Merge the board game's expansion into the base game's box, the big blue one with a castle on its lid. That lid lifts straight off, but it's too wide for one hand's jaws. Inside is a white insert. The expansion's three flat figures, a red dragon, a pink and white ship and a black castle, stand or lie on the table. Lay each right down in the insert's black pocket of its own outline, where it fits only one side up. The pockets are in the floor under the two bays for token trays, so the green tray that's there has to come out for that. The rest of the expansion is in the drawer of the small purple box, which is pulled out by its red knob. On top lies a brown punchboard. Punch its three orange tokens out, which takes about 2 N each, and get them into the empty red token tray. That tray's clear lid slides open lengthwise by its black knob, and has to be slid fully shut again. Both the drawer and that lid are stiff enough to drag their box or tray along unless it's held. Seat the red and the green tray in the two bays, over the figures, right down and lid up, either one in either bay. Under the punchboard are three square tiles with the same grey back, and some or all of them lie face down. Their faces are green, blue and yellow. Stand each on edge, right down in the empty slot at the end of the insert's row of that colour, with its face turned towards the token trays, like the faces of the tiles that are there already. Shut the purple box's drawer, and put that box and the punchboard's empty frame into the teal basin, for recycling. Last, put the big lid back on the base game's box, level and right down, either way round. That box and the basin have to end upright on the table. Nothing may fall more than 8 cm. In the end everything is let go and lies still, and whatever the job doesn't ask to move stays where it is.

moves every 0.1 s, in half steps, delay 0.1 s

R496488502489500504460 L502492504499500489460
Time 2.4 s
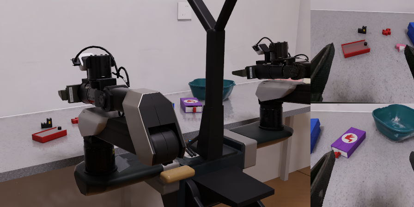C514 R583553585448514584585496553089 L443552498447510584584498554089

R492476504480500509460 L502484510498504477460
R485466506471498510460 L500476516497504469460
R481466508466498511460 L503474521496506463460
R476464514461500510460 L503474525493504461460
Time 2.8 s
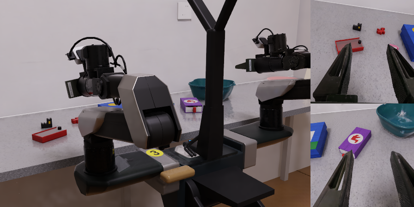C514 R581548585446522581584510553035 L443549500449518584583484554034

R475466518461500510474 L501474527493502461474
R471470523461502507494 L500476531492502462493
R465472521461500507500 L501478534492502462500
R470476530461508507500 L500480538490500461500
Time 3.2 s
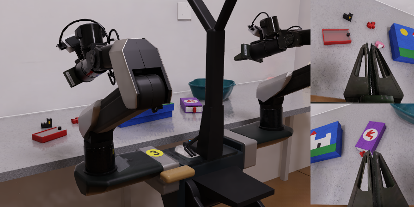C514 R576541587442537573582531549000 L442543505456533583575464555000

R466478532461508507500 L498482540490498461500
R461482532459508505500 L497484542489496463500
R450486529461504504500 L499488546489496463500
R448492532462506502500 L502492551489498463500
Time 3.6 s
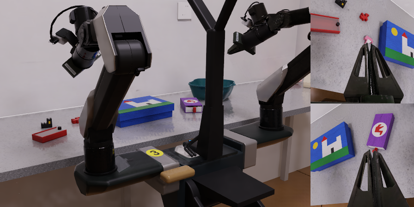C514 R570535592443551565581548533000 L441539512464548580561447560000

R448496535462508500500 L499494551488494464500
R445502535462510500500 L500498554485492465500
R444506537460510501500 L503502557485494465500
R441512534460510498500 L501508558484492466500
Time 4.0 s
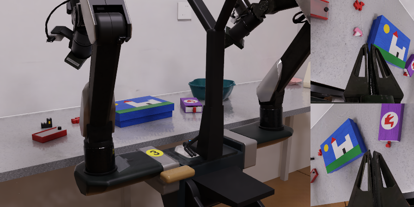C514 R560533598445564554581557514000 L441538522473562574541438567000

R443516538461514497500 L501510558484490466500
R438524537463514495500 L505514561483490468500
R438528535464516494500 L505518561483488468500
R435536532464516494500 L508524563481488469500
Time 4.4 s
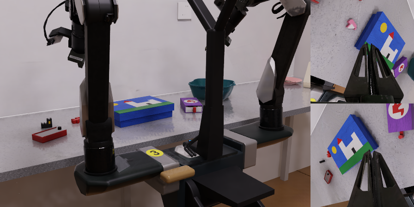C514 R550535604450576541581558491000 L440540532482574565519438576000

R433540531465516492500 L509528562480486471500
R436548528465516489500 L512534561480486471500
R436552525465518489500 L513538563479484472500
R458540517478510492500 L511526540486492483500
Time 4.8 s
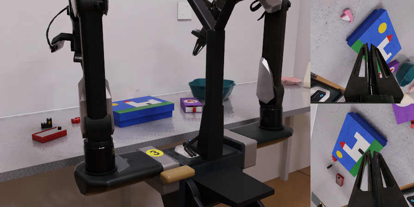C514 R538540609457586528579551467000 L441545544491584554496446584000

R460544514481510492500 L512530539486492486500
R454548512474518491500 L516536544484486479500
R463538511482510493500 L514532537486492486500
R464548509482510490500 L516538534483490486500
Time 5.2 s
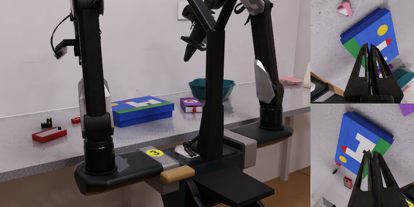C514 R530547612462591519577542453000 L442550552497589545482455588000

R458552507478516489500 L520540539481484482500
R452560508476516488500 L522554546478484482500
R457568506477516487500 L521556543478486482500
R461566504480516486500 L524552537481486485500
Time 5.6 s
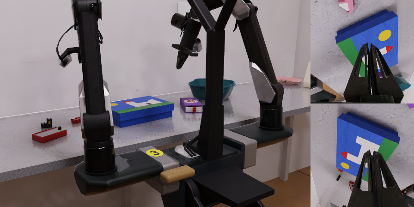C514 R522555613469595510573531439000 L444558559502594534466469589000

R463562501480514486500 L522550533482486488500
R468558497482514488500 L524550527480488489500
R473558498485514487500 L524548525482488490500
R477554497486512489500 L522544521485490490500
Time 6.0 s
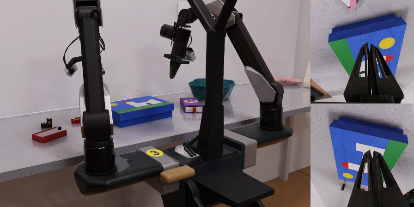C514 R516565613477597502568517429000 L447567565506597523454482587000

R478552495488510490500 L522542518486492491500
R482548493489508491500 L519538515487492494500
R485544496489508491500 L520538514488494495500
R488540498492508494500 L517534511491494495500
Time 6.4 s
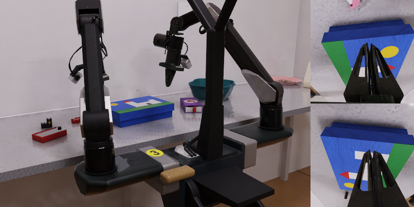C514 R512573612482598496563508423000 L449574568509598516447492584000

R488536498497506495500 L515530510494496495500
R493524499 L513520506
R494520498497502497500 L512518505497500497500
R494520501497504497500 L512516505497498497500
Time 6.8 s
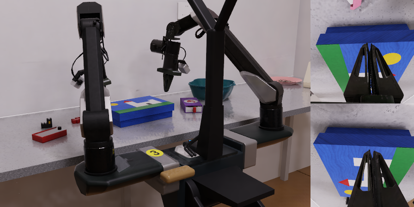C514 R511578611485599493561504421000 L450578570510599513444495583000

R496520502497504497500 L512518505
R494520501497504497500 L513518506497500497500
R494520501 L513518503495498496500
R493520499497504497500 L513520503494498498500
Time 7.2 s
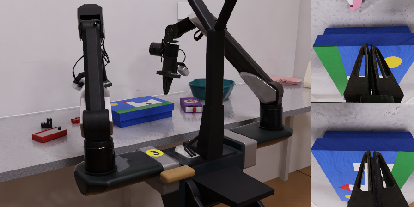C514 R510581611487599492559502420000 L451581570511599511442497581000

R496514499 L510514503
R498510499 L512508502
R500504500 L508504499
L508502499
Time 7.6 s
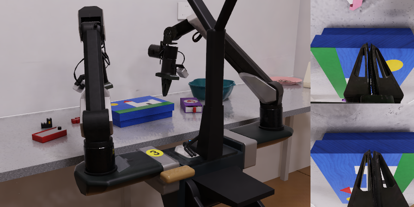C514 R509582611487599492559501419000 L451582571511599510441499581000

L508502499
R500504500 L508504499
L506504499
hold
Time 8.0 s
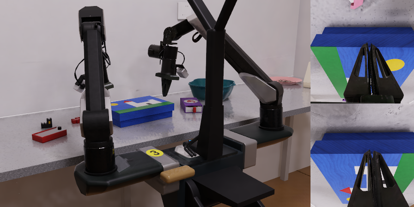C514 R509583611487599492558501419000 L452583571511599510441499581000

hold
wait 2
R501502506501498498500 L495502496501498498500
R500506510501496498500 L491504492501496498500
R499516507 L492518494
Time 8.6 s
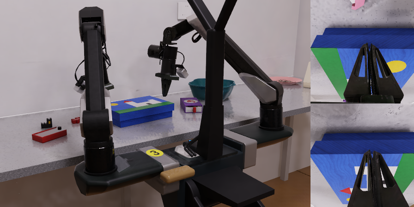C514 R509583611487599491559500419000 L452584570512599509442500581000

R502526504 L493526499500498500500
R503528503 L496532499
R502524501 L496532499
R502518501 L495526496
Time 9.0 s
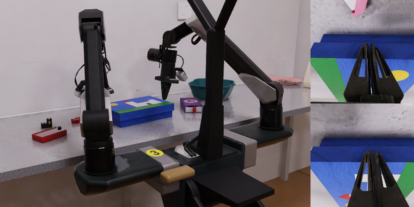C514 R509587612488599491559500420000 L452588570512599509441500581000

R500514503 L494520498
R500514503 L496510499
R500516503 L496504499
R503518503 L494500501
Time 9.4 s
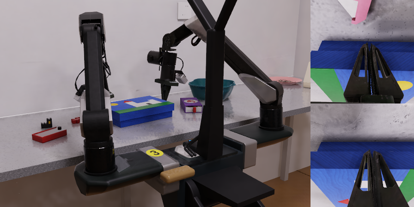C514 R508589612488599491560500420000 L452592570512599509441500581000

R503518503 L494500501
R502514501 L494500501
R502508501 L494500501
hold
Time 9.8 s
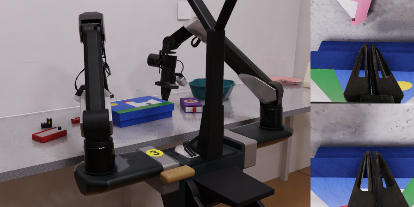C514 R509592611488599491559500420000 L452592570512599509441500581000

hold
hold
hold
R488498495 L511498509
R477496487 L523496516
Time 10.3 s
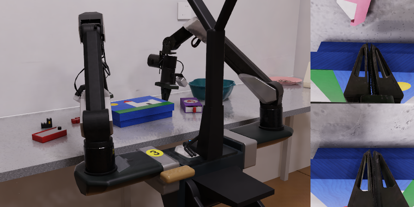C514 R508592612488599491560500420000 L451592570512599509440500580000

R471498482 L526498522
R471502479 L531500523
R477502484 L523500519
R476502483 L523500519
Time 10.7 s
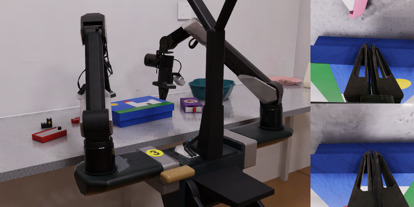C514 R506592611490599493558500419000 L453591572510599507439501579000

R476492483498496506500 L523490519507504498500
R476482483498496506500 L523480519507504498500
R478468482496496507500 L526466519508504496500
R478460482498496509500 L526458519508504496500
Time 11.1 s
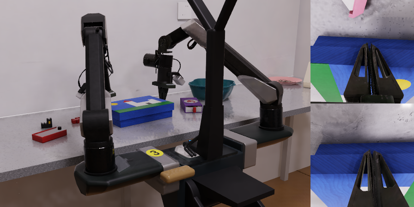C514 R506591611492599493558499419000 L453590572509599505438501579000

R477452481498496509500 L524446517508506496500
R477446481496496507500 L523438519509506495500
R480448471498496509500 L527444504509504495500
R485456459498496509500 L533454491508504496500
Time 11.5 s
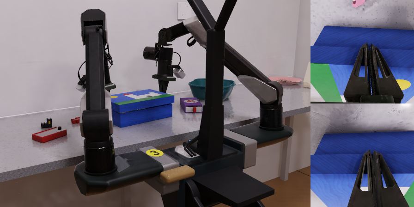C514 R507583611492599493558499419000 L453583571509599505438501579000

R495470434498494509500 L544470466507504495500
R502478416498494509500 L549484452507506495500
R498482426498494509500 L545490464507506495500
R497480428498494512500 L544492466509506495500
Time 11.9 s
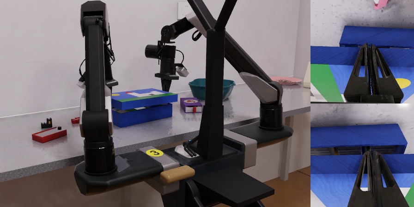C514 R510581602494599492558497418000 L456579562509599505439502579000

R498486423498496512500 L547494458509504495500
R497486428497494510500 L546492463509504495500
R496486427498494512500 L543490463509506495500
R498488421498496512500 L546492457509506495500
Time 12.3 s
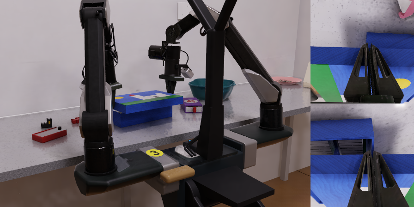C514 R514581591494600493558498418000 L461580552509600505438501579000

R497488428498494512500 L542492465509504495500
R497486428497494513500 L544492466509504495500
R497488422497494513500 L544492459511504493500
R493488430497494513500 L541490466511506493500
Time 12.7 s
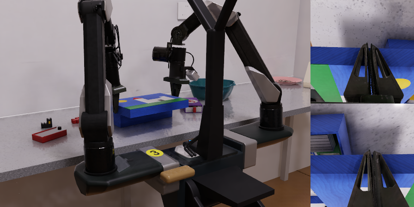C514 R519582580494600493557498418000 L465580540508600504438502579000

R493494432497494513500 L537498471511506493500
R496502429497496513500 L539506468512504495500
R490524443498494512500 L535526479509504495500
R482542462497494510500 L528542500509504495500
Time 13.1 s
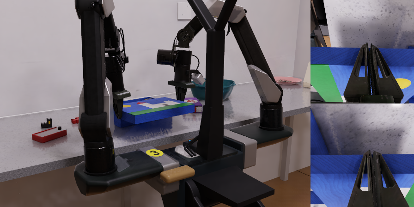C514 R523584569494600493558498419000 L470583529508600505439501579000

R475552480495498512500 L520554516508502494500
R474552484494498511500 L518550520508504494500
R475534487494498511500 L517532524509504492500
R473524488494498511500 L517524524509502492500
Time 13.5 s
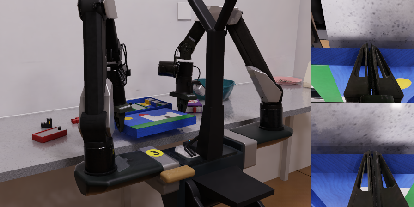C514 R524594567494600493559498419000 L470593527508600504439502579000

R473522488495498512500 L517522524509502492500
R473520488495498512500 L517520524509502492500
R473510488497498510500 L517510524509502492500
R479500494497498510500 L511498522511502493500
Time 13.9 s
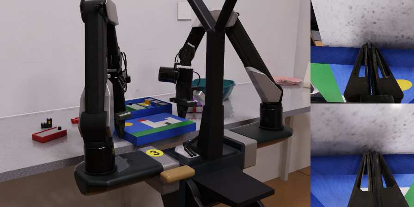C514 R524599567493600493559498419000 L470598527508600504439502580000

R481496498497498510500 L506494518511502493500
R487494500497498510500 L501492514509500495500
R492494504498498509500 L498492512508500496500
R498494506499500507500 L495492506508502496500
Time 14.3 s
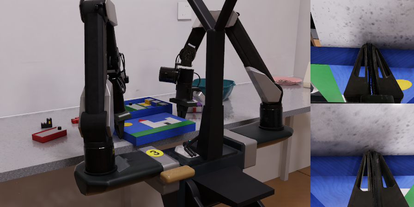C514 R523599567491599492560499420000 L470599528510599507440501580000

R501492506 L495494503
R500494503 L496496502
R499496502
hold
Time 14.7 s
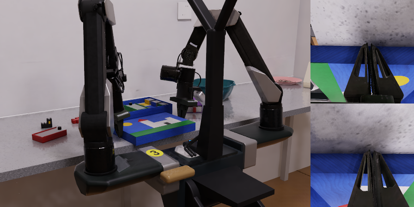C514 R523599568488599492560500420000 L469598529512599510440499580000

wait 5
R506484505500500500540 L493484496500500500540
R512468510500500500540 L484466492500500500540
R504452517503494500540 L473454498500506503540
R495446519507488501534 L465454508502514507526
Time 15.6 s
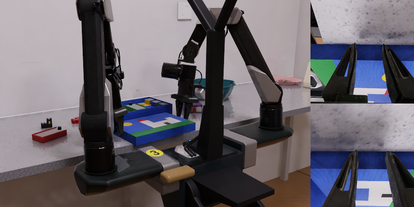C514 R525595569489599491561500421038 L467594527512599509442500582037

R479456519512480502520 L456472519502522510512
R472470516514472499508 L448488525504530511500
R465478515515470497500 L446496528503532513500
R464486512515470497500 L446500525500532513500
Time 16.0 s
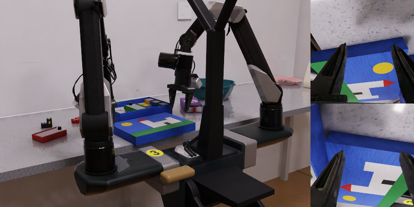C514 R521586573490599497573506432064 L459588531508599510460494592055

R463488514515468497500 L446500525501532511500
R466490513517468496500 L444500527501530511500
R463490514517470496500 L444500527501530514500
R464492512517468496500 L444500527501532514500
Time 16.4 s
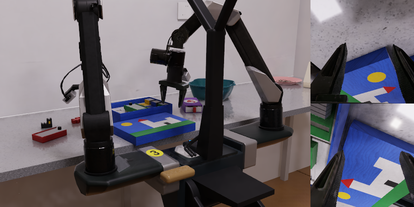C514 R514583576491599507587512452064 L449588536502599511486490598055

R463494514515468497500 L446500525501534511500
R464494512514468496500 L446500525501532511500
R466496513517470496500 L444500527503530513500
R465496515517470496500 L446500528503532513500
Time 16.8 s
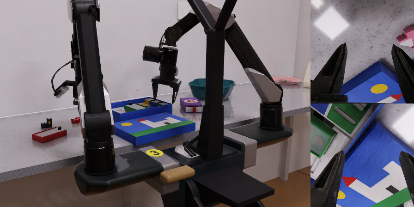C514 R507580579489598516596514475064 L438587541496599513514487598055

R464496512515468497500 L446500528503532513500
R463496514515468497500 L445500530503532513500
R463498514515470497500 L444500527503532513500
R463498514515470497500 L446500528503532513500
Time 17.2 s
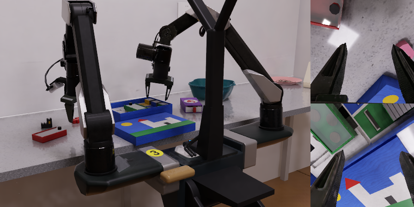C514 R500579583486596524599514500064 L428587546492598517540487591055

R463500514515470497500 L446500528504532511500
R463500514517470498500 L446500528504534511500
R463502514518470497500 L447500527504532511500
R463500514515470497500 L449500528504530511500
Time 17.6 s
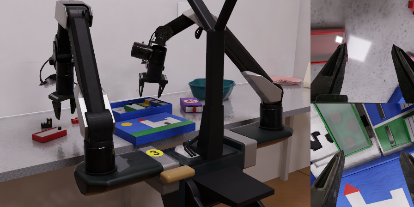C514 R493577586482593532596511524064 L418586552488597522564490577055

R465502515515470497500 L451502525502528510500
R466504519515474497500 L457502521501526508500
R469506516514476499500 L461502520501524508500
R470508514511478499500 L462502518501524506500
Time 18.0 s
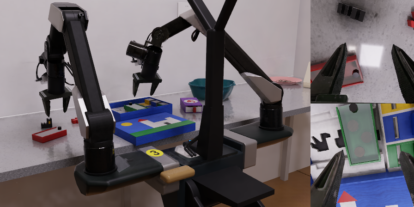C514 R486577589475590537589506546064 L409585556486595527579494560055

R480512512510484498500 L466504516501520506500
R487518510507488498500 L469504513501516506500
R493516505504494498500 L482504509500510503500
R497514503504496498500 L486506507500506503500
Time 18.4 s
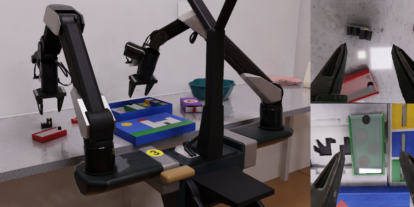C514 R482578591471588539583502556064 L403585559486594530588498548055

R496514505504496498500 L488510508500508503500
R497512503501496498500 L488510508502508501500
R496512505501496498500 L486510507502508501500
R496512505504496498500 L486510507500506503500
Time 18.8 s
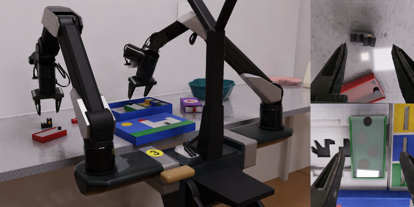C514 R481579591470587539581501559064 L400586561486594531590499543055

R497512503 L491510505
R500510500 L493510505499504502500
R500506500 L491510505499506502500
R500504500 L492508504
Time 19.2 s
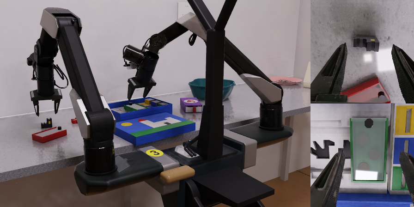C514 R480581591470587540580500560064 L399587561486594532592500539055

L496506502
hold
hold
hold
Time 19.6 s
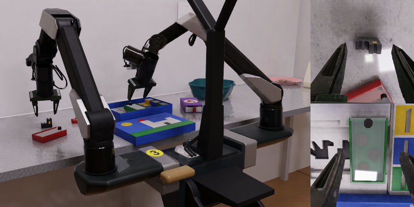C514 R481581592470587540580500560064 L398588562486594532592500539055

hold
hold
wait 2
R493510499 L501502496500504500500
R486520499499498502500 L502504491500506500500
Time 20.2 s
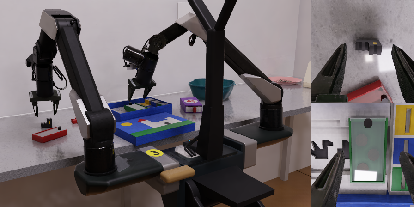C514 R480581592471587540580500560064 L398588562486594532592500538055

R491532498 L502516491
R501538498 L502526494
R505538497 L503528497
R503534500 L504528495
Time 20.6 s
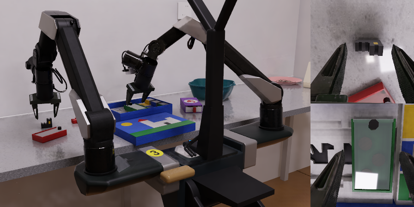C514 R479587592469586540580500560064 L398591561487594533593501536055

R500528500 L503522497
R503520500 L501516498
R503510500 L501514498
L503516500
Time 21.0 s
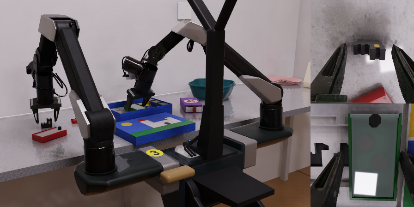C514 R479591591470586540580500560064 L398595561487594533593500536055

L503518500
L503518497
L503516497
L504510498
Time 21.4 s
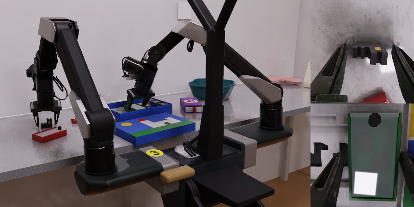C514 R479591591470586540580500560064 L398598561487594533593500536055

L503504500
hold
hold
R500500500498500499481 L500502500498500499472
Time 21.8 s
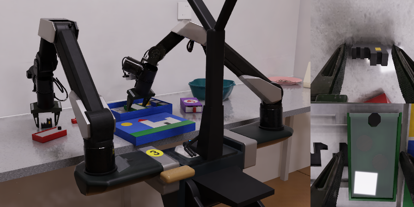C514 R479591591470587540580500560064 L398599561487594532593500536055

R500500500498500499481 L500502500498500499472
R500500500500500500489 L500502500500500500484
R500500500500500500490 L501500498500500500490
R500500500500500500490 L501500498500500500490
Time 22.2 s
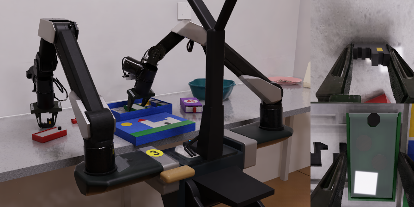C514 R479591591470587539580500560056 L398599561487594532593500536038

L501500498500500500490
R498480499 L500484500
R497460497502502501490 L497468500
R497442487 L496454502
R499430479 L493446505
R509442458 L496464505
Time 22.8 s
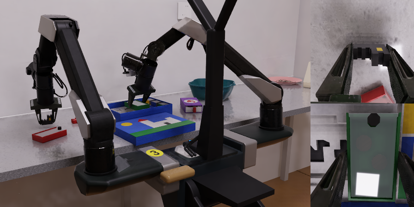C514 R480586590472588539580499560056 L399594560488594531593500536038

R517458444 L496482505
R522474432 L497494503
R520480431 L497496503
R519486433 L497496503
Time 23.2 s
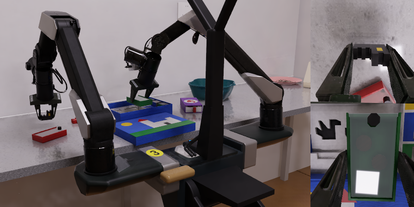C514 R484580580471587540581500559056 L398591561487594532593500536038

R521492437 L499496502
R520498441
R519500443
R516500446
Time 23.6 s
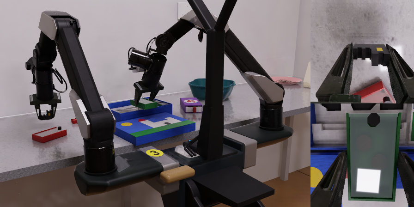C514 R488581569471587540581499559056 L398591561487594532593500536038

R513502449
R512506453
R511512458
R512514463
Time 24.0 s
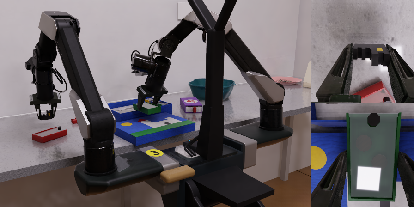C514 R491583560471587540580500559056 L398591561487594532593500536038

R509514466
R510514469
R507512472
R504506483
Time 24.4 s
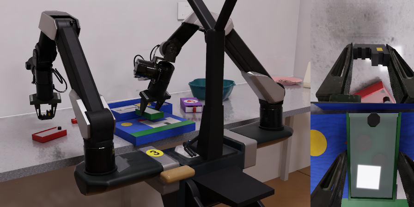C514 R494586554471587540580500560056 L398591561487594532593500536038

R500510490
R499512494
R501512496
R501512496
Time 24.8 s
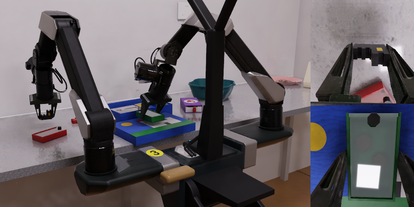C514 R494588552470587539580500560056 L398591561487594532593500536038

R499512494
R499506494
R498506496
R498508496
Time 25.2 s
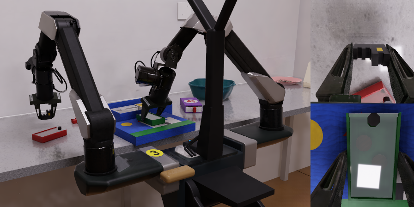C514 R495590552471587540580500560056 L398591561487594532593500536038

R500506497
R500502497
hold
R501502498
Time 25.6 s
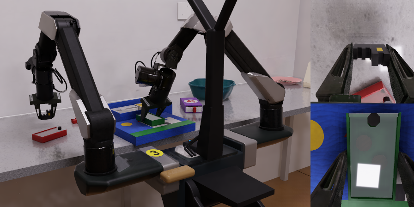C514 R494590552470587540580500560056 L398591561487594532593500536038

R501502498
R500502497
hold
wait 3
R501502498498500499515 L517498501505510497490
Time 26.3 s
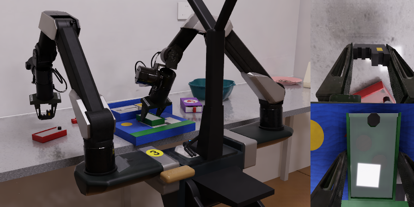C514 R494590552470586540580500560056 L398591561487594532593500536038

R501502498498500499515 L537496502509520492490
R500472500500498500510 L550494499510524490490
R496442502 L556492502512528489490
R493438502503488505500 L558490501513530487490
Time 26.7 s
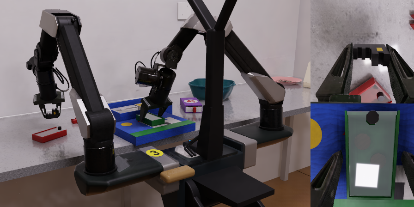C514 R495589552471587540580499560069 L405589561498592539597492523038

R491446505505478509500 L560490503513530487490
R495468509507474511500 L561492501513530487490
R494478513508470512500 L561492501513530487490
R499482514510468510500 L562492500511532486490
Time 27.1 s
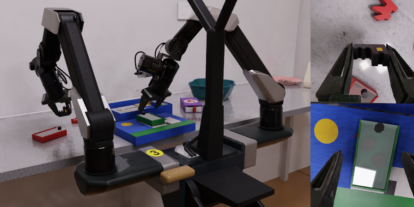C514 R493582551460584538568500573069 L417587562516587547598482500038

R497482516510470510500 L561492501511532486490
R497482513510470513500 L562494500511530486490
R497484513510468513500 L562496500511530486490
R497484513510468510500 L562494500511530486490
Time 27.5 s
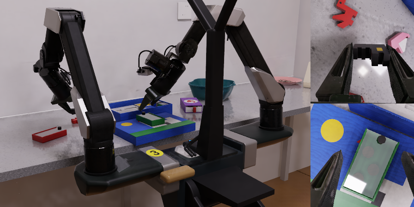C514 R491580553445577532548497588069 L428585562535580550594474476038

R496484515510470510500 L561492501513532485490
R496484515510470510500 L561494501513532485490
R497486516510468510500 L561496501511530486490
R497484516510468513500 L561496501511530486490
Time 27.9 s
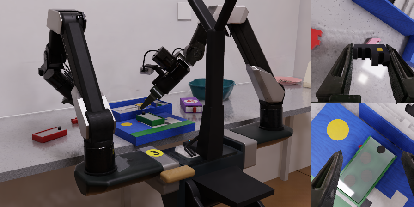C514 R490578554433571522524492597069 L440582562553570548583469453038

R497484516511470512500 L561494501511532486490
R497486516510470510500 L561496501511532486490
R496486515510468510500 L561496501511530486490
R496488517510470510500 L558496501510530488490
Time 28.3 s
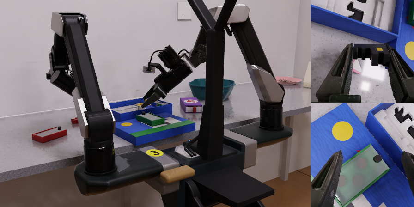C514 R489576555424564509500486599069 L452580562569560541567468433038

R496488517510470510500 L556496502510528488490
R496490517511470509500 L553496502507526488490
R496492517511470509500 L550498499507526488490
R493490518511470512500 L546496501509524489490
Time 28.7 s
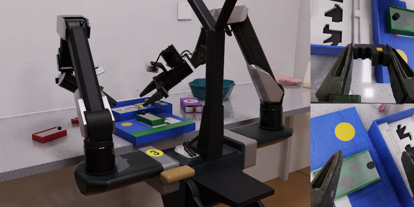C514 R488574556420559494476478595069 L462578563580551531550470419038

R490488518511470512500 L543498501506522492490
R493490518511470509500 L538498500506520492490
R494492516511468509500 L537500499505518491490
R496492517511468509500 L533502498504516493490
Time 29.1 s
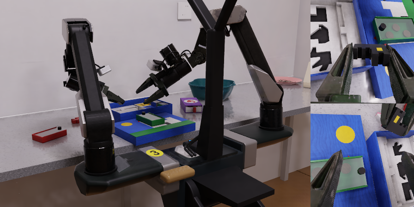C514 R487572557418553478456467584069 L469577563587544522536473411038

R495494519509470508500 L531500500504514493490
R493492518509470508500 L527500502502512494490
R493492518511470509500 L524502499503512497490
R493490518511470509500 L521502499503510497490
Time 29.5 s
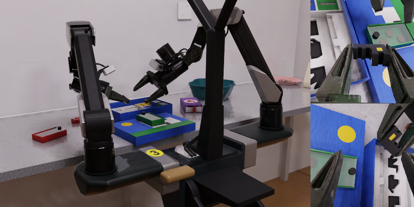C514 R486570558423550462439458567069 L474576563590540516527475407038

R493492518511470509500 L520500501502510494490
R492492516511468509500 L514502499501506496490
R493492515509468508500 L508506499
R493492515509470508500 L504504498
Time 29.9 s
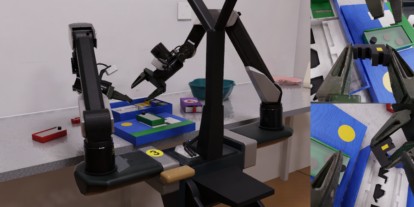C514 R485569560431549447428448546069 L476576563592537512522476405038

R493492515509470508500 L504504498
R493492515509468508500 L506504499
R492492516509468508500 L506502499
R492494516509468508500 L504502498
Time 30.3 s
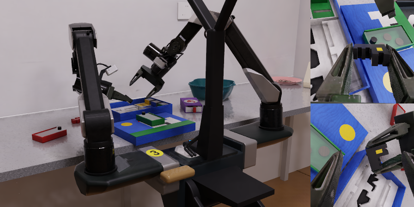C514 R484567561442549435423440523069 L476576563592537512522476405038

R493496515509468508500
R491500511506476505500
R490504510505482504500
R490508502503488503500
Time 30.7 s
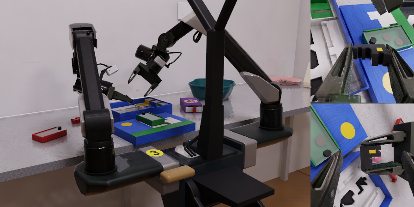C514 R483565563454551428424435503069 L477576563592537512522476405038

R488510498
R494508498
R496504499
R496500499
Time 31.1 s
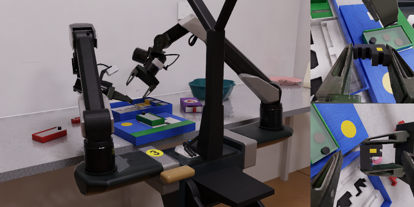C514 R482567563456551426424435500069 L477576562592537512522476405038

hold
hold
hold
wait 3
R493510496501500498481
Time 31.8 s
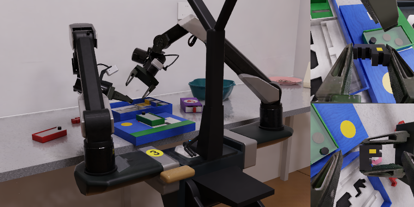C514 R481568562456551426424435500069 L477576562592537512522476405038

R485518493501500498481
R485522490500500500490
R488522490
R491518492
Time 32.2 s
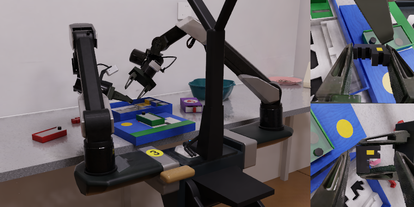C514 R478569561455551426425434500051 L477576562592537512522476405038

R492518494
R492518494
R492516494
R492514494
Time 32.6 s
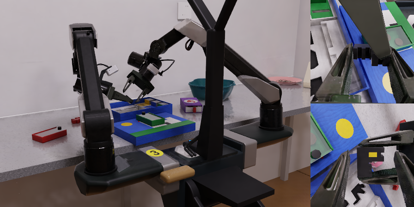C514 R477572560456551426425434500051 L477576562592537512522476405038

R494510495
R497506497
hold
hold
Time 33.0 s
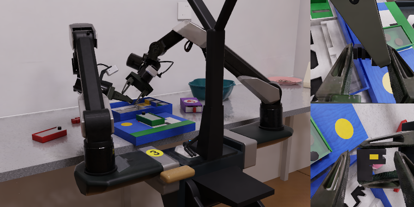C514 R476573559456551426425434500051 L477576562592537512522476405038

hold
R500502500501500498472
R500502500501500498472
R500500500500500500485
R500500500500500500491
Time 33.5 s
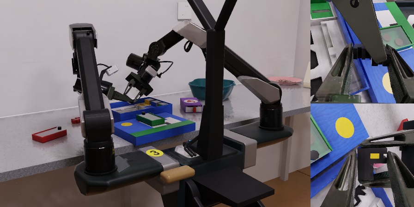C514 R476574560456552427424435500033 L477576563592537512522476405038

R500500500500500500491
R500500500500500500491
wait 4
L500500500500500500522
L500500500500500500522
L500500500500500500514
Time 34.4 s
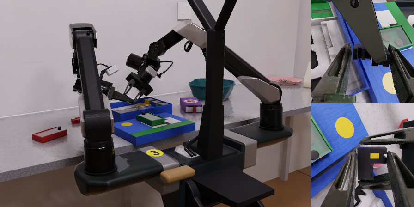C514 R476574560456552427424435500033 L477576563592537512522476405051

hold
hold
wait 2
L474492497
L447484495500500503500
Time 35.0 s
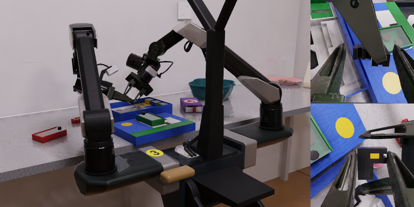C514 R476574560456552427424435500033 L477576562592537511521476405058

R502500510502508494490 L434484498496488505500
R505500522505518488490 L439486499496480505500
R504498529506526484490 L458494497498472506500
R505494532507530485490 L472498500498464509500
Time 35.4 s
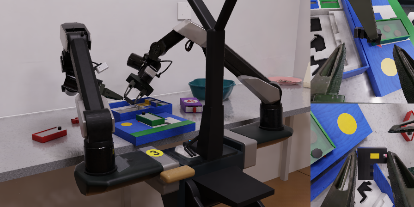C514 R476575562454556431420441505033 L467574562590539518529474408058

R506494533510530485490 L481502498501464511500
R506496533508530484490 L483504496501464511500
R503494531508530484490 L481506495498464512500
R506496528508530484490 L481506495498464512500
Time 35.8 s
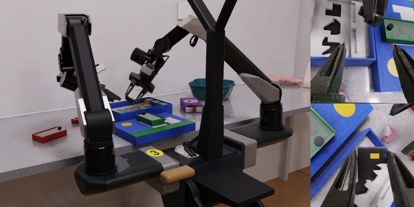C514 R477576568449566446415451521033 L463575563580546539554474420058

R504496527508530484490 L485506496501466511500
R504494529507530482490 L488508495501466511500
R506496528507528482490 L487508494498464512500
R504498529510528482490 L487506494498464512500
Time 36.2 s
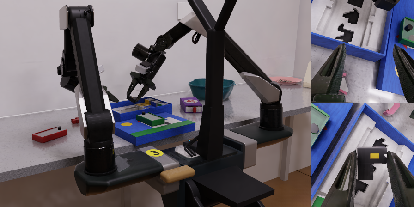C514 R477577574448576462416461538033 L459577563563552558575477438058

R504502527508528481490 L488506495500466510500
R503504525506530479490 L490506497498466509500
R504506527508530481490 L490508497498466509500
R504508527508528481490 L490506497498466509500
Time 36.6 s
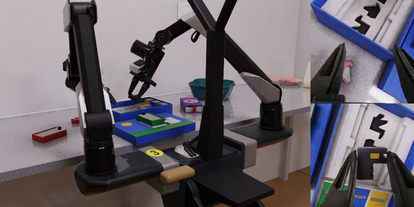C514 R478577581452585478421470554034 L455579563542557571590482461058

R506506528506528479490 L488508495498466509500
R503506528506528479490 L490506497498468509500
R503508528508528481490 L490510497497466510500
R504510527508528481490 L488510498497466510500
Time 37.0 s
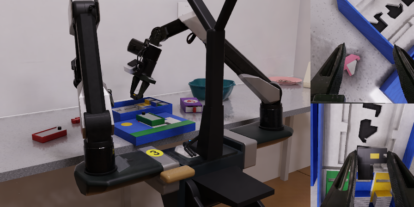C514 R479577587462592492431477569034 L452581563518561577598487487058

R503514521504520485490 L491510498496468507500
R503520515502512491490 L490510497496466507500
R504524511501506493490 L490510500497466510500
R505522507 L490510502497468510500
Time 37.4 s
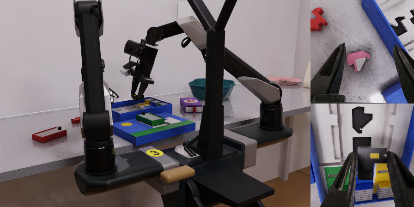C514 R480580590469595499439480576034 L448583562493563577599494514058

R503518505 L495512503498474506500
R503512505 L496514502497480503500
R503506505 L497510503497490503500
R502504504 L499510502500494503500
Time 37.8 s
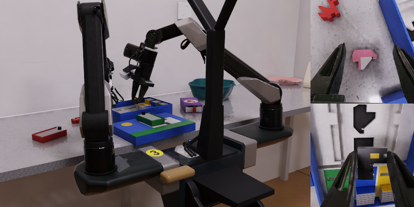C514 R480582590470595499439482577034 L447586562477564573595498531058

R502502504 L497512497500492503500
R502500504 L499514494496494502500
R502500504 L500512497497494500500
R502500504 L497510500499494502500
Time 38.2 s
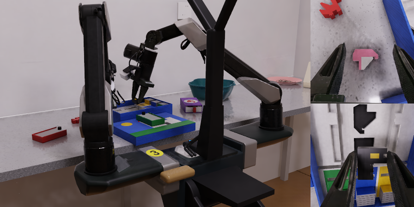C514 R480583590470596499439482577034 L446587562473564572593500535058

L497508500
hold
hold
hold
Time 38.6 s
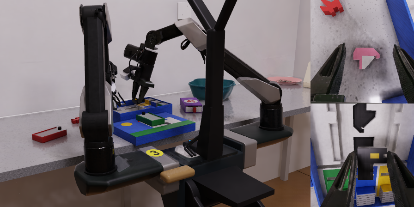C514 R480583591471596499439482577034 L446589562471564571593501537058

R502520504 L496518499500496500500
R504540508 L493536496
R507546504 L495552491
R506540499 L496550492
R503526497 L497538495
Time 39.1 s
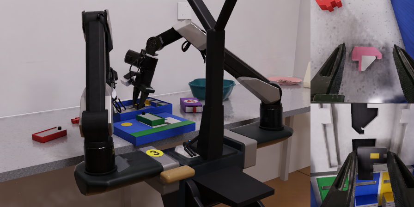C514 R481590592470595500439481577034 L446594562470563572592500538058

R500518497 L498520496
R500516497 L497506497
R499514494
R499512492
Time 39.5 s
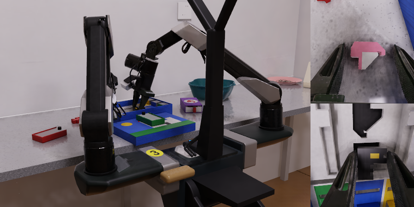C514 R481593592470595500439481577034 L446598562470564571592500538058

R497504487
R498498483
R497498485
R499502492497500500490
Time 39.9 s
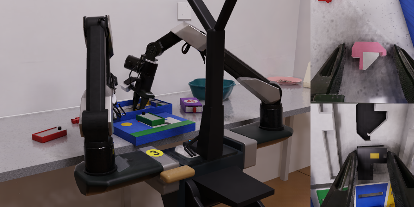C514 R481594591471596500439481577034 L446598562470564571592500539058

R501506496492500501490
R500506497487500503490
R500506497486500504490
R500504497486500504490
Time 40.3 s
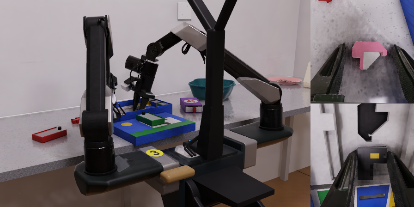C514 R481594591469595495440484578034 L445598562470564571592500539058

R500504497486500504490
R500502497483498504490
R500502497483498504490
R500502497483500504490
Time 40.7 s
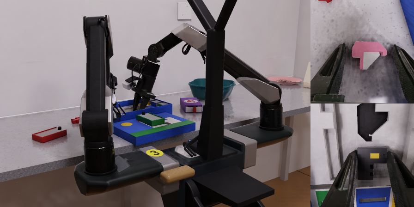C514 R481595591466593486440490580034 L445598562470564571592500539058

R500502497483500504490
R500502497481498505490
R500504497481498505490
R500504497487500503490
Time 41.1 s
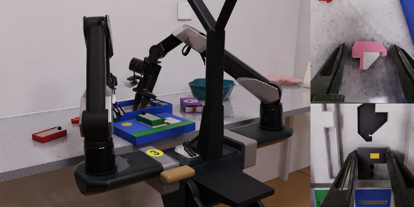C514 R481595591463590476440498580034 L445598562470564571592500539058

hold
hold
hold
R498500496
hold
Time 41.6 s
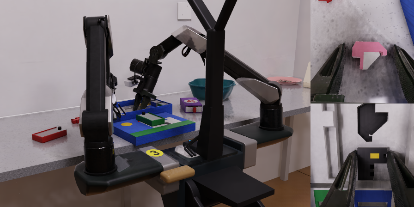C514 R481595591463589473441500580034 L445598562470564571592500539058

hold
hold
hold
R500500497499498502518 L500500500500500500472
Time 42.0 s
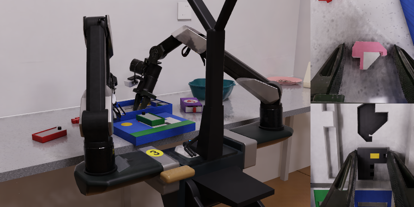C514 R481595591463589473441500580034 L445598562470564571592500539058

R500500497500500500518 L500500500500500500472
R502502501501500498512 L500500500500500500484
L500500500500500500490
R502500504 L500500500500500500490
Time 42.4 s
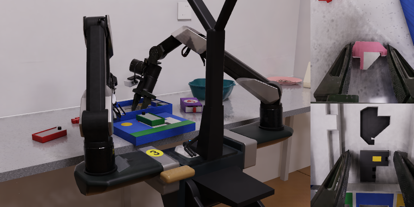C514 R481595590463588471440501580050 L445598562470564571592500539041

L500500500500500500490
hold
L503476503
L506452505501500496490
R498472499502500501500 L510436510500498487490
R497444497503498503500 L510436513497496482490
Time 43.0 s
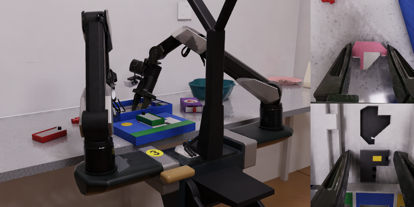C514 R481595590463588471440501580050 L446594561472567569592499539041

R497436495508494509500 L514446514492496475490
R496442489511488515500 L519452515490494471490
R501460483514482517500 L519458515488494470490
R502474481518480520500 L520460516487494469490
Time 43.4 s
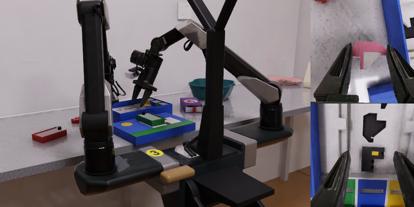C514 R481586589460588474435493576050 L450586562484577562589485542041

R506480479519480521500 L516466515487492469490
R506480477521478522500 L516472515486494470490
R506480477521478522500 L517476514486494470490
R506480477521478522500 L519476515486492470490
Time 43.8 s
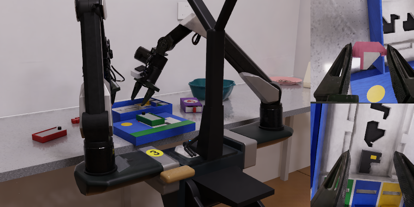C514 R482583586451585479427473563050 L454580564500585552582470548041

R508482478521478522500 L518482512484494469490
R508482478521478522500 L518482512484494469490
R505484478521478522500 L515486513484492469490
R505484478521476522500 L517486514484494469490
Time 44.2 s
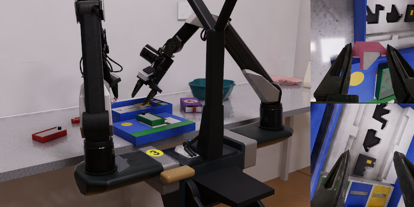C514 R482581582441579483424453545050 L459577566519588543572458555041

R506484477519476521500 L518490512484494469490
R507484475519478521500 L518490512484492469490
R506484477519478521500 L518492512481494469490
R507486475519476521500 L517492511483494470490
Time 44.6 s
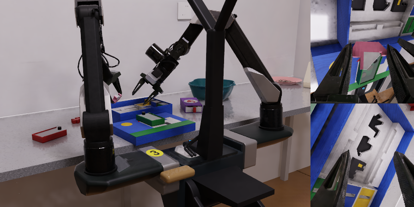C514 R483579579433572485426437523050 L464574567538586534558449563041

R506486477519476521500 L515494513484492469490
R507488475519478521500 L517496511483494468490
R506486477518478522500 L518498512481494469490
R507488475518476522500 L518502512483494470490
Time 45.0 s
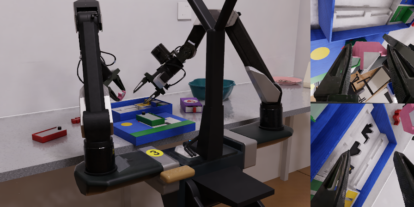C514 R484576575425564483435424501050 L468572569557578526543445572041

R508488478519478521500 L520504511484494469490
R509490476519478521500 L518506510483494468490
R506488477519476521500 L516508508483494470490
R506488477519478521500 L514510509485494475490
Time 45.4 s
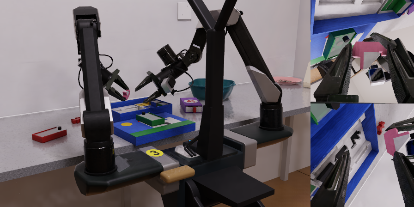C514 R485574571419555479449417479050 L472572571573566520528445579041

R508490478519478521500 L512510507487496479490
R509496476517478517500 L509510505490496484490
R506498484510486510500 L505506504494498492490
R500498487508490509500 L503504503495498493490
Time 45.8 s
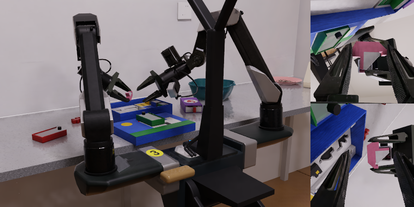C514 R486572567416547474464415461050 L475574572580557517519448584041

R498498490510488510500 L505502504495498493490
R495500493505492507500 L503504503495498496490
R489504501
R492502501
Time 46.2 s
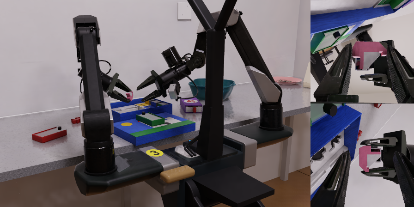C514 R485572566415544471471415455050 L475574572582555517516450585041

R493502502
R494504501
R497504500
hold
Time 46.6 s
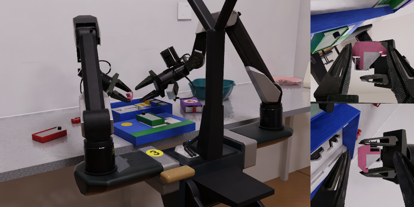C514 R484572566415544472472415455050 L475574572582555517516450585041

hold
hold
R487504503498500496500
R476506507498502493500
R476506507499502494500
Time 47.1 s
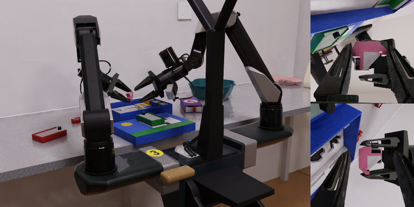C514 R483572567416545471470415456050 L475574573582555517516450585041

R481508508
R485508506
R485506506500502497500
R486506507
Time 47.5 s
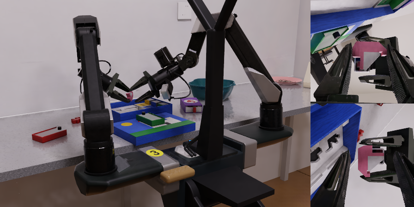C514 R479573568416547471468416456050 L475574573582555517516450585041

R486504507
R486506507
R492506504
R496504502
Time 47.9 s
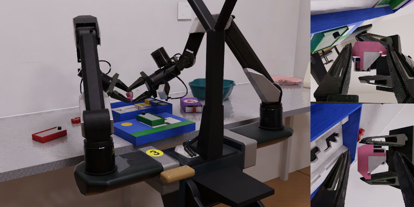C514 R476574569416547472468416456050 L475574573582555517516450585041

hold
hold
hold
R500500500498500499473
R500500500498500499473
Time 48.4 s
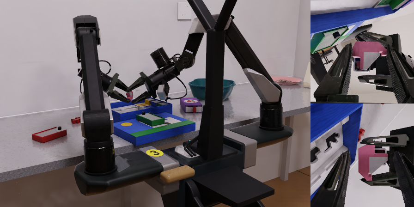C514 R476574569417547472468416456044 L475574573582555517516450585041

R500500500500502500485
R502502501500502500491
R502500501498502499491
R502500501498500499491
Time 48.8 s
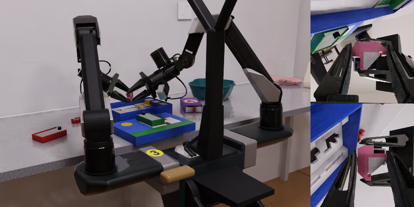C514 R476574569417547471468416456034 L475574572582554517516450585041

hold
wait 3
L500498500501502498515
L500500500500500500515
L500500500500500500510
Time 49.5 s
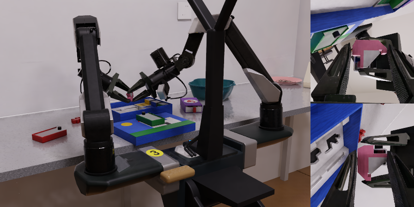C514 R476574569417548471467416457034 L475574572582554517516450585049

R497498497
R497498497
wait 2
L478488495
L455474492502502501500
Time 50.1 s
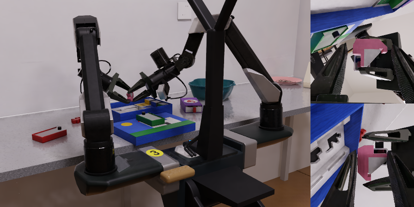C514 R476574569417548471467416457034 L475574572583554516516450585055

R499498502495508496490 L439474496506504505500
R497498503489514491490 L440480500510508510500
R495498503485520487490 L453498503514514514500
R494498508481524485490 L464508506520520516500
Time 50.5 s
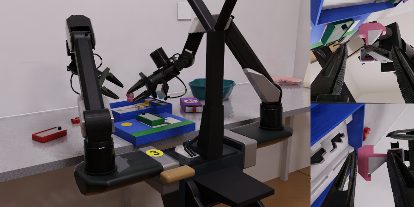C514 R476575570417550475459416465033 L465569571581557514524446580055

R494498508480524484490 L468514507522522518500
R494498511481524482490 L468514507522522518500
R494502511481526482490 L468514507522522518500
R492504509481526482490 L468514507522522518500
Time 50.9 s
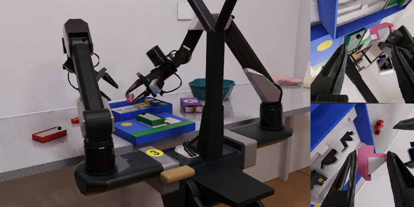C514 R475576573420558483444419486033 L459571571575565511545438565055

R494506508481524482490 L468514507520522519500
R494504508480524484490 L468514507520522519500
R495506509481526482490 L470512509522524518500
R494506511481526482490 L468514507522524518500
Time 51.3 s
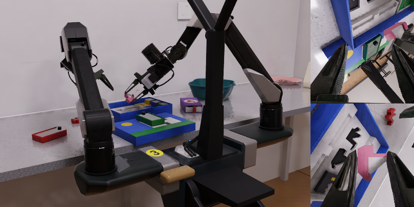C514 R474576575426566488433426509033 L453573573567573509563436545055

R492504509481524482490 L467514509523522519500
R494506511481524482490 L467512509523522519500
R494506513481526482490 L467510509523522519500
R494508516481528482490 L468508507523522519500
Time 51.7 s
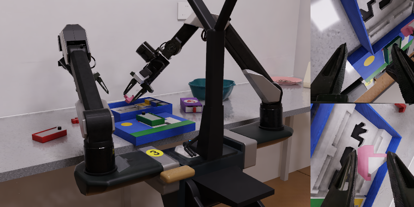C514 R473577577433574492428439533033 L448576574559580510577440521055

R494508516481526482490 L468508507523522519500
R496508515480526481490 L469508506523522519500
R494508516480526481490 L469510506523522519500
R494510516481526482490 L468508505522522518500
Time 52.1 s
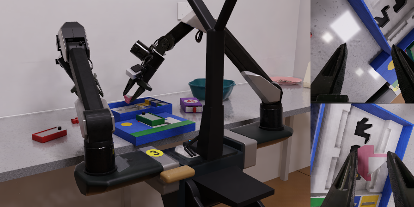C514 R473578579442581492429455554033 L442579576550585515586450497055

R494510513481526482490 L468508505523524519500
R494512513480526481490 L468510505523522519500
R494514513484522485490 L469508503522522518500
R495518512489516488490 L468508505523522519500
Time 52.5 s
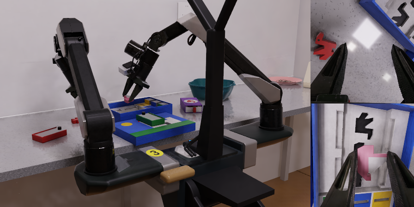C514 R472579582451586490437472572033 L436581577542588521589464473055

R499520507494508492490 L468510505523522519500
R501520506 L469508503522522518500
R503518503 L468508505522522518500
R503512503 L471508504522520518500
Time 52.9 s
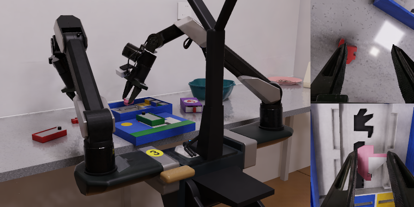C514 R471582583454588490439477576033 L431583578535589529586482452055

R502506501 L480506502513510513500
L486506499506506508500
L486508501508508506500
L486510501508506506500
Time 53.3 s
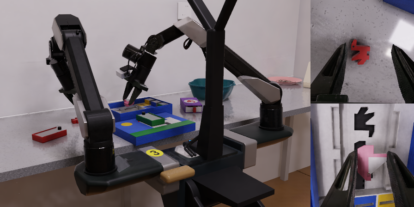C514 R471583583454588490439477576033 L427584579530589534582493443055

L489510501506504505500
L492510501507506504500
L492508501507506504500
L493508499505502504500
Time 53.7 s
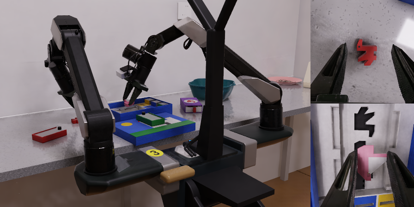C514 R472583583454588490439477576033 L425587579529589536579499439055

L496502502
hold
L499496502
hold
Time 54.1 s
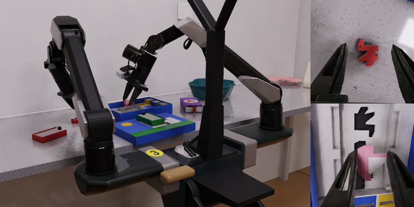C514 R472583583454588490439477576033 L425588579528588537579500439055

hold
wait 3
R501520506503502500490 L497524495
R501538511 L496548492
R505548507 L498548490
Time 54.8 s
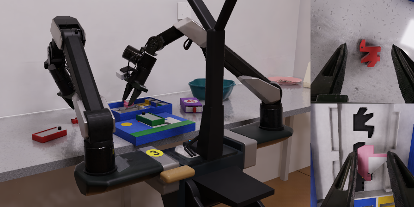C514 R471585584453588490440477576033 L425589580528588539579502439055

R503548503 L499538492
R501530498 L500520497
R501518498 L500520497
R501514498 L498528499
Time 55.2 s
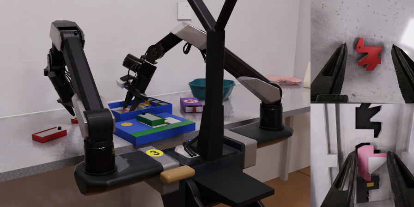C514 R472592584454588490440478577033 L424595579528588538579502439055

R501508498 L500524497
R501506496 L501514496
R498504493 L498506499
R498500490 L498504499
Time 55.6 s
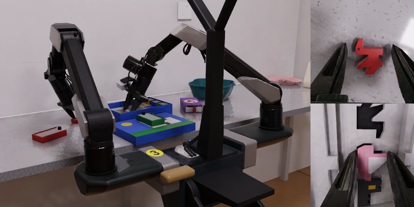C514 R472594584454588490440477577033 L425598578528588538579501439055

R497498485
R497498487
R499500494497500500490
R501504496492500501490
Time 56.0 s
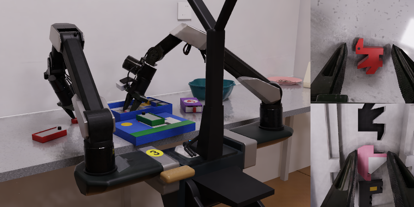C514 R471594583454588491441477577033 L424598578528588538579501439055

R501506496487498500490
R501506496487498500490
R500506497486500501490
R501506496484500500490
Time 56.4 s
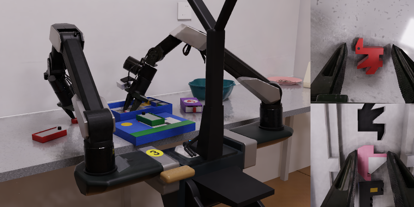C514 R471594584453587485441482579033 L424598578528588538579501439055

R501506496484498500490
R499506494483498499490
R499506494483498499490
R499506494482498500490
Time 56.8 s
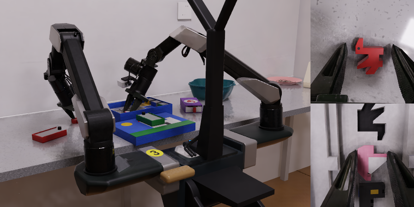C514 R471594584452584475441490580033 L424598578528588538579501439055

R501506496482498500490
R500506497482500500490
R500506497487500500490
R501504496
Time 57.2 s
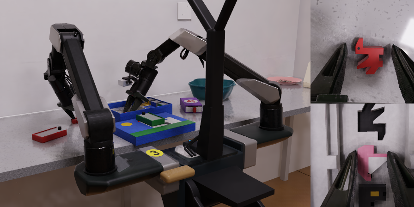C514 R471595584452581466441499581033 L424598578528588538579501439055

R499502494
R499500494
R499502494
R499500494
R501500496
R501500496
R499500494
R499500494
R501500496
R500500497
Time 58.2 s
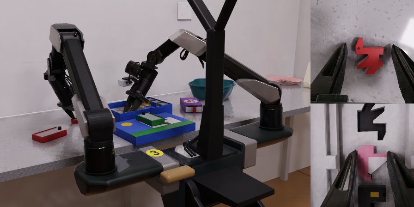C514 R471595584452580465441500581033 L424598578528588538579501439055

hold
R500500497500498500514 L500500500498500499468
R501500496500498500511 L500500500498500499468
R500502500501500498506 L500500500500500500481
R501500508 L500500500500500500490
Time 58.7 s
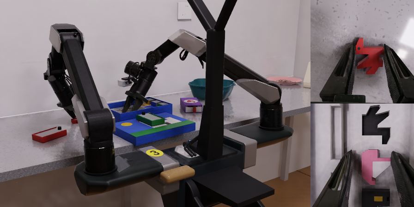C514 R471595582452580463440501580044 L424598578528588537579501439033

R501500508 L500498500500500500490
R502500507 L502498501500500500490
R501500506 L506472502
R499500504 L510446503502502501490
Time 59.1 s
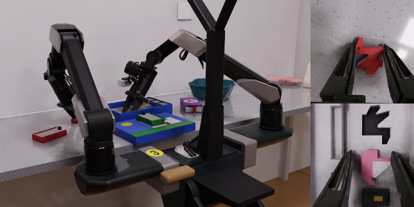C514 R471595582453580463440501580044 L424598578528589537579500439033

R502474501 L532424505504506508490
R500448500502500501500 L556416504503510513490
R519436505 L573432506504514514490
R535434514 L570452506504514514490
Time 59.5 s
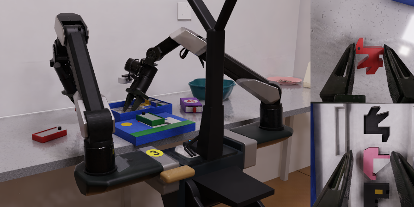C514 R472591583454581463440502580044 L431586578525590536576505436033

R550448518 L566466502503514513490
R553458520 L566470502501514511490
R552466519 L563476502503512513490
R550470518 L563484502503512513490
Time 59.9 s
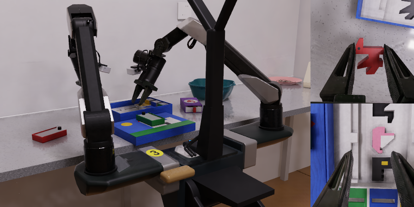C514 R482584585454581464440502580044 L442579579519591536570513430033

R549472517 L561490501502512510490
R547474515 L557490503502512510490
R543476514 L550496502502510510490
R540478515 L548500501501508508490
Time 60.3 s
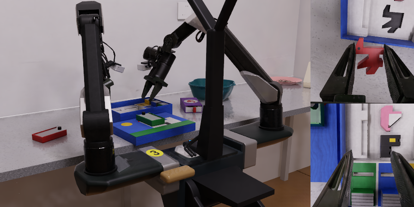C514 R492580588454581464440502580044 L453578579515592535563518425033

R537480512 L544506500501508508490
R535482511 L541508500502508507490
R531484510 L537508499501506506490
R528486510 L534508499501506506490
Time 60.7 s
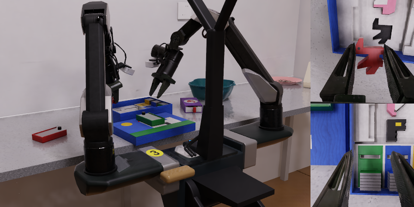C514 R499578590454581464440501580044 L460580579512593535559522422033

R515488507 L524504502500504503490
R513490506 L518506500500504503490
R516490506 L513508500
R516492506 L514510499
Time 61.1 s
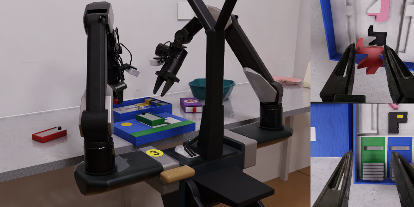C514 R503576591453581464440501580044 L464580579510593535556524421033

R513492506 L506510499
R513492503 L500510500
R515492504 L497510500499498502490
R512492502 L498508499
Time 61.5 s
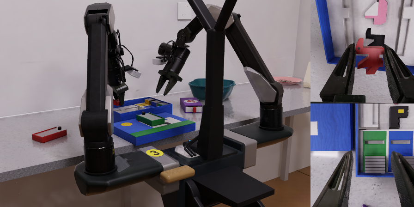C514 R505576592453581464440500580044 L465582579510593535556524420033

R506494502 L500506500
R503496500 L500506500
L500506500
L500504500
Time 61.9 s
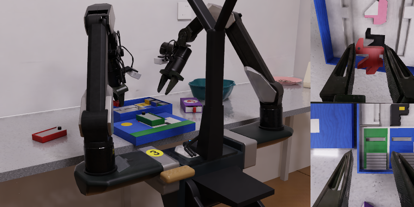C514 R506575592453581464440501580044 L464583579510593535556524420033

hold
hold
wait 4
L500520503501502498490
L499538507503504497490
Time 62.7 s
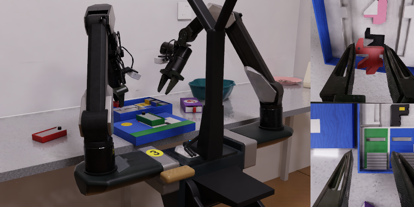C514 R507575592453580464440500580044 L464583580509593535556524421033

L499550502
L500544497
L501528496
L503518497
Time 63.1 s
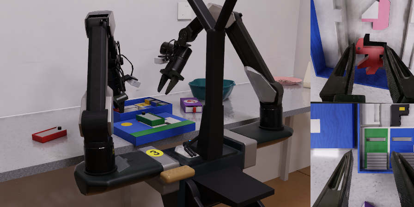C514 R507575592453580464440500580044 L464591580510593536555524420033

L503514500
L504512498
L505508497
L510502498
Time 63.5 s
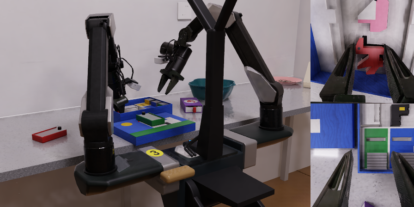C514 R507575592453580464440500580044 L464594580510593536555524420033

L514496499
L513496497
L510498498501500496490
L504502498499500492490
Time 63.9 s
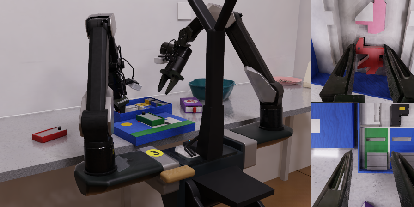C514 R507575592453580464440500580044 L465594580510593535556524421033

L506500499497502487490
L506500499496502486490
L506500499497502485490
L506500499496502483490
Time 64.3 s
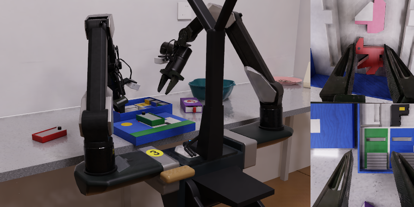C514 R507575592453580464440500580044 L465594580516593534558519421033

L506500499496502483490
L506500499497502482490
L506500499495502481490
L506502499495502481490
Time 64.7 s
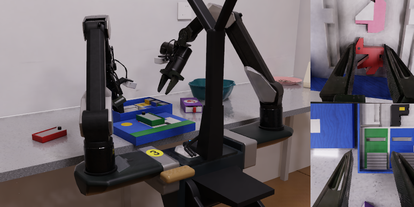C514 R507575592453580464440500580044 L465595580526591532559511420033

L506502499495502481490
L506502499495502481490
L506502499497502487490
L506500499499502494490
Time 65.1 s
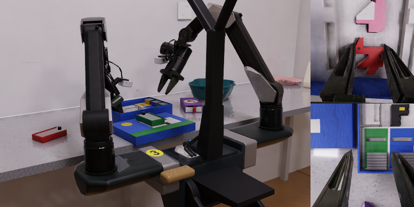C514 R507575592453580464440500580044 L465595580536588529560502420033

L507500498
L507500498
L507498501
L506498499
L506500499
L506500499
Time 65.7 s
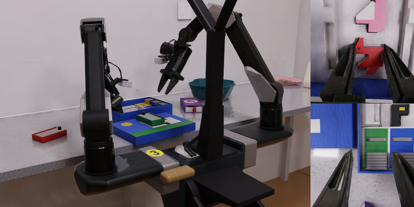C514 R507575592453580464440500580044 L465595580537588529560501420033

L506500499
L506500499
L504500501
L504498501
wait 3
L504488501502500504490
L504478501502500510490
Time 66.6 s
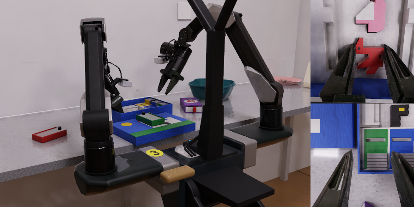C514 R507575592453580464440500580044 L465595580538588529560501420033

L504474501508502522490
L500472503512502530490
L492478501512500539490
L487482500511498540490
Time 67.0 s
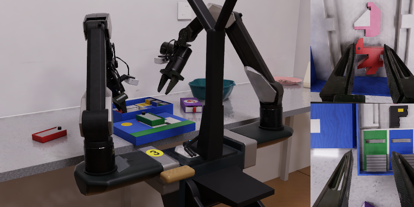C514 R507575592453580464440500580044 L468592580525591532556513418033

L487492500507498524490
L482500500504496508490
L472508500501492506490
L472508500501492506490
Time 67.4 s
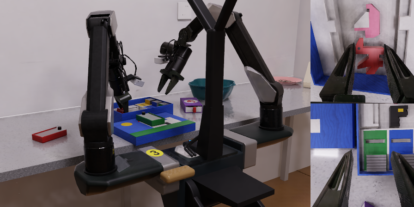C514 R507575592453580464440500580044 L469591580515592535553522418033

L475504503501492506490
L476502501501494506490
L476500501501494506490
L476500501501494506490
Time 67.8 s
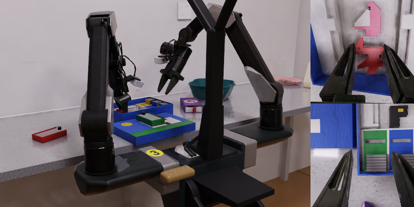C514 R507575592453580464440500580044 L468591580515592535554523419033

L476500501501494506490
L484500500
L492500501
L494498501
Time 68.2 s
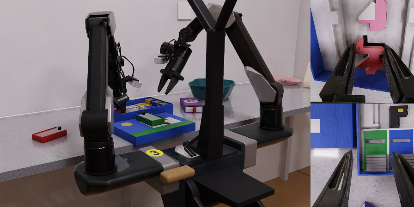C514 R507575592453580464440500580044 L466592580512593536555524420033

L497498500
hold
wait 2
L502502501499496502490
L503506500497492503490
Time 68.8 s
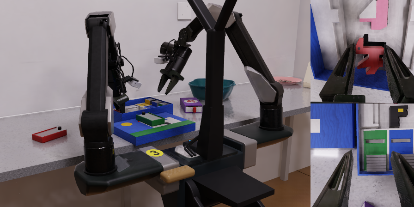C514 R507575592453580464440500580044 L465592580511593536556524420033

L506512499497494500490
L508518499
L510518498
L508512496
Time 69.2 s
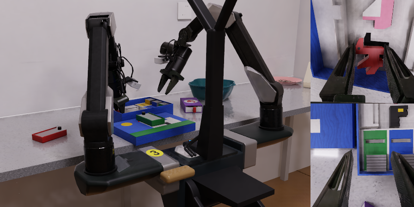C514 R507575592453580464440500580044 L464593580509593536559524423033

L513504497
L518500497
L517500498500502500490
L510504498500502497490
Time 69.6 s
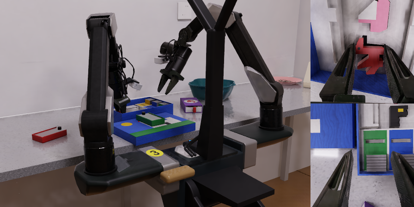C514 R507575592453580464440500580044 L466594580509593535559524423033

L504504498498500493490
L504504498496502489490
L506504499496502486490
L504504501497500485490
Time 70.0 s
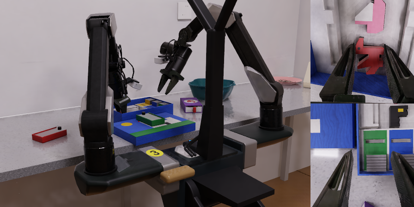C514 R507575592453580464440500580044 L467594579513593534559520422033

L501506498496500486490
L498506499494500485490
L500506500496500483490
L499506502496500483490
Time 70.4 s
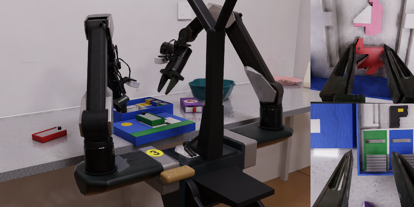C514 R507575592453580464440500580044 L467594579523592532561512422033

L500508500496500483490
L497508500494500482490
L497506500494500482490
L497506500496500489490
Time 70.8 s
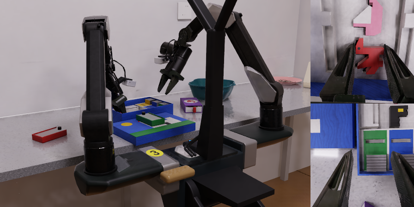C514 R507575592453580464440500580044 L467594580534589530562502421033

L500504500
L501504498
L501504498
L503504500
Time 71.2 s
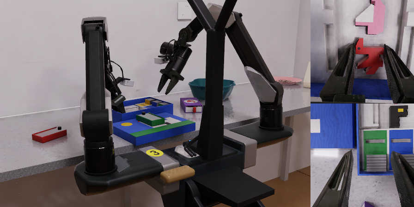C514 R507575592453580464440500580044 L466594580536589529562500422033

L504504498
L501504498
L501504498
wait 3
L503490500502502504490
L503478500504502511490
L501474498507502524490
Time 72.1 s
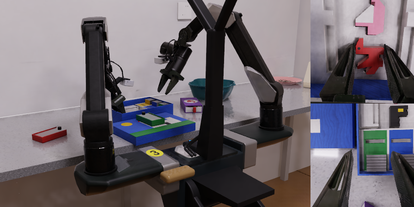C514 R507575592453580464440500580044 L466594580536589529562501421033

L504474501512504530490
L507474501513506534490
L504474501512506536490
L504484501509502520490
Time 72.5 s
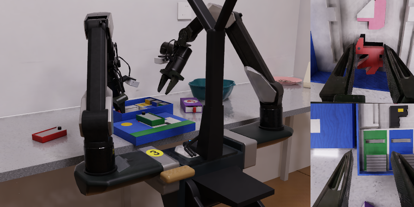C514 R507575592453580464440500580044 L465592579516593532558518421033

L500494503506500505490
L493502499502496501490
L493500502
L495496503
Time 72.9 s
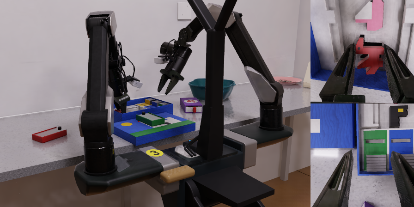C514 R507575592453580464440500580044 L466592579511593534556522420033

L495496503
L495494503
L495494503
L496494502
L497494503
L499496502
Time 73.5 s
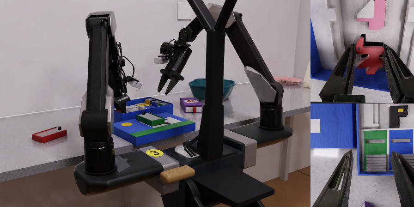C514 R507575592453580464440500580044 L466592579511593534557523421033

L499496502
hold
hold
hold
hold
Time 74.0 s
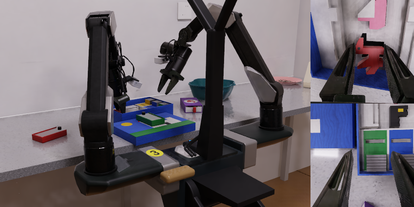C514 R507575592453580464440500580044 L466592579510593535557523421033

L500504503499498502490
L501506506499498504490
L503514503
L507522498
L508518496
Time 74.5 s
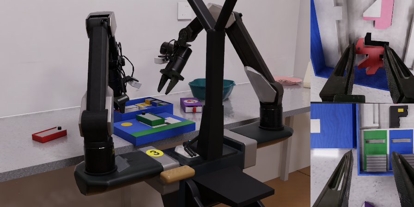C514 R507575592453580464440500580044 L464592580508593536558525423033

L507514495
L513506497
L518502494
L519502495
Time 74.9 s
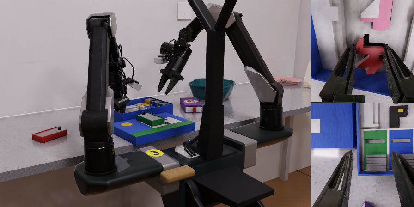C514 R507575592453580464440500580044 L465593580508593535558525423033

L511504496498502496490
L505506497496500492490
L505508497496500486490
L503508497496502486490
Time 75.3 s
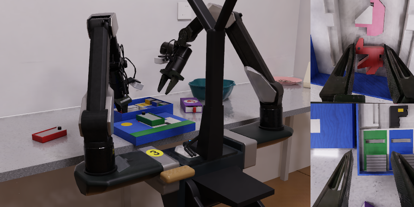C514 R507575592453580464440500580044 L467593580511593535559522422033

L500508497495502488490
L500506497494500485490
L501506498494500485490
L500508497494500485490
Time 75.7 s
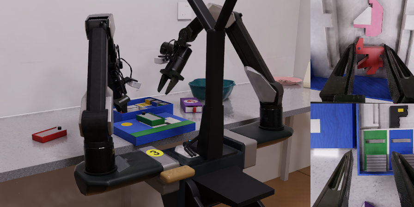C514 R507575592453580464440500580044 L467594580520592533561514422033

L501508498494502482490
L498508499494502482490
L497508500496500483490
L498508499494500482490
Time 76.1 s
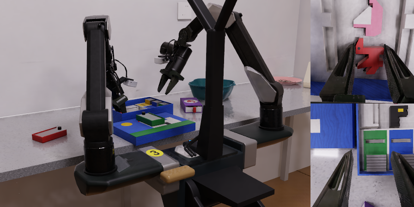C514 R507575592453580464440500580044 L467594580531590530562505421033

L500506497496500489490
L498506499
L501506498
L501504498
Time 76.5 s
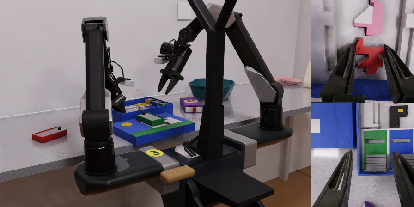C514 R507575592453580464440500580044 L467594580536589529562500422033

L501504498
L503504497
L501504498
L501504498
L501504498
L501504498
L501504498
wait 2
L501492498501502506490
L503480500502502510490
L500476500507502524490
L500472500510504532490
L506470502515506533490
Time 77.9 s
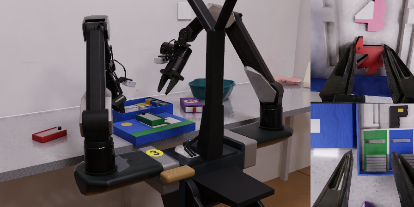C514 R507575592453580464440500580044 L466594579527592529561508421033

L505470504516506534490
L502480501509502520490
L502490501505498507490
L493500502
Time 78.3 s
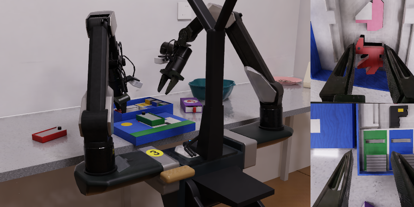C514 R507575592453580464440500580044 L466592579511593534556523420033

L493498502
L496494502
L495492503
L497492503
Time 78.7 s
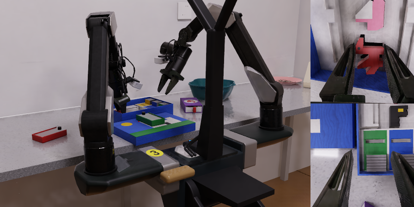C514 R507575592453580464440500580044 L466592579510593535556523421033

L497490503
L497490503
L497492503
L497494503
L499494502
L499496502
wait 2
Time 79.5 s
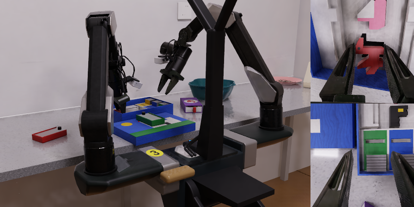C514 R507575592453580464440500580044 L466592579510593535556524421033

hold
L500502503497498500490
L501504506497496500490
L502512504
L503522497
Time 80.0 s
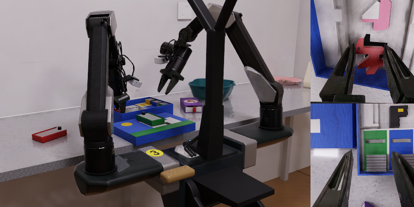C514 R507575592453580464440500580044 L465591580509593536558525422033

L505518497
L505514494
L508506496
L514500496500500500490
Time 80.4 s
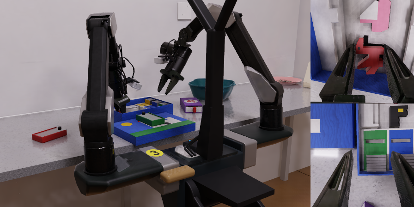C514 R507575592453580464440500580044 L465593580509593536558524422033

L511502496498500496490
L508506496496502492490
L504506498496500489490
L501504498496500489490
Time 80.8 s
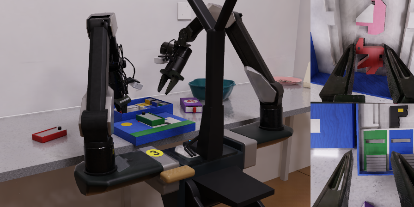C514 R507575592453580464440500580044 L467593580511593535559522422033

L501506498496500486490
L501506498494500485490
L500508497494500485490
L501508498496500483490
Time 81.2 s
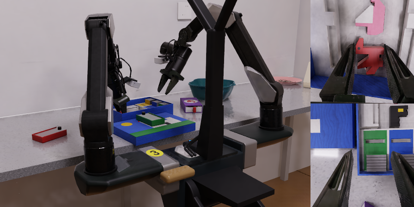C514 R507575592453580464440500580044 L467594580520592533561515422033

L501506498494500482490
L498506499493500484490
L497506500494500482490
L498508499494502482490
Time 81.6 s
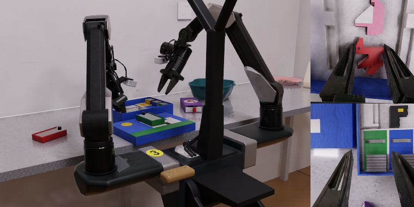C514 R507575592453580464440500580044 L467594580531590530562505422033

L498508499496500489490
L498506499
L501504498
L503504497
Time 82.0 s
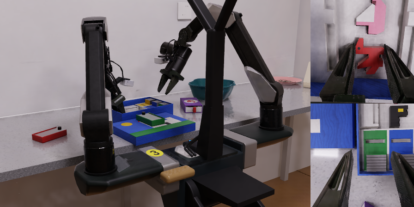C514 R507575592453580464440500580044 L466594580536589529562501422033

L504504498
L504502498
L503502497
hold
L503490500501502506490
L504478501502502510490
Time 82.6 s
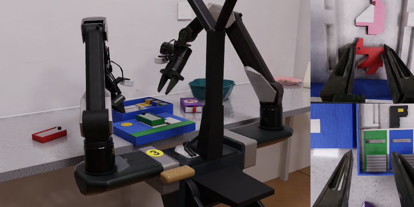C514 R507575592453580464440500580044 L466594580536589529562500422033

L503476500508502522490
L504474501512504530490
L507478498512506533490
L507480498512506536490
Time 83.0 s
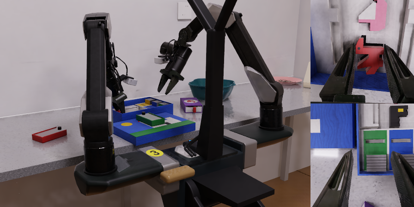C514 R507575592453580464440500580044 L465592580521592532560513421033

L504490498508504522490
L503498500503500505490
L493508499
L491506498
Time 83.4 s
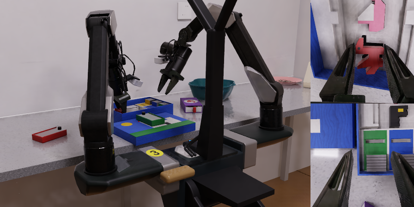C514 R507575592453580464440500580044 L466591580511593536557523421033

L494504498
hold
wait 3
L497504503497498503490
L499508507499496504490
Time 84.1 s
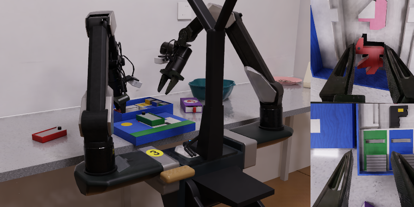C514 R507575592453580464440500580044 L465591579510593536557524421033

L502514504
L504516498499500502490
L505512497
L507506498
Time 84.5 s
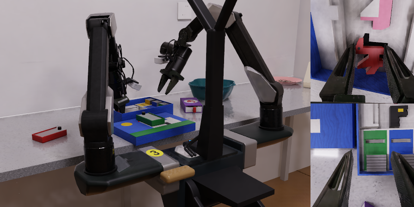C514 R507575592453580464440500580044 L465594580508593535558524422033

L511500499
L517496498
L518494497
L511498499499500494490
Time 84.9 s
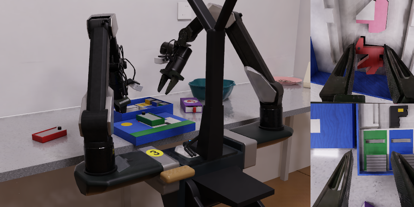C514 R507575592453580464440500580044 L466594580507594534558524422033

L506500499498500490490
L506500499497502487490
L506500499497502487490
L506500499497502485490
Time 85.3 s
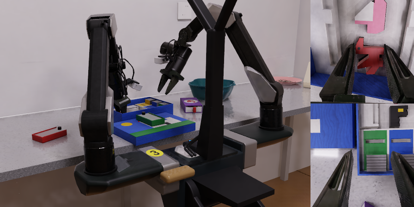C514 R507575592453580464440500580044 L466594579512593534560520422033

L506500499496502483490
L506502499496500483490
L507502498496500483490
L507502498497502482490
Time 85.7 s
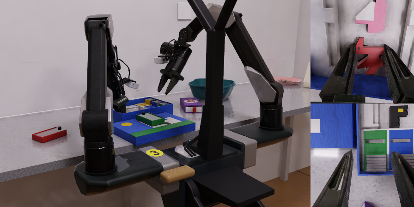C514 R507575592453580464440500580044 L466595579521592532562513422033

L507502498495502481490
L507504498494502479490
L506504499494502479490
L507502498496502486490
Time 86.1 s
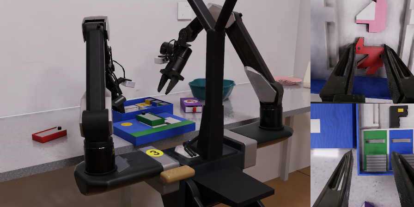C514 R507575592453580464440500580044 L466595580532590530563503422033

L507502498
L507500498
L507500498
L507500498
L507500498
L507500498
L507500498
L506500499
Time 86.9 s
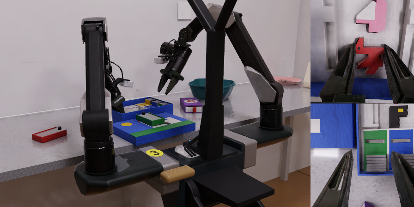C514 R507575592453580464440500580044 L466595580536589528562500422033

L506500499
L504500498
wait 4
L504488501503500505490
L506476502504500511490
L502474501507500524490
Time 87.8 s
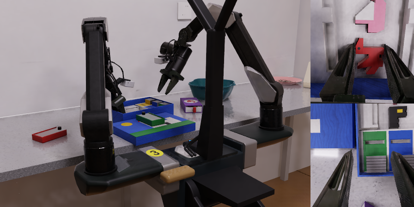C514 R507575592453580464440500580044 L467595579534590528562501421033

L500472503512502530490
L495474503514500537490
L487480503512498539490
L486490501508498525490
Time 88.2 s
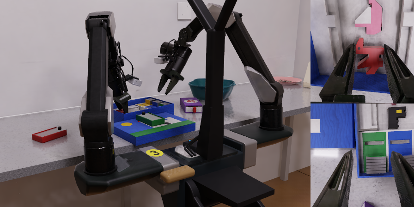C514 R507575592453580464440500580044 L468591579516593533558518421033

L483500502502496510490
L475508503501494506490
L476506504501494506490
L476504504501494506490
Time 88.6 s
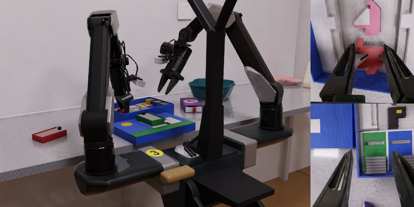C514 R507575592453580464440500580044 L469591579511593534556522420033

L476502504502494504490
L479500503502494504490
L477498502502494504490
L479498503502494504490
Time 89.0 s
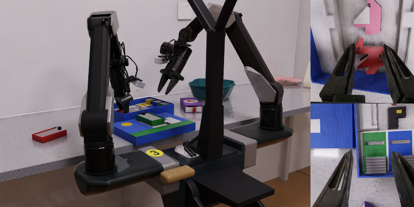C514 R507575592453580464440500580044 L469592579511593534557523421033

L485498503
L492498501
L496498502
L496498502
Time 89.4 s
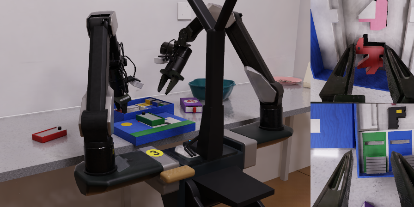C514 R507575592453580464440500580044 L467592579509593535558524422033

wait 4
L506500499501500498490
L508500499504498495490
L508510496
L508518496
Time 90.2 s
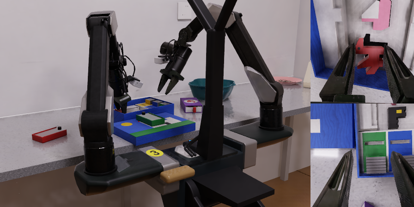C514 R507575592453580464440500580044 L466592579509592537559525424033

L507516495
L507512495497502500490
L507510495
L511506496
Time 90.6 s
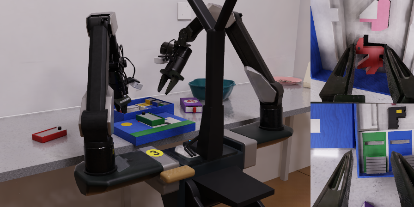C514 R507575592453580464440500580044 L466593579509592538560525424033

L515502497
L515502497
L511504496498502496490
L504508498496500492490
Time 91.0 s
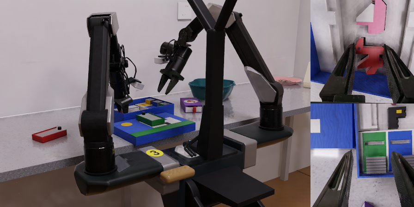C514 R507575592453580464440500580044 L468593579509592537560525424033

L504508498496500489490
L501508498496502489490
L500506497496502486490
L500506497494500485490
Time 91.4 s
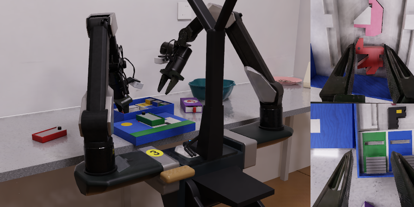C514 R507575592453580464440500580044 L469593579516592536561519423033

L500506497494500485490
L501508498494502485490
L500508500496502483490
L498508499496500483490
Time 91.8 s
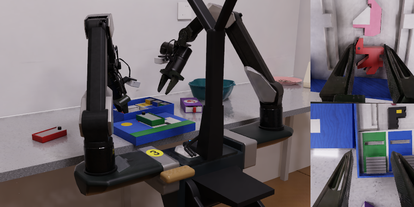C514 R507575592453580464440500580044 L469594579526591534562511423033

L497508497494500482490
L498506499494500482490
L497506500496500489490
L500506500
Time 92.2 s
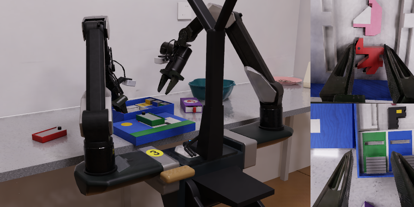C514 R507575592453580464440500580044 L468594579536588531563502423033

L504504498
L504504498
L504504498
L504504498
L503504497
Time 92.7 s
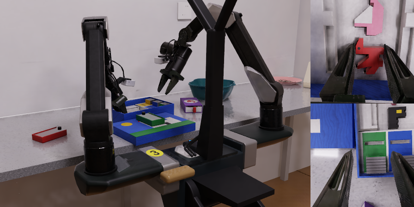C514 R507575592453580464440500580044 L468594579537588531563501423033

L503504497
hold
L497502500
L493502499496502499490
L491502498
L488502498
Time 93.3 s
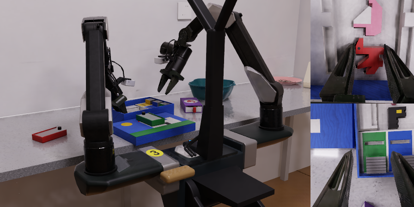C514 R507575592453580464440500580044 L468594579538588530562499422033

L490502500
L490504500
L493506499
L494508498
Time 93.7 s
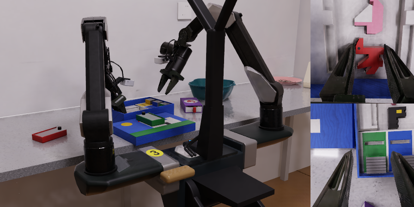C514 R507575592453580464440500580044 L468594579539587529562499421033

L494508498
L494506498
L494506498
L494506498
L494506498
L494506498
L494506498
L494506498
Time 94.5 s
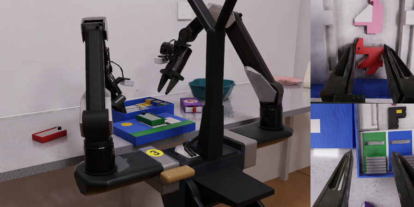C514 R507575592453580464440500580044 L468594579539587530562499421033

L494506498
L494506498
L494506498
L494506498
L494506498
L491502498500498503490
L488500498
L490500500
L492500501
L494498501
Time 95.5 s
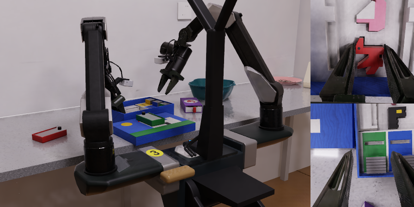C514 R507575592453580464440500580044 L467595579538588530562500422033

L494494501
L494494501
L493496499
L494494501
L494494501
L493494499
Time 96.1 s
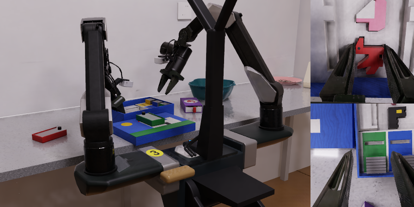C514 R507575592453580464440500580044 L466595579538588530562499422033

L494496501
L494494501
L494496501
L497496500
L497498500
hold
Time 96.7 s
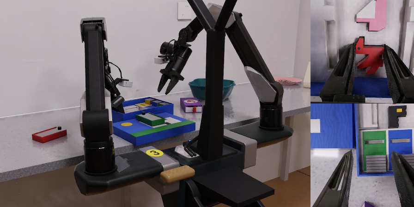C514 R507575592453580464440500580044 L466595579538588530562500422033

hold
R509504515505490497540 L500498500500498500514
R518510528512482495540 L500498500500500500510
R525514542515480491531 L507470504501500498505
R531516544515476491512 L517444504
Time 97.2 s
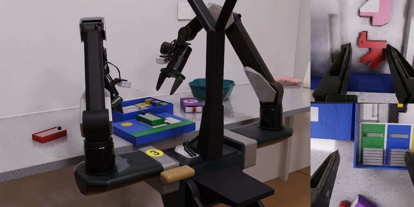C514 R509575595457583465433496574081 L464595578536589529564499423043

R532514547516474490500 L536432516508496496500
R534514546516474490500 L556438523511490496500
R520510529508486494500 L548466514508496496500
R518510525508490494500 L556480517509494495500
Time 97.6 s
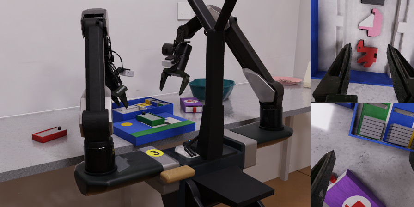C514 R515577603468589468420493559088 L469584580535587534568501427043

R523510529511482493500 L569486520509484495500
R523508529511482493500 L579486518509490495500
R523512532511482493500 L581488518511490493500
R526512534514478493500 L580494522512484495500
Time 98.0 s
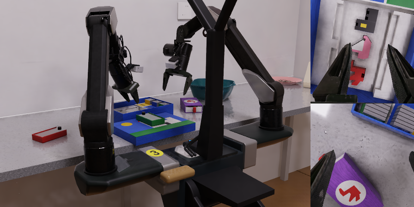C514 R519578608475593471413491548088 L479582584533584543577503436043

R521510531511484493500 L573498516508490496500
R521508531511484493500 L577496514509492495500
R526510534514478493500 L579496521511486493500
R521510528511486493500 L571500511507492495500
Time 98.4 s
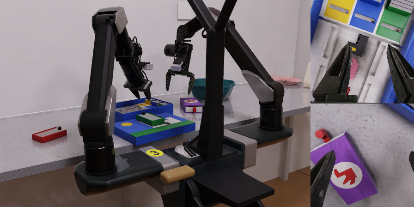C514 R524580615483596477406491533088 L490580589528580553585505448043

R522510526509486495500 L572502513507492495500
R526508532511478493500 L578496522511486493500
R519506524508488494500 L567496516509494495500
R517508524509488495500 L570500513507494495500
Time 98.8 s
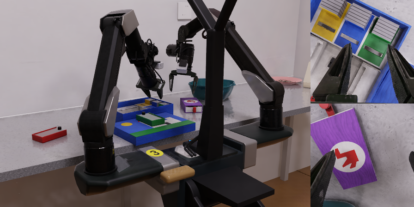C514 R529581620489598483402493520088 L501579592524576560590505457043

R521510531512480495500 L573500518508486494500
R525510533512482495500 L584502520511488493500
R524510530512484495500 L585504516509490495500
R521508525509484495500 L578506515509488495500
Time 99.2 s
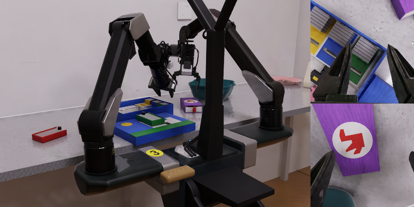C514 R533582626495599490400495507088 L512579597518572567595505469043

R519506524509486495500 L577506514508490494500
R515510520508490496500 L574508511507492495500
R513516516505492497500 L568508512507492495500
R511516512505492497500 L563510508507492495500
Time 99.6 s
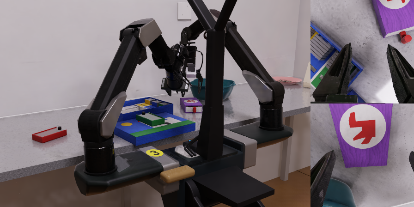C514 R536584630498600496400498497088 L522579601512567573598503480043

R510516510504494498500 L560510508505492497500
R508514509504496498500 L557512506505494497500
R508510509504496498500 L553512505504496495500
R505506504 L547516502503496497500
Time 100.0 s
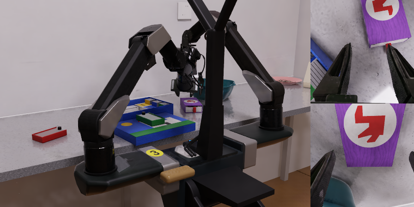C514 R538587632500600499400500493088 L530581603507564576599502489043

L541516500503498497500
L534514497
L528512497501500498500
L527508499
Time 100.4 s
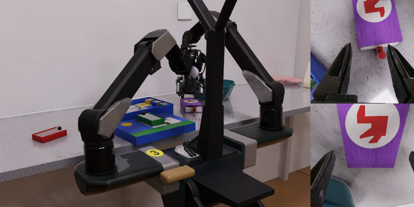C514 R538588632500600499400500492088 L534583605505563578600502492043

L531510497503500497500
L529510496
L529512496501500498500
L528510497
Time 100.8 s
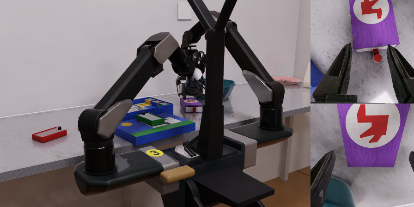C514 R538588632500600500400500492088 L537584606503562579600501495043

L525508495
L519504495
L516502493
L516502493
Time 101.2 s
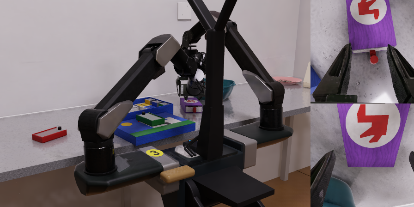C514 R538588632500600500400500492088 L538585606502561579600501496043

L516502493
L516502493
L512504495
L507504498
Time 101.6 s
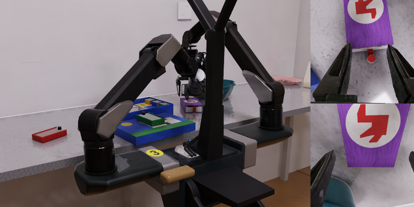C514 R538588632500600500400500492088 L539585605503561579600501495043

L503502500
hold
hold
hold
R499514502 L504516498501502498486
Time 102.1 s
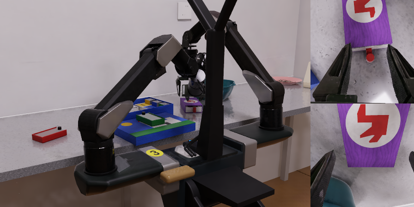C514 R538588632500600500400500492088 L539585605503561579600501495043

R500528503 L504530498501502498486
R502524501 L501530496497502500492
R504524498 L498528496
R501526498 L494522501
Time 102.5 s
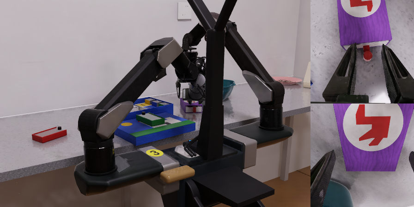C514 R538591633499600500400499492088 L541589605505561579600500494029

R501526498 L493522502
R501520498 L493520502
R501518498 L496518502
R501518498 L495516503
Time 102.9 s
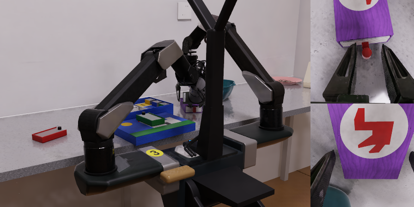C514 R538594633499600500400499492088 L541593605506561579600499493029

R501520498 L493518502
R501520498 L493520502
R501516498 L493514502
R501510498 L493508502
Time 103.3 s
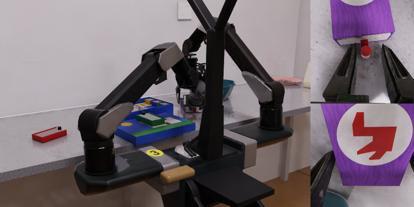C514 R538597633499600500400499492088 L541595604506561579600499493029

R501506498 L493502502
R503504500 L492502504
R501504498 L492502504
L495500503
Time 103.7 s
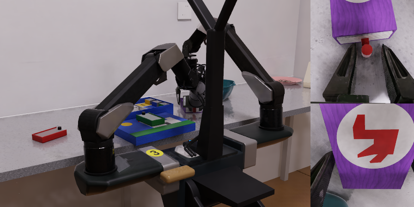C514 R538598633500600500400500492088 L541596604506561579600499493029

hold
hold
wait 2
R500500500500500500476 L500500500500498500477
R500500500500500500476 L500500500500498500477
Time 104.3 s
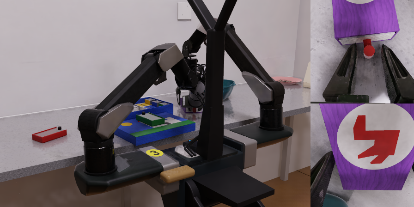C514 R538598633500600500400500492082 L540596605505561579600499494023

R500500500500500500487 L500500500500500503489
R500500500500500500490 L500500500499500502493
R500500500500500500490 L500500500500500500493
R500500500500500500490 L500500500500500500493
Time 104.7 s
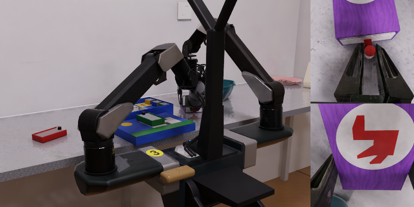C514 R538598633500600500400500492074 L540596605505562579600500494013

L503496477
L508492455503498500490
L507494431
L508494421
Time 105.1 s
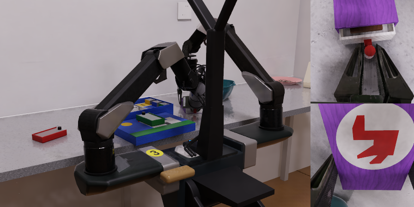C514 R538598633500600500400500492074 L540596600504561579600500495013

L506494445
L508496447
L507496441
L508494447
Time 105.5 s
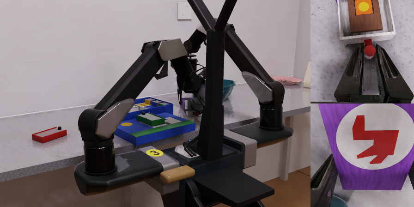C514 R538598633500600500400500492074 L541596589504561580600500495013

L507496454
L506496455
L506496458
L505496465
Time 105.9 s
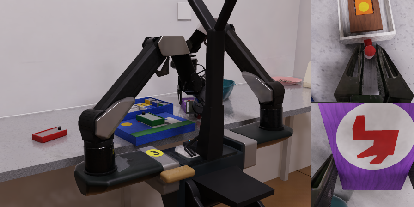C514 R538598633500600500400500492074 L542596581504561579600500495013

L505496475
L505494478
L504496480
L505496478
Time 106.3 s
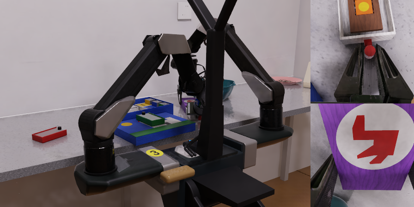C514 R538598633500600500400500492074 L542596577504561579600500495013

L505496478
L505496478
L504496480
L504496485
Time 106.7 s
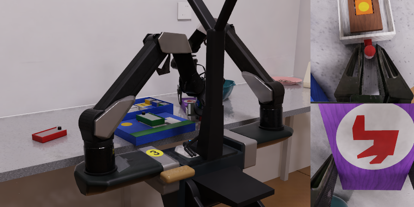C514 R538598633500600500400500492074 L543596574504561579600500495013

L502496491
L502496494
L502496494
L502496494
L502496494
L504496495
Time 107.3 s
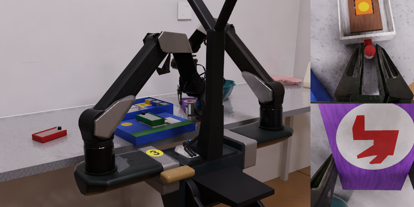C514 R538598633500600500400500492074 L543596573504561579600500495013

L503496497
L504496498
L503496500
hold
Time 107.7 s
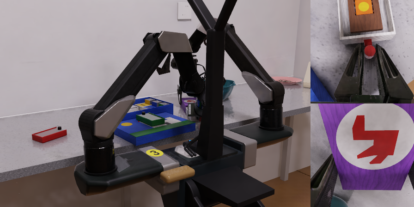C514 R538598633500600500400500492074 L543596572504561579600500495013

hold
R500500500500498500516 L502498501500500500540
R500500500500498500516 L502498501500500500540
R500500497498502499511 L500500503501500498537
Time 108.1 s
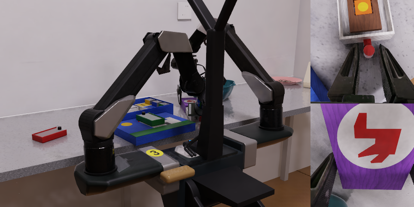C514 R538598633500600500400500491082 L543595572504561579600500495032

R498498496 L496504502500500500517
R498498496 L496504502500500500505
L496504502
L497504500
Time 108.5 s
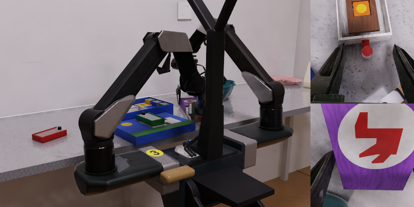C514 R538598633500600500400500492088 L543595572505560580600500494059

hold
R494472498500502503500 L495480496
R489446494 L492456491497500500500
R486444486501510506500 L470446486497502500500
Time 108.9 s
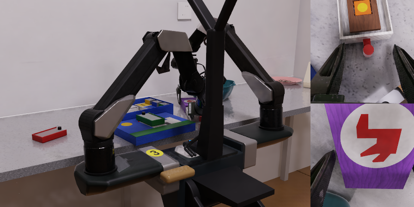C514 R539596632501600499400501493088 L542594571504561579600501494059

R482454478499518507500 L452448486498506499500
R489472478499514504500 L453466488
R488482477499516507500 L445476488500504500500
R483486473498522509500 L437482482499508502500
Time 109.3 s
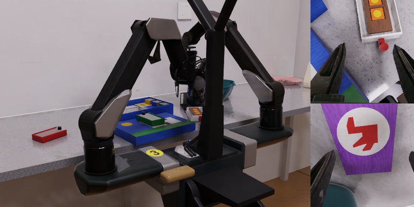C514 R536589629498600499400498504088 L535585568508562578600500490059

R482486472499520507500 L426484480497504500500
R482486472499520507500 L427482482498504499500
R481488469498522509500 L427484479497506500500
R483488470498522509500 L424486479497506500500
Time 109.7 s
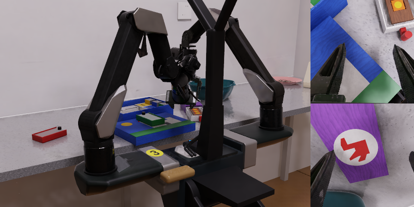C514 R533587623493600498403493522088 L523583564512564576599501484059

R483488470499520507500 L426486480499506502500
R483488470499520507500 L424488479499506502500
R483488468498522509500 L424488479497504500500
R483488468498522509500 L423488481497504500500
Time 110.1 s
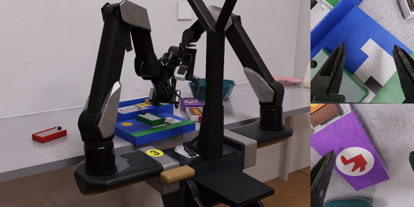C514 R530585618488599498408490539088 L509581560516566574598502478059

R481488469499520507500 L424490479498506499500
R481488469499520507500 L424492479500504500500
R483490470499522507500 L422494478499504502500
R484490469499522507500 L424494479496504502500
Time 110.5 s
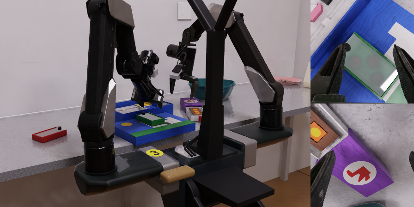C514 R527583612483599499417487555088 L495580555520567572596502472059

R484490472499520507500 L424496479496502502500
R484490469498522509500 L422496478497504500500
R483492468498524509500 L421498477497504500500
R484492469499520507500 L427498482497500500500
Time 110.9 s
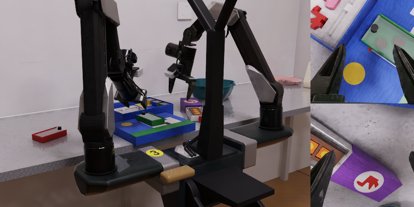C514 R523582606479598501430484569088 L481579551524569569594502465059

R483490468499520507500 L429496483497502500500
R481490466499524507500 L424496482499504502500
R483492470499520507500 L432494485
R484492469501520508500 L433496487499500502500
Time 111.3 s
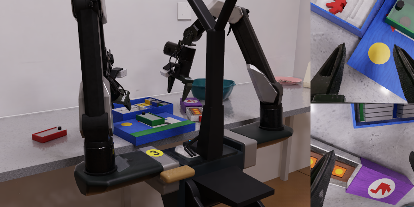C514 R520581600475597503444483581088 L468579547527570566592502461059

R482492465500526510500 L429496483499506502500
R484492469499518507500 L438496488
R484492469499518507500 L436500486497498500500
R479494465498528509500 L433502481496504502500
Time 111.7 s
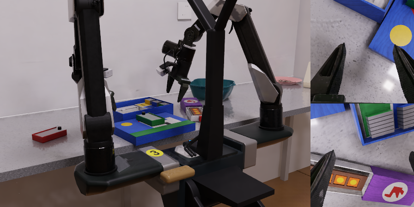C514 R517580594471595507460481590088 L457579544529571564590502457059

R486494470499518507500 L442502489
R484494466499518507500 L445504488496500499500
R479492462498530509500 L437506482496506499500
R486494470498516506500 L449506489
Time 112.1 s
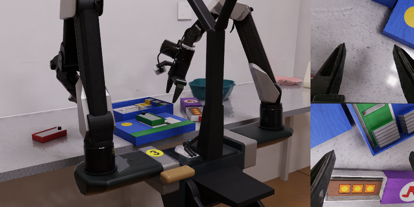C514 R514579589468594512480481596088 L446579540531573561588503452059

R484498469498516506500 L451504491498498499500
R482500465498530509500 L446504484497506500500
R474496453498530509500 L431508480
R474494450498530509500 L433508484496502499500
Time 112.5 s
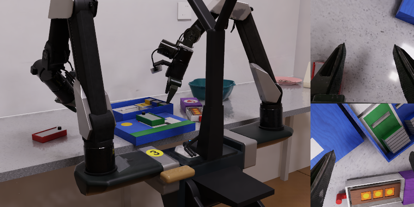C514 R510578582466592517501483598088 L436580537533574559586503449059

R472494452497530510500 L439508483
R477498450498530509500 L442508486498502499500
R475500451498532509500 L446510484497502500500
R477500450496530507500 L449510487496502499500
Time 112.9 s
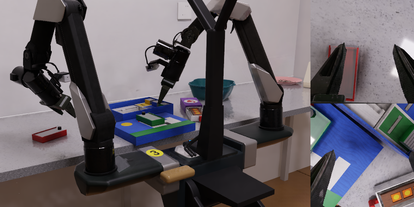C514 R506577574464590524528486595088 L425581534535575557584502446059

R477502450496530507500 L452510486496502499500
R475502451498532509500 L455512486497502500500
R477504453498530506500 L460514488497502500500
R478506454498528506500 L465514489
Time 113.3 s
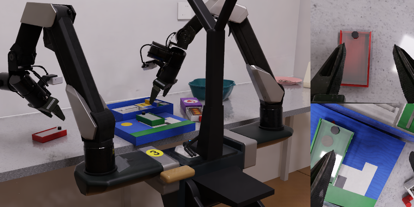C514 R501576565465589531553491585088 L416583531536576554582502443059

R479506457498524506500 L469516490497502500500
R482506459498524506500 L472516490
R482506465499522504500 L476516491
R484506469500518503500 L481514492497500500500
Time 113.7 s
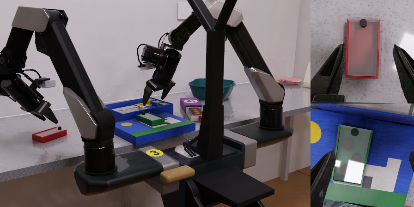C514 R497576558467587536570497572088 L411585530537576553581502442059

R490506481500510500500 L488510493
R494510485500506500500 L487510494
R495512488500508503500 L487510494497502500500
R495512488499506502500 L487510494
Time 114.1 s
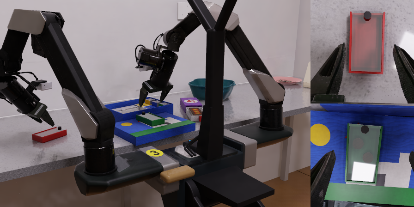C514 R495577554469587538576498565088 L409587529537576553581501441059

R493512489500506500500 L493506496
R495512491500508500500 L495504496
R496510492 L498502496
R498510493500504500500 L497502497
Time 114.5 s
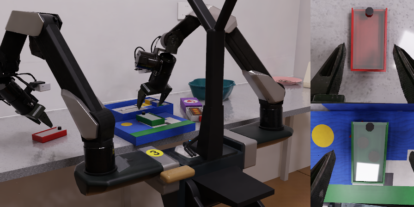C514 R494578552470587539579500561088 L407588529537577552580501441059

R497508495500506503500 L497502497
R498506496 L498502499
R500504497
hold
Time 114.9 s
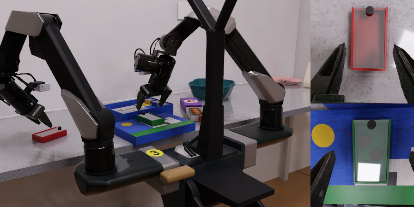C514 R494580551471587540581500559088 L407588529537577552580501441059

hold
hold
R499524502501500498483 L502512501500500497515
R499544504501500498483 L505522504500498497515
R503540505500500497490 L505518504501498498507
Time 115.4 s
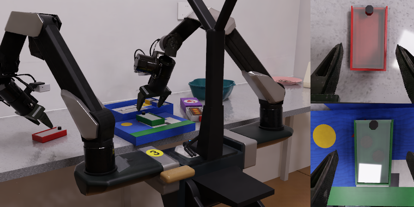C514 R494582551470587540581501559077 L407589529537577552581500441069

R503536505 L506514502
R502532504 L503516503
R502532504 L504516501
R503528503 L504512501
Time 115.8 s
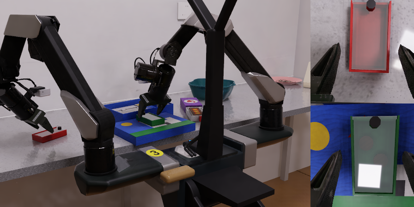C514 R494588551470587540581501559071 L407592528537577552581501441073

R500516503 L503512503
R500506503 L503516503
L505516504
L505516504
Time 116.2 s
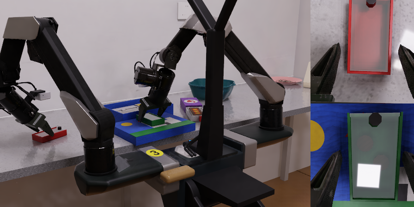C514 R494591551471587540581500559071 L407595528537577552581501442073

L505514504
L505512504
L505506504
L505502504
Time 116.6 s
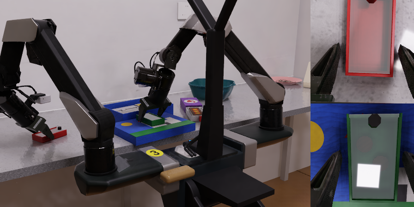C514 R494591552471587540581500559071 L407598528537577552581501442073

L505500504
L505498504
L505498504
L505500504
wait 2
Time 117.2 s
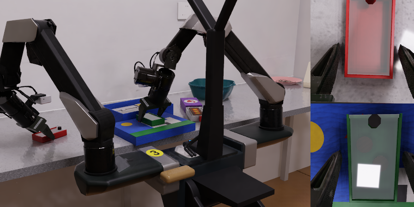C514 R494591552471587540581500559071 L407598529537577552581500441073

hold
hold
R500500500500498500474 L500498500500500500472
R500500500500498500474 L500498500500500500472
R502500501500500500487 L500500500500500500484
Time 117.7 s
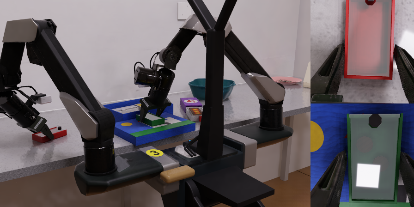C514 R494591552471587540580500559057 L408598529537577552581500441058

R500500500500500500490 L500500500500500500490
R500500500500500500490 L500500500500500500490
R500500500500500500490 L500500500500500500490
R498478506 L502478501
R495458512 L504454501500502500490
R485446534500500500490 L529452506500506503490
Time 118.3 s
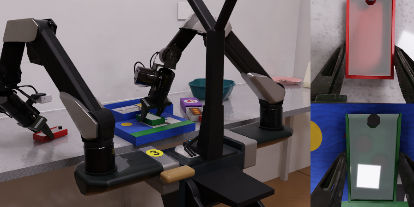C514 R494590552472587540580499560056 L409596528539576552581499441056

R474444551500498500490 L552462512501508506490
R480462543 L549480507500506503490
R484476539500502500490 L549488507500506503490
R485482540 L559494507500508503490
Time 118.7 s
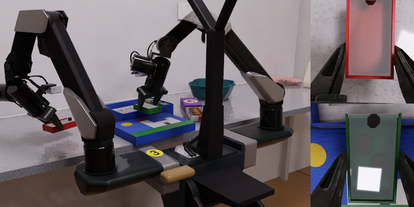C514 R491582560473588540580497560056 L417590530539577550579500438056

R483484540500500500490 L563492508502510501490
R486488543500500497490 L563492508502508501490
R483488543 L566494510502508501490
R485488537501500498490 L556494507502510501490
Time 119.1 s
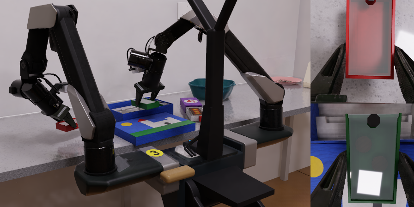C514 R489580567474588539578496562056 L429589532542577549576500435056

R485490537 L557494506500510503490
R485492540500498497490 L565494509500508503490
R489494532 L552492506502508501490
R488496534 L552494506502508501490
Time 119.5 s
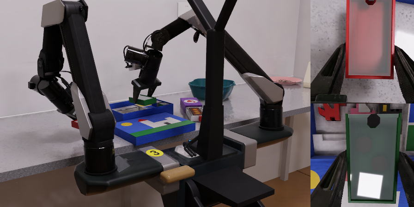C514 R486578575476589539578494563056 L441588533545577546572499431056

R485494537500500497490 L559494510502508501490
R484496541 L574492511503512503490
R483500543500500497490 L569492510502510504490
R488504537 L565492509503510503490
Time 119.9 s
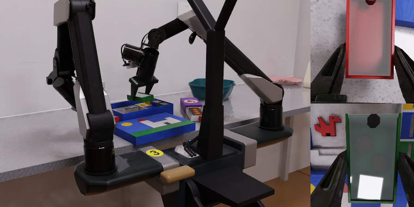C514 R484578581477590538577493563056 L453588535546577544570499428056

R486504533501500498490 L562494510503510503490
R489502530 L556494507503510503490
R488502527501498498490 L555494509504510501490
R494508521 L549494509502508501490
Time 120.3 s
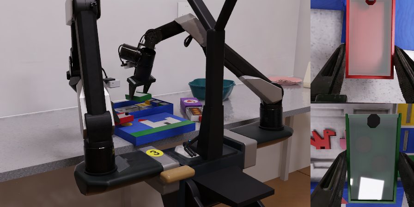C514 R482578587478590538576491564056 L465587537548577542566500425056

R496512515 L548496508502508501490
R498512506498502499490 L543498507502506501490
R499512504 L540502505502506501490
R497510503 L535502505502506501490
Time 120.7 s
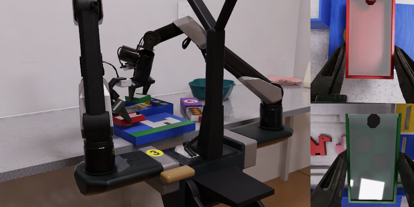C514 R481581590480590538576490564056 L474587538550577540563499422056

R500506503 L529502506
L519502505502504501490
L513506503
R496494502 L507512504
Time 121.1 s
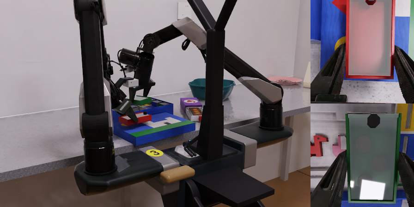C514 R482583590481591538576490564056 L479587539551577539561500421056

R494494501 L506512502
R497494500 L503512503
R497496500 L503512503
L502510501
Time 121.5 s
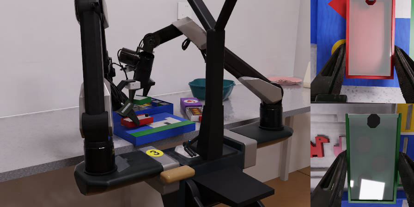C514 R481582590480590538577490564056 L481589539551577539560500420056

L502510501
L502510504
L500508503
L500504500
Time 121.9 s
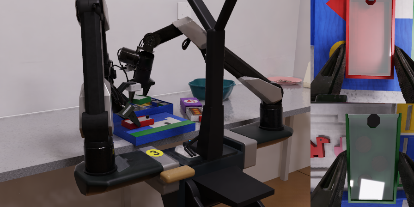C514 R481582590480590538577491564056 L481591540551577539560500420056

L498504499
L498504499
L498504499
L498504499
L498504499
L498504499
L498504499
L498504499
L498504499
L498504499
L498504499
R502514504503500500490 L498504499
R501528508 L498504499
R503524505 L498504499
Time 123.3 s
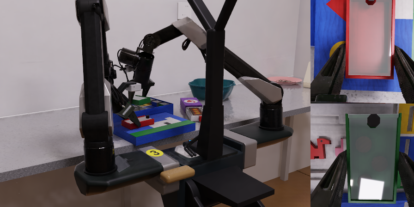C514 R481584590479590538577491564056 L481591540551576539561501420056

R502520504
R500520503 L498504499
R500518503
R503516503
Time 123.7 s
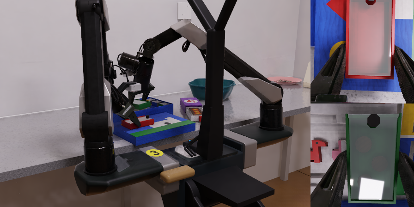C514 R481587591479590538577491564056 L481591540551576539561501420056

R500514503
R497508503
R496506502500500503490
R497504503
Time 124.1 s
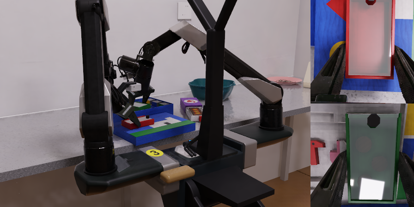C514 R481590591479590538577491564056 L481591540551576539561501421056

R500500503501500506490
R500500503500502510490
R502500501500502513490
R503502503501500514490
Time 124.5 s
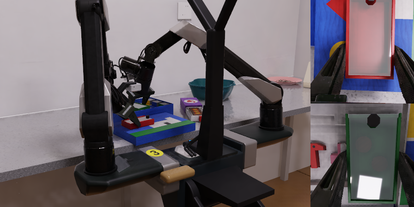C514 R480591591475589539577494563056 L481591540551576539561501421056

R504504501500500516490
R504500501500500510490
hold
hold
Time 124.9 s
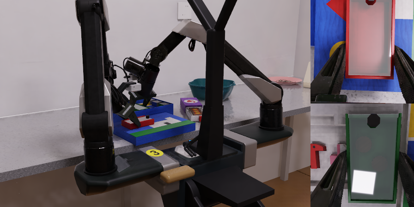C514 R481592591469587539578500563056 L481591540551576539561501421056

hold
hold
hold
hold
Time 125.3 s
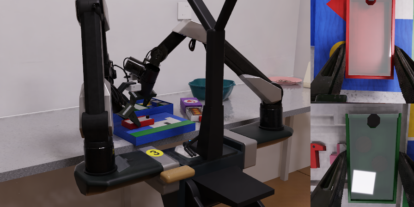C514 R481592591468587539578500563056 L481591540551576539561501421056

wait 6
R499500502500500500514
R500500500500500500510
R500502500500500500506
hold
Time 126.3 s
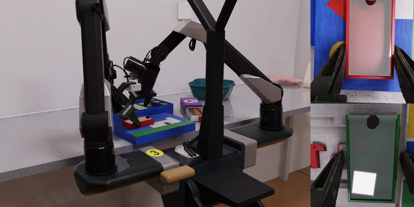C514 R481591591468586539578500563065 L481591540551576539561501421056

hold
hold
R499476494
R498448493
R497440485501490506500
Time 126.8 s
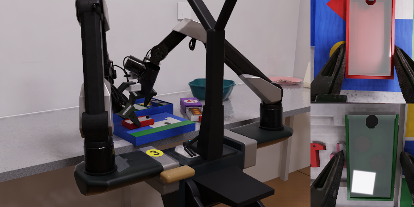C514 R481589591469587539577500563065 L481591540551576539561501421056

R498444477501480508500
R508466468501470508500
R510480462501466511500
R514488457500464510500
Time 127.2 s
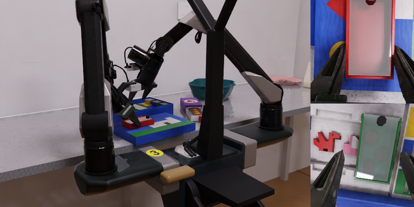C514 R481582587459585534566502575065 L481591540551576539561501421056

R514488457500464510500
R512488460501464511500
R513490459501464511500
R513490459500464510500
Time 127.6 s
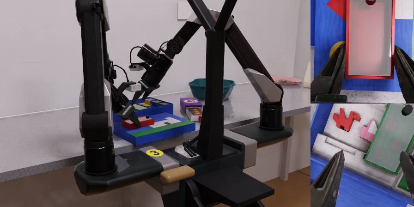C514 R483580579446581521544505590065 L481591540551576539561501421056

R515490460501464508500
R514490465502464510500
R514492465500466510500
R514494465500466510500
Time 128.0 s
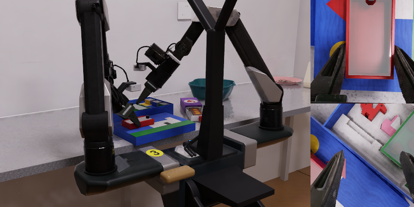C514 R485579571437577506517507598065 L481591540551576539561501421056

R514494465501464508500
R514494465501464508500
R512494463500466510500
R512494463500466510500
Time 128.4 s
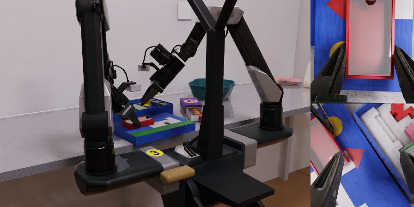C514 R487578563433573488490506599065 L481591540551576539561501421056

R514496465501464508500
R514496465501464508500
R515498463501466508500
R512498466501468506500
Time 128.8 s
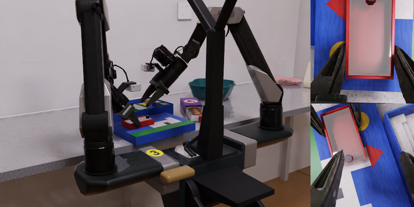C514 R490577555433569471463504593065 L481591540551576539561501421056

R510498469501474506500
R506500474499478504500
R502500481500486503500
R503508487500490500500
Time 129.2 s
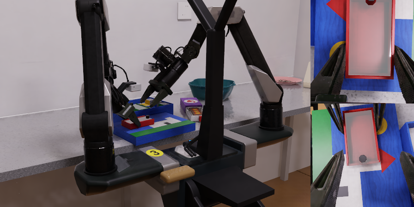C514 R491576550436566460448501585065 L481591540551576539561501421056

R503512487500490500500
R505516488500490500500
R506516487499490502500
R506514487499490502500
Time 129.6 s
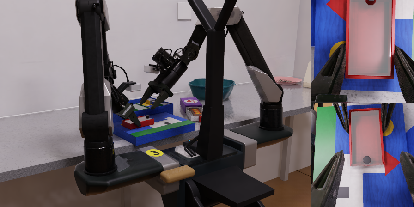C514 R492578548438565456442500581065 L481591540551576540561501421056

R505512491500494500500
R502508494
R503504497
R503504497
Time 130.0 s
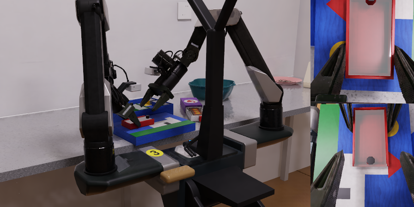C514 R492579547439564454439499580065 L481591540551576540561501421056

R501502498
R500502497
hold
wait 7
R500512503500500500463
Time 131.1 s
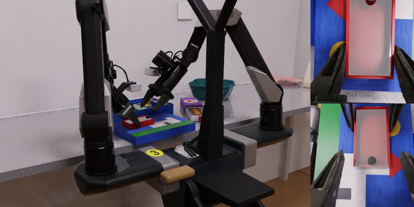C514 R493579547439565454439500579065 L481591540551576540561501421056

R500522503500500500463
R502528504498500499477
R502520504500500497495
R501516506
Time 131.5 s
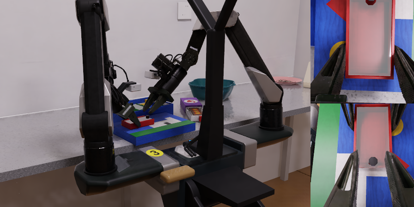C514 R492582547440564453438500579029 L481591540551576540561501421056

R500514503
R502518504
R502520504
R502520504
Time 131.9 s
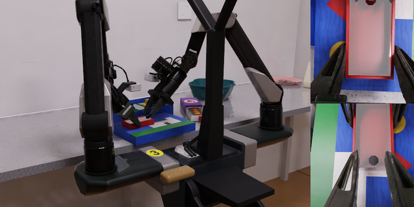C514 R492585547440564453438500579029 L481591540551576540561501421056

R502514504
R502508504
R501504506
R499502504
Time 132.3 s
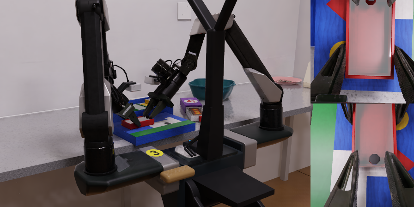C514 R492587547440565453438500579029 L481591540551576540561501421056

R499502504
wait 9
R500500500500500500477
R500500500500500500477
R500500500500500500490
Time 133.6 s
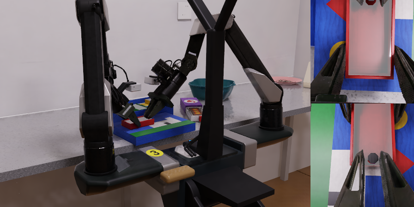C514 R492587547440565453439500579014 L481591540551576540561501420056

R503500500500500500495
R503500500500500500495
R501500498500500500495
R517498511
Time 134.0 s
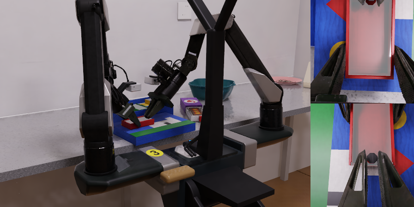C514 R492587547440565453439500579012 L481591540551576540561501420056

R532494524
R548496537
R549496538
R535496526
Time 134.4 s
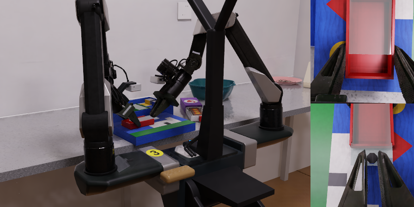C514 R498587552440565453439500579012 L481591540551576540561500421056

R529498521
R528498523
R528498520
R523498516
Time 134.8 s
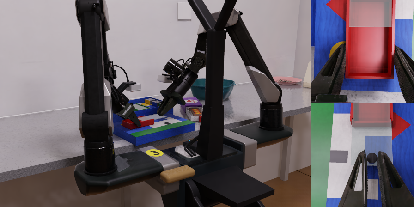C514 R504587557440565453439500579012 L481591540551576540561501420056

R515498510
R514498509
R514498509
R515498510
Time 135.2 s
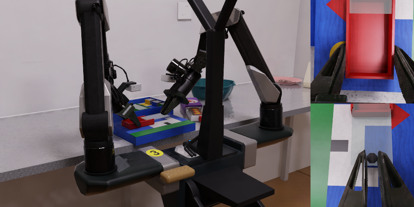C514 R507587559439565453439500579012 L481591540551576540561501420056

R514498509
R514498509
R511498506
R506498502
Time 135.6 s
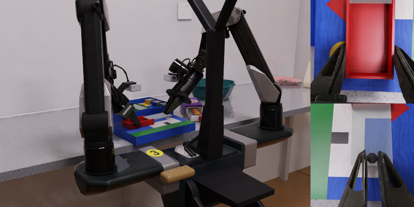C514 R509587561439565453439500579012 L481591540551576540561501420056

hold
hold
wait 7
R500500500500500500536 L498502499499500502517
R500500500500500500536 L498502499499500502517
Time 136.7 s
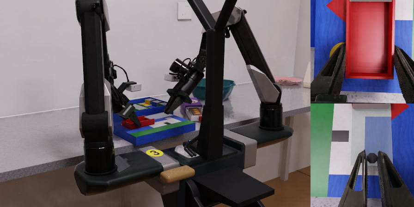C514 R510587561440565453439500579017 L481591540551577539561501421058

R497500503500500500525 L504494501503502497511
R497500503500500500506 L503492505
L502492504
L502494504
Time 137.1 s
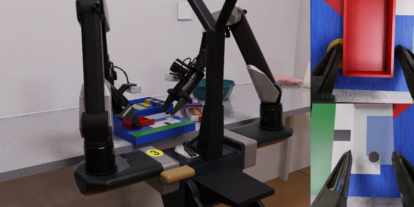C514 R511587561440565453439501579046 L481592539550578538561500420071

L502496504
R497480500500504500500 L501480506
R499458502500506500500 L499466504
R505458507502518501500 L501454506
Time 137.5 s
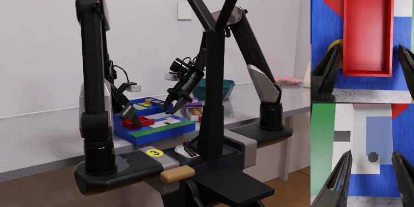C514 R511585561440565453440502580046 L481590539551577538560500420071

R511470509502528501500 L501450506
R521486506500532500500 L502468504
R522494508498536499500 L501486506
R522496508498536499500
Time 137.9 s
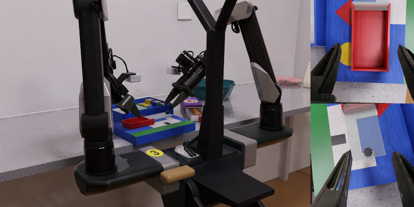C514 R512581564432566467459503591046 L481583540550577540560501420071

R522498508500536497500
R522498508500536497500
R523496506498534499500
R523496506498534499500
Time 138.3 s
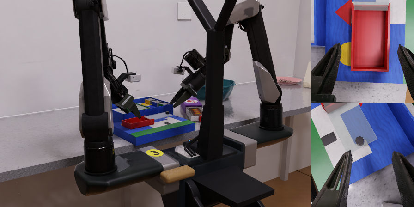C514 R516581567427567487486504599046 L481583540550577539560501420071

R522498508500536497500
R522498508500536497500
R522498505498534499500
R522498505498534499500
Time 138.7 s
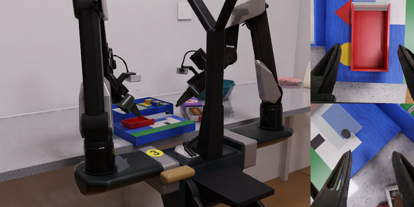C514 R521581570428569507515505599046 L481583540551577539560501420071

R523500506500534497500
R521498506500534497500
R519498505498534496500
R519498505497534497500
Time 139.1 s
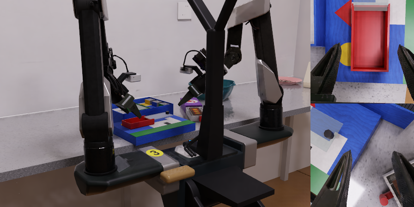C514 R525582573435571526542505591046 L481583540551577539560501420071

R518496507498536499500
R518500507500536497500
R516500506500534497500
R518502507498532496500
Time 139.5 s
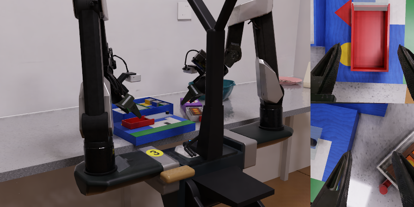C514 R530582576446572543566505575046 L481583540551577539560501420071

R519502508499534494500
R519502508499536494500
R518502507499534494500
R518502510499534494500
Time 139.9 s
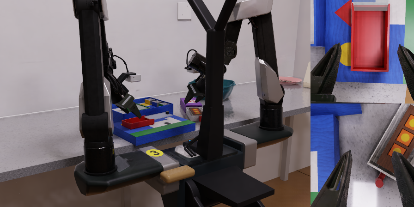C514 R534582578461574555584505554046 L481583540551577539560501420071

R518502510499536494500
R520502511499536494500
R518504512499532494500
R511504509499520494500
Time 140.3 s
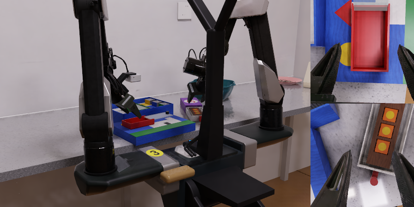C514 R539582581479576562596503529046 L481583540551577539560501420071

R509506508499516494500
R512508507500520497500
R509508505500516497500
R506510505501510496500
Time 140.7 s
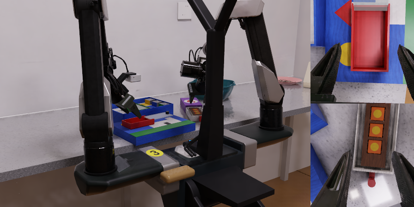C514 R541583582489577563599502516046 L481583540551577539560501420071

R506512505501510498500
R507512504500510497500
R506512502500508497500
R502508501
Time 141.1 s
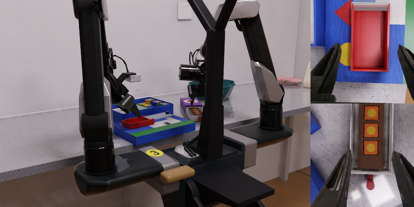C514 R542585583494577564600501509046 L481583540551577539560501420071

R503504500
hold
hold
R500518497
R499532494
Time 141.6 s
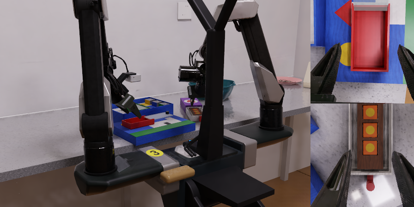C514 R542586583494577564600501508046 L481583540551577539560501420071

R502536494500498497500
R504522495
R504518498
R501520498
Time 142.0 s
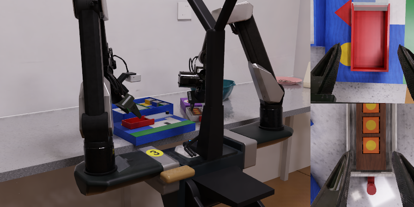C514 R542590582495577564600500508046 L481583540551577539560501420071

R503520500
R503518500
R503518500
R503518500
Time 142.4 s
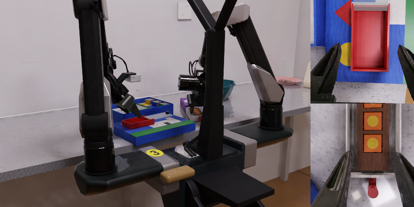C514 R541594582494577564600501509046 L481583540551577539560501420071

R504516501
R504510501
R503506500
hold
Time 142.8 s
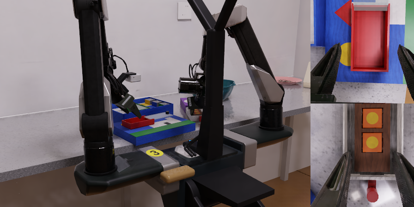C514 R542596582494577564600500509046 L481583540551577539560501420071

hold
hold
hold
R500500500500500500484 L500500500500500500460
R503500500498500499484 L500500500500500500460
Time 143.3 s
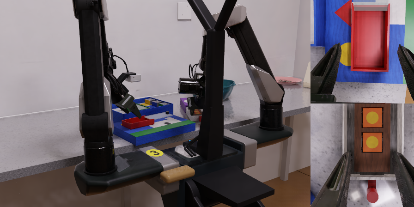C514 R542596582495577564600500509044 L481583540551577539560501420064

R500500500500500500491 L500500500500500500460
R500500500500500500491 L500500500500500500462
R500500500500500500491 L500500500500500500474
L500500500500500500493
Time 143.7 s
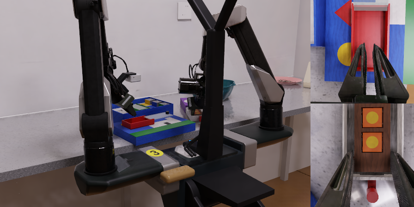C514 R542596582495577564600500509040 L481583540551577539560501420003

hold
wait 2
R498476499 L492484494498500506500
R495452496500498503490 L485468487494500511500
R481446492499486504490 L479446488494500513500
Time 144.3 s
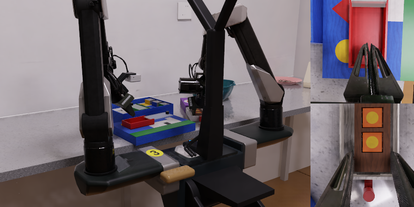C514 R543594582496577564600498509040 L480582538549579536561499420000

R472450487499476504490 L476438488494500516500
R468464482499470504490 L485458496498500512500
R467476478499464504490 L495482503
R465482476499462504490
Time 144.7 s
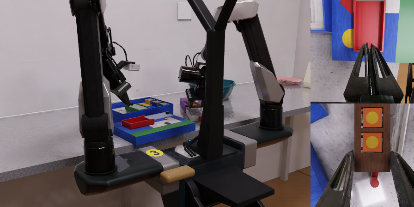C514 R538586580485577562596498527040 L477573537542584534561501421000

R468484476497464503490
R465484476497464503490
R465484476499462504490
R467486478499464504490
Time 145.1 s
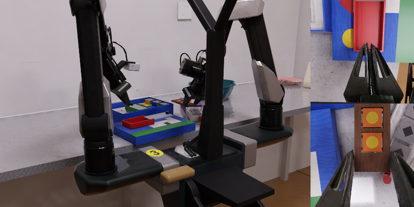C514 R531584575468578555585498553040 L477573537542584534560501420000

R470488480499466502490
R467488481499464502490
R465488479499464502490
R466488482499466504490
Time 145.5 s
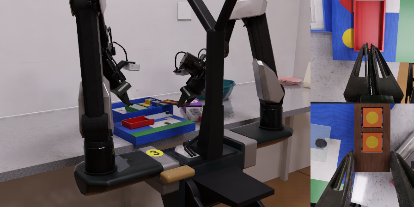C514 R525583570455578543567498574040 L477573537542584534560502420000

R464488481499464504490
R466492482499464502490
R467494481499466502490
R464492481499466502490
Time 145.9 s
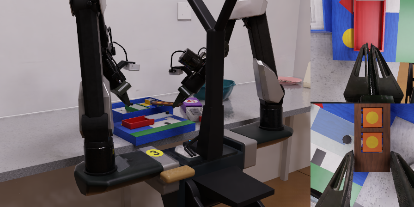C514 R518581566445578528544498590040 L477573537542584534560502420000

R464494481499464502490
R464494484500466500490
R467496483500466500490
R468498482498464499490
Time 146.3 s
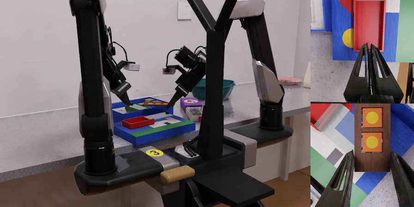C514 R512580561439578512518499598040 L477573537542584534560502420000

R468500482498464499490
R464498484498466499490
R464500484498466499490
R466502482500464500490
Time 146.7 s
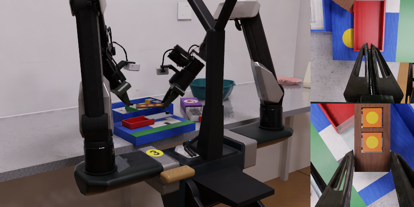C514 R505580556439579495490499600040 L477573536542584534560502420000

R467504483500464500490
R468504482498464499490
R467504483500466497490
R469506485500468497490
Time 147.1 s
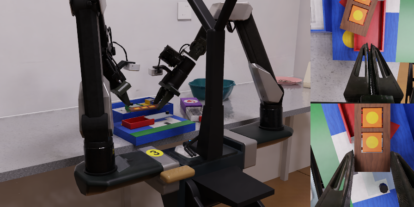C514 R500580552443579478463499593040 L477573536542584534560502420000

R471508484498472499490
R481508492498484499490
R487510494498490499490
R489510494500488500490
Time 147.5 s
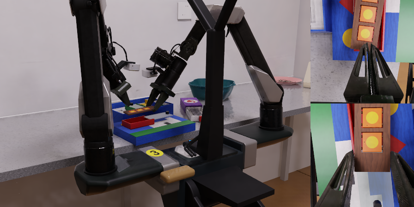C514 R495581549448579468448500585041 L477573536542584534560502420000

R490508497500490500490
R490510497498492499490
R491512495498492499490
R494510498
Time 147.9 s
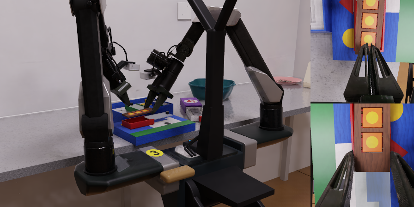C514 R494582548450579465442500581041 L477573536542584534560502420000

R496508499500496500490
R494506498500494500490
R494502498
hold
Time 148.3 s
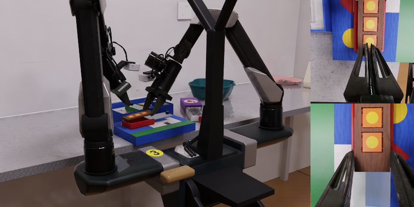C514 R493584548452580463439500579041 L477573536542584534560502420000

hold
hold
R500510503 L504520501498498499500
R502524504503500500490 L509540502
R502520504 L510560500
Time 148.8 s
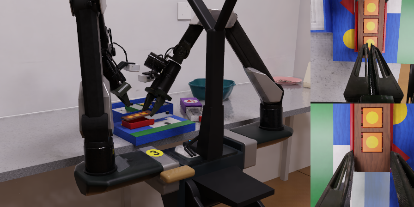C514 R493585548452579463439500579041 L477575537542584534561502421000

R503510500 L513566500
L508552499
L505536497
L501526498
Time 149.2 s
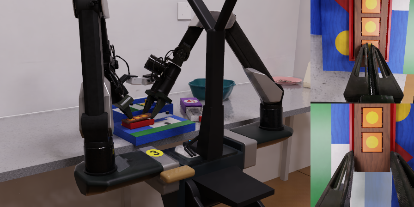C514 R493587548453580463439500579041 L478585538542584534561501421000

L501526498
L501498498
L500468500
L509472508508498491500
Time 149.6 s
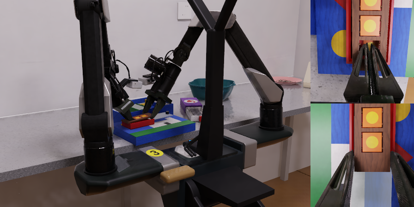C514 R493587548452580463439500579041 L478587537542585532561500421000

L519486518515498481500
L526500516515500476500
L529502518516498474500
L517512511510498485500
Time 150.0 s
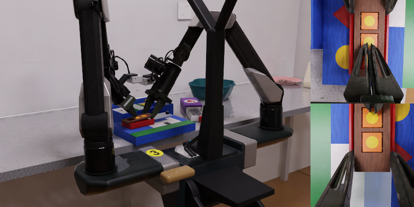C514 R493587548452580463439500579041 L483584541552575541561501421000

L506522499
L503524497
L501526498
L501498498
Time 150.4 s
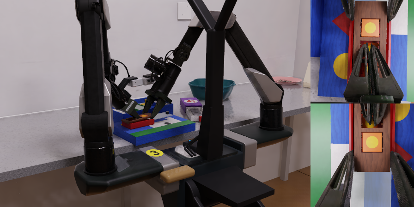C514 R493587548452580463439500579041 L484587542555571544561501421000

L500470497
L507474504508500491500
L516486518517500483500
L526502516516500474500
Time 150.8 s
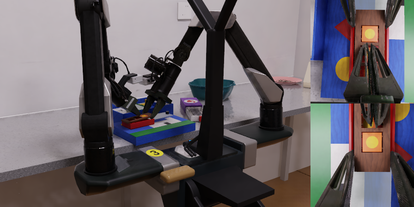C514 R493587548452580463439500579041 L485583543558567546561502421000

L531504515517500473500
L519516505510502485500
L505526497
L503526497
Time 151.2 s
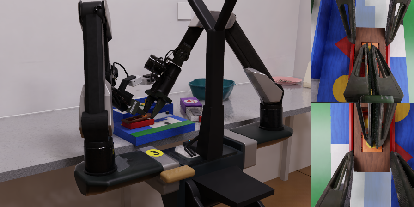C514 R493587548452580463439500579041 L489584546566554552561502421000

L501524498
L500500497
L499476494
L488472490492498509500
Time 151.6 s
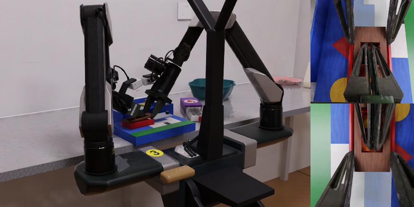C514 R493587548452580463439500579041 L490586546567554551561500420000

L476472491492498516500
L470470486489498520500
L467466483487498523500
L479474494493498515500
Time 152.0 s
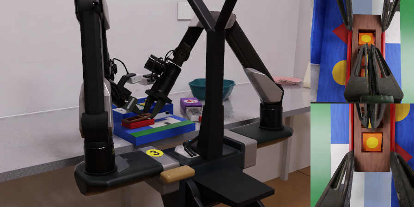C514 R493587548452580463439500579041 L485582542559567545561500421000

L483476496494500511500
L479482488489500514500
L479478491490498515500
L488482498498498509500
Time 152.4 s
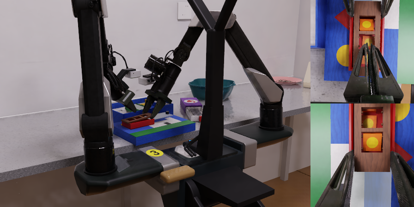C514 R493587548452580463439500579041 L481579539552576540561500421000

L493486496498500506500
L491488492494502508500
L491486495495502509500
L490486497496500507500
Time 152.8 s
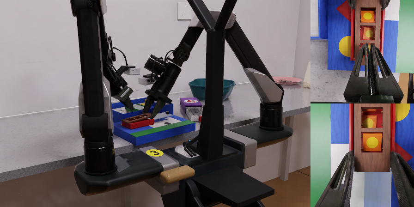C514 R493587548452580463439500579041 L479577538547581536561500421000

L492488494496500507500
L492488494495500509500
L497490497
L500494503
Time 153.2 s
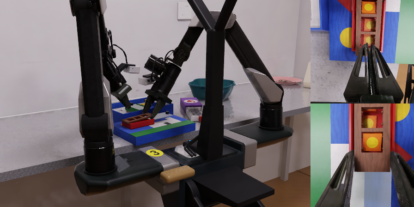C514 R493587548452580463439500579041 L477575536542584533562500421000

hold
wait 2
L511506509505500491500
L520516514511498483500
L526526516513498477500
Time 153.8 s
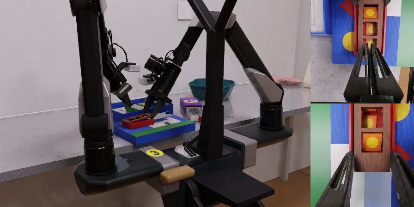C514 R493587548452580463439500579041 L478575538545582537561502421000

L531532515516500474500
L533532519516500474500
L534532515514502473500
L534532515516502474500
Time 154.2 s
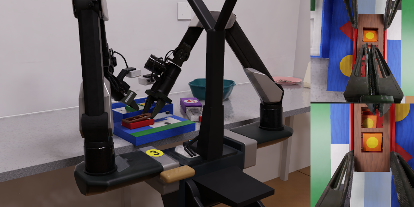C514 R493587548452580463439500579041 L485579543558566547561502421000

L533534517516500474500
L522536505507502485500
L508540494
L501530496
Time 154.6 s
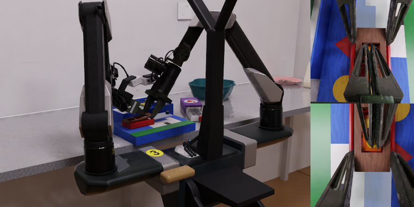C514 R493587548452580463439500579041 L489585546566554553562502421000

L501526498
L501498496
L499474492
L487470487491498508500
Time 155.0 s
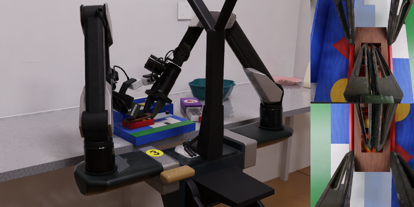C514 R493587548452580463439500579041 L490586546567553552561501421000

L476472491492498516500
L470472486488498521500
L466468482485498524500
L478474492493498515500
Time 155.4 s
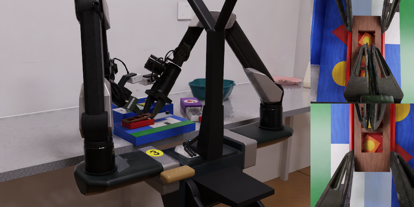C514 R493587548452580463439500579041 L486582542559567545561500421000

L481476495494498511500
L479484488489498514500
L479478491490498515500
L487484497495500509500
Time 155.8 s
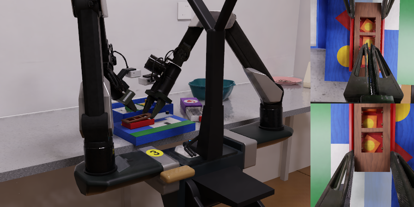C514 R493587548452580463439500579041 L481578539551576540562500421000

L491488495496500507500
L489492491494500508500
L491488492495500506500
L491488495496500507500
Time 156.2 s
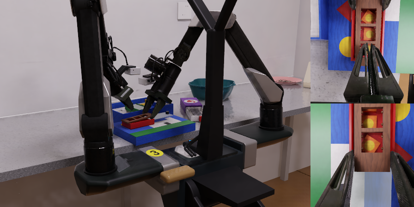C514 R493587548452580463439500579041 L479576538547580537561500421000

L489488494495500509500
L489488494494500508500
L497492497
L500496500
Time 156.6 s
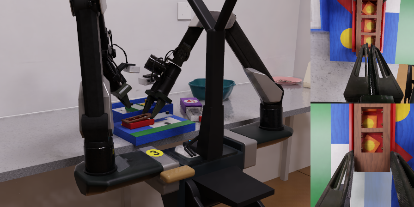C514 R493587548452580463439500579041 L477575536542584533562500421000

hold
hold
R504476508500504500490 L500498500500500500540
R507452516500506500490 L500498500500500500540
R521450538498514499490 L502498501502500501540
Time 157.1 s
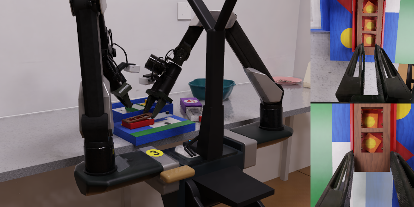C514 R494586548453581464440501580041 L477574536542584533562500421021

R530458555500520500490 L500500500500500500540
R537474556500520497490 L500500500501502498527
R538480557500522497490 L506506505502500494512
R539482563500524497490 L512512507505500491500
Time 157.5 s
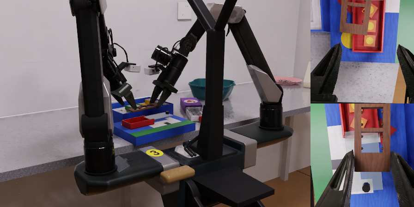C514 R499579557451581469450502586041 L477574537542584534561502421070

R544482567500524497490 L515516507505500488500
R527486543500516497490 L510514500501500493500
R527486543500516497490 L504514501500500497500
R535488552498520499490 L505514504501498496500
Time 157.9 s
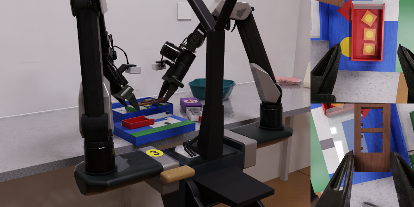C514 R506577568449583475461504592041 L480576538547580537561501420071

R544486567500524497490 L507516504502498494500
R529488544498516499490 L506512499
R527488543498516499490 L504510498
R535492552498520496490 L504510501501500496500
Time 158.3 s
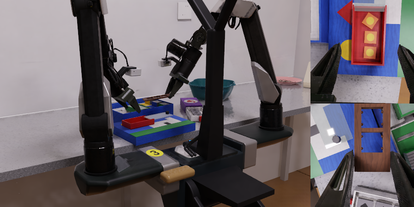C514 R512575577448584482473504596041 L480578539548579539562501421071

R543490564500524497490 L506512502
R528492541500516500490 L503512500
R529490544500516497490 L503508500500500497500
R534490554500518497490 L504508501
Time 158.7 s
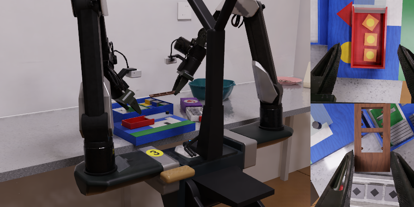C514 R519574587448585488486505599041 L481579539549577540561501421071

R538486567501524498490 L504510501500500497500
R524488543500516500490 L503508500
R526490544500516500490 L503506497
R534492554500518497490 L501504498
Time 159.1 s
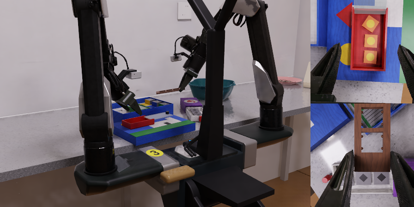C514 R525573596449586494498506600041 L481580540550577540562501421071

R540492561500522497490
R540492564500524497490
R542494565498524496490
R537496559500520497490
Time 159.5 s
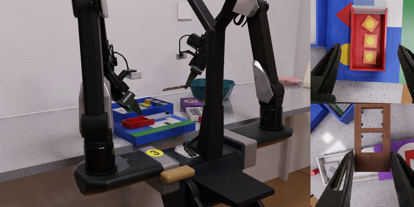C514 R532572608451587501512506599041 L481580540550577540561501421071

R537498559500522497490
R541498560498524496490
R537496553498520496490
R537496556498520496490
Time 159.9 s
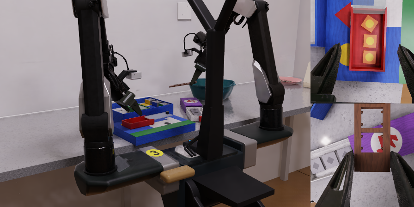C514 R539571619454588508526505596041 L481580540550577540561500421071

R540498561498524496490
R532500549500518497490
R535500549498518496490
R540498556498522496490
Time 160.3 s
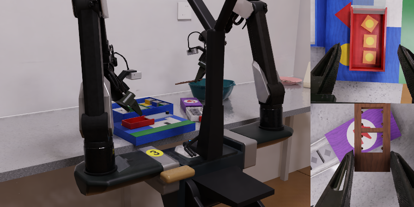C514 R546570628457589513539506592041 L482580540550577540561500421071

R530500545500516497490
R530502543498516496490
R537502553498520496490
R542500563501522496490
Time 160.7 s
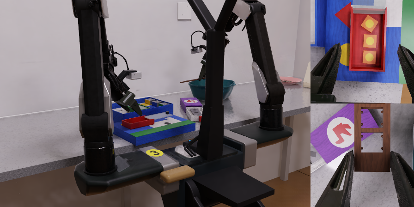C514 R552570637461590517549505587041 L482581540550577540561500421071

R541504560498522496490
R538504555498522496490
R538504555498520496490
R535504549498518496490
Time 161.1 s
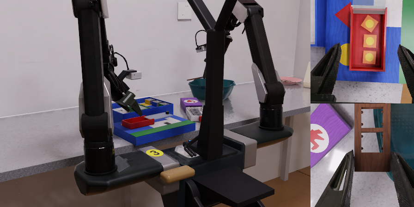C514 R559569649466591523561503579041 L482581540550577540561500421071

R533504548498518496490
R530506543500516497490
R531506541500516497490
R529506537497514497490
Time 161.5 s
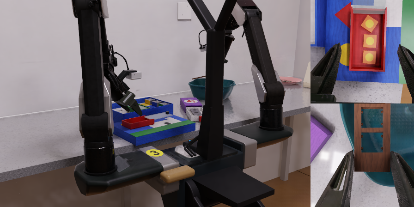C514 R565569657471592526570502571041 L482581540550577540561500421071

R525504536498512499490
R522506533498512499490
R521506528500512497490
R514504517500508497490
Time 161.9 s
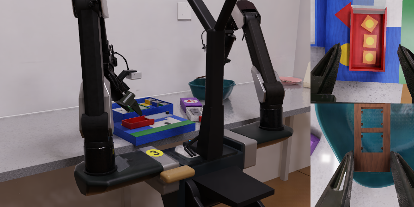C514 R570570664474593528576501565041 L482581540550577540561500421071

R511504515498506499490
R510502516
R513504516498506499490
R510504510
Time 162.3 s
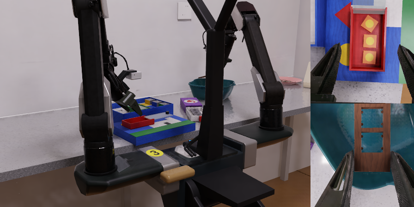C514 R572570667476593529578501562041 L482581540550577540561500421071

R508502509
R508502512500504500490
R510502513500506500490
R510502513500506500490
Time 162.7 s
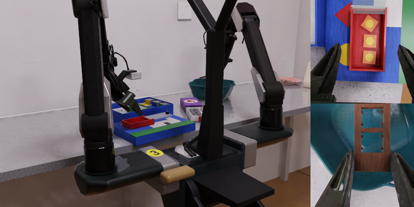C514 R573570669477593529580501560041 L482581540550577540561500421071

R506502508
R505502504
hold
hold
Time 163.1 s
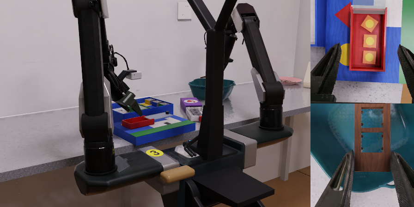C514 R574570670478593529581501559041 L482581540550577540561500421071

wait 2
R498524496 L499518502
R495546493 L496538502502502501500
R496562489498498499490 L497550497
R495558491 L495546496
R495550493 L497536497
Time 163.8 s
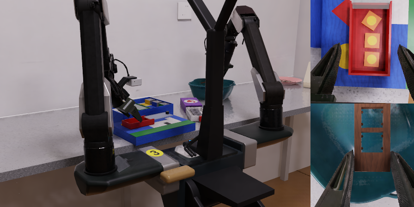C514 R574578670478593530581500558041 L481587540551576540561501420071

R495542493 L498520499
R495534496 L498506499
R497528495
R497524497
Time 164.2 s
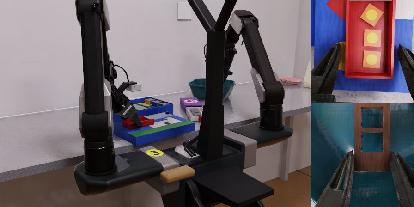C514 R574586669478593529581500559041 L481591540551577539561501421071

R497520497
R497518497
R497518497
R497518497
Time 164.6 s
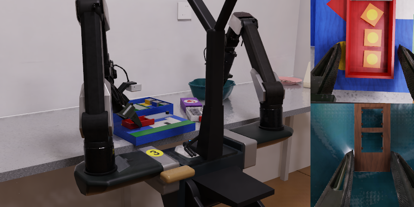C514 R574589669478593529581500559041 L481591540551577539561501421071

R496516499
R497510500
R497504500
hold
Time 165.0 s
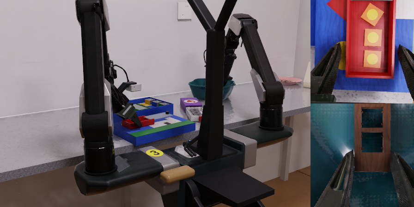C514 R574592669478593529581500559041 L481591540551577539561501421071

hold
hold
R497500500500498500515
R498500499500500500515
R498500499500500500510
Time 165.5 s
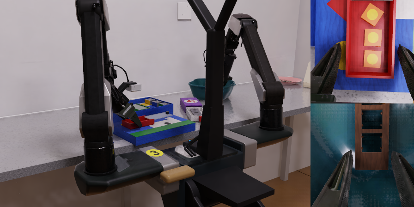C514 R574592669478593529581500559049 L481591540551577539561501421071

hold
hold
hold
R502464501
R503426503
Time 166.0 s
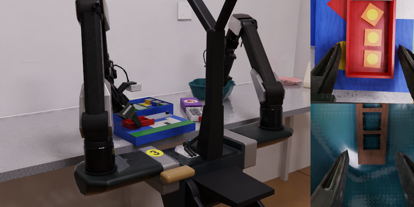C514 R573591668478593528581501559054 L481591540551577539561501421071

R499396502503498503500
R496388499506496502500
R480424474505486507500
R464458452505478509500
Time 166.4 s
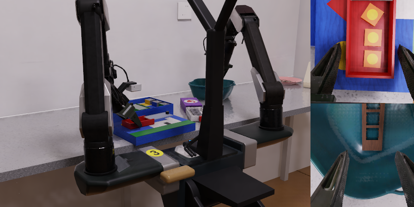C514 R573575667477593528579501561054 L481591540551577539561501421071

R469482449502480507500
R466490446501478508500
R463494441502476510500
R461496437502476510500
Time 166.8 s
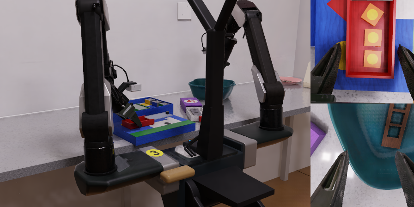C514 R566573657468591525569504573054 L481591540551577539561501421071

R462494436502476510500
R461496434502474510500
R461496437502474510500
R462496436502474510500
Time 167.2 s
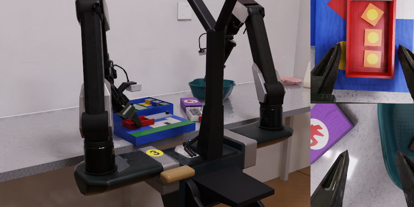C514 R559573645458589519554508584054 L481591540551577539561501421071

R461496434502474510500
R462498436502476510500
R461498437502474510500
R459498433502474510500
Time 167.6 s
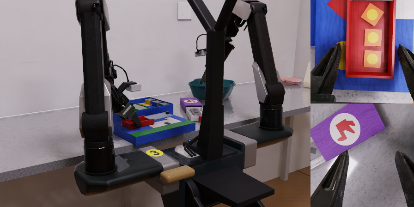C514 R552573632450586512538510592054 L481591540551577539561501421071

R462498436502476510500
R461498434502474510500
R461498434501472511500
R462500436501474511500
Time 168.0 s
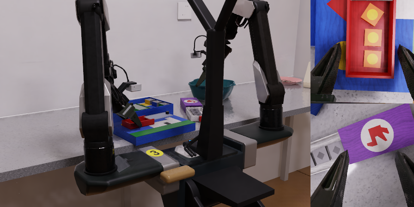C514 R544574620443582503521510597054 L481591540551577539561501421071

R462500436501474508500
R461500431502472510500
R461500434502474510500
R464500434501474508500
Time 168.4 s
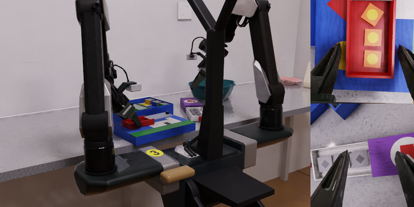C514 R537574608438579494503510599054 L481591540551577539561501421071

R461500431501472511500
R464500434501472511500
R465502432501472508500
R462504433501472508500
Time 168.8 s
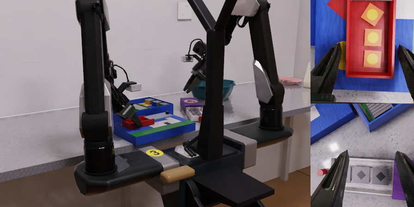C514 R530575595436575483485509598054 L481591540551577539561501421071

R462504433500474510500
R463506431498474509500
R465506430499472507500
R465506432499472507500
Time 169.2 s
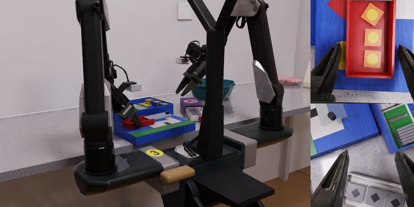C514 R522575583435571473467506594054 L481591540551577539561501421071

R464504434501472508500
R465504438501474508500
R468502445499478507500
R476502457499484507500
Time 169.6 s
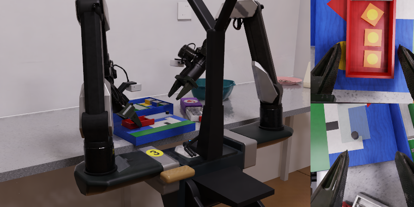C514 R516576571437567462451503587054 L481591540551577539561501421071

R481508466501486506500
R486512473500488503500
R491514477499492502500
R492510481499494502500
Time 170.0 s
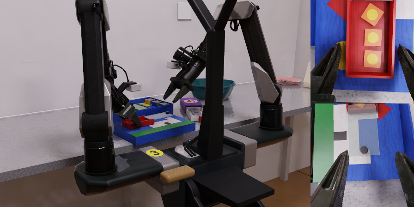C514 R512577565438565457444501583054 L481591540551577539561501421071

R496510483497494500500
R494510485499494502500
R493510486500494500500
R496510486500494500500
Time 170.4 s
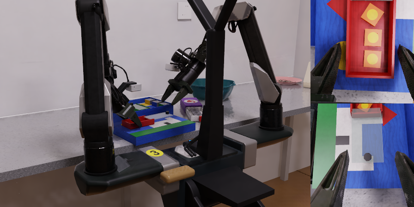C514 R511578562438564455441500581054 L481591540551577539561501421071

R496506489
R497504495
R500500497
hold
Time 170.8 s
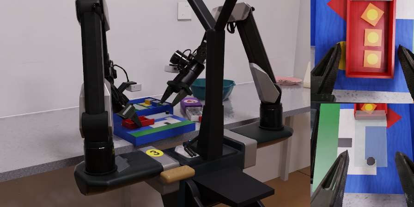C514 R510579561439564453439500579054 L481591540551577539561501421071

hold
R502512501500500500475
R502522504500500500475
R503526503498500499486
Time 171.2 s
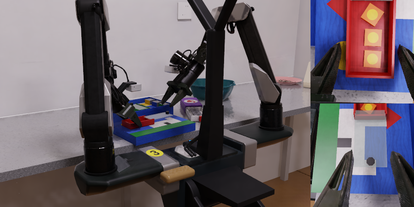C514 R510580561439564454439499579037 L481591540551577539561501421071

R503518503
R502514501
R500514503
R502518501
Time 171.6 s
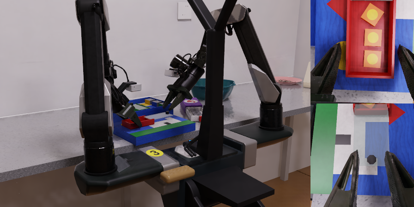C514 R510583561439564453439500579029 L481591540551577539561501421071

R502518501
R502518501
R502512501
R502506501
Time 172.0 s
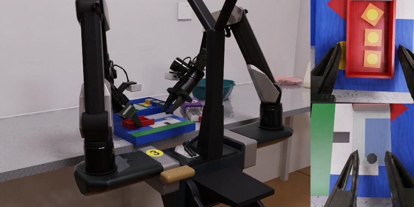C514 R510586561439564453439500579029 L481591540551577539561501421071

hold
hold
hold
R500500503500500500477 L500500500500500500473
R500500503500500500477 L500500500500500500473
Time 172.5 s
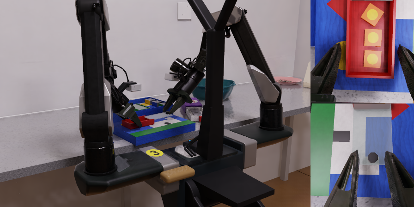C514 R510587561439564453439500579023 L481591540551577539561501421065

R502500501500500500489 L500500500500500500485
R500500500500500500495 L500500500500500500490
R499500502500500500495 L500500500500500500490
R500500500500500500495 L500500500500500500490
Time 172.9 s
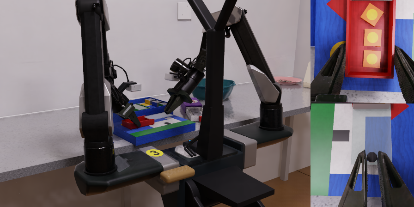C514 R510587561439564453439500579012 L481591540551577539561501421056

R480500486
R462498474
R446498458
R445498457
R458498466
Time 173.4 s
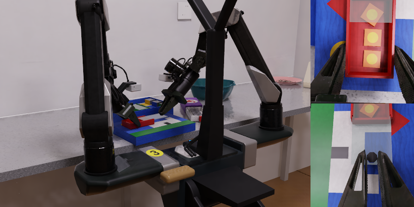C514 R504587556440564453439501580012 L481591540551577539561501421056

R466500472
R469500475
R472500474
R477500478
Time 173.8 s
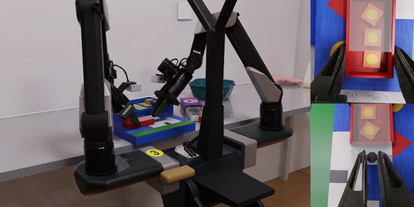C514 R497587551440564453439501580012 L481591540551577539561501421056

R483500483
R486500486
R486500486
R486500486
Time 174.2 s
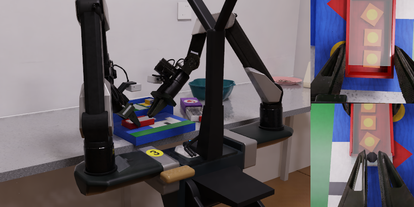C514 R494587549439564453439501580012 L481591540551577539561501421056

R486500486
R486500486
R490500490
R495500493
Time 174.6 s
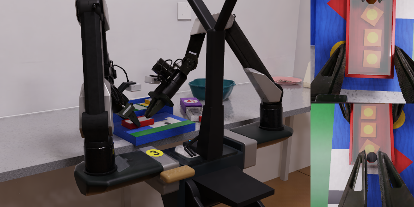C514 R492587548439564453439501579012 L481591540550577539561501421056

R495500493
R495500493
R495500493
R495500493
R497500495
R497500495
R495500493
R495500493
R497500495
R497500495
R495500493
R495500493500500500532
R497500495500500500532
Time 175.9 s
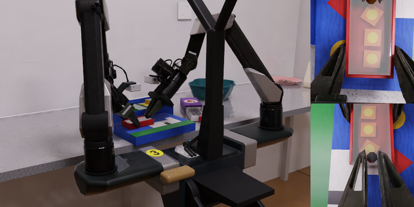C514 R492587547440564453439501579017 L481591540550577539561501421056

R500500497500500500522
R500500500500502500505
hold
hold
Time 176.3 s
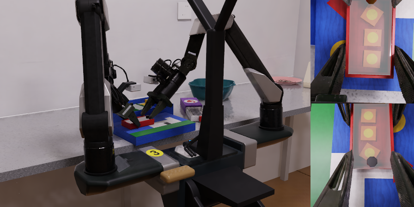C514 R491587547439564453439500580043 L481591540550577539561501421056

hold
R506476505503496500500
R510454510503494500500
R522452526507484501500 L499480504500496500490
R541468539513476500500 L498460509500492500490
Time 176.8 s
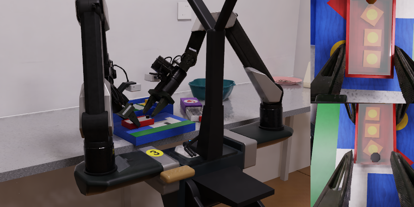C514 R494583547443567452435500576043 L481590539551577539561500421056

R553488549515474494500 L495456522503480503490
R557496550516472493500 L492462532505470504490
R532494534508484496500 L496478520503482503490
R533496532508484496500 L495480525503482503490
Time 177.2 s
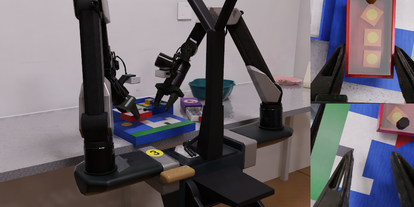C514 R504582555456574449421495561043 L480584543544578545572500431056

R548502539515474494500 L490482531500470503490
R537500533509486495500 L494484523503478503490
R535500534509484495500 L497486523503478503490
R549506538514474493500 L490486528500466503490
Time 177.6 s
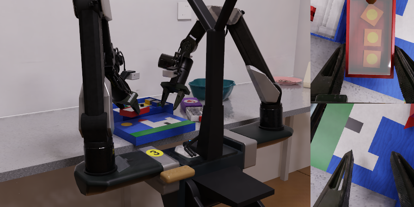C514 R512582560466579449412493548043 L478582547534579552583501444056

R553506543513474490500 L491486534502464504490
R553504543513476490500 L491488534499464504490
R548504539514478493500 L492490535499464504490
R545504537512478495500 L492490535499464504490
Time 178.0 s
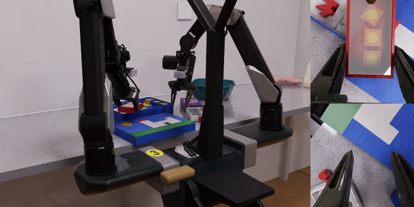C514 R523583568480585452404493527043 L476580553517580558595502469056

R542500534512480495500 L491492534499464504490
R539498535511482496500 L491492534499464504490
R537500530509482495500 L491494534499464504490
R534500528509484495500 L492494535499464504490
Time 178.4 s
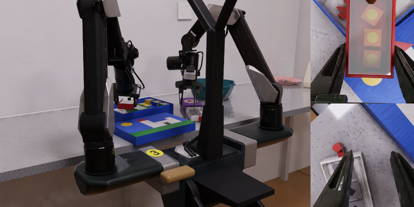C514 R532584574491590457401495511043 L473579559498581559600504496056

R532500524508486496500 L492496535499464504490
R532502521507486495500 L492496535498462506490
R527508517505490497500 L491498534498462506490
R521514515505492497500 L492498535499464504490
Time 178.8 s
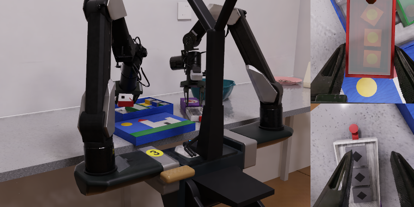C514 R538585578498592462400498499043 L471578565480581555597507525056

R517514514504492498500 L489500535499464504490
R514512511504494498500 L488502534498464506490
R512510510504494498500 L489504532498466506490
R511508509 L491504526499472504490
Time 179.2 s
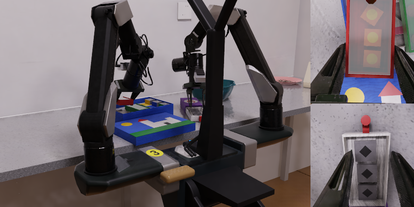C514 R541587580502594465400499493043 L469579571465581546586509549056

R508506506501498498500 L495502519499482504490
R505504504 L496502515499486504490
L497504513500486503490
L496504507500492503490
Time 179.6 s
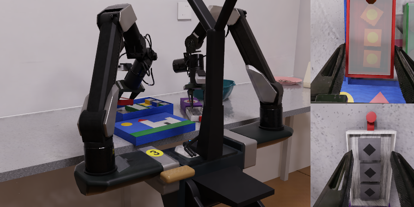C514 R542588581503594466400500492043 L468580575458581541579511561056

L499506502
L501508498499500502490
L500506497
L500506500
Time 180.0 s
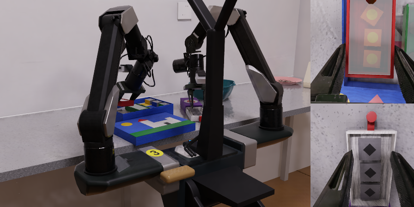C514 R542588581503594466400500492043 L468581576457581539578511562056

L500506500
L500504500
hold
hold
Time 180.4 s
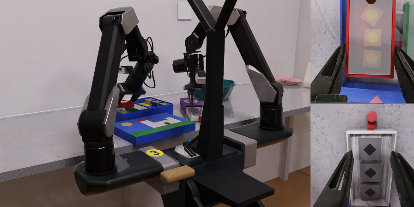C514 R542588581503594466400500492043 L468582576457581539578512562056

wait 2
R502520501 L501506498504500498490
R503538503 L507512498508500496490
R506546499 L503520497
R504540498 L498518499501500498490
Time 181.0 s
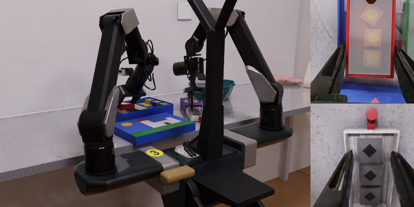C514 R542592582502594466400499492043 L469585575457580541578509562056

R504532498 L496518499
R503522500 L496514499497500500490
R501510498 L498514499
L497514500
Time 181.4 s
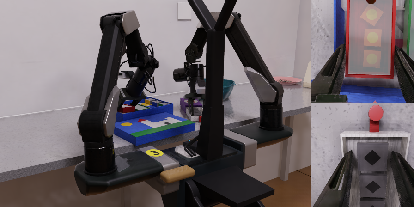C514 R542598582503594466400500492043 L469587575458580542578509562056

L497510503
L498506506
L496504505503500500490
L495502503506500499490
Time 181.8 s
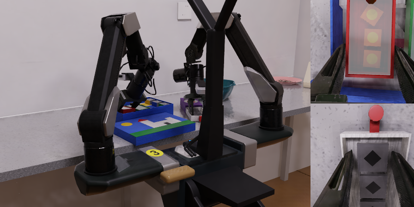C514 R542598582503594466400500492043 L470589576458580542578509562056

L496504499510500498490
L500504500513500497490
L498506499513500497490
L498508499515500497490
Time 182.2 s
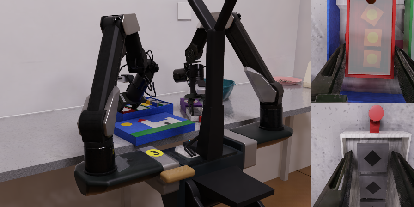C514 R542598582503594466400500492043 L470590576459578547578503563056

L497502500510500498490
hold
hold
hold
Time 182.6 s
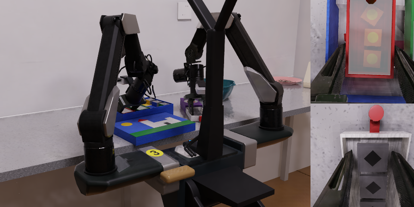C514 R542598582503594466400500492043 L469591576459576551578499563056

R500500500500500500481 L497498500500500500514
R500500500500500500481 L498498499500500500510
R500500500500500500489 L500500500500500500505
R500500500500500500491
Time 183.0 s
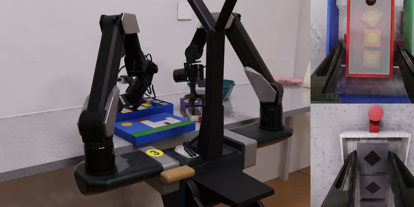C514 R542598582503594466400500492033 L469591576459576551578499563065

R500500500500500500491
R500500500500500500491
R497476500499502502490
R494454501
R482446506495508503490 L500476500
R470448509488512505490 L502450501
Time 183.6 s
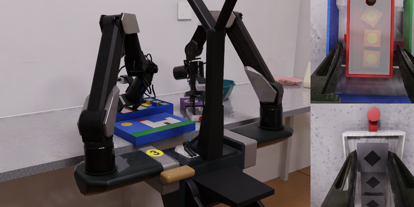C514 R542593582503593464400501493033 L469591576459576551578500563065

R460458514482518506490 L509438505511500493500
R452466518479522506490 L516440508519500487500
R449476521476522507490 L528462507524500483500
R447482521474524507490 L532476508528500482500
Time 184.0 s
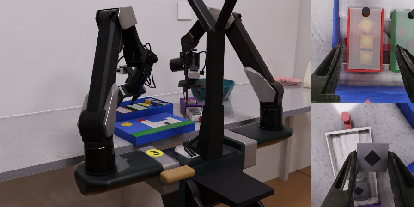C514 R534584584493588453400495505033 L471580577463573557577491563065

R447486521473524504490 L535486505529502480500
R447488521473524504490 L535486505529502480500
R447490521473524504490 L535488505529500480500
R449492521473524504490 L536492506528500479500
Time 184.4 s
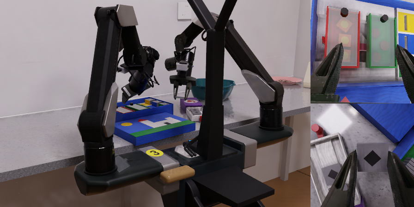C514 R523580587480577439403493523033 L477577579472564572574467559065

R448494519474524507490 L535492505528502479500
R448496519475522505490 L535490505529502480500
R452496520476520504490 L533492504528500482500
R454498519476520504490 L533494504528500482500
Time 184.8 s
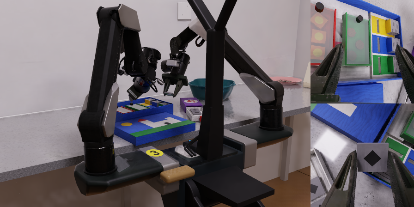C514 R512577590466564431408495540033 L483573582480550584567444548065

R458500517478520505490 L532494505528500482500
R458502517479518506490 L529498506527500483500
R460502517482516506490 L524500512519500487500
R465504515483516504490 L519504515513500490500
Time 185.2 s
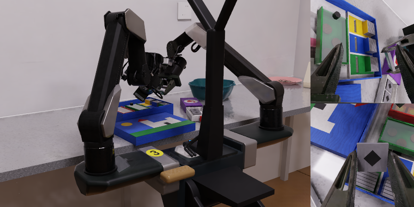C514 R503576593455551427415499552033 L489571584486534593559428535065

R468504510485514503490 L510500519511500493500
R471502507486510504490 L504502517507500495500
R479500503492506504490 L501502511
R483504504493506502490 L504502508503500497500
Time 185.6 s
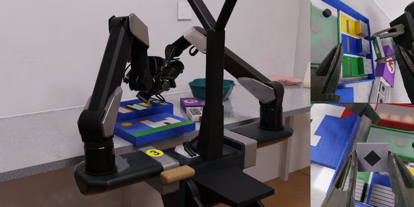C514 R497576595447542427420503560033 L491571586487529595556423531065

R482502503490506502490 L502502510504500495500
R487502500493504502490 L501502508
R489504501494504501490 L499502504
R486500501493506502490
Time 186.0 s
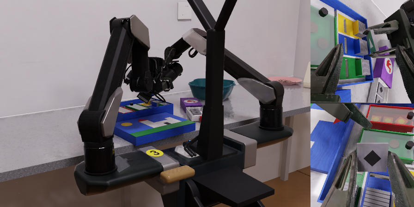C514 R495577596443538427422505563033 L492571588488527595555422529065

R489500501495504503490
R490498500496504502490
R487496503495504503490
R492494501
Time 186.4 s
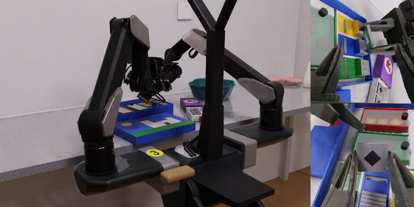C514 R492577597440535428425507566033 L492571588488527595555422529065

R496496499
R498496499
hold
hold
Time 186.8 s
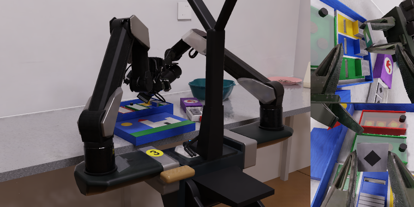C514 R492577597440534428425507566033 L492571588488527595555422529065

hold
L502496504490496500460
L504494508480492499460
L504482514473488498470
L505478519468488497489
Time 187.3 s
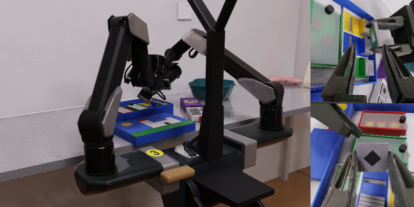C514 R492577597440534428425507566033 L491573589484538591553425541028

L505484525470490499500
L501492527474490500500
L499496517486494501500
L496504515494498501500
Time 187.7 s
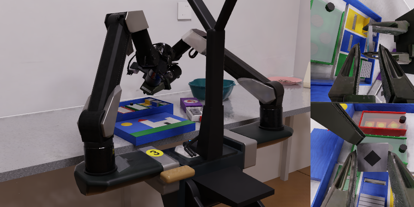C514 R492577597440534428425507566033 L492571593479555581548434558021

L494512511
L494512513
L495512512
L495510512497500503500
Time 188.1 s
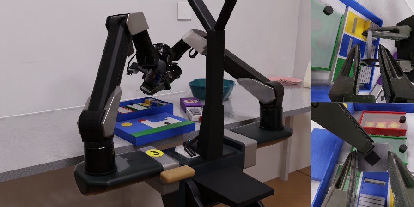C514 R492577597440534428425507566033 L491573596478557580547435559021

L497510510
L498508509
L499506504
hold
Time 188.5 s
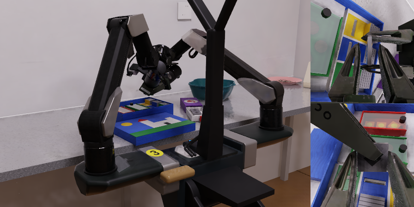C514 R492577597440534428425507566033 L491574598478557579547435560021

hold
hold
hold
L498500499498500499478
L500500500498500499478
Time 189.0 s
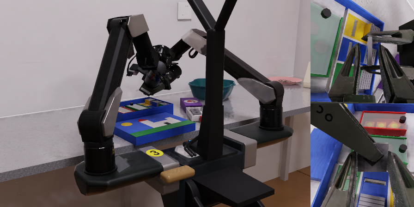C514 R492577597440534428425507566033 L491574598478557579548436560014

L499498502500500500492
hold
hold
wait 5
R500500500500500500514
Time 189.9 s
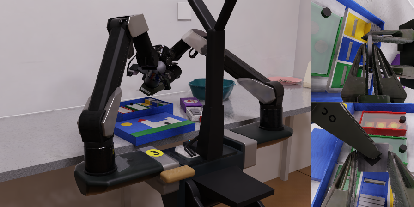C514 R492577597440533428425507566033 L491574598478558579548436560004

R500500500500502500511
R500500500500502500507
L504500498
L504500498
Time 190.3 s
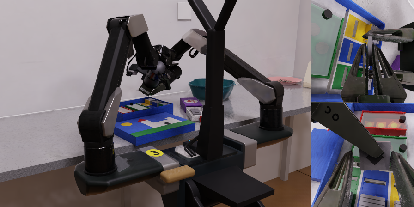C514 R492577597439533428425507566043 L490574598478558579548436560004

L504500498
R516494521
R533486542501500498500
R548488549507500495500
R555498543512498495500
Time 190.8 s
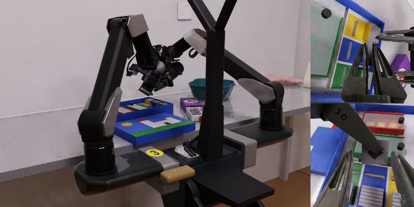C514 R496573600440534428424504565043 L491574598478558579548436560004

R559502523521492494500
R559504510528488494500
R560500500529484493500
R561494495531484494500
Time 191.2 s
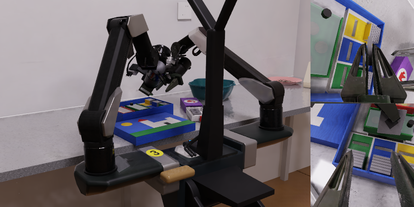C514 R507575604448548430419498559043 L491574598478558579548436560004

R561496495531484494500
R562496497531482494500
R561498495531480494500
R561500495529480493500
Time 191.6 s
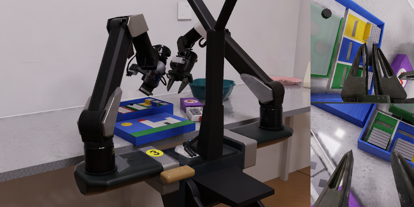C514 R519576603460565436411490545043 L491574598478558579548436560004

R561498495526480493500 L505500497497502510496
R558498496526478493500 L514500493492504519496
R555500496525480492500 L523500491488506524496
R552500496522480492500 L526504490487508528496
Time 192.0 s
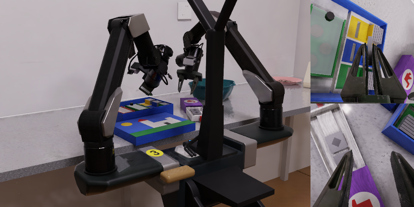C514 R531577602474579444405488528043 L491574597473558577554443562004

R549500497521482494500 L526504490487508528496
R547500497518482494500 L526506490486508530496
R542500496516482493500 L526504490486508530496
R539502496516484493500 L526504490487508528496
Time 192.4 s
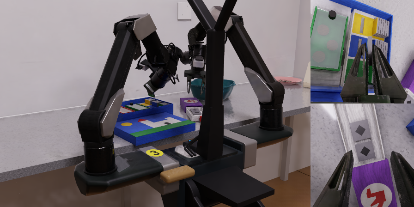C514 R541578601486587452401491512043 L494574595463559572567462564004

R535502495514486493500 L526504490486508530496
R531500494512486495500 L526504490486506530496
R527500496511488496500 L526504490486508530496
R524500496509490495500 L526506490484508529496
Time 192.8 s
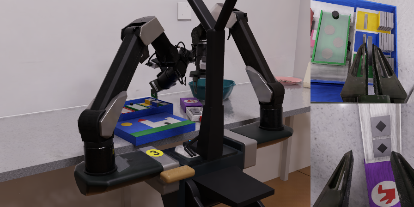C514 R548579600495591459400495501043 L498575593454557568575485564004

R514500499505494497500 L518504494492504516496
R511500499504494498500 L513508497495504509496
R516502500505492497500 L507510498495502509496
R511502499505494497500 L507508498496502507496
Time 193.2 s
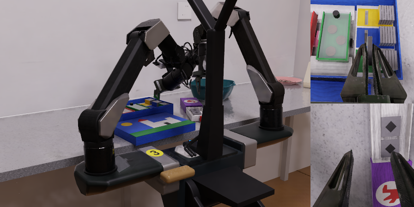C514 R551579600499593463400497496043 L500575592449555566578497563004

R508502499 L503512500
R511502499504496498500 L497512500
R513502500504494498500 L494512501499498502496
R506500499 L497510500
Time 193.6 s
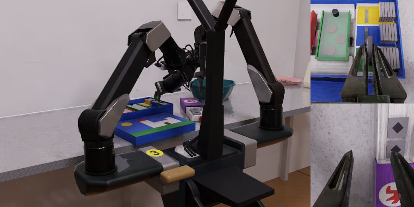C514 R553579599502594465400499492043 L501577591448554566579500562004

L497512500
L497508500
L497504500
L499504502
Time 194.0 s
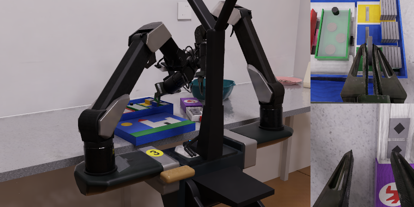C514 R554579599502594465400499491043 L501578591448554566578501562004

L499504502
L497504500
hold
hold
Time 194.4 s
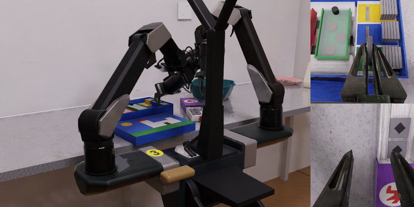C514 R554579599502594466400499491043 L501579591447554565578501562004

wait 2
L497510500501498498496
L496522499503498497496
L496530499
L498530499
L501524498
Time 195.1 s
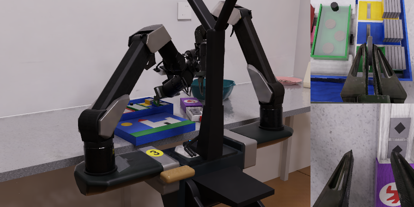C514 R554579600502594466400499491043 L500582592447554566577499563004

L501518498
L504514495
L507512495
L511508493
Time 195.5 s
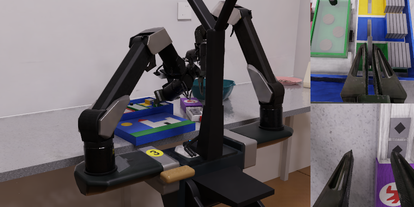C514 R554579600502594466400499491043 L500585591447554565577499563004

L512504492
L508502494492502494496
L503506497485502490496
L502506501485502487496
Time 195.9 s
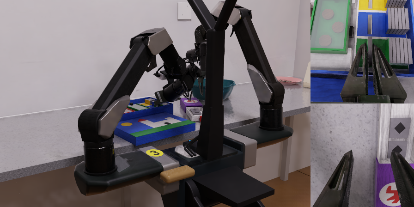C514 R554579600502594466400499491043 L501586591448557564577499564004

L502506501485502487496
L500510503485502490496
L500512503486502491496
L502516501491502495496
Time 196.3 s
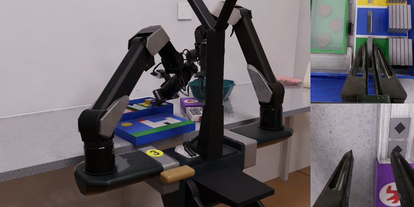C514 R554579600502594466400499491043 L500587591454567558578499563004

L499518502
L500514500
L500508500
L501504498
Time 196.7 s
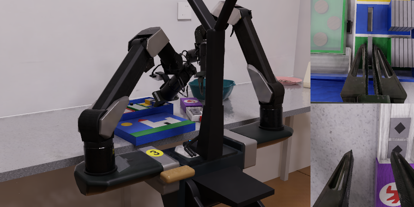C514 R554579600502594466400499491043 L500590592454569557578499563004

hold
hold
L503502500498500499514
L502502501500500500513
L500502500500500500509
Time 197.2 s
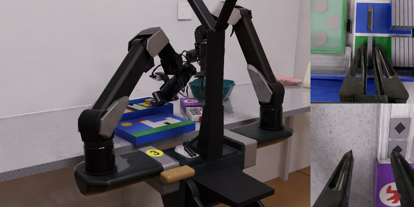C514 R554579600502594466400499491043 L500590591455569557578499563011

hold
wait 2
R486508491498502499500 L503472500
R473516483 L506444499503500497500
R467518478 L503430505509498489500
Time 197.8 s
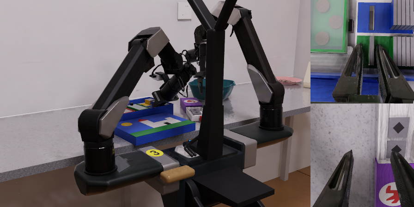C514 R553580599502594466400500493043 L500588591454569555578501563016

R468518476 L498430506512496482500
R472518480 L496442502515496476500
R477520481 L492450501517494473500
R480520484 L489454501517492473500
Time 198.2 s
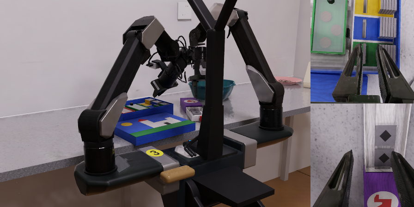C514 R547583596502594466400500492043 L500577592463570561575485564016

R481520485 L490456500517492473500
R485516487 L490458500517494473500
R488514490 L491464498513496477500
R489510491 L493470499511496483500
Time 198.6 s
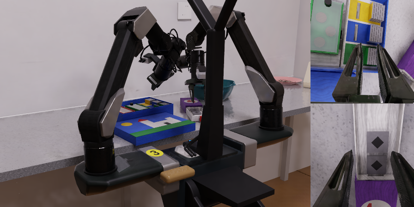C514 R544586593503594466400500492043 L499569592473569567568464564016

R494508492 L497482500508496491500
R495506493 L497486500505498491500
R494506495 L497484500506498489500
R494506495 L494480501509496489500
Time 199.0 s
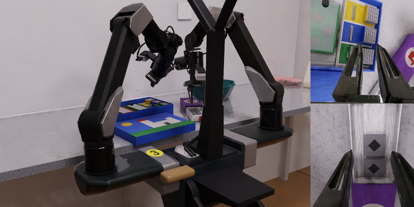C514 R543587593503594466400500492043 L498566592478568570563456564016

R494506495 L496480499507496488500
R492508494 L496482499507498488500
R494506495 L497484500506498492500
R497504495 L497490500
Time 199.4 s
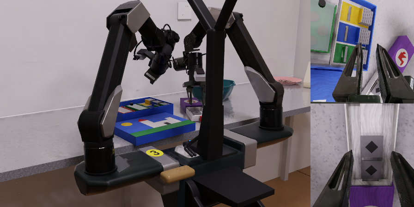C514 R542588592503594466400500492043 L498563592481566573558448562016

R498502496 L500496500
hold
L500496500
L500496500
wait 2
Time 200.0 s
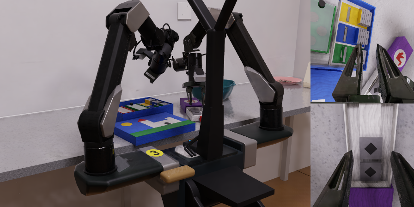C514 R541588592503594466400500492043 L497562592482566573558447562016

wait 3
R503516503
R505528504
R507532504500498497500
R505518504
R503516503
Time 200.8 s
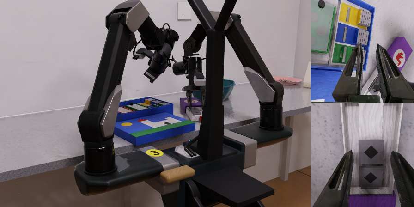C514 R541592592503594465400500491043 L497562592482566573558447562016

R503516503
R503518503
R503516503
R503516503
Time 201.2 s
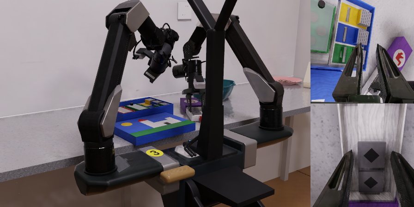C514 R541595592503594465400500491043 L497562592482566573558447562016

R505516504
R505512504
R503506503
R503502503
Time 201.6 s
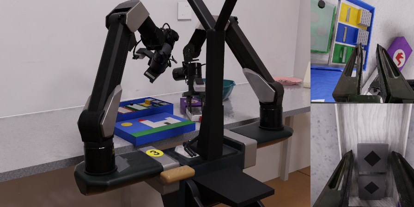C514 R541598592503594465400500491043 L497562592482566573558447562016

hold
hold
hold
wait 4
R500500500500500500480 L500500500500500500505
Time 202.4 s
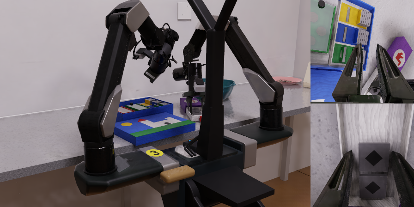C514 R542598592503594465400500491043 L497562592482566573558447562016

R500500500500500500480 L500500500500500500505
R500500500500500500489
R500500500500500500491
R500500500500500500491
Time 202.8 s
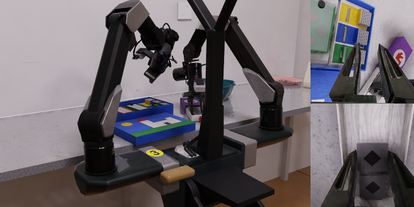C514 R542598592503594465400500491033 L497562592482566573558447562020

R500500500500500500491
R497476500 L497504500507504495500
R494454501499502502490 L496508499516506490500
R483448504495508503490 L488516495519506487500
R476454507492514504490 L485520496521506484500
R466468511485522503490 L485524496523506485500
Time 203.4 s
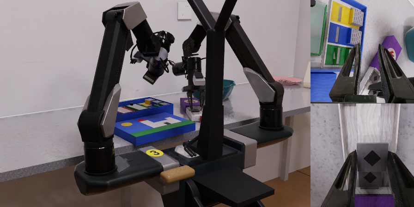C514 R540591592502593463400500494033 L498563593490557582554434552020

R459478513479526503490 L485528496523506485500
R456490516477528502490 L485528496523508485500
R457492514476528501490 L484528497523506485500
R457492514476528501490 L486530501515504489500
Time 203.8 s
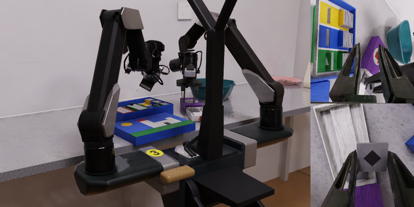C514 R532586594492587451401498512033 L496565593501540591547419535020

R456492516476528501490 L492530506508504494500
R456492516476528501490 L494520513505502497500
R456492516476528501490 L495518512504502498500
R457492514476528501490 L497514513504502498500
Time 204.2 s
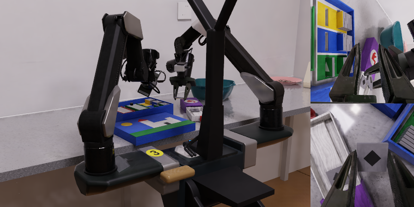C514 R523583597479577440405500532033 L495568594506533594543414528020

R456492513477526502490 L498512512503500497500
R456492513477526502490 L498510506
R455492514476528501490 L497506503
R457492514477526502490 L497504503
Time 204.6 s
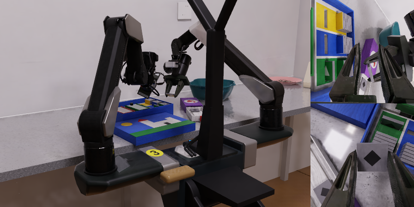C514 R514580599465566434414505550033 L494569596506531595543413526020

R459492515480526502490 L499504502
R460492514480524502490 L499504502
R463492514482522503490
R468494507483518502490
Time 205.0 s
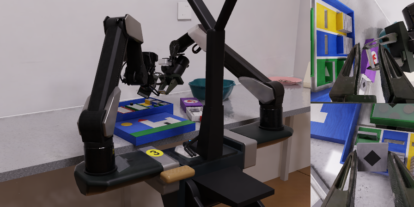C514 R506578602452556432424513564033 L494570596506531595543413526020

R471494504486516501490
R482496500492508501490
R486494499493506502490
R482490500492508504490
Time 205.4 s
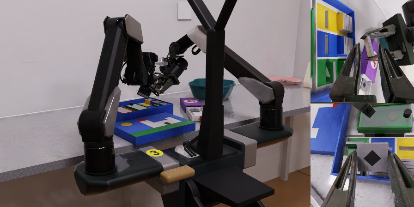C514 R501577604445550433431518570033 L494570596506531595543413526020

R484490500495508503490
R486492499493506502490
R484488500493506502490
R487492500496506502490
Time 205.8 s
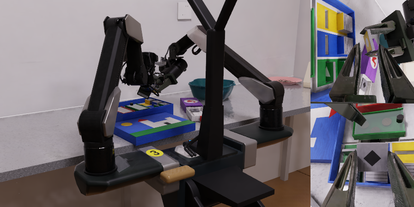C514 R499576604441546434435522573033 L494570596506531595543413526020

R490494500496504502490
R490492497493506502490
R491494498
R497494495
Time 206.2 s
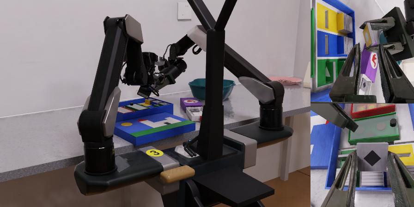C514 R497576605438544435438523575033 L494570596506531595543413526020

R498494496
R498494496
R497494497
R497494497
R497496497
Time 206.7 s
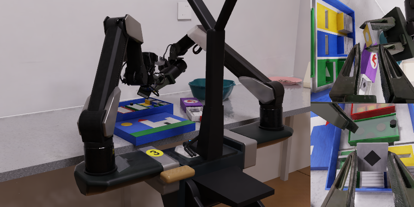C514 R497576605437543435438523575033 L494570596506531595543413526020

hold
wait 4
L503496505490496502500
L505494509481492505500
L509484515475488505500
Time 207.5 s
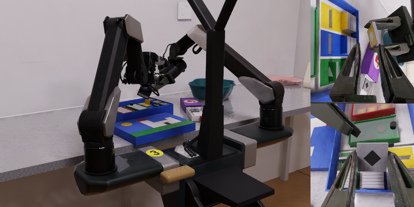C514 R496575605437543435438523575033 L494571597504537593543416532020

L513478519471486507500
L512486523472488508500
L512494526476490507500
L507502516486494504500
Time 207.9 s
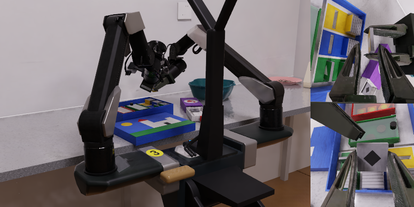C514 R496575605437543435438523575033 L494569601493555583543426552020

L507508514493500502500
L501510511
L500512513
L500512510
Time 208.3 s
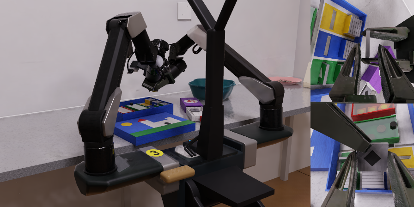C514 R496575605437543435438523575033 L496570604492559581543429556020

L497510510
L495510512
L495510512499498502500
L498506506
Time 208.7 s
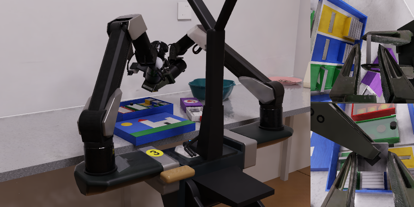C514 R496575605437543435438523575033 L495572606492559580542429556020

hold
hold
hold
L498502499499500502479
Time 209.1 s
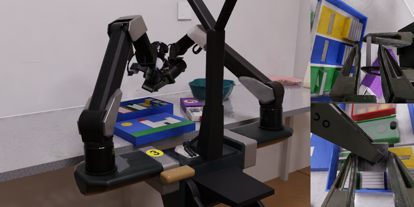C514 R496575605437543435438523575033 L495573606492559580543429557020

L500500500499500502479
L500500500500500500492
hold
hold
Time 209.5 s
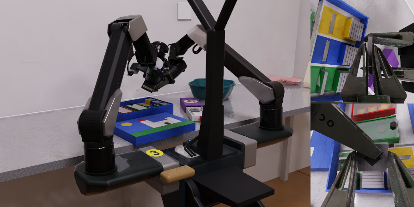C514 R496575605437543435438523575033 L495573606491560580543430557004

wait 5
R501502498501498498514
R500500500500498500511
R500500500500500500507
R500504500
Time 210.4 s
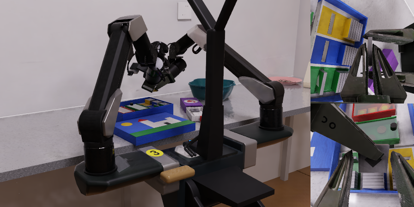C514 R496574605438543435438523575043 L495573607491559580543429557004

hold
hold
R518490520
R535484539
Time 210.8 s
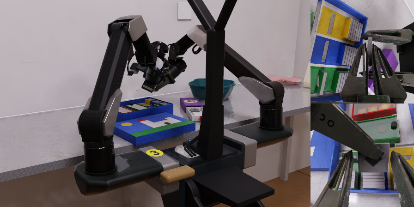C514 R497574604438543434437523574043 L495573607491559580543429557004

R546486545507498498500
R549496538512496495500
R546502517519488495500
R542506503524484496500
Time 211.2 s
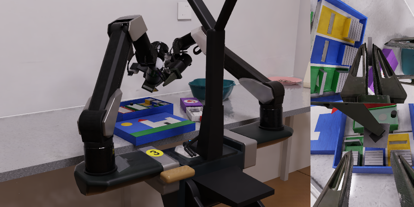C514 R505572611441548435434518573043 L495573607492559580543429556004

R538508492527480496500 L497502500497500510496
R536506488530476498500 L497502500495502522496
R534506489528476500500 L496502505494502529496
R537506489527476499500 L498502506493502531496
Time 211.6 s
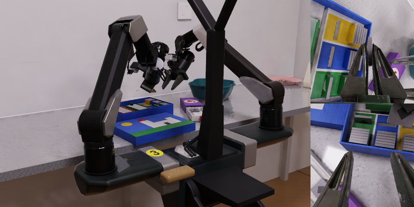C514 R513575609453562437423506564043 L493574607485560578550436559004

R537508489527474496500 L498502506493504531496
R536506488527474496500 L496502505493504533496
R536506488524474496500 L495502506493502533496
R536506488523472498500 L498504506493502533496
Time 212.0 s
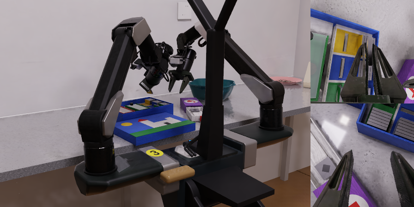C514 R521578607466574442412498548043 L490574608471559575564453561004

R536508488523472498500 L498504506493504533496
R536510488522472495500 L498504506493504531496
R536508488522470495500 L495504506493502531496
R534508489521470497500 L495504506493502533496
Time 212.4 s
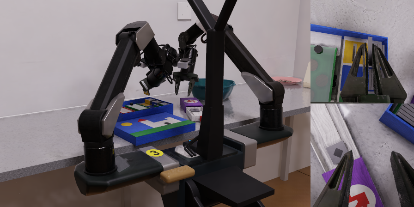C514 R528581606480584449404495528043 L488575609458554573574474562004

R534506489519472495500 L496504507493502533496
R533506488518474494500 L498504509495502532496
R529506490515474494500 L495508506497502523496
R525506492511478496500 L495512503496500515496
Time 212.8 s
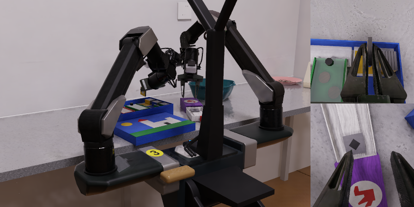C514 R535583604494591458400496507043 L486576610447547570578495562004

R515502494507488498500 L496508499498500509496
R511506496506492499500 L499510502
R510510498506490499500 L499508502
R508510496504492498500 L500508500
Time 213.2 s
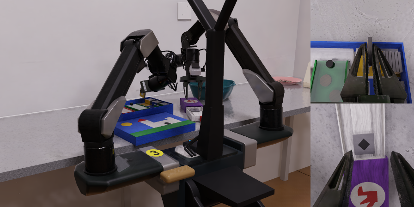C514 R539585603499593462400498497043 L485578610444545570578500562004

R507510498504494498500 L500508500
R507510498504494498500 L500508500
R506506499 L500504500
R504506498503496500500
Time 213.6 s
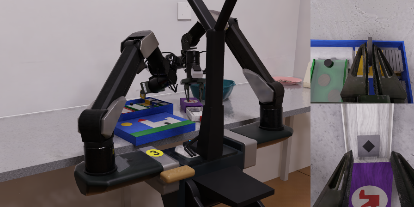C514 R540587602502593464400499493043 L486579610444545570578500562004

R506508499504494498500
R504504498
hold
hold
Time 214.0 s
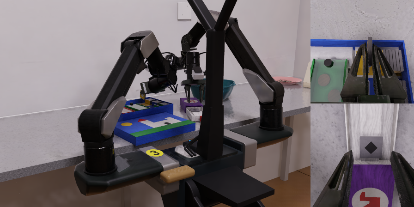C514 R541588602504594465400500490043 L486579610444545570578500562004

hold
R503522500 L497512500
R501544498 L494522501502498501496
R505554497 L496528499
R505554497 L498528499
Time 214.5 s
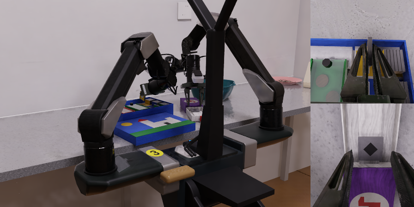C514 R540592602503594467400499490043 L485581611444544570578500562004

R505536497 L500516500
R504516498 L498512499
R503504500 L498510499
L503512497
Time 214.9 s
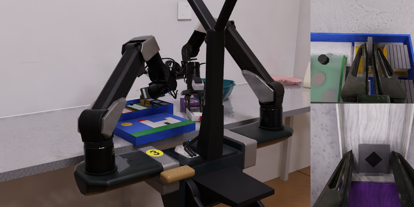C514 R541598602504594466401500490043 L485585611444544570578500562004

L505510497
L508504494
L509498489500500497496
L504502493494500492496
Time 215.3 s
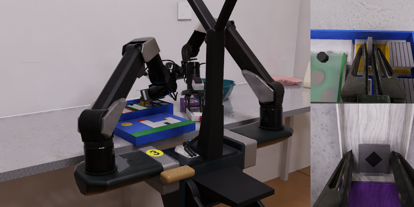C514 R541598602504594466401500490043 L485586610444544570578500563004

L500504497485500490496
L499506502483500489496
L499506502483500489496
L499510502485500490496
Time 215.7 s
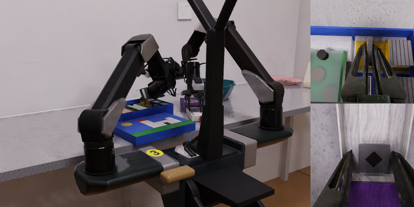C514 R541598602504594466401500490043 L485587610447554566577499563004

L500514503486500491496
L499518502493502496496
L499520502
L499514502
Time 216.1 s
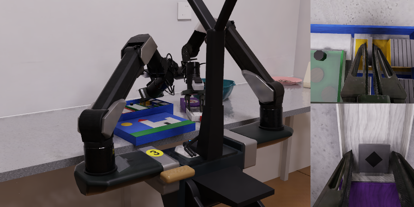C514 R541598602504594466401500490043 L485589610450560562578500563004

L499506502
hold
hold
hold
R500500500500498500480 L500502500498500499517
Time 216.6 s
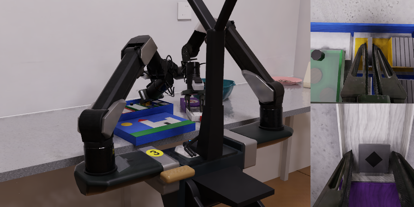C514 R541598602504594466401500490043 L485590610450560562578500563004

R500500500500498500480 L500502500498500499517
R500500500500500500489 L500502500500500500512
R500500500500500500491
R500500500500500500491
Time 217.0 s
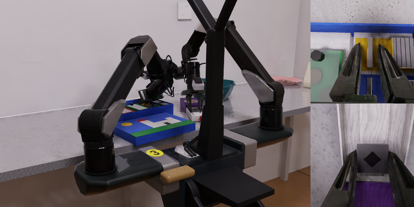C514 R541598602504594466401500489033 L485590611450561562578500563020

R500500500500500500491
hold
R497478500
R494454501499502502490
R486450501495508503490 L504470498501500498500
R479454501491514505490 L507442498503500497500
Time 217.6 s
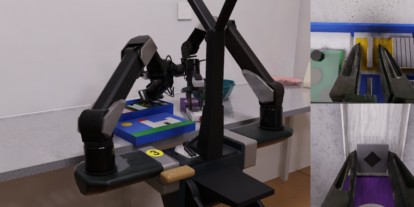C514 R541594602504594465400501490033 L485590610450561561578501563020

R470468496484518507490 L512434492512502489500
R462478492479522506490 L518440481520504482500
R459486493476524507490 L521464465521506478500
R457488493475524505490 L521478458520506475500
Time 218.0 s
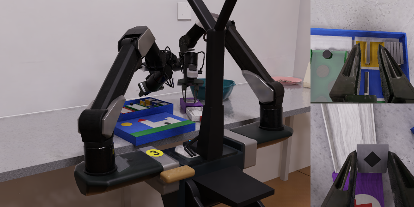C514 R534587600494589454400495504033 L486580608456559567578489561020

R458488494475524505490 L521482455522506474500
R457490493476524507490 L521482455524506473500
R458490491476524507490 L522482454524506473500
R458488489476522507490 L521484452524506473500
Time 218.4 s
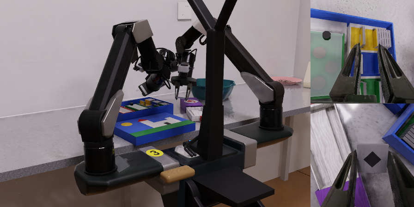C514 R525583598480579442403492523033 L490577600469554578576464555020

R456488490476522507490 L521482455523506475500
R455488492475522508490 L521484455523506475500
R456490490476522507490 L520484460522506477500
R460492488476522504490 L519488461519506477500
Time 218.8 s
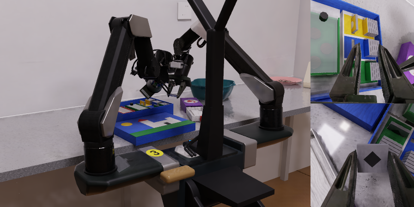C514 R516580596465567434409493541033 L494574592481544588569442544020

R462488490479520506490 L518488466518506478500
R464486491481518508490 L517488467517506483500
R468486492484516507490 L516492471514504486500
R474490491485512506490 L515496476511504486500
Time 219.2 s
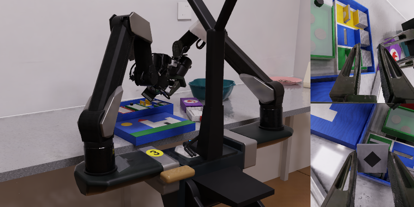C514 R508578595453555431416497555033 L497572586489534593561428534020

R485492493492506504490 L510500485506504492500
R487494494495506503490 L507502488505502494500
R484492494492508504490 L509500489506502492500
R487492494492506504490 L510500490505502494500
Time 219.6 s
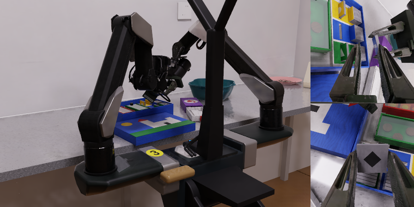C514 R505577594447549431420499560033 L498570583492529595556422528020

R487492494495506503490 L507502498506502492500
R485492496493508502490 L505502507509502489500
R491492495495504503490 L502506504505502494500
R493494496496504505490 L500506503503500497500
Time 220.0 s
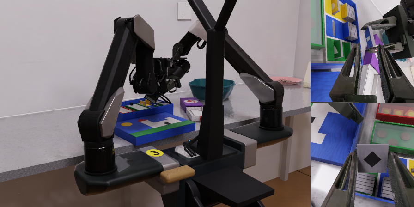C514 R502576593443545431423501564033 L500570583495524597552417523020

R490494497495506503490 L500502503503500497500
R494494495
R498494496
R498496496
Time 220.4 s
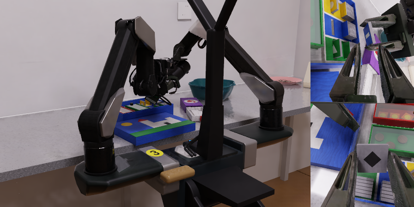C514 R501575593440543432425501566033 L500570583496523597551417522020

R498496499
R498496499
hold
hold
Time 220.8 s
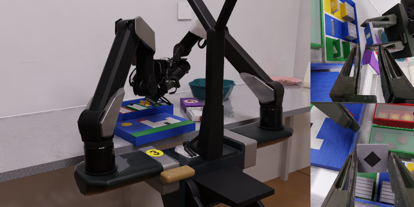C514 R501575593440543432425501566033 L500571583496523597550416522020

hold
L503494505490494500500
L507490511482490500500
L509474518479486501500
L512472520475484503500
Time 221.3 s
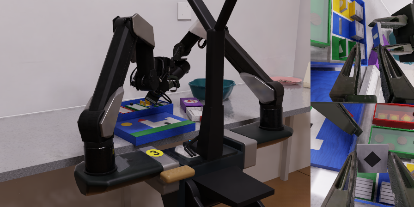C514 R501575593440542432425501566033 L499572585490533594549420534020

L508482525476484504500
L504486529480486502500
L502492520487492503500
L502498517
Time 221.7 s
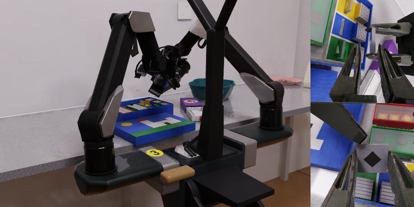C514 R501575593440542432425501566033 L501570589481548586546427551020

L499506514
L496510515
L496508515
L499506514
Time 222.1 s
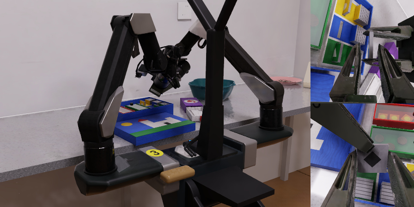C514 R501575593440542432425501566033 L500571592480549585546428553020

L499504514499500502500
L498502512
L499502507
hold
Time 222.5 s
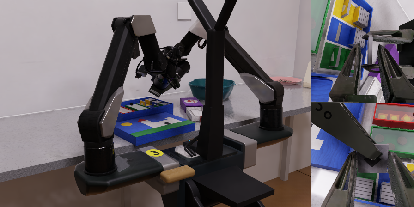C514 R501575593440542432425501566033 L500572594479549585546428553020

hold
hold
hold
hold
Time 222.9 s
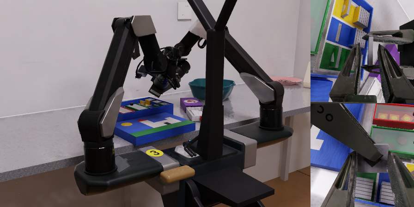C514 R501575593440542432425501566033 L500572594479549585546429553020

hold
L500498500500500500480
L500498500500500500480
L500500500500500500492
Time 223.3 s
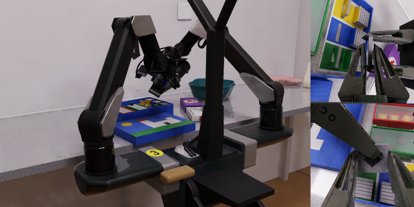C514 R501575593440542432425501566033 L500572594479549584546429553006

hold
hold
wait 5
R500500500500500500514
R500500500500500500511
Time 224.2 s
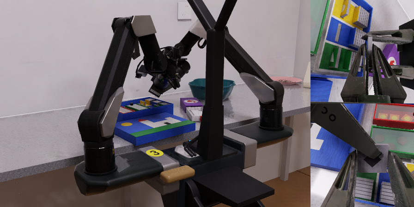C514 R501575593440542432425501566035 L500572594479549584546429553004

R500502500500500500507
hold
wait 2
R514494517
R527486533
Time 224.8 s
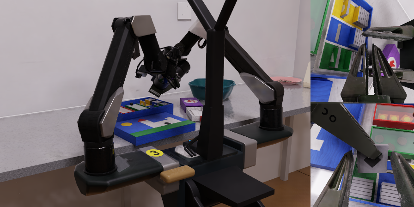C514 R501574593441542431425501566043 L500572594479549584546429553004

R538482542 L497500503495502509496
R544486538 L492502506489502520496
R546484530 L490502510487502525496
R545484524500502497500 L491502511484502529496
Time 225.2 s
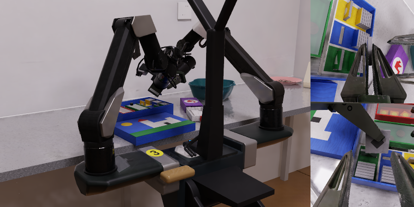C514 R509570599441542431424500565043 L499573595476552582553436556004

R544486516 L493504512483504530496
R545490511 L493504515482504532496
R543492507 L493504512483504533496
R539492506 L494504513485504531496
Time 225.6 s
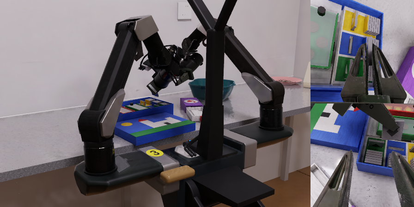C514 R517568601441542431424500566043 L497574597466555576567458561004

R535492505 L495504512483504530496
R533492504 L497504510483506530496
R530494504 L498504512483506530496
R527494504 L497504510483504533496
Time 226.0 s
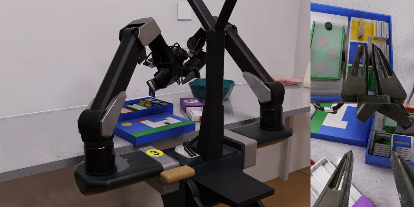C514 R523567602440542431425500566043 L495574599456556570576482562004

R523496503 L497508510488502524496
R519496502 L496510507493502512496
R517498501 L495508506496500507496
R512498502 L497508503
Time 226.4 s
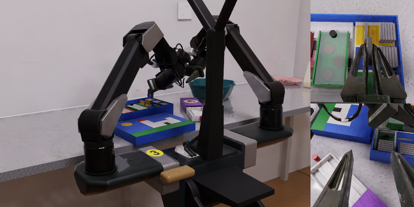C514 R527566602440542432425501566043 L494576600449554567579498562004

R506500502 L497514500
L497512500
L497510500
L497508500
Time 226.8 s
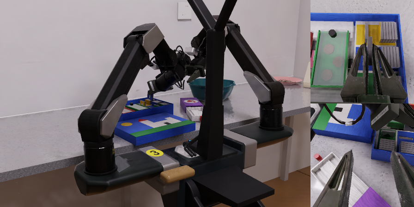C514 R528566602440542432425501566043 L494578600448554567579499562004

L497506500
L497504500
hold
hold
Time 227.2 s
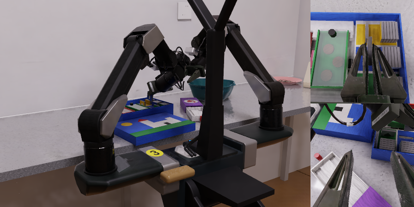C514 R528566603440542432425501566043 L494578600448554567579499562004

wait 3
L497510500
L494518501500496500496
L494526501
L500526500497500500496
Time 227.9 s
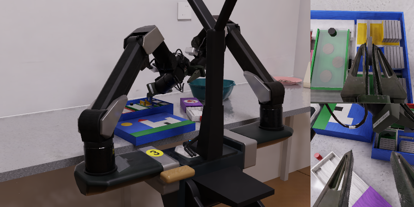C514 R528566603440542432425501566043 L493581601447554566578500563004

L500520500
L501514498
L504512498
L508510496
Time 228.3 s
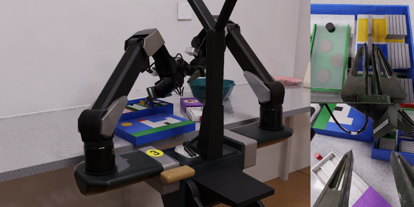C514 R528566603440542432425501566043 L493584601447554565578500563004

L511504493
L510500490
L506502492495502493496
L503506497486502489496
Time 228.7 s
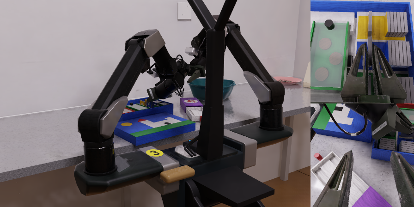C514 R528566603440542432425501566043 L493586600447555565578500563004

L499506502485500487496
L499506502483500489496
L500510503486500489496
L500514503488500490496
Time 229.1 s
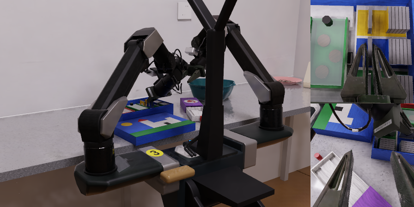C514 R528566603440542432425501566043 L493586600452564560578499563004

L500514503492502494496
L499516502
L499512502
L500508500
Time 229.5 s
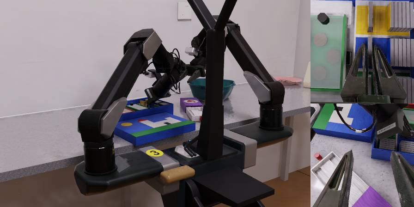C514 R528566603440542432425501566043 L493589601455569557578499563004

hold
hold
hold
R501502506498512496540 L501500498497500500520
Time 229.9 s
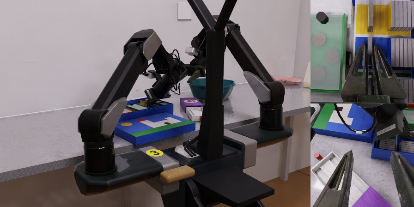C514 R528566603440542432425501566043 L492589601455569557578499563004

R500504510496522492540 L503500500499500502520
R503504515498530490531 L506472499502502501514
R503502518499534489512 L511444499
R506502518500534490500 L533434488504512498500
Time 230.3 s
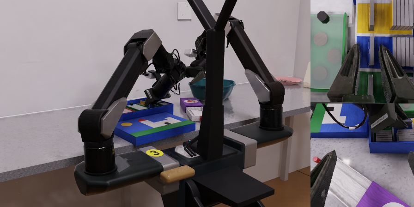C514 R528568605434545441438511578086 L492588600454569556578501562023

R507502516502534488500 L556440479507520498500
R507504516502534488500 L572464463506526499500
R506502515502532491500 L574482460503528500500
R504498508502520494500 L548492470502518501500
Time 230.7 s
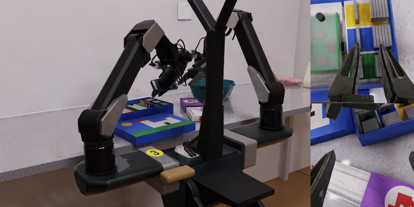C514 R529570609425551457461518590088 L502579596462567564586499552023

R504498508501520493500 L547492471503518500500
R503504515499530489500 L559494469504522501500
R503506515499534489500 L569496461503526500500
R503504513499534489500 L571498460503526500500
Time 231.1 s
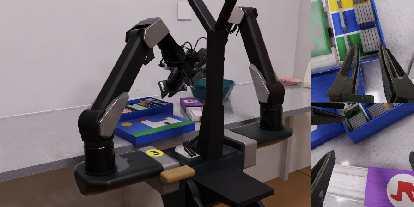C514 R530572612423557471481522596088 L512579591471566569592499539023

R503504513500532487500 L563498464504524501500
R503504513499532489500 L561500467504522501500
R503504513499532489500 L556502466503520500500
R504504514497532487500 L554502469503520500500
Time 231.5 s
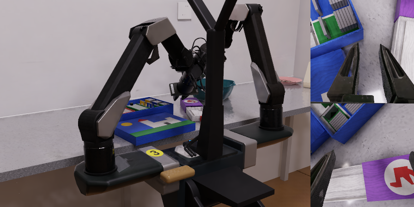C514 R531574616424565490509525596088 L523580584482564575597499524023

R501504514497532487500 L550506471503520500500
R501504514499534489500 L548512472500518500500
R501506511499532489500 L543512473500516500500
R501506511497532487500 L543508476503516500500
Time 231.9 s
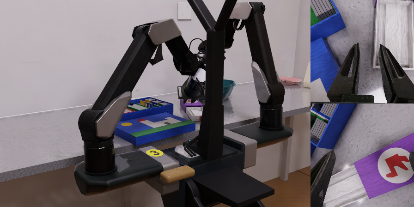C514 R533576620432573507536526590088 L532582580491563577599499512023

R500504513497532487500 L537512476502514501500
R499504514497532487500 L535516479502512501500
R499506514497532487500 L530518483500510500500
R499510514496532486500 L527518483499510502500
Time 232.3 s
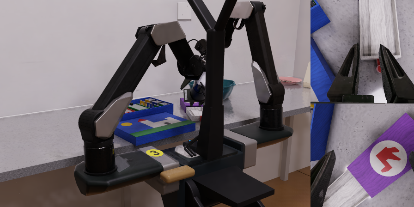C514 R534578623444580521561523576088 L538584576497562579600499504023

R500512513496532486500 L523516485499510502500
R499512514496532486500 L521514487500508500500
R500512513493532486500 L519514487502506501500
R500512513495532488500 L521514487502508501500
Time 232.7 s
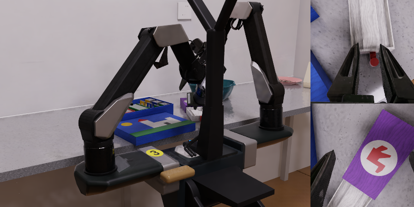C514 R536580627459586532580517557088 L542587574501562579600500499023

R499512514496532486500 L515508489
R500512513494532485500 L508504494
R497514513494532485500 L505500497
R499514514494532485500 L505498497
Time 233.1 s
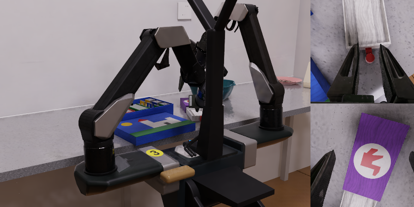C514 R537582631477590537594510534088 L543588573503561579600500496023

R497518510496524489500 L505500497
R496518507496516492500 L505500497
R497516503497510495500 L504498498
R497514503498508496500 L504500498
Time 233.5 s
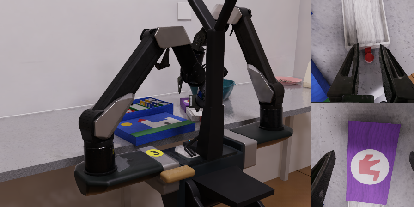C514 R538584633490592538598503517088 L544588573503561579600500496023

R497516503498510496500
R497512500498506499500
R497512500498504499500
R497510500498504499500
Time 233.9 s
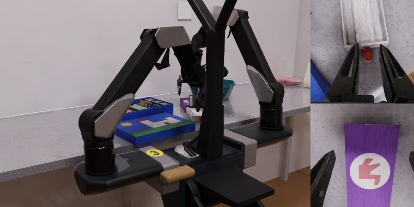C514 R538586634494593537599501512088 L544588573503561579600500496023

R497508500
R496504499
hold
hold
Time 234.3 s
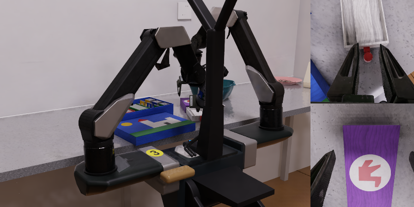C514 R538587634496593537599501511088 L544588573503561579600500496023

hold
hold
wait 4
R501522498 L500498497501498498510
R504542495 L498496493501498498510
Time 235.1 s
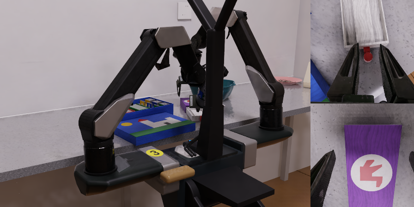C514 R537588634495593537599501511088 L544588573503561579600500496025

R505536494 L499496494501498498506
R507534495 L497510497
R503532500 L496518502500500500500
R504534498 L493524502
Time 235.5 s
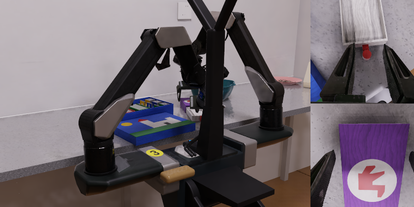C514 R538594633495593537599501511088 L544589572504561579600499496033

R504526498 L493520502
R503514500 L496518502
R502504501 L496516502
L496518502
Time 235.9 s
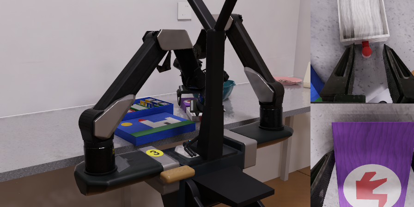C514 R538598633495593537599501511088 L545593572504561579600499496033

L495518503
L495518503
L495518503
L495514503
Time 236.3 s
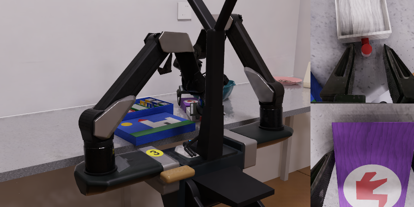C514 R538598633495593537599501511088 L545596572504561579600499496033

L495506503
L495502503
L495500503
L495500503
L495500503
L496500502
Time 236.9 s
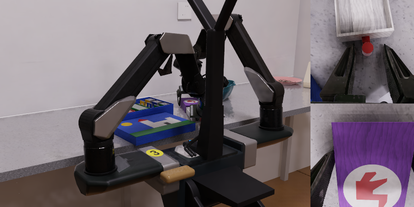C514 R538598633495593537599501511088 L544597572503561579600500496033

hold
hold
hold
hold
R500500500500500500476
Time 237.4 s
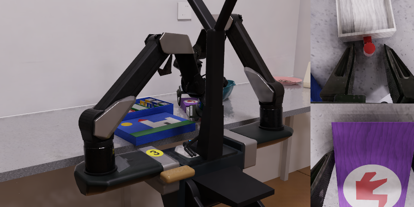C514 R538598633495593537599501511088 L544597572503561579600500496033

R500500500500500500476
R500500500500500500487
R500500500500500500490
R500500500500500500490
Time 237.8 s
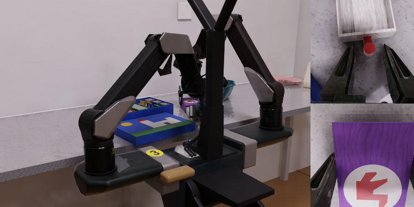C514 R538598633495593537599501511074 L544597572503561579600500496033

R500500500500500500490
L498498527
L497498551
L492498573
L489500579
L489498564
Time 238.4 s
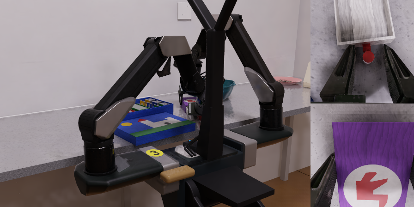C514 R538598634495592538599501510074 L544597581504562578600500494033

L489500564
L491500568
L489498564
L490500554
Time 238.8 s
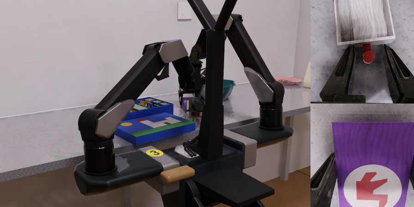C514 R538598634496592538599501510074 L543597593504562578600500495033

L492500548
L491500542
L492500535
L491500526
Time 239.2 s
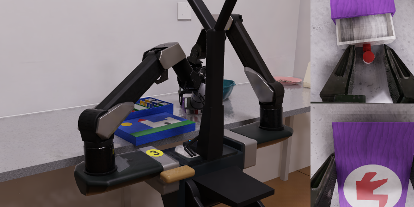C514 R538598634496592538599501510074 L542597601504562578600500495033

L491500524
L492500522
L492500522
L491500521
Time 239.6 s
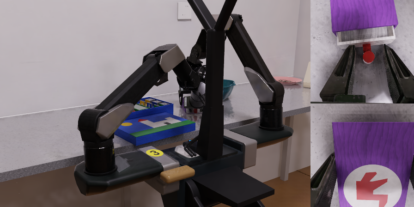C514 R538598634496593538599501510074 L542597604504562578600500495033

L492500519
L493500515
L494502511
L494500508
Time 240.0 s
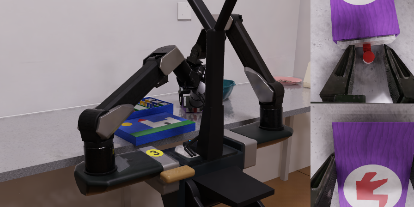C514 R538598634496593538599501510074 L541597606504562579600500495033

L493500505
L493500505
L493500505
L495500503
L496500502
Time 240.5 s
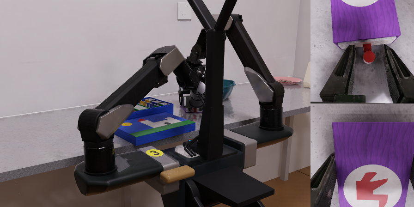C514 R538598634496593537599501510074 L541597607504562579600500495033

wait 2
L501486483
L505470465
L511446458
L518428456
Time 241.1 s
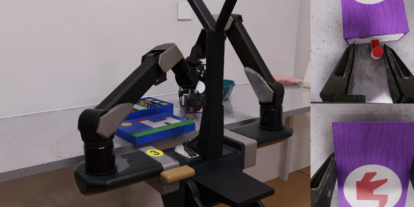C514 R538598633496593537599500510074 L539595604501562578600501497033

L519438461
R497470503 L515468476
R497442503 L511492486
R499420514 L510506488
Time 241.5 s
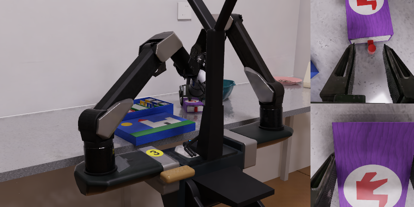C514 R539597632498594535599498511074 L540584601503561580600500497033

R496408530509502508490 L512504489
R500422528508502506490 L512502489
R509428536506502505490 L509502492
R514428543506502505490 L505502494
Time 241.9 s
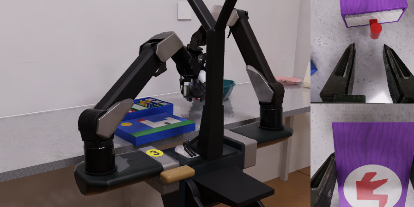C514 R540584634497594535599498512074 L541585599503561579600500496033

R518426548509504505490
R521428553509502505490
R523434557506502505490
R526440560506504505490
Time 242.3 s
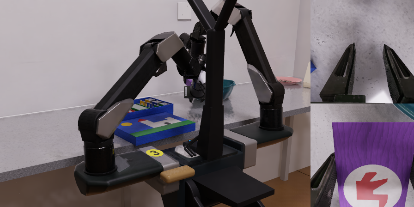C514 R543573642497593537599499512074 L541585599503562579600500496033

R529448563507504504490
R532454565507504504490
R525468552506504502490
R525472552506504502490
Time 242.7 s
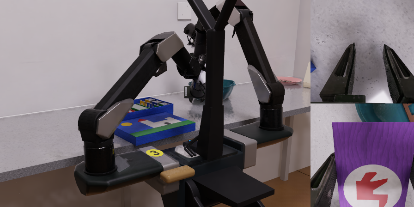C514 R549564652496592539599499512074 L541585599503562579600500496033

R527472558506502502490
R534474569509502502490
R537482569507504504490
R535490562506504502490
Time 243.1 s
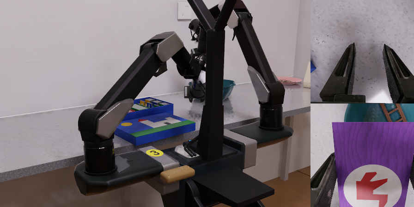C514 R554560662495591541599500513074 L541585599503562579600500496033

R533494561504504501490
R530502558506502502490
R527508558509502502490
R526512550506504502490
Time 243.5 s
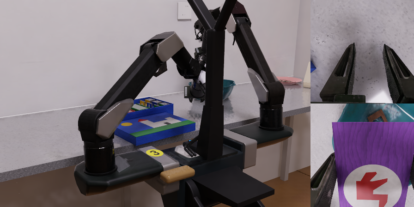C514 R559561671495591542599500512074 L541585599503562579600500496033

R524510546506502502490
R523510542506502502490
R518512541507502501490
R516512537507502501490
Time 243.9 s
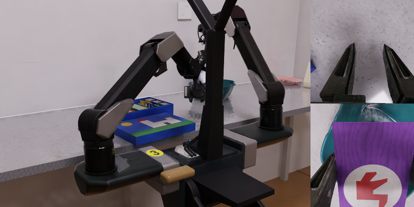C514 R563565678495590543599500512074 L541585599503562579600500496033

R515512533506502502490
R509502523
R509498520506502502490
R508498522506500502490
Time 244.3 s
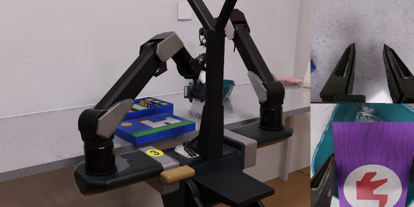C514 R565568682495590543599500512074 L541585599503562579600500496033

R511498522507502501490
R507496516504502501490
R506496515
R508496519506502502490
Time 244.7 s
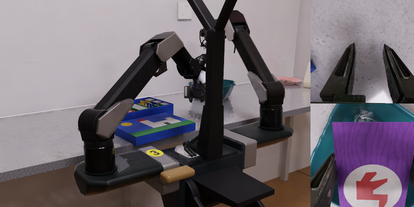C514 R566570684495590544599500512074 L541585599503562579600500496033

R510500519507502501490
R509498518507502501490
R505494512
R504488511
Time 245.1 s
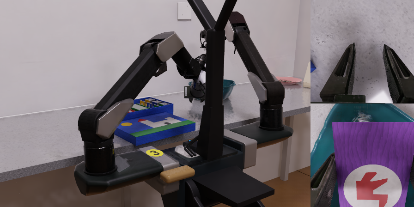C514 R567572685495589544599500512074 L541585599503562579600500496033

R504488511
R504486511
R504488508
R501492506
R499496502
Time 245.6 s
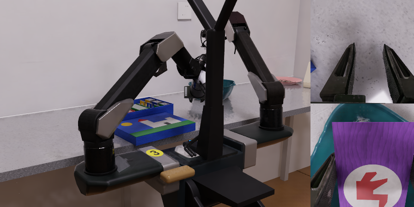C514 R567571686495589546599500511074 L541585599503562579600500496033

hold
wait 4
R498520499
R497542497
R498562493
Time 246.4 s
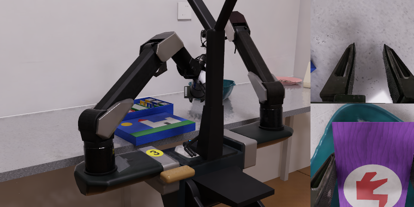C514 R567572687494588548599500511074 L541585599503562579600500496033

R501564493
R499554494496500499490
R500544497
R498538499
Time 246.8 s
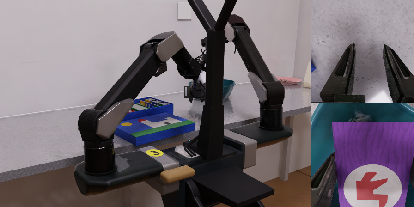C514 R567582686494588546599501511074 L541585599503562579600500496033

R500534497
R500528497
R500524497
R500522497
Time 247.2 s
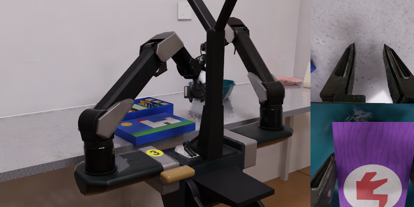C514 R567587686494589546599501511074 L541585599503562579600500496033

R500522497
R500522497
R498520499
R498514499
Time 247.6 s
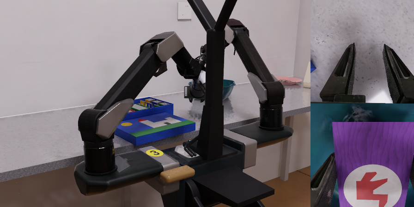C514 R567590686494589546599501511074 L541585599503562579600500496033

R498510499
R501506498
R501506498
R500504500
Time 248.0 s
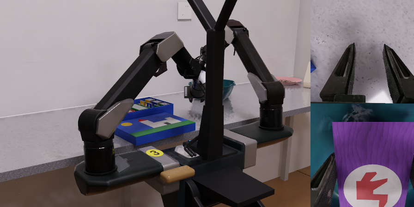C514 R567591686494589546599501511074 L541585599503562579600500496033

R500504500
hold
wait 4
R500500500500500500515 L488500490497490495466
R500500500500500500515 L475500477495480491466
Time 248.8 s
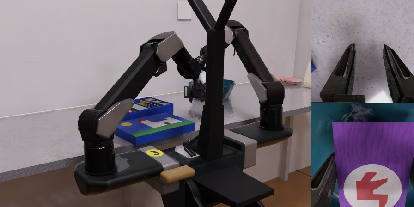C514 R567592686495589546599500511076 L541586599503562579600499498026

R503472500500500500511 L469496469495476488481
R503444500 L467496465493476486500
R503442503 L473496473493484489500
R498438499 L471496476492482491500
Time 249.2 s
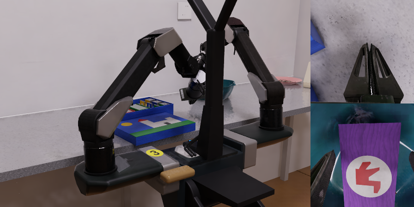C514 R567585686495589546599500511088 L535586593496565576598490514000

R497436487 L466498472492476488500
R496444489499502502500 L468496476495480491500
R485460467496508505500 L465498474493480489500
R479482441492512506500 L459498469493474486500
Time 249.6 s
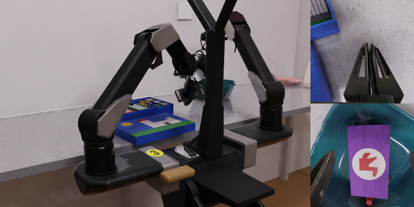C514 R566573685495588547600502509088 L530586587491569571594482529000

R480494442492508504500 L467496478495480491500
R479498444492508504500 L471496482494484492500
R477504437492512506500 L469500477493480489500
R474510427491512505500 L466500475493480489500
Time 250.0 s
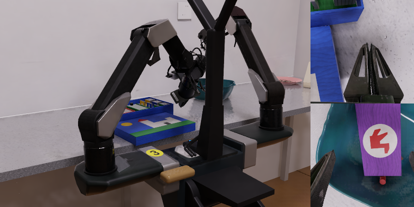C514 R562572674495591542600506499088 L524586582486573567587476544000

R474508424491512505500 L468498473492480488500
R471506425491512508500 L466498475492478488500
R473508423489512507500 L466498475493478489500
R484506450493506502500 L479498485495488493500
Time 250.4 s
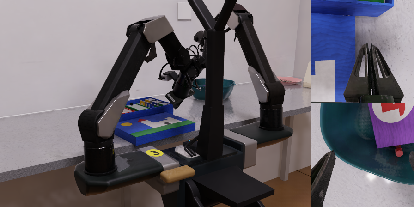C514 R557574660495593537599511487088 L518586576483578561577472558000

R484506453495506503500 L479498485495488491500
R480510439492512506500 L472498480495482488500
R476512426491512505500 L465500474493480489500
R473510426491510505500 L466500472492478488500
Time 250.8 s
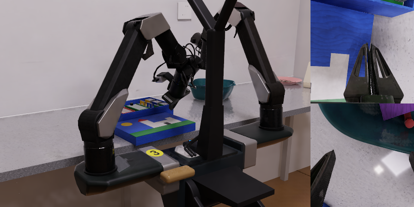C514 R554576650494594533597514478088 L514586572482581556568468567000

R474510424489510507500 L464498471490476487500
R476510431491510505500 L466498475492478488500
R475510430491510505500 L466498475495478488500
R474512427491512508500 L464498471493476486500
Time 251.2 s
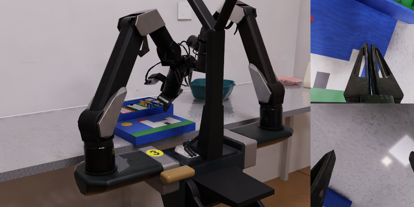C514 R549577636493596528593516468088 L508586566481585549553467578000

R478510435492508506500 L468498473492480488500
R479510434491508505500 L468498473492480488500
R476510428489512507500 L464498468491474485500
R480510439492508504500 L468498473493480489500
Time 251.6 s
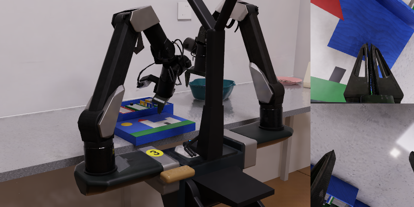C514 R545579624491597523588519457088 L502587560482589542536467587000

R480510439492506504500 L466498475495480488500
R476512431491510505500 L463500467493472484500
R483510445492506504500 L468498476493480489500
R483510445493506505500 L469496475493480489500
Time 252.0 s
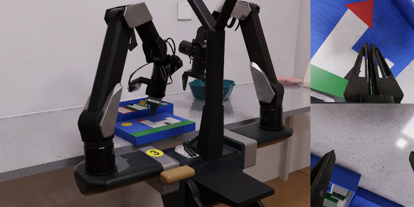C514 R540580612489598519584519449088 L496587554484592535519468593000

R480510437491512505500 L462498464491470482500
R487508450493504502500 L469498475493480489500
R485510452492502504500 L468498476493480489500
R483512442491510505500 L464500465491472482500
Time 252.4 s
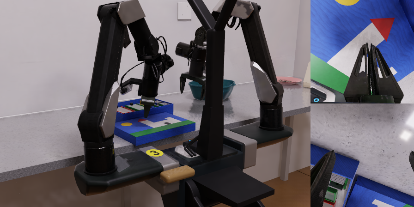C514 R537582603487598516579520442088 L491587549488595528502472596000

R479512431491510505500 L454498462492468481500
R481512432492508504500 L455496463492468481500
R482510436492506504500 L458496466493468484500
R484510440492506504500 L458498466493470484500
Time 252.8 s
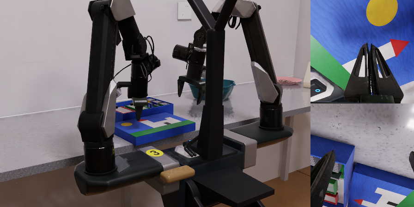C514 R532583592484598512572520434088 L483587541495598520478479595000

R485512446492506504500 L463498467493474484500
R486514447493506502500 L463498470493474486500
R488514451494506501500 L468498473493476486500
R491514454494504501500 L469500472493476486500
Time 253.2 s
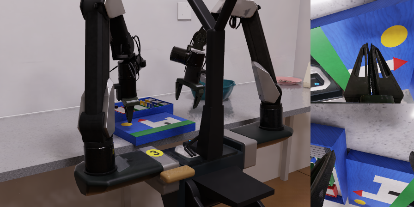C514 R529584582480598509566520428088 L477587535502599514460488591000

R492516460494504501500 L472500474493478489500
R494516464494504501500 L475498477495482491500
R495518468496504499500 L480502484496484492500
R497518472496502499500 L483508489498486493500
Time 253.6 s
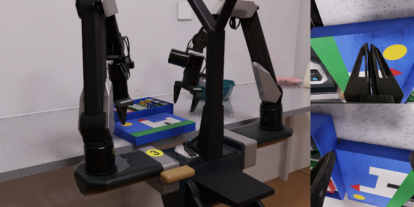C514 R526586575478597507562519424088 L472587530507599511448495585000

R500516482 L489506494499492494500
R501514486498500499500 L492504494500494497500
R501514486497502497500 L494504495500494497500
R503514484 L493506496499494494500
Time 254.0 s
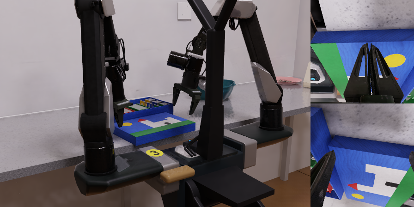C514 R525587572477597506561519423088 L470589528509599510443497582000

R501514486498502499500 L493506496499494494500
R500514484 L493504496500494497500
R501514486497500497500 L495504496
R503510490
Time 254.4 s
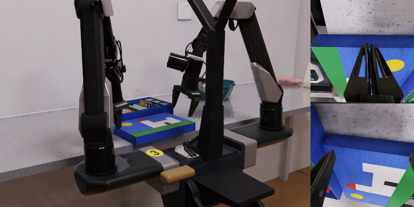C514 R524589570477597506559519421088 L469590527511599509440499580000

R504508495
R505506497
R505506497
R504506498
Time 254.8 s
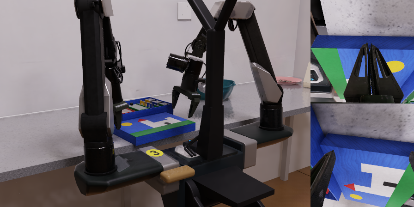C514 R524589569477597505559518421088 L469590527511599509440499580000

R504506498
R504506498
R504504498
hold
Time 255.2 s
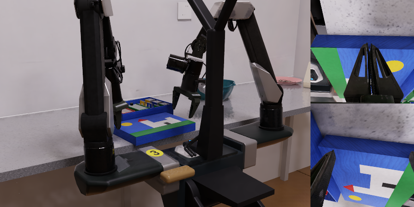C514 R525590569478597505559517421088 L468590527511599510440499580000

hold
hold
hold
R500514500500500500460 L500514500
R499524502500500500460 L498526499498500499500
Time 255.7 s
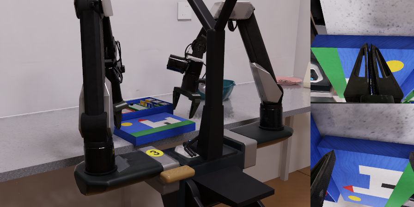C514 R525590569478597505559517421081 L468590527511599510440499580000

R502530501501500498460 L499530494
R503518500501500498460 L499520494
R504514501498500499460 L501516496
R502514501500500500475 L501516498
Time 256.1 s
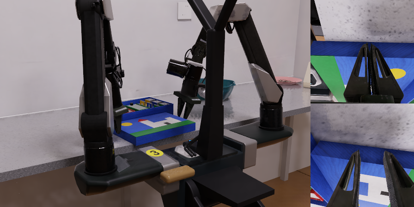C514 R525594568478597505559517421016 L468594527512599510439499580000

R502518501501500498494 L500518497
R502518501 L500518497
R502516501 L500518497
R502516501 L500518497
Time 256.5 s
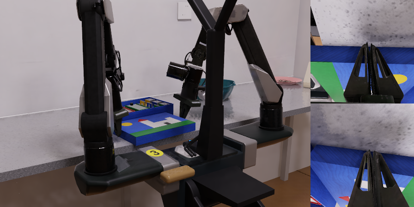C514 R524597568478597504559517421000 L468597527512599510439499580000

R502510501 L500512497
R503504503 L500506497
hold
hold
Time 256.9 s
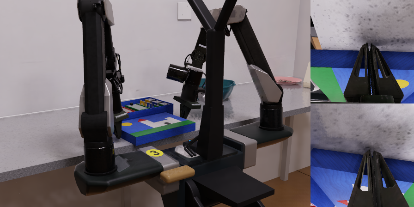C514 R525599568478597504560517422000 L468598527512599510439499580000

hold
hold
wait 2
R488500493 L511500509
R479498485 L520498516499502502500
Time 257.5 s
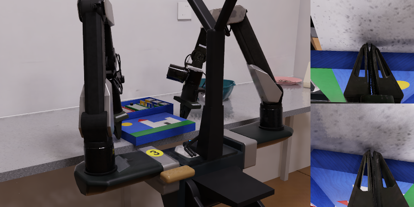C514 R524599568478597504559517421000 L468599527512599509439500580000

R471498482 L526498522
R472500480 L526498522
R473500483 L523498522
R471500482496498507500 L524498525507504495500
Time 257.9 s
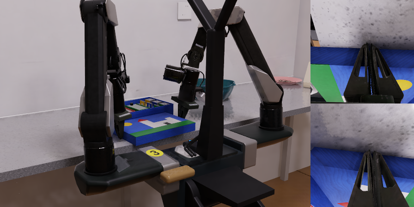C514 R523599568482598508559517421000 L470599528508600505439501579000

R470490483495498509500 L524488525509502492500
R470476483495496512500 L524476525509502492500
R470456483495496512500 L522458526510502490500
R469440485494498513500 L520442529512502492500
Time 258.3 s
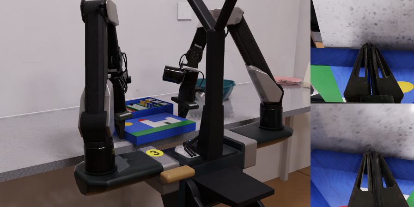C514 R524598568485598508559516421000 L471598527508600503439502579000

R465426486496498515500 L517432530514502493500
R466420485496498515500 L519426531514502493500
R465420489494498516500 L517424532514502493500
R463422495494498516500 L515426535514502493500
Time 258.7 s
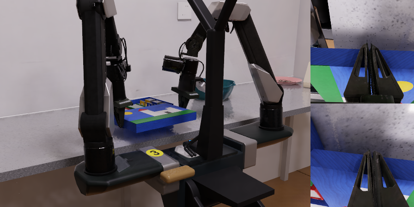C514 R524588567486599507559515421000 L471587527508600503439503580000

R455440517494496516500 L507446558514500493500
R448460538496496515500 L501464578512500492500
R444478552494500513500 L496480593512500492500
R443488557494498513500 L494490596511500493500
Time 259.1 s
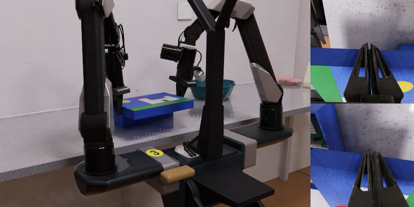C514 R521579574484598507560516422000 L468579534508600503439502579000

R449492541494498513500 L502492579512500492500
R450494542495498512500 L502492579512500492500
R448494548494496511500 L500492585510500490500
R451494538494498511500 L501492578512500492500
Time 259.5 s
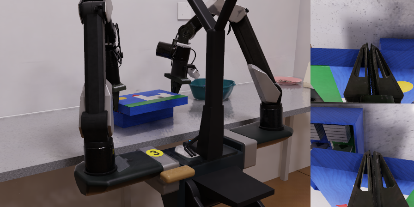C514 R517579586484598507561516422000 L464579545508600504438502579000

R451496538494498511500 L501494578511500493500
R450496545494496511500 L500490582509502492500
R453496539495498512500 L503492578512502492500
R456498531495496512500 L507494568511500493500
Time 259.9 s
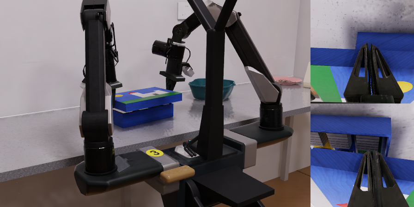C514 R512579598483598507560516422000 L460580557508600504437502578000

R458498523495494509500 L510492560509502492500
R459496521495496509500 L510492560509502492500
R463498514495496509500 L512494551509502492500
R465498505495496509500 L516492544511504493500
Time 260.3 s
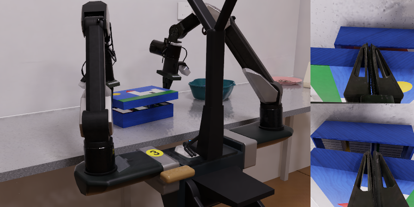C514 R509579606482598507560517422000 L457580564508600505436502577000

R468500497495494509500 L516496537508504494500
R469502493494494508500 L517498532508502494500
R469502493494494508500 L517500532508502494500
R469502493495494509500 L519500531509504495500
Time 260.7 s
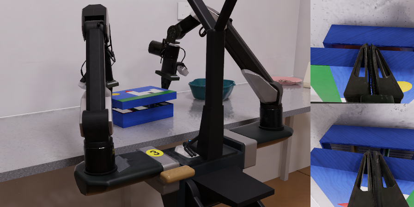C514 R508580609483598507560516422000 L456581568508600505436502577000

R471504492495494509500 L519500531511504493500
R471502492495494509500 L519498531511504493500
R472498490495496509500 L520494529509502495500
R473496486495496509500 L522492523508502494500
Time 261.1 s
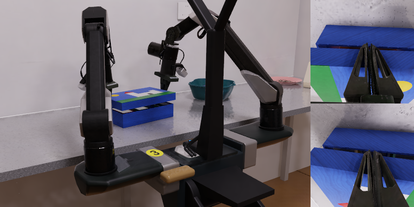C514 R507582611483598507560516422000 L455582570508600505436501577000

R474494481495494509500 L523492519508504494500
R475494480495494509500 L523490519508504494500
R475492480495494509500 L523490519508504494500
R475492480495494509500 L523492519509504495500
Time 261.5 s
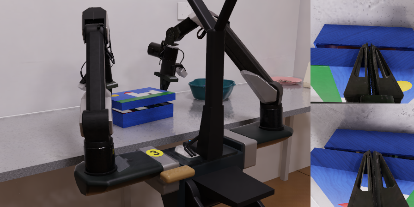C514 R507582612483598507560516422000 L455582570508600505436502577000

R475492480495494509500 L523492516509504495500
R475494480495496509500 L523492516508504494500
R475494480495496509500 L523488519509504495500
R475494480495494509500 L523488519509504495500
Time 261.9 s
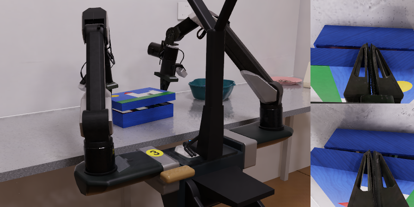C514 R507582612482598506560516422000 L455583570509600504436502577000

R475494480495494509500 L523490519509504495500
R475494480495496509500 L523490519509502495500
R475494480495496509500 L523488519509504495500
R474502478497494513500 L523492516511504499500
R472510477499492520500 L524494515512502505500
R476514475497492516500 L527502514512502502500
R479510478497494510500 L529508516508504496500
R476514483495496509500 L524516517507504495500
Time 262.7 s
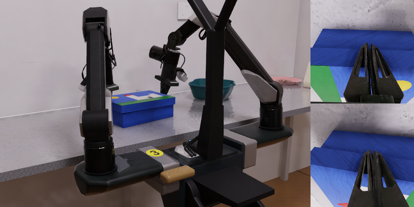C514 R507586611479597507560519422000 L455584570505600506436498577000

R476520483495494509500 L523520519509504495500
R474520481495494509500 L522522518509504495500
R477520478496494507500 L523518516507504495500
R477512478496494507500 L522510518508504494500
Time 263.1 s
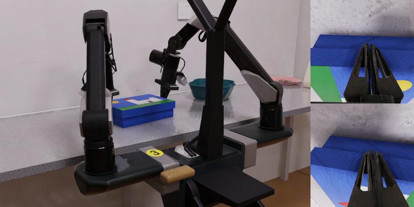C514 R507591611478597507560519422000 L455589570505600506436498577000

R475506480496494507500 L522506518508504494500
R480498486496494507500 L517498514509504495500
R486494489495494509500 L511492512509504495500
R489494491495496509500 L508488509509502495500
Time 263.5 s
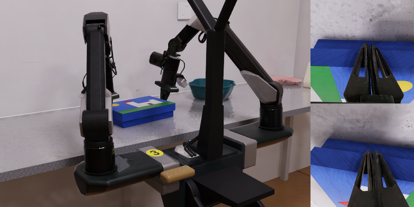C514 R507592611477597507561519423000 L455592569505600506436498577000

R494494495499498507500 L503488505508500496500
R497494500499498504500 L499488502505502497500
R499492502 L497490500
R500494500 L499492502
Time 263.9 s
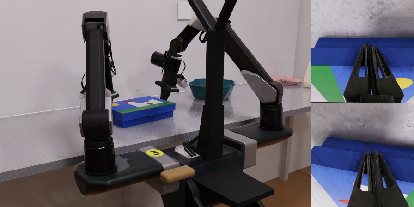C514 R506592611475597505561520423000 L455591569507599509437498578000

R498494499 L499494502
R498496499 L499494502
R498496499 L499494502
R498496499 L500496503
L502496501
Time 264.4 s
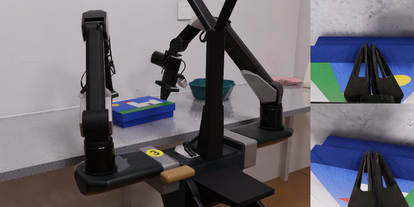C514 R506592611474597505561520423000 L455590570508599509437497578000

hold
hold
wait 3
R505488504502500501540 L494488495500500500540
R509476508500500503540 L488476493500500500540
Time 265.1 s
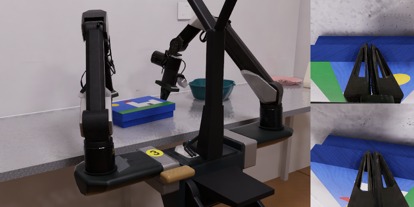C514 R506591611474596505561520424006 L455590570508599510438497578005

R514458511500500500540 L485458490502498501540
R516448515501500498540 L485446490502498501540
R508432512502502501540 L489432494500500500540
R505424507502502501529 L493426499500500500528
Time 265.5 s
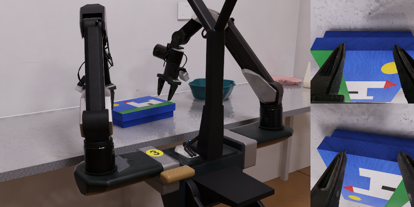C514 R508583612474596504562520424068 L453581567508599510437497578067

R502450504502502501513 L496454505503500500512
R499482504 L497484503
R503502500
R504508501 L497504497
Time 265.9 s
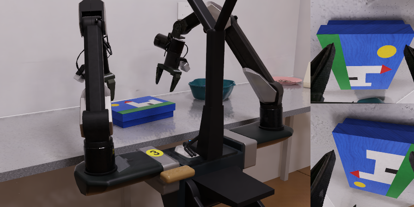C514 R508574613472596505561522424088 L453573568508599511437496578087

R504506501 L498502499
R503506500
R503506500
R502504501
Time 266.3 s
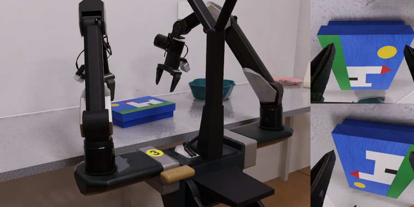C514 R509574613473596505561522424088 L453573568508599511437496578087

hold
hold
hold
hold
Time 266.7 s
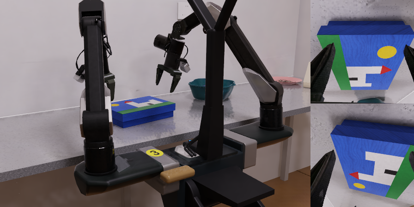C514 R509575613473596505561521424088 L452573568508599511437496578087

hold
hold
hold
hold
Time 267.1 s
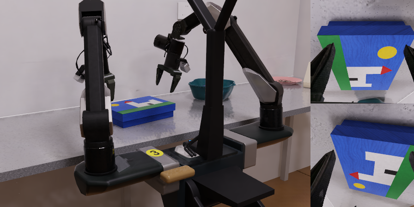C514 R509575613473596505561521424088 L452573568508599511437496578087

hold
hold
hold
hold
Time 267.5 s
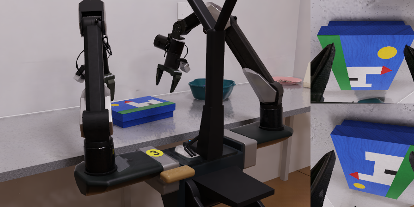C514 R509575613473596505561521424088 L452573568508599511437496578087

hold
hold
hold
hold
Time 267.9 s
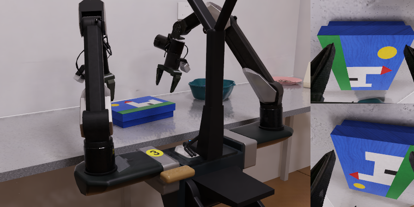C514 R509575613473596505561521424088 L452573568508599511437496578087

done
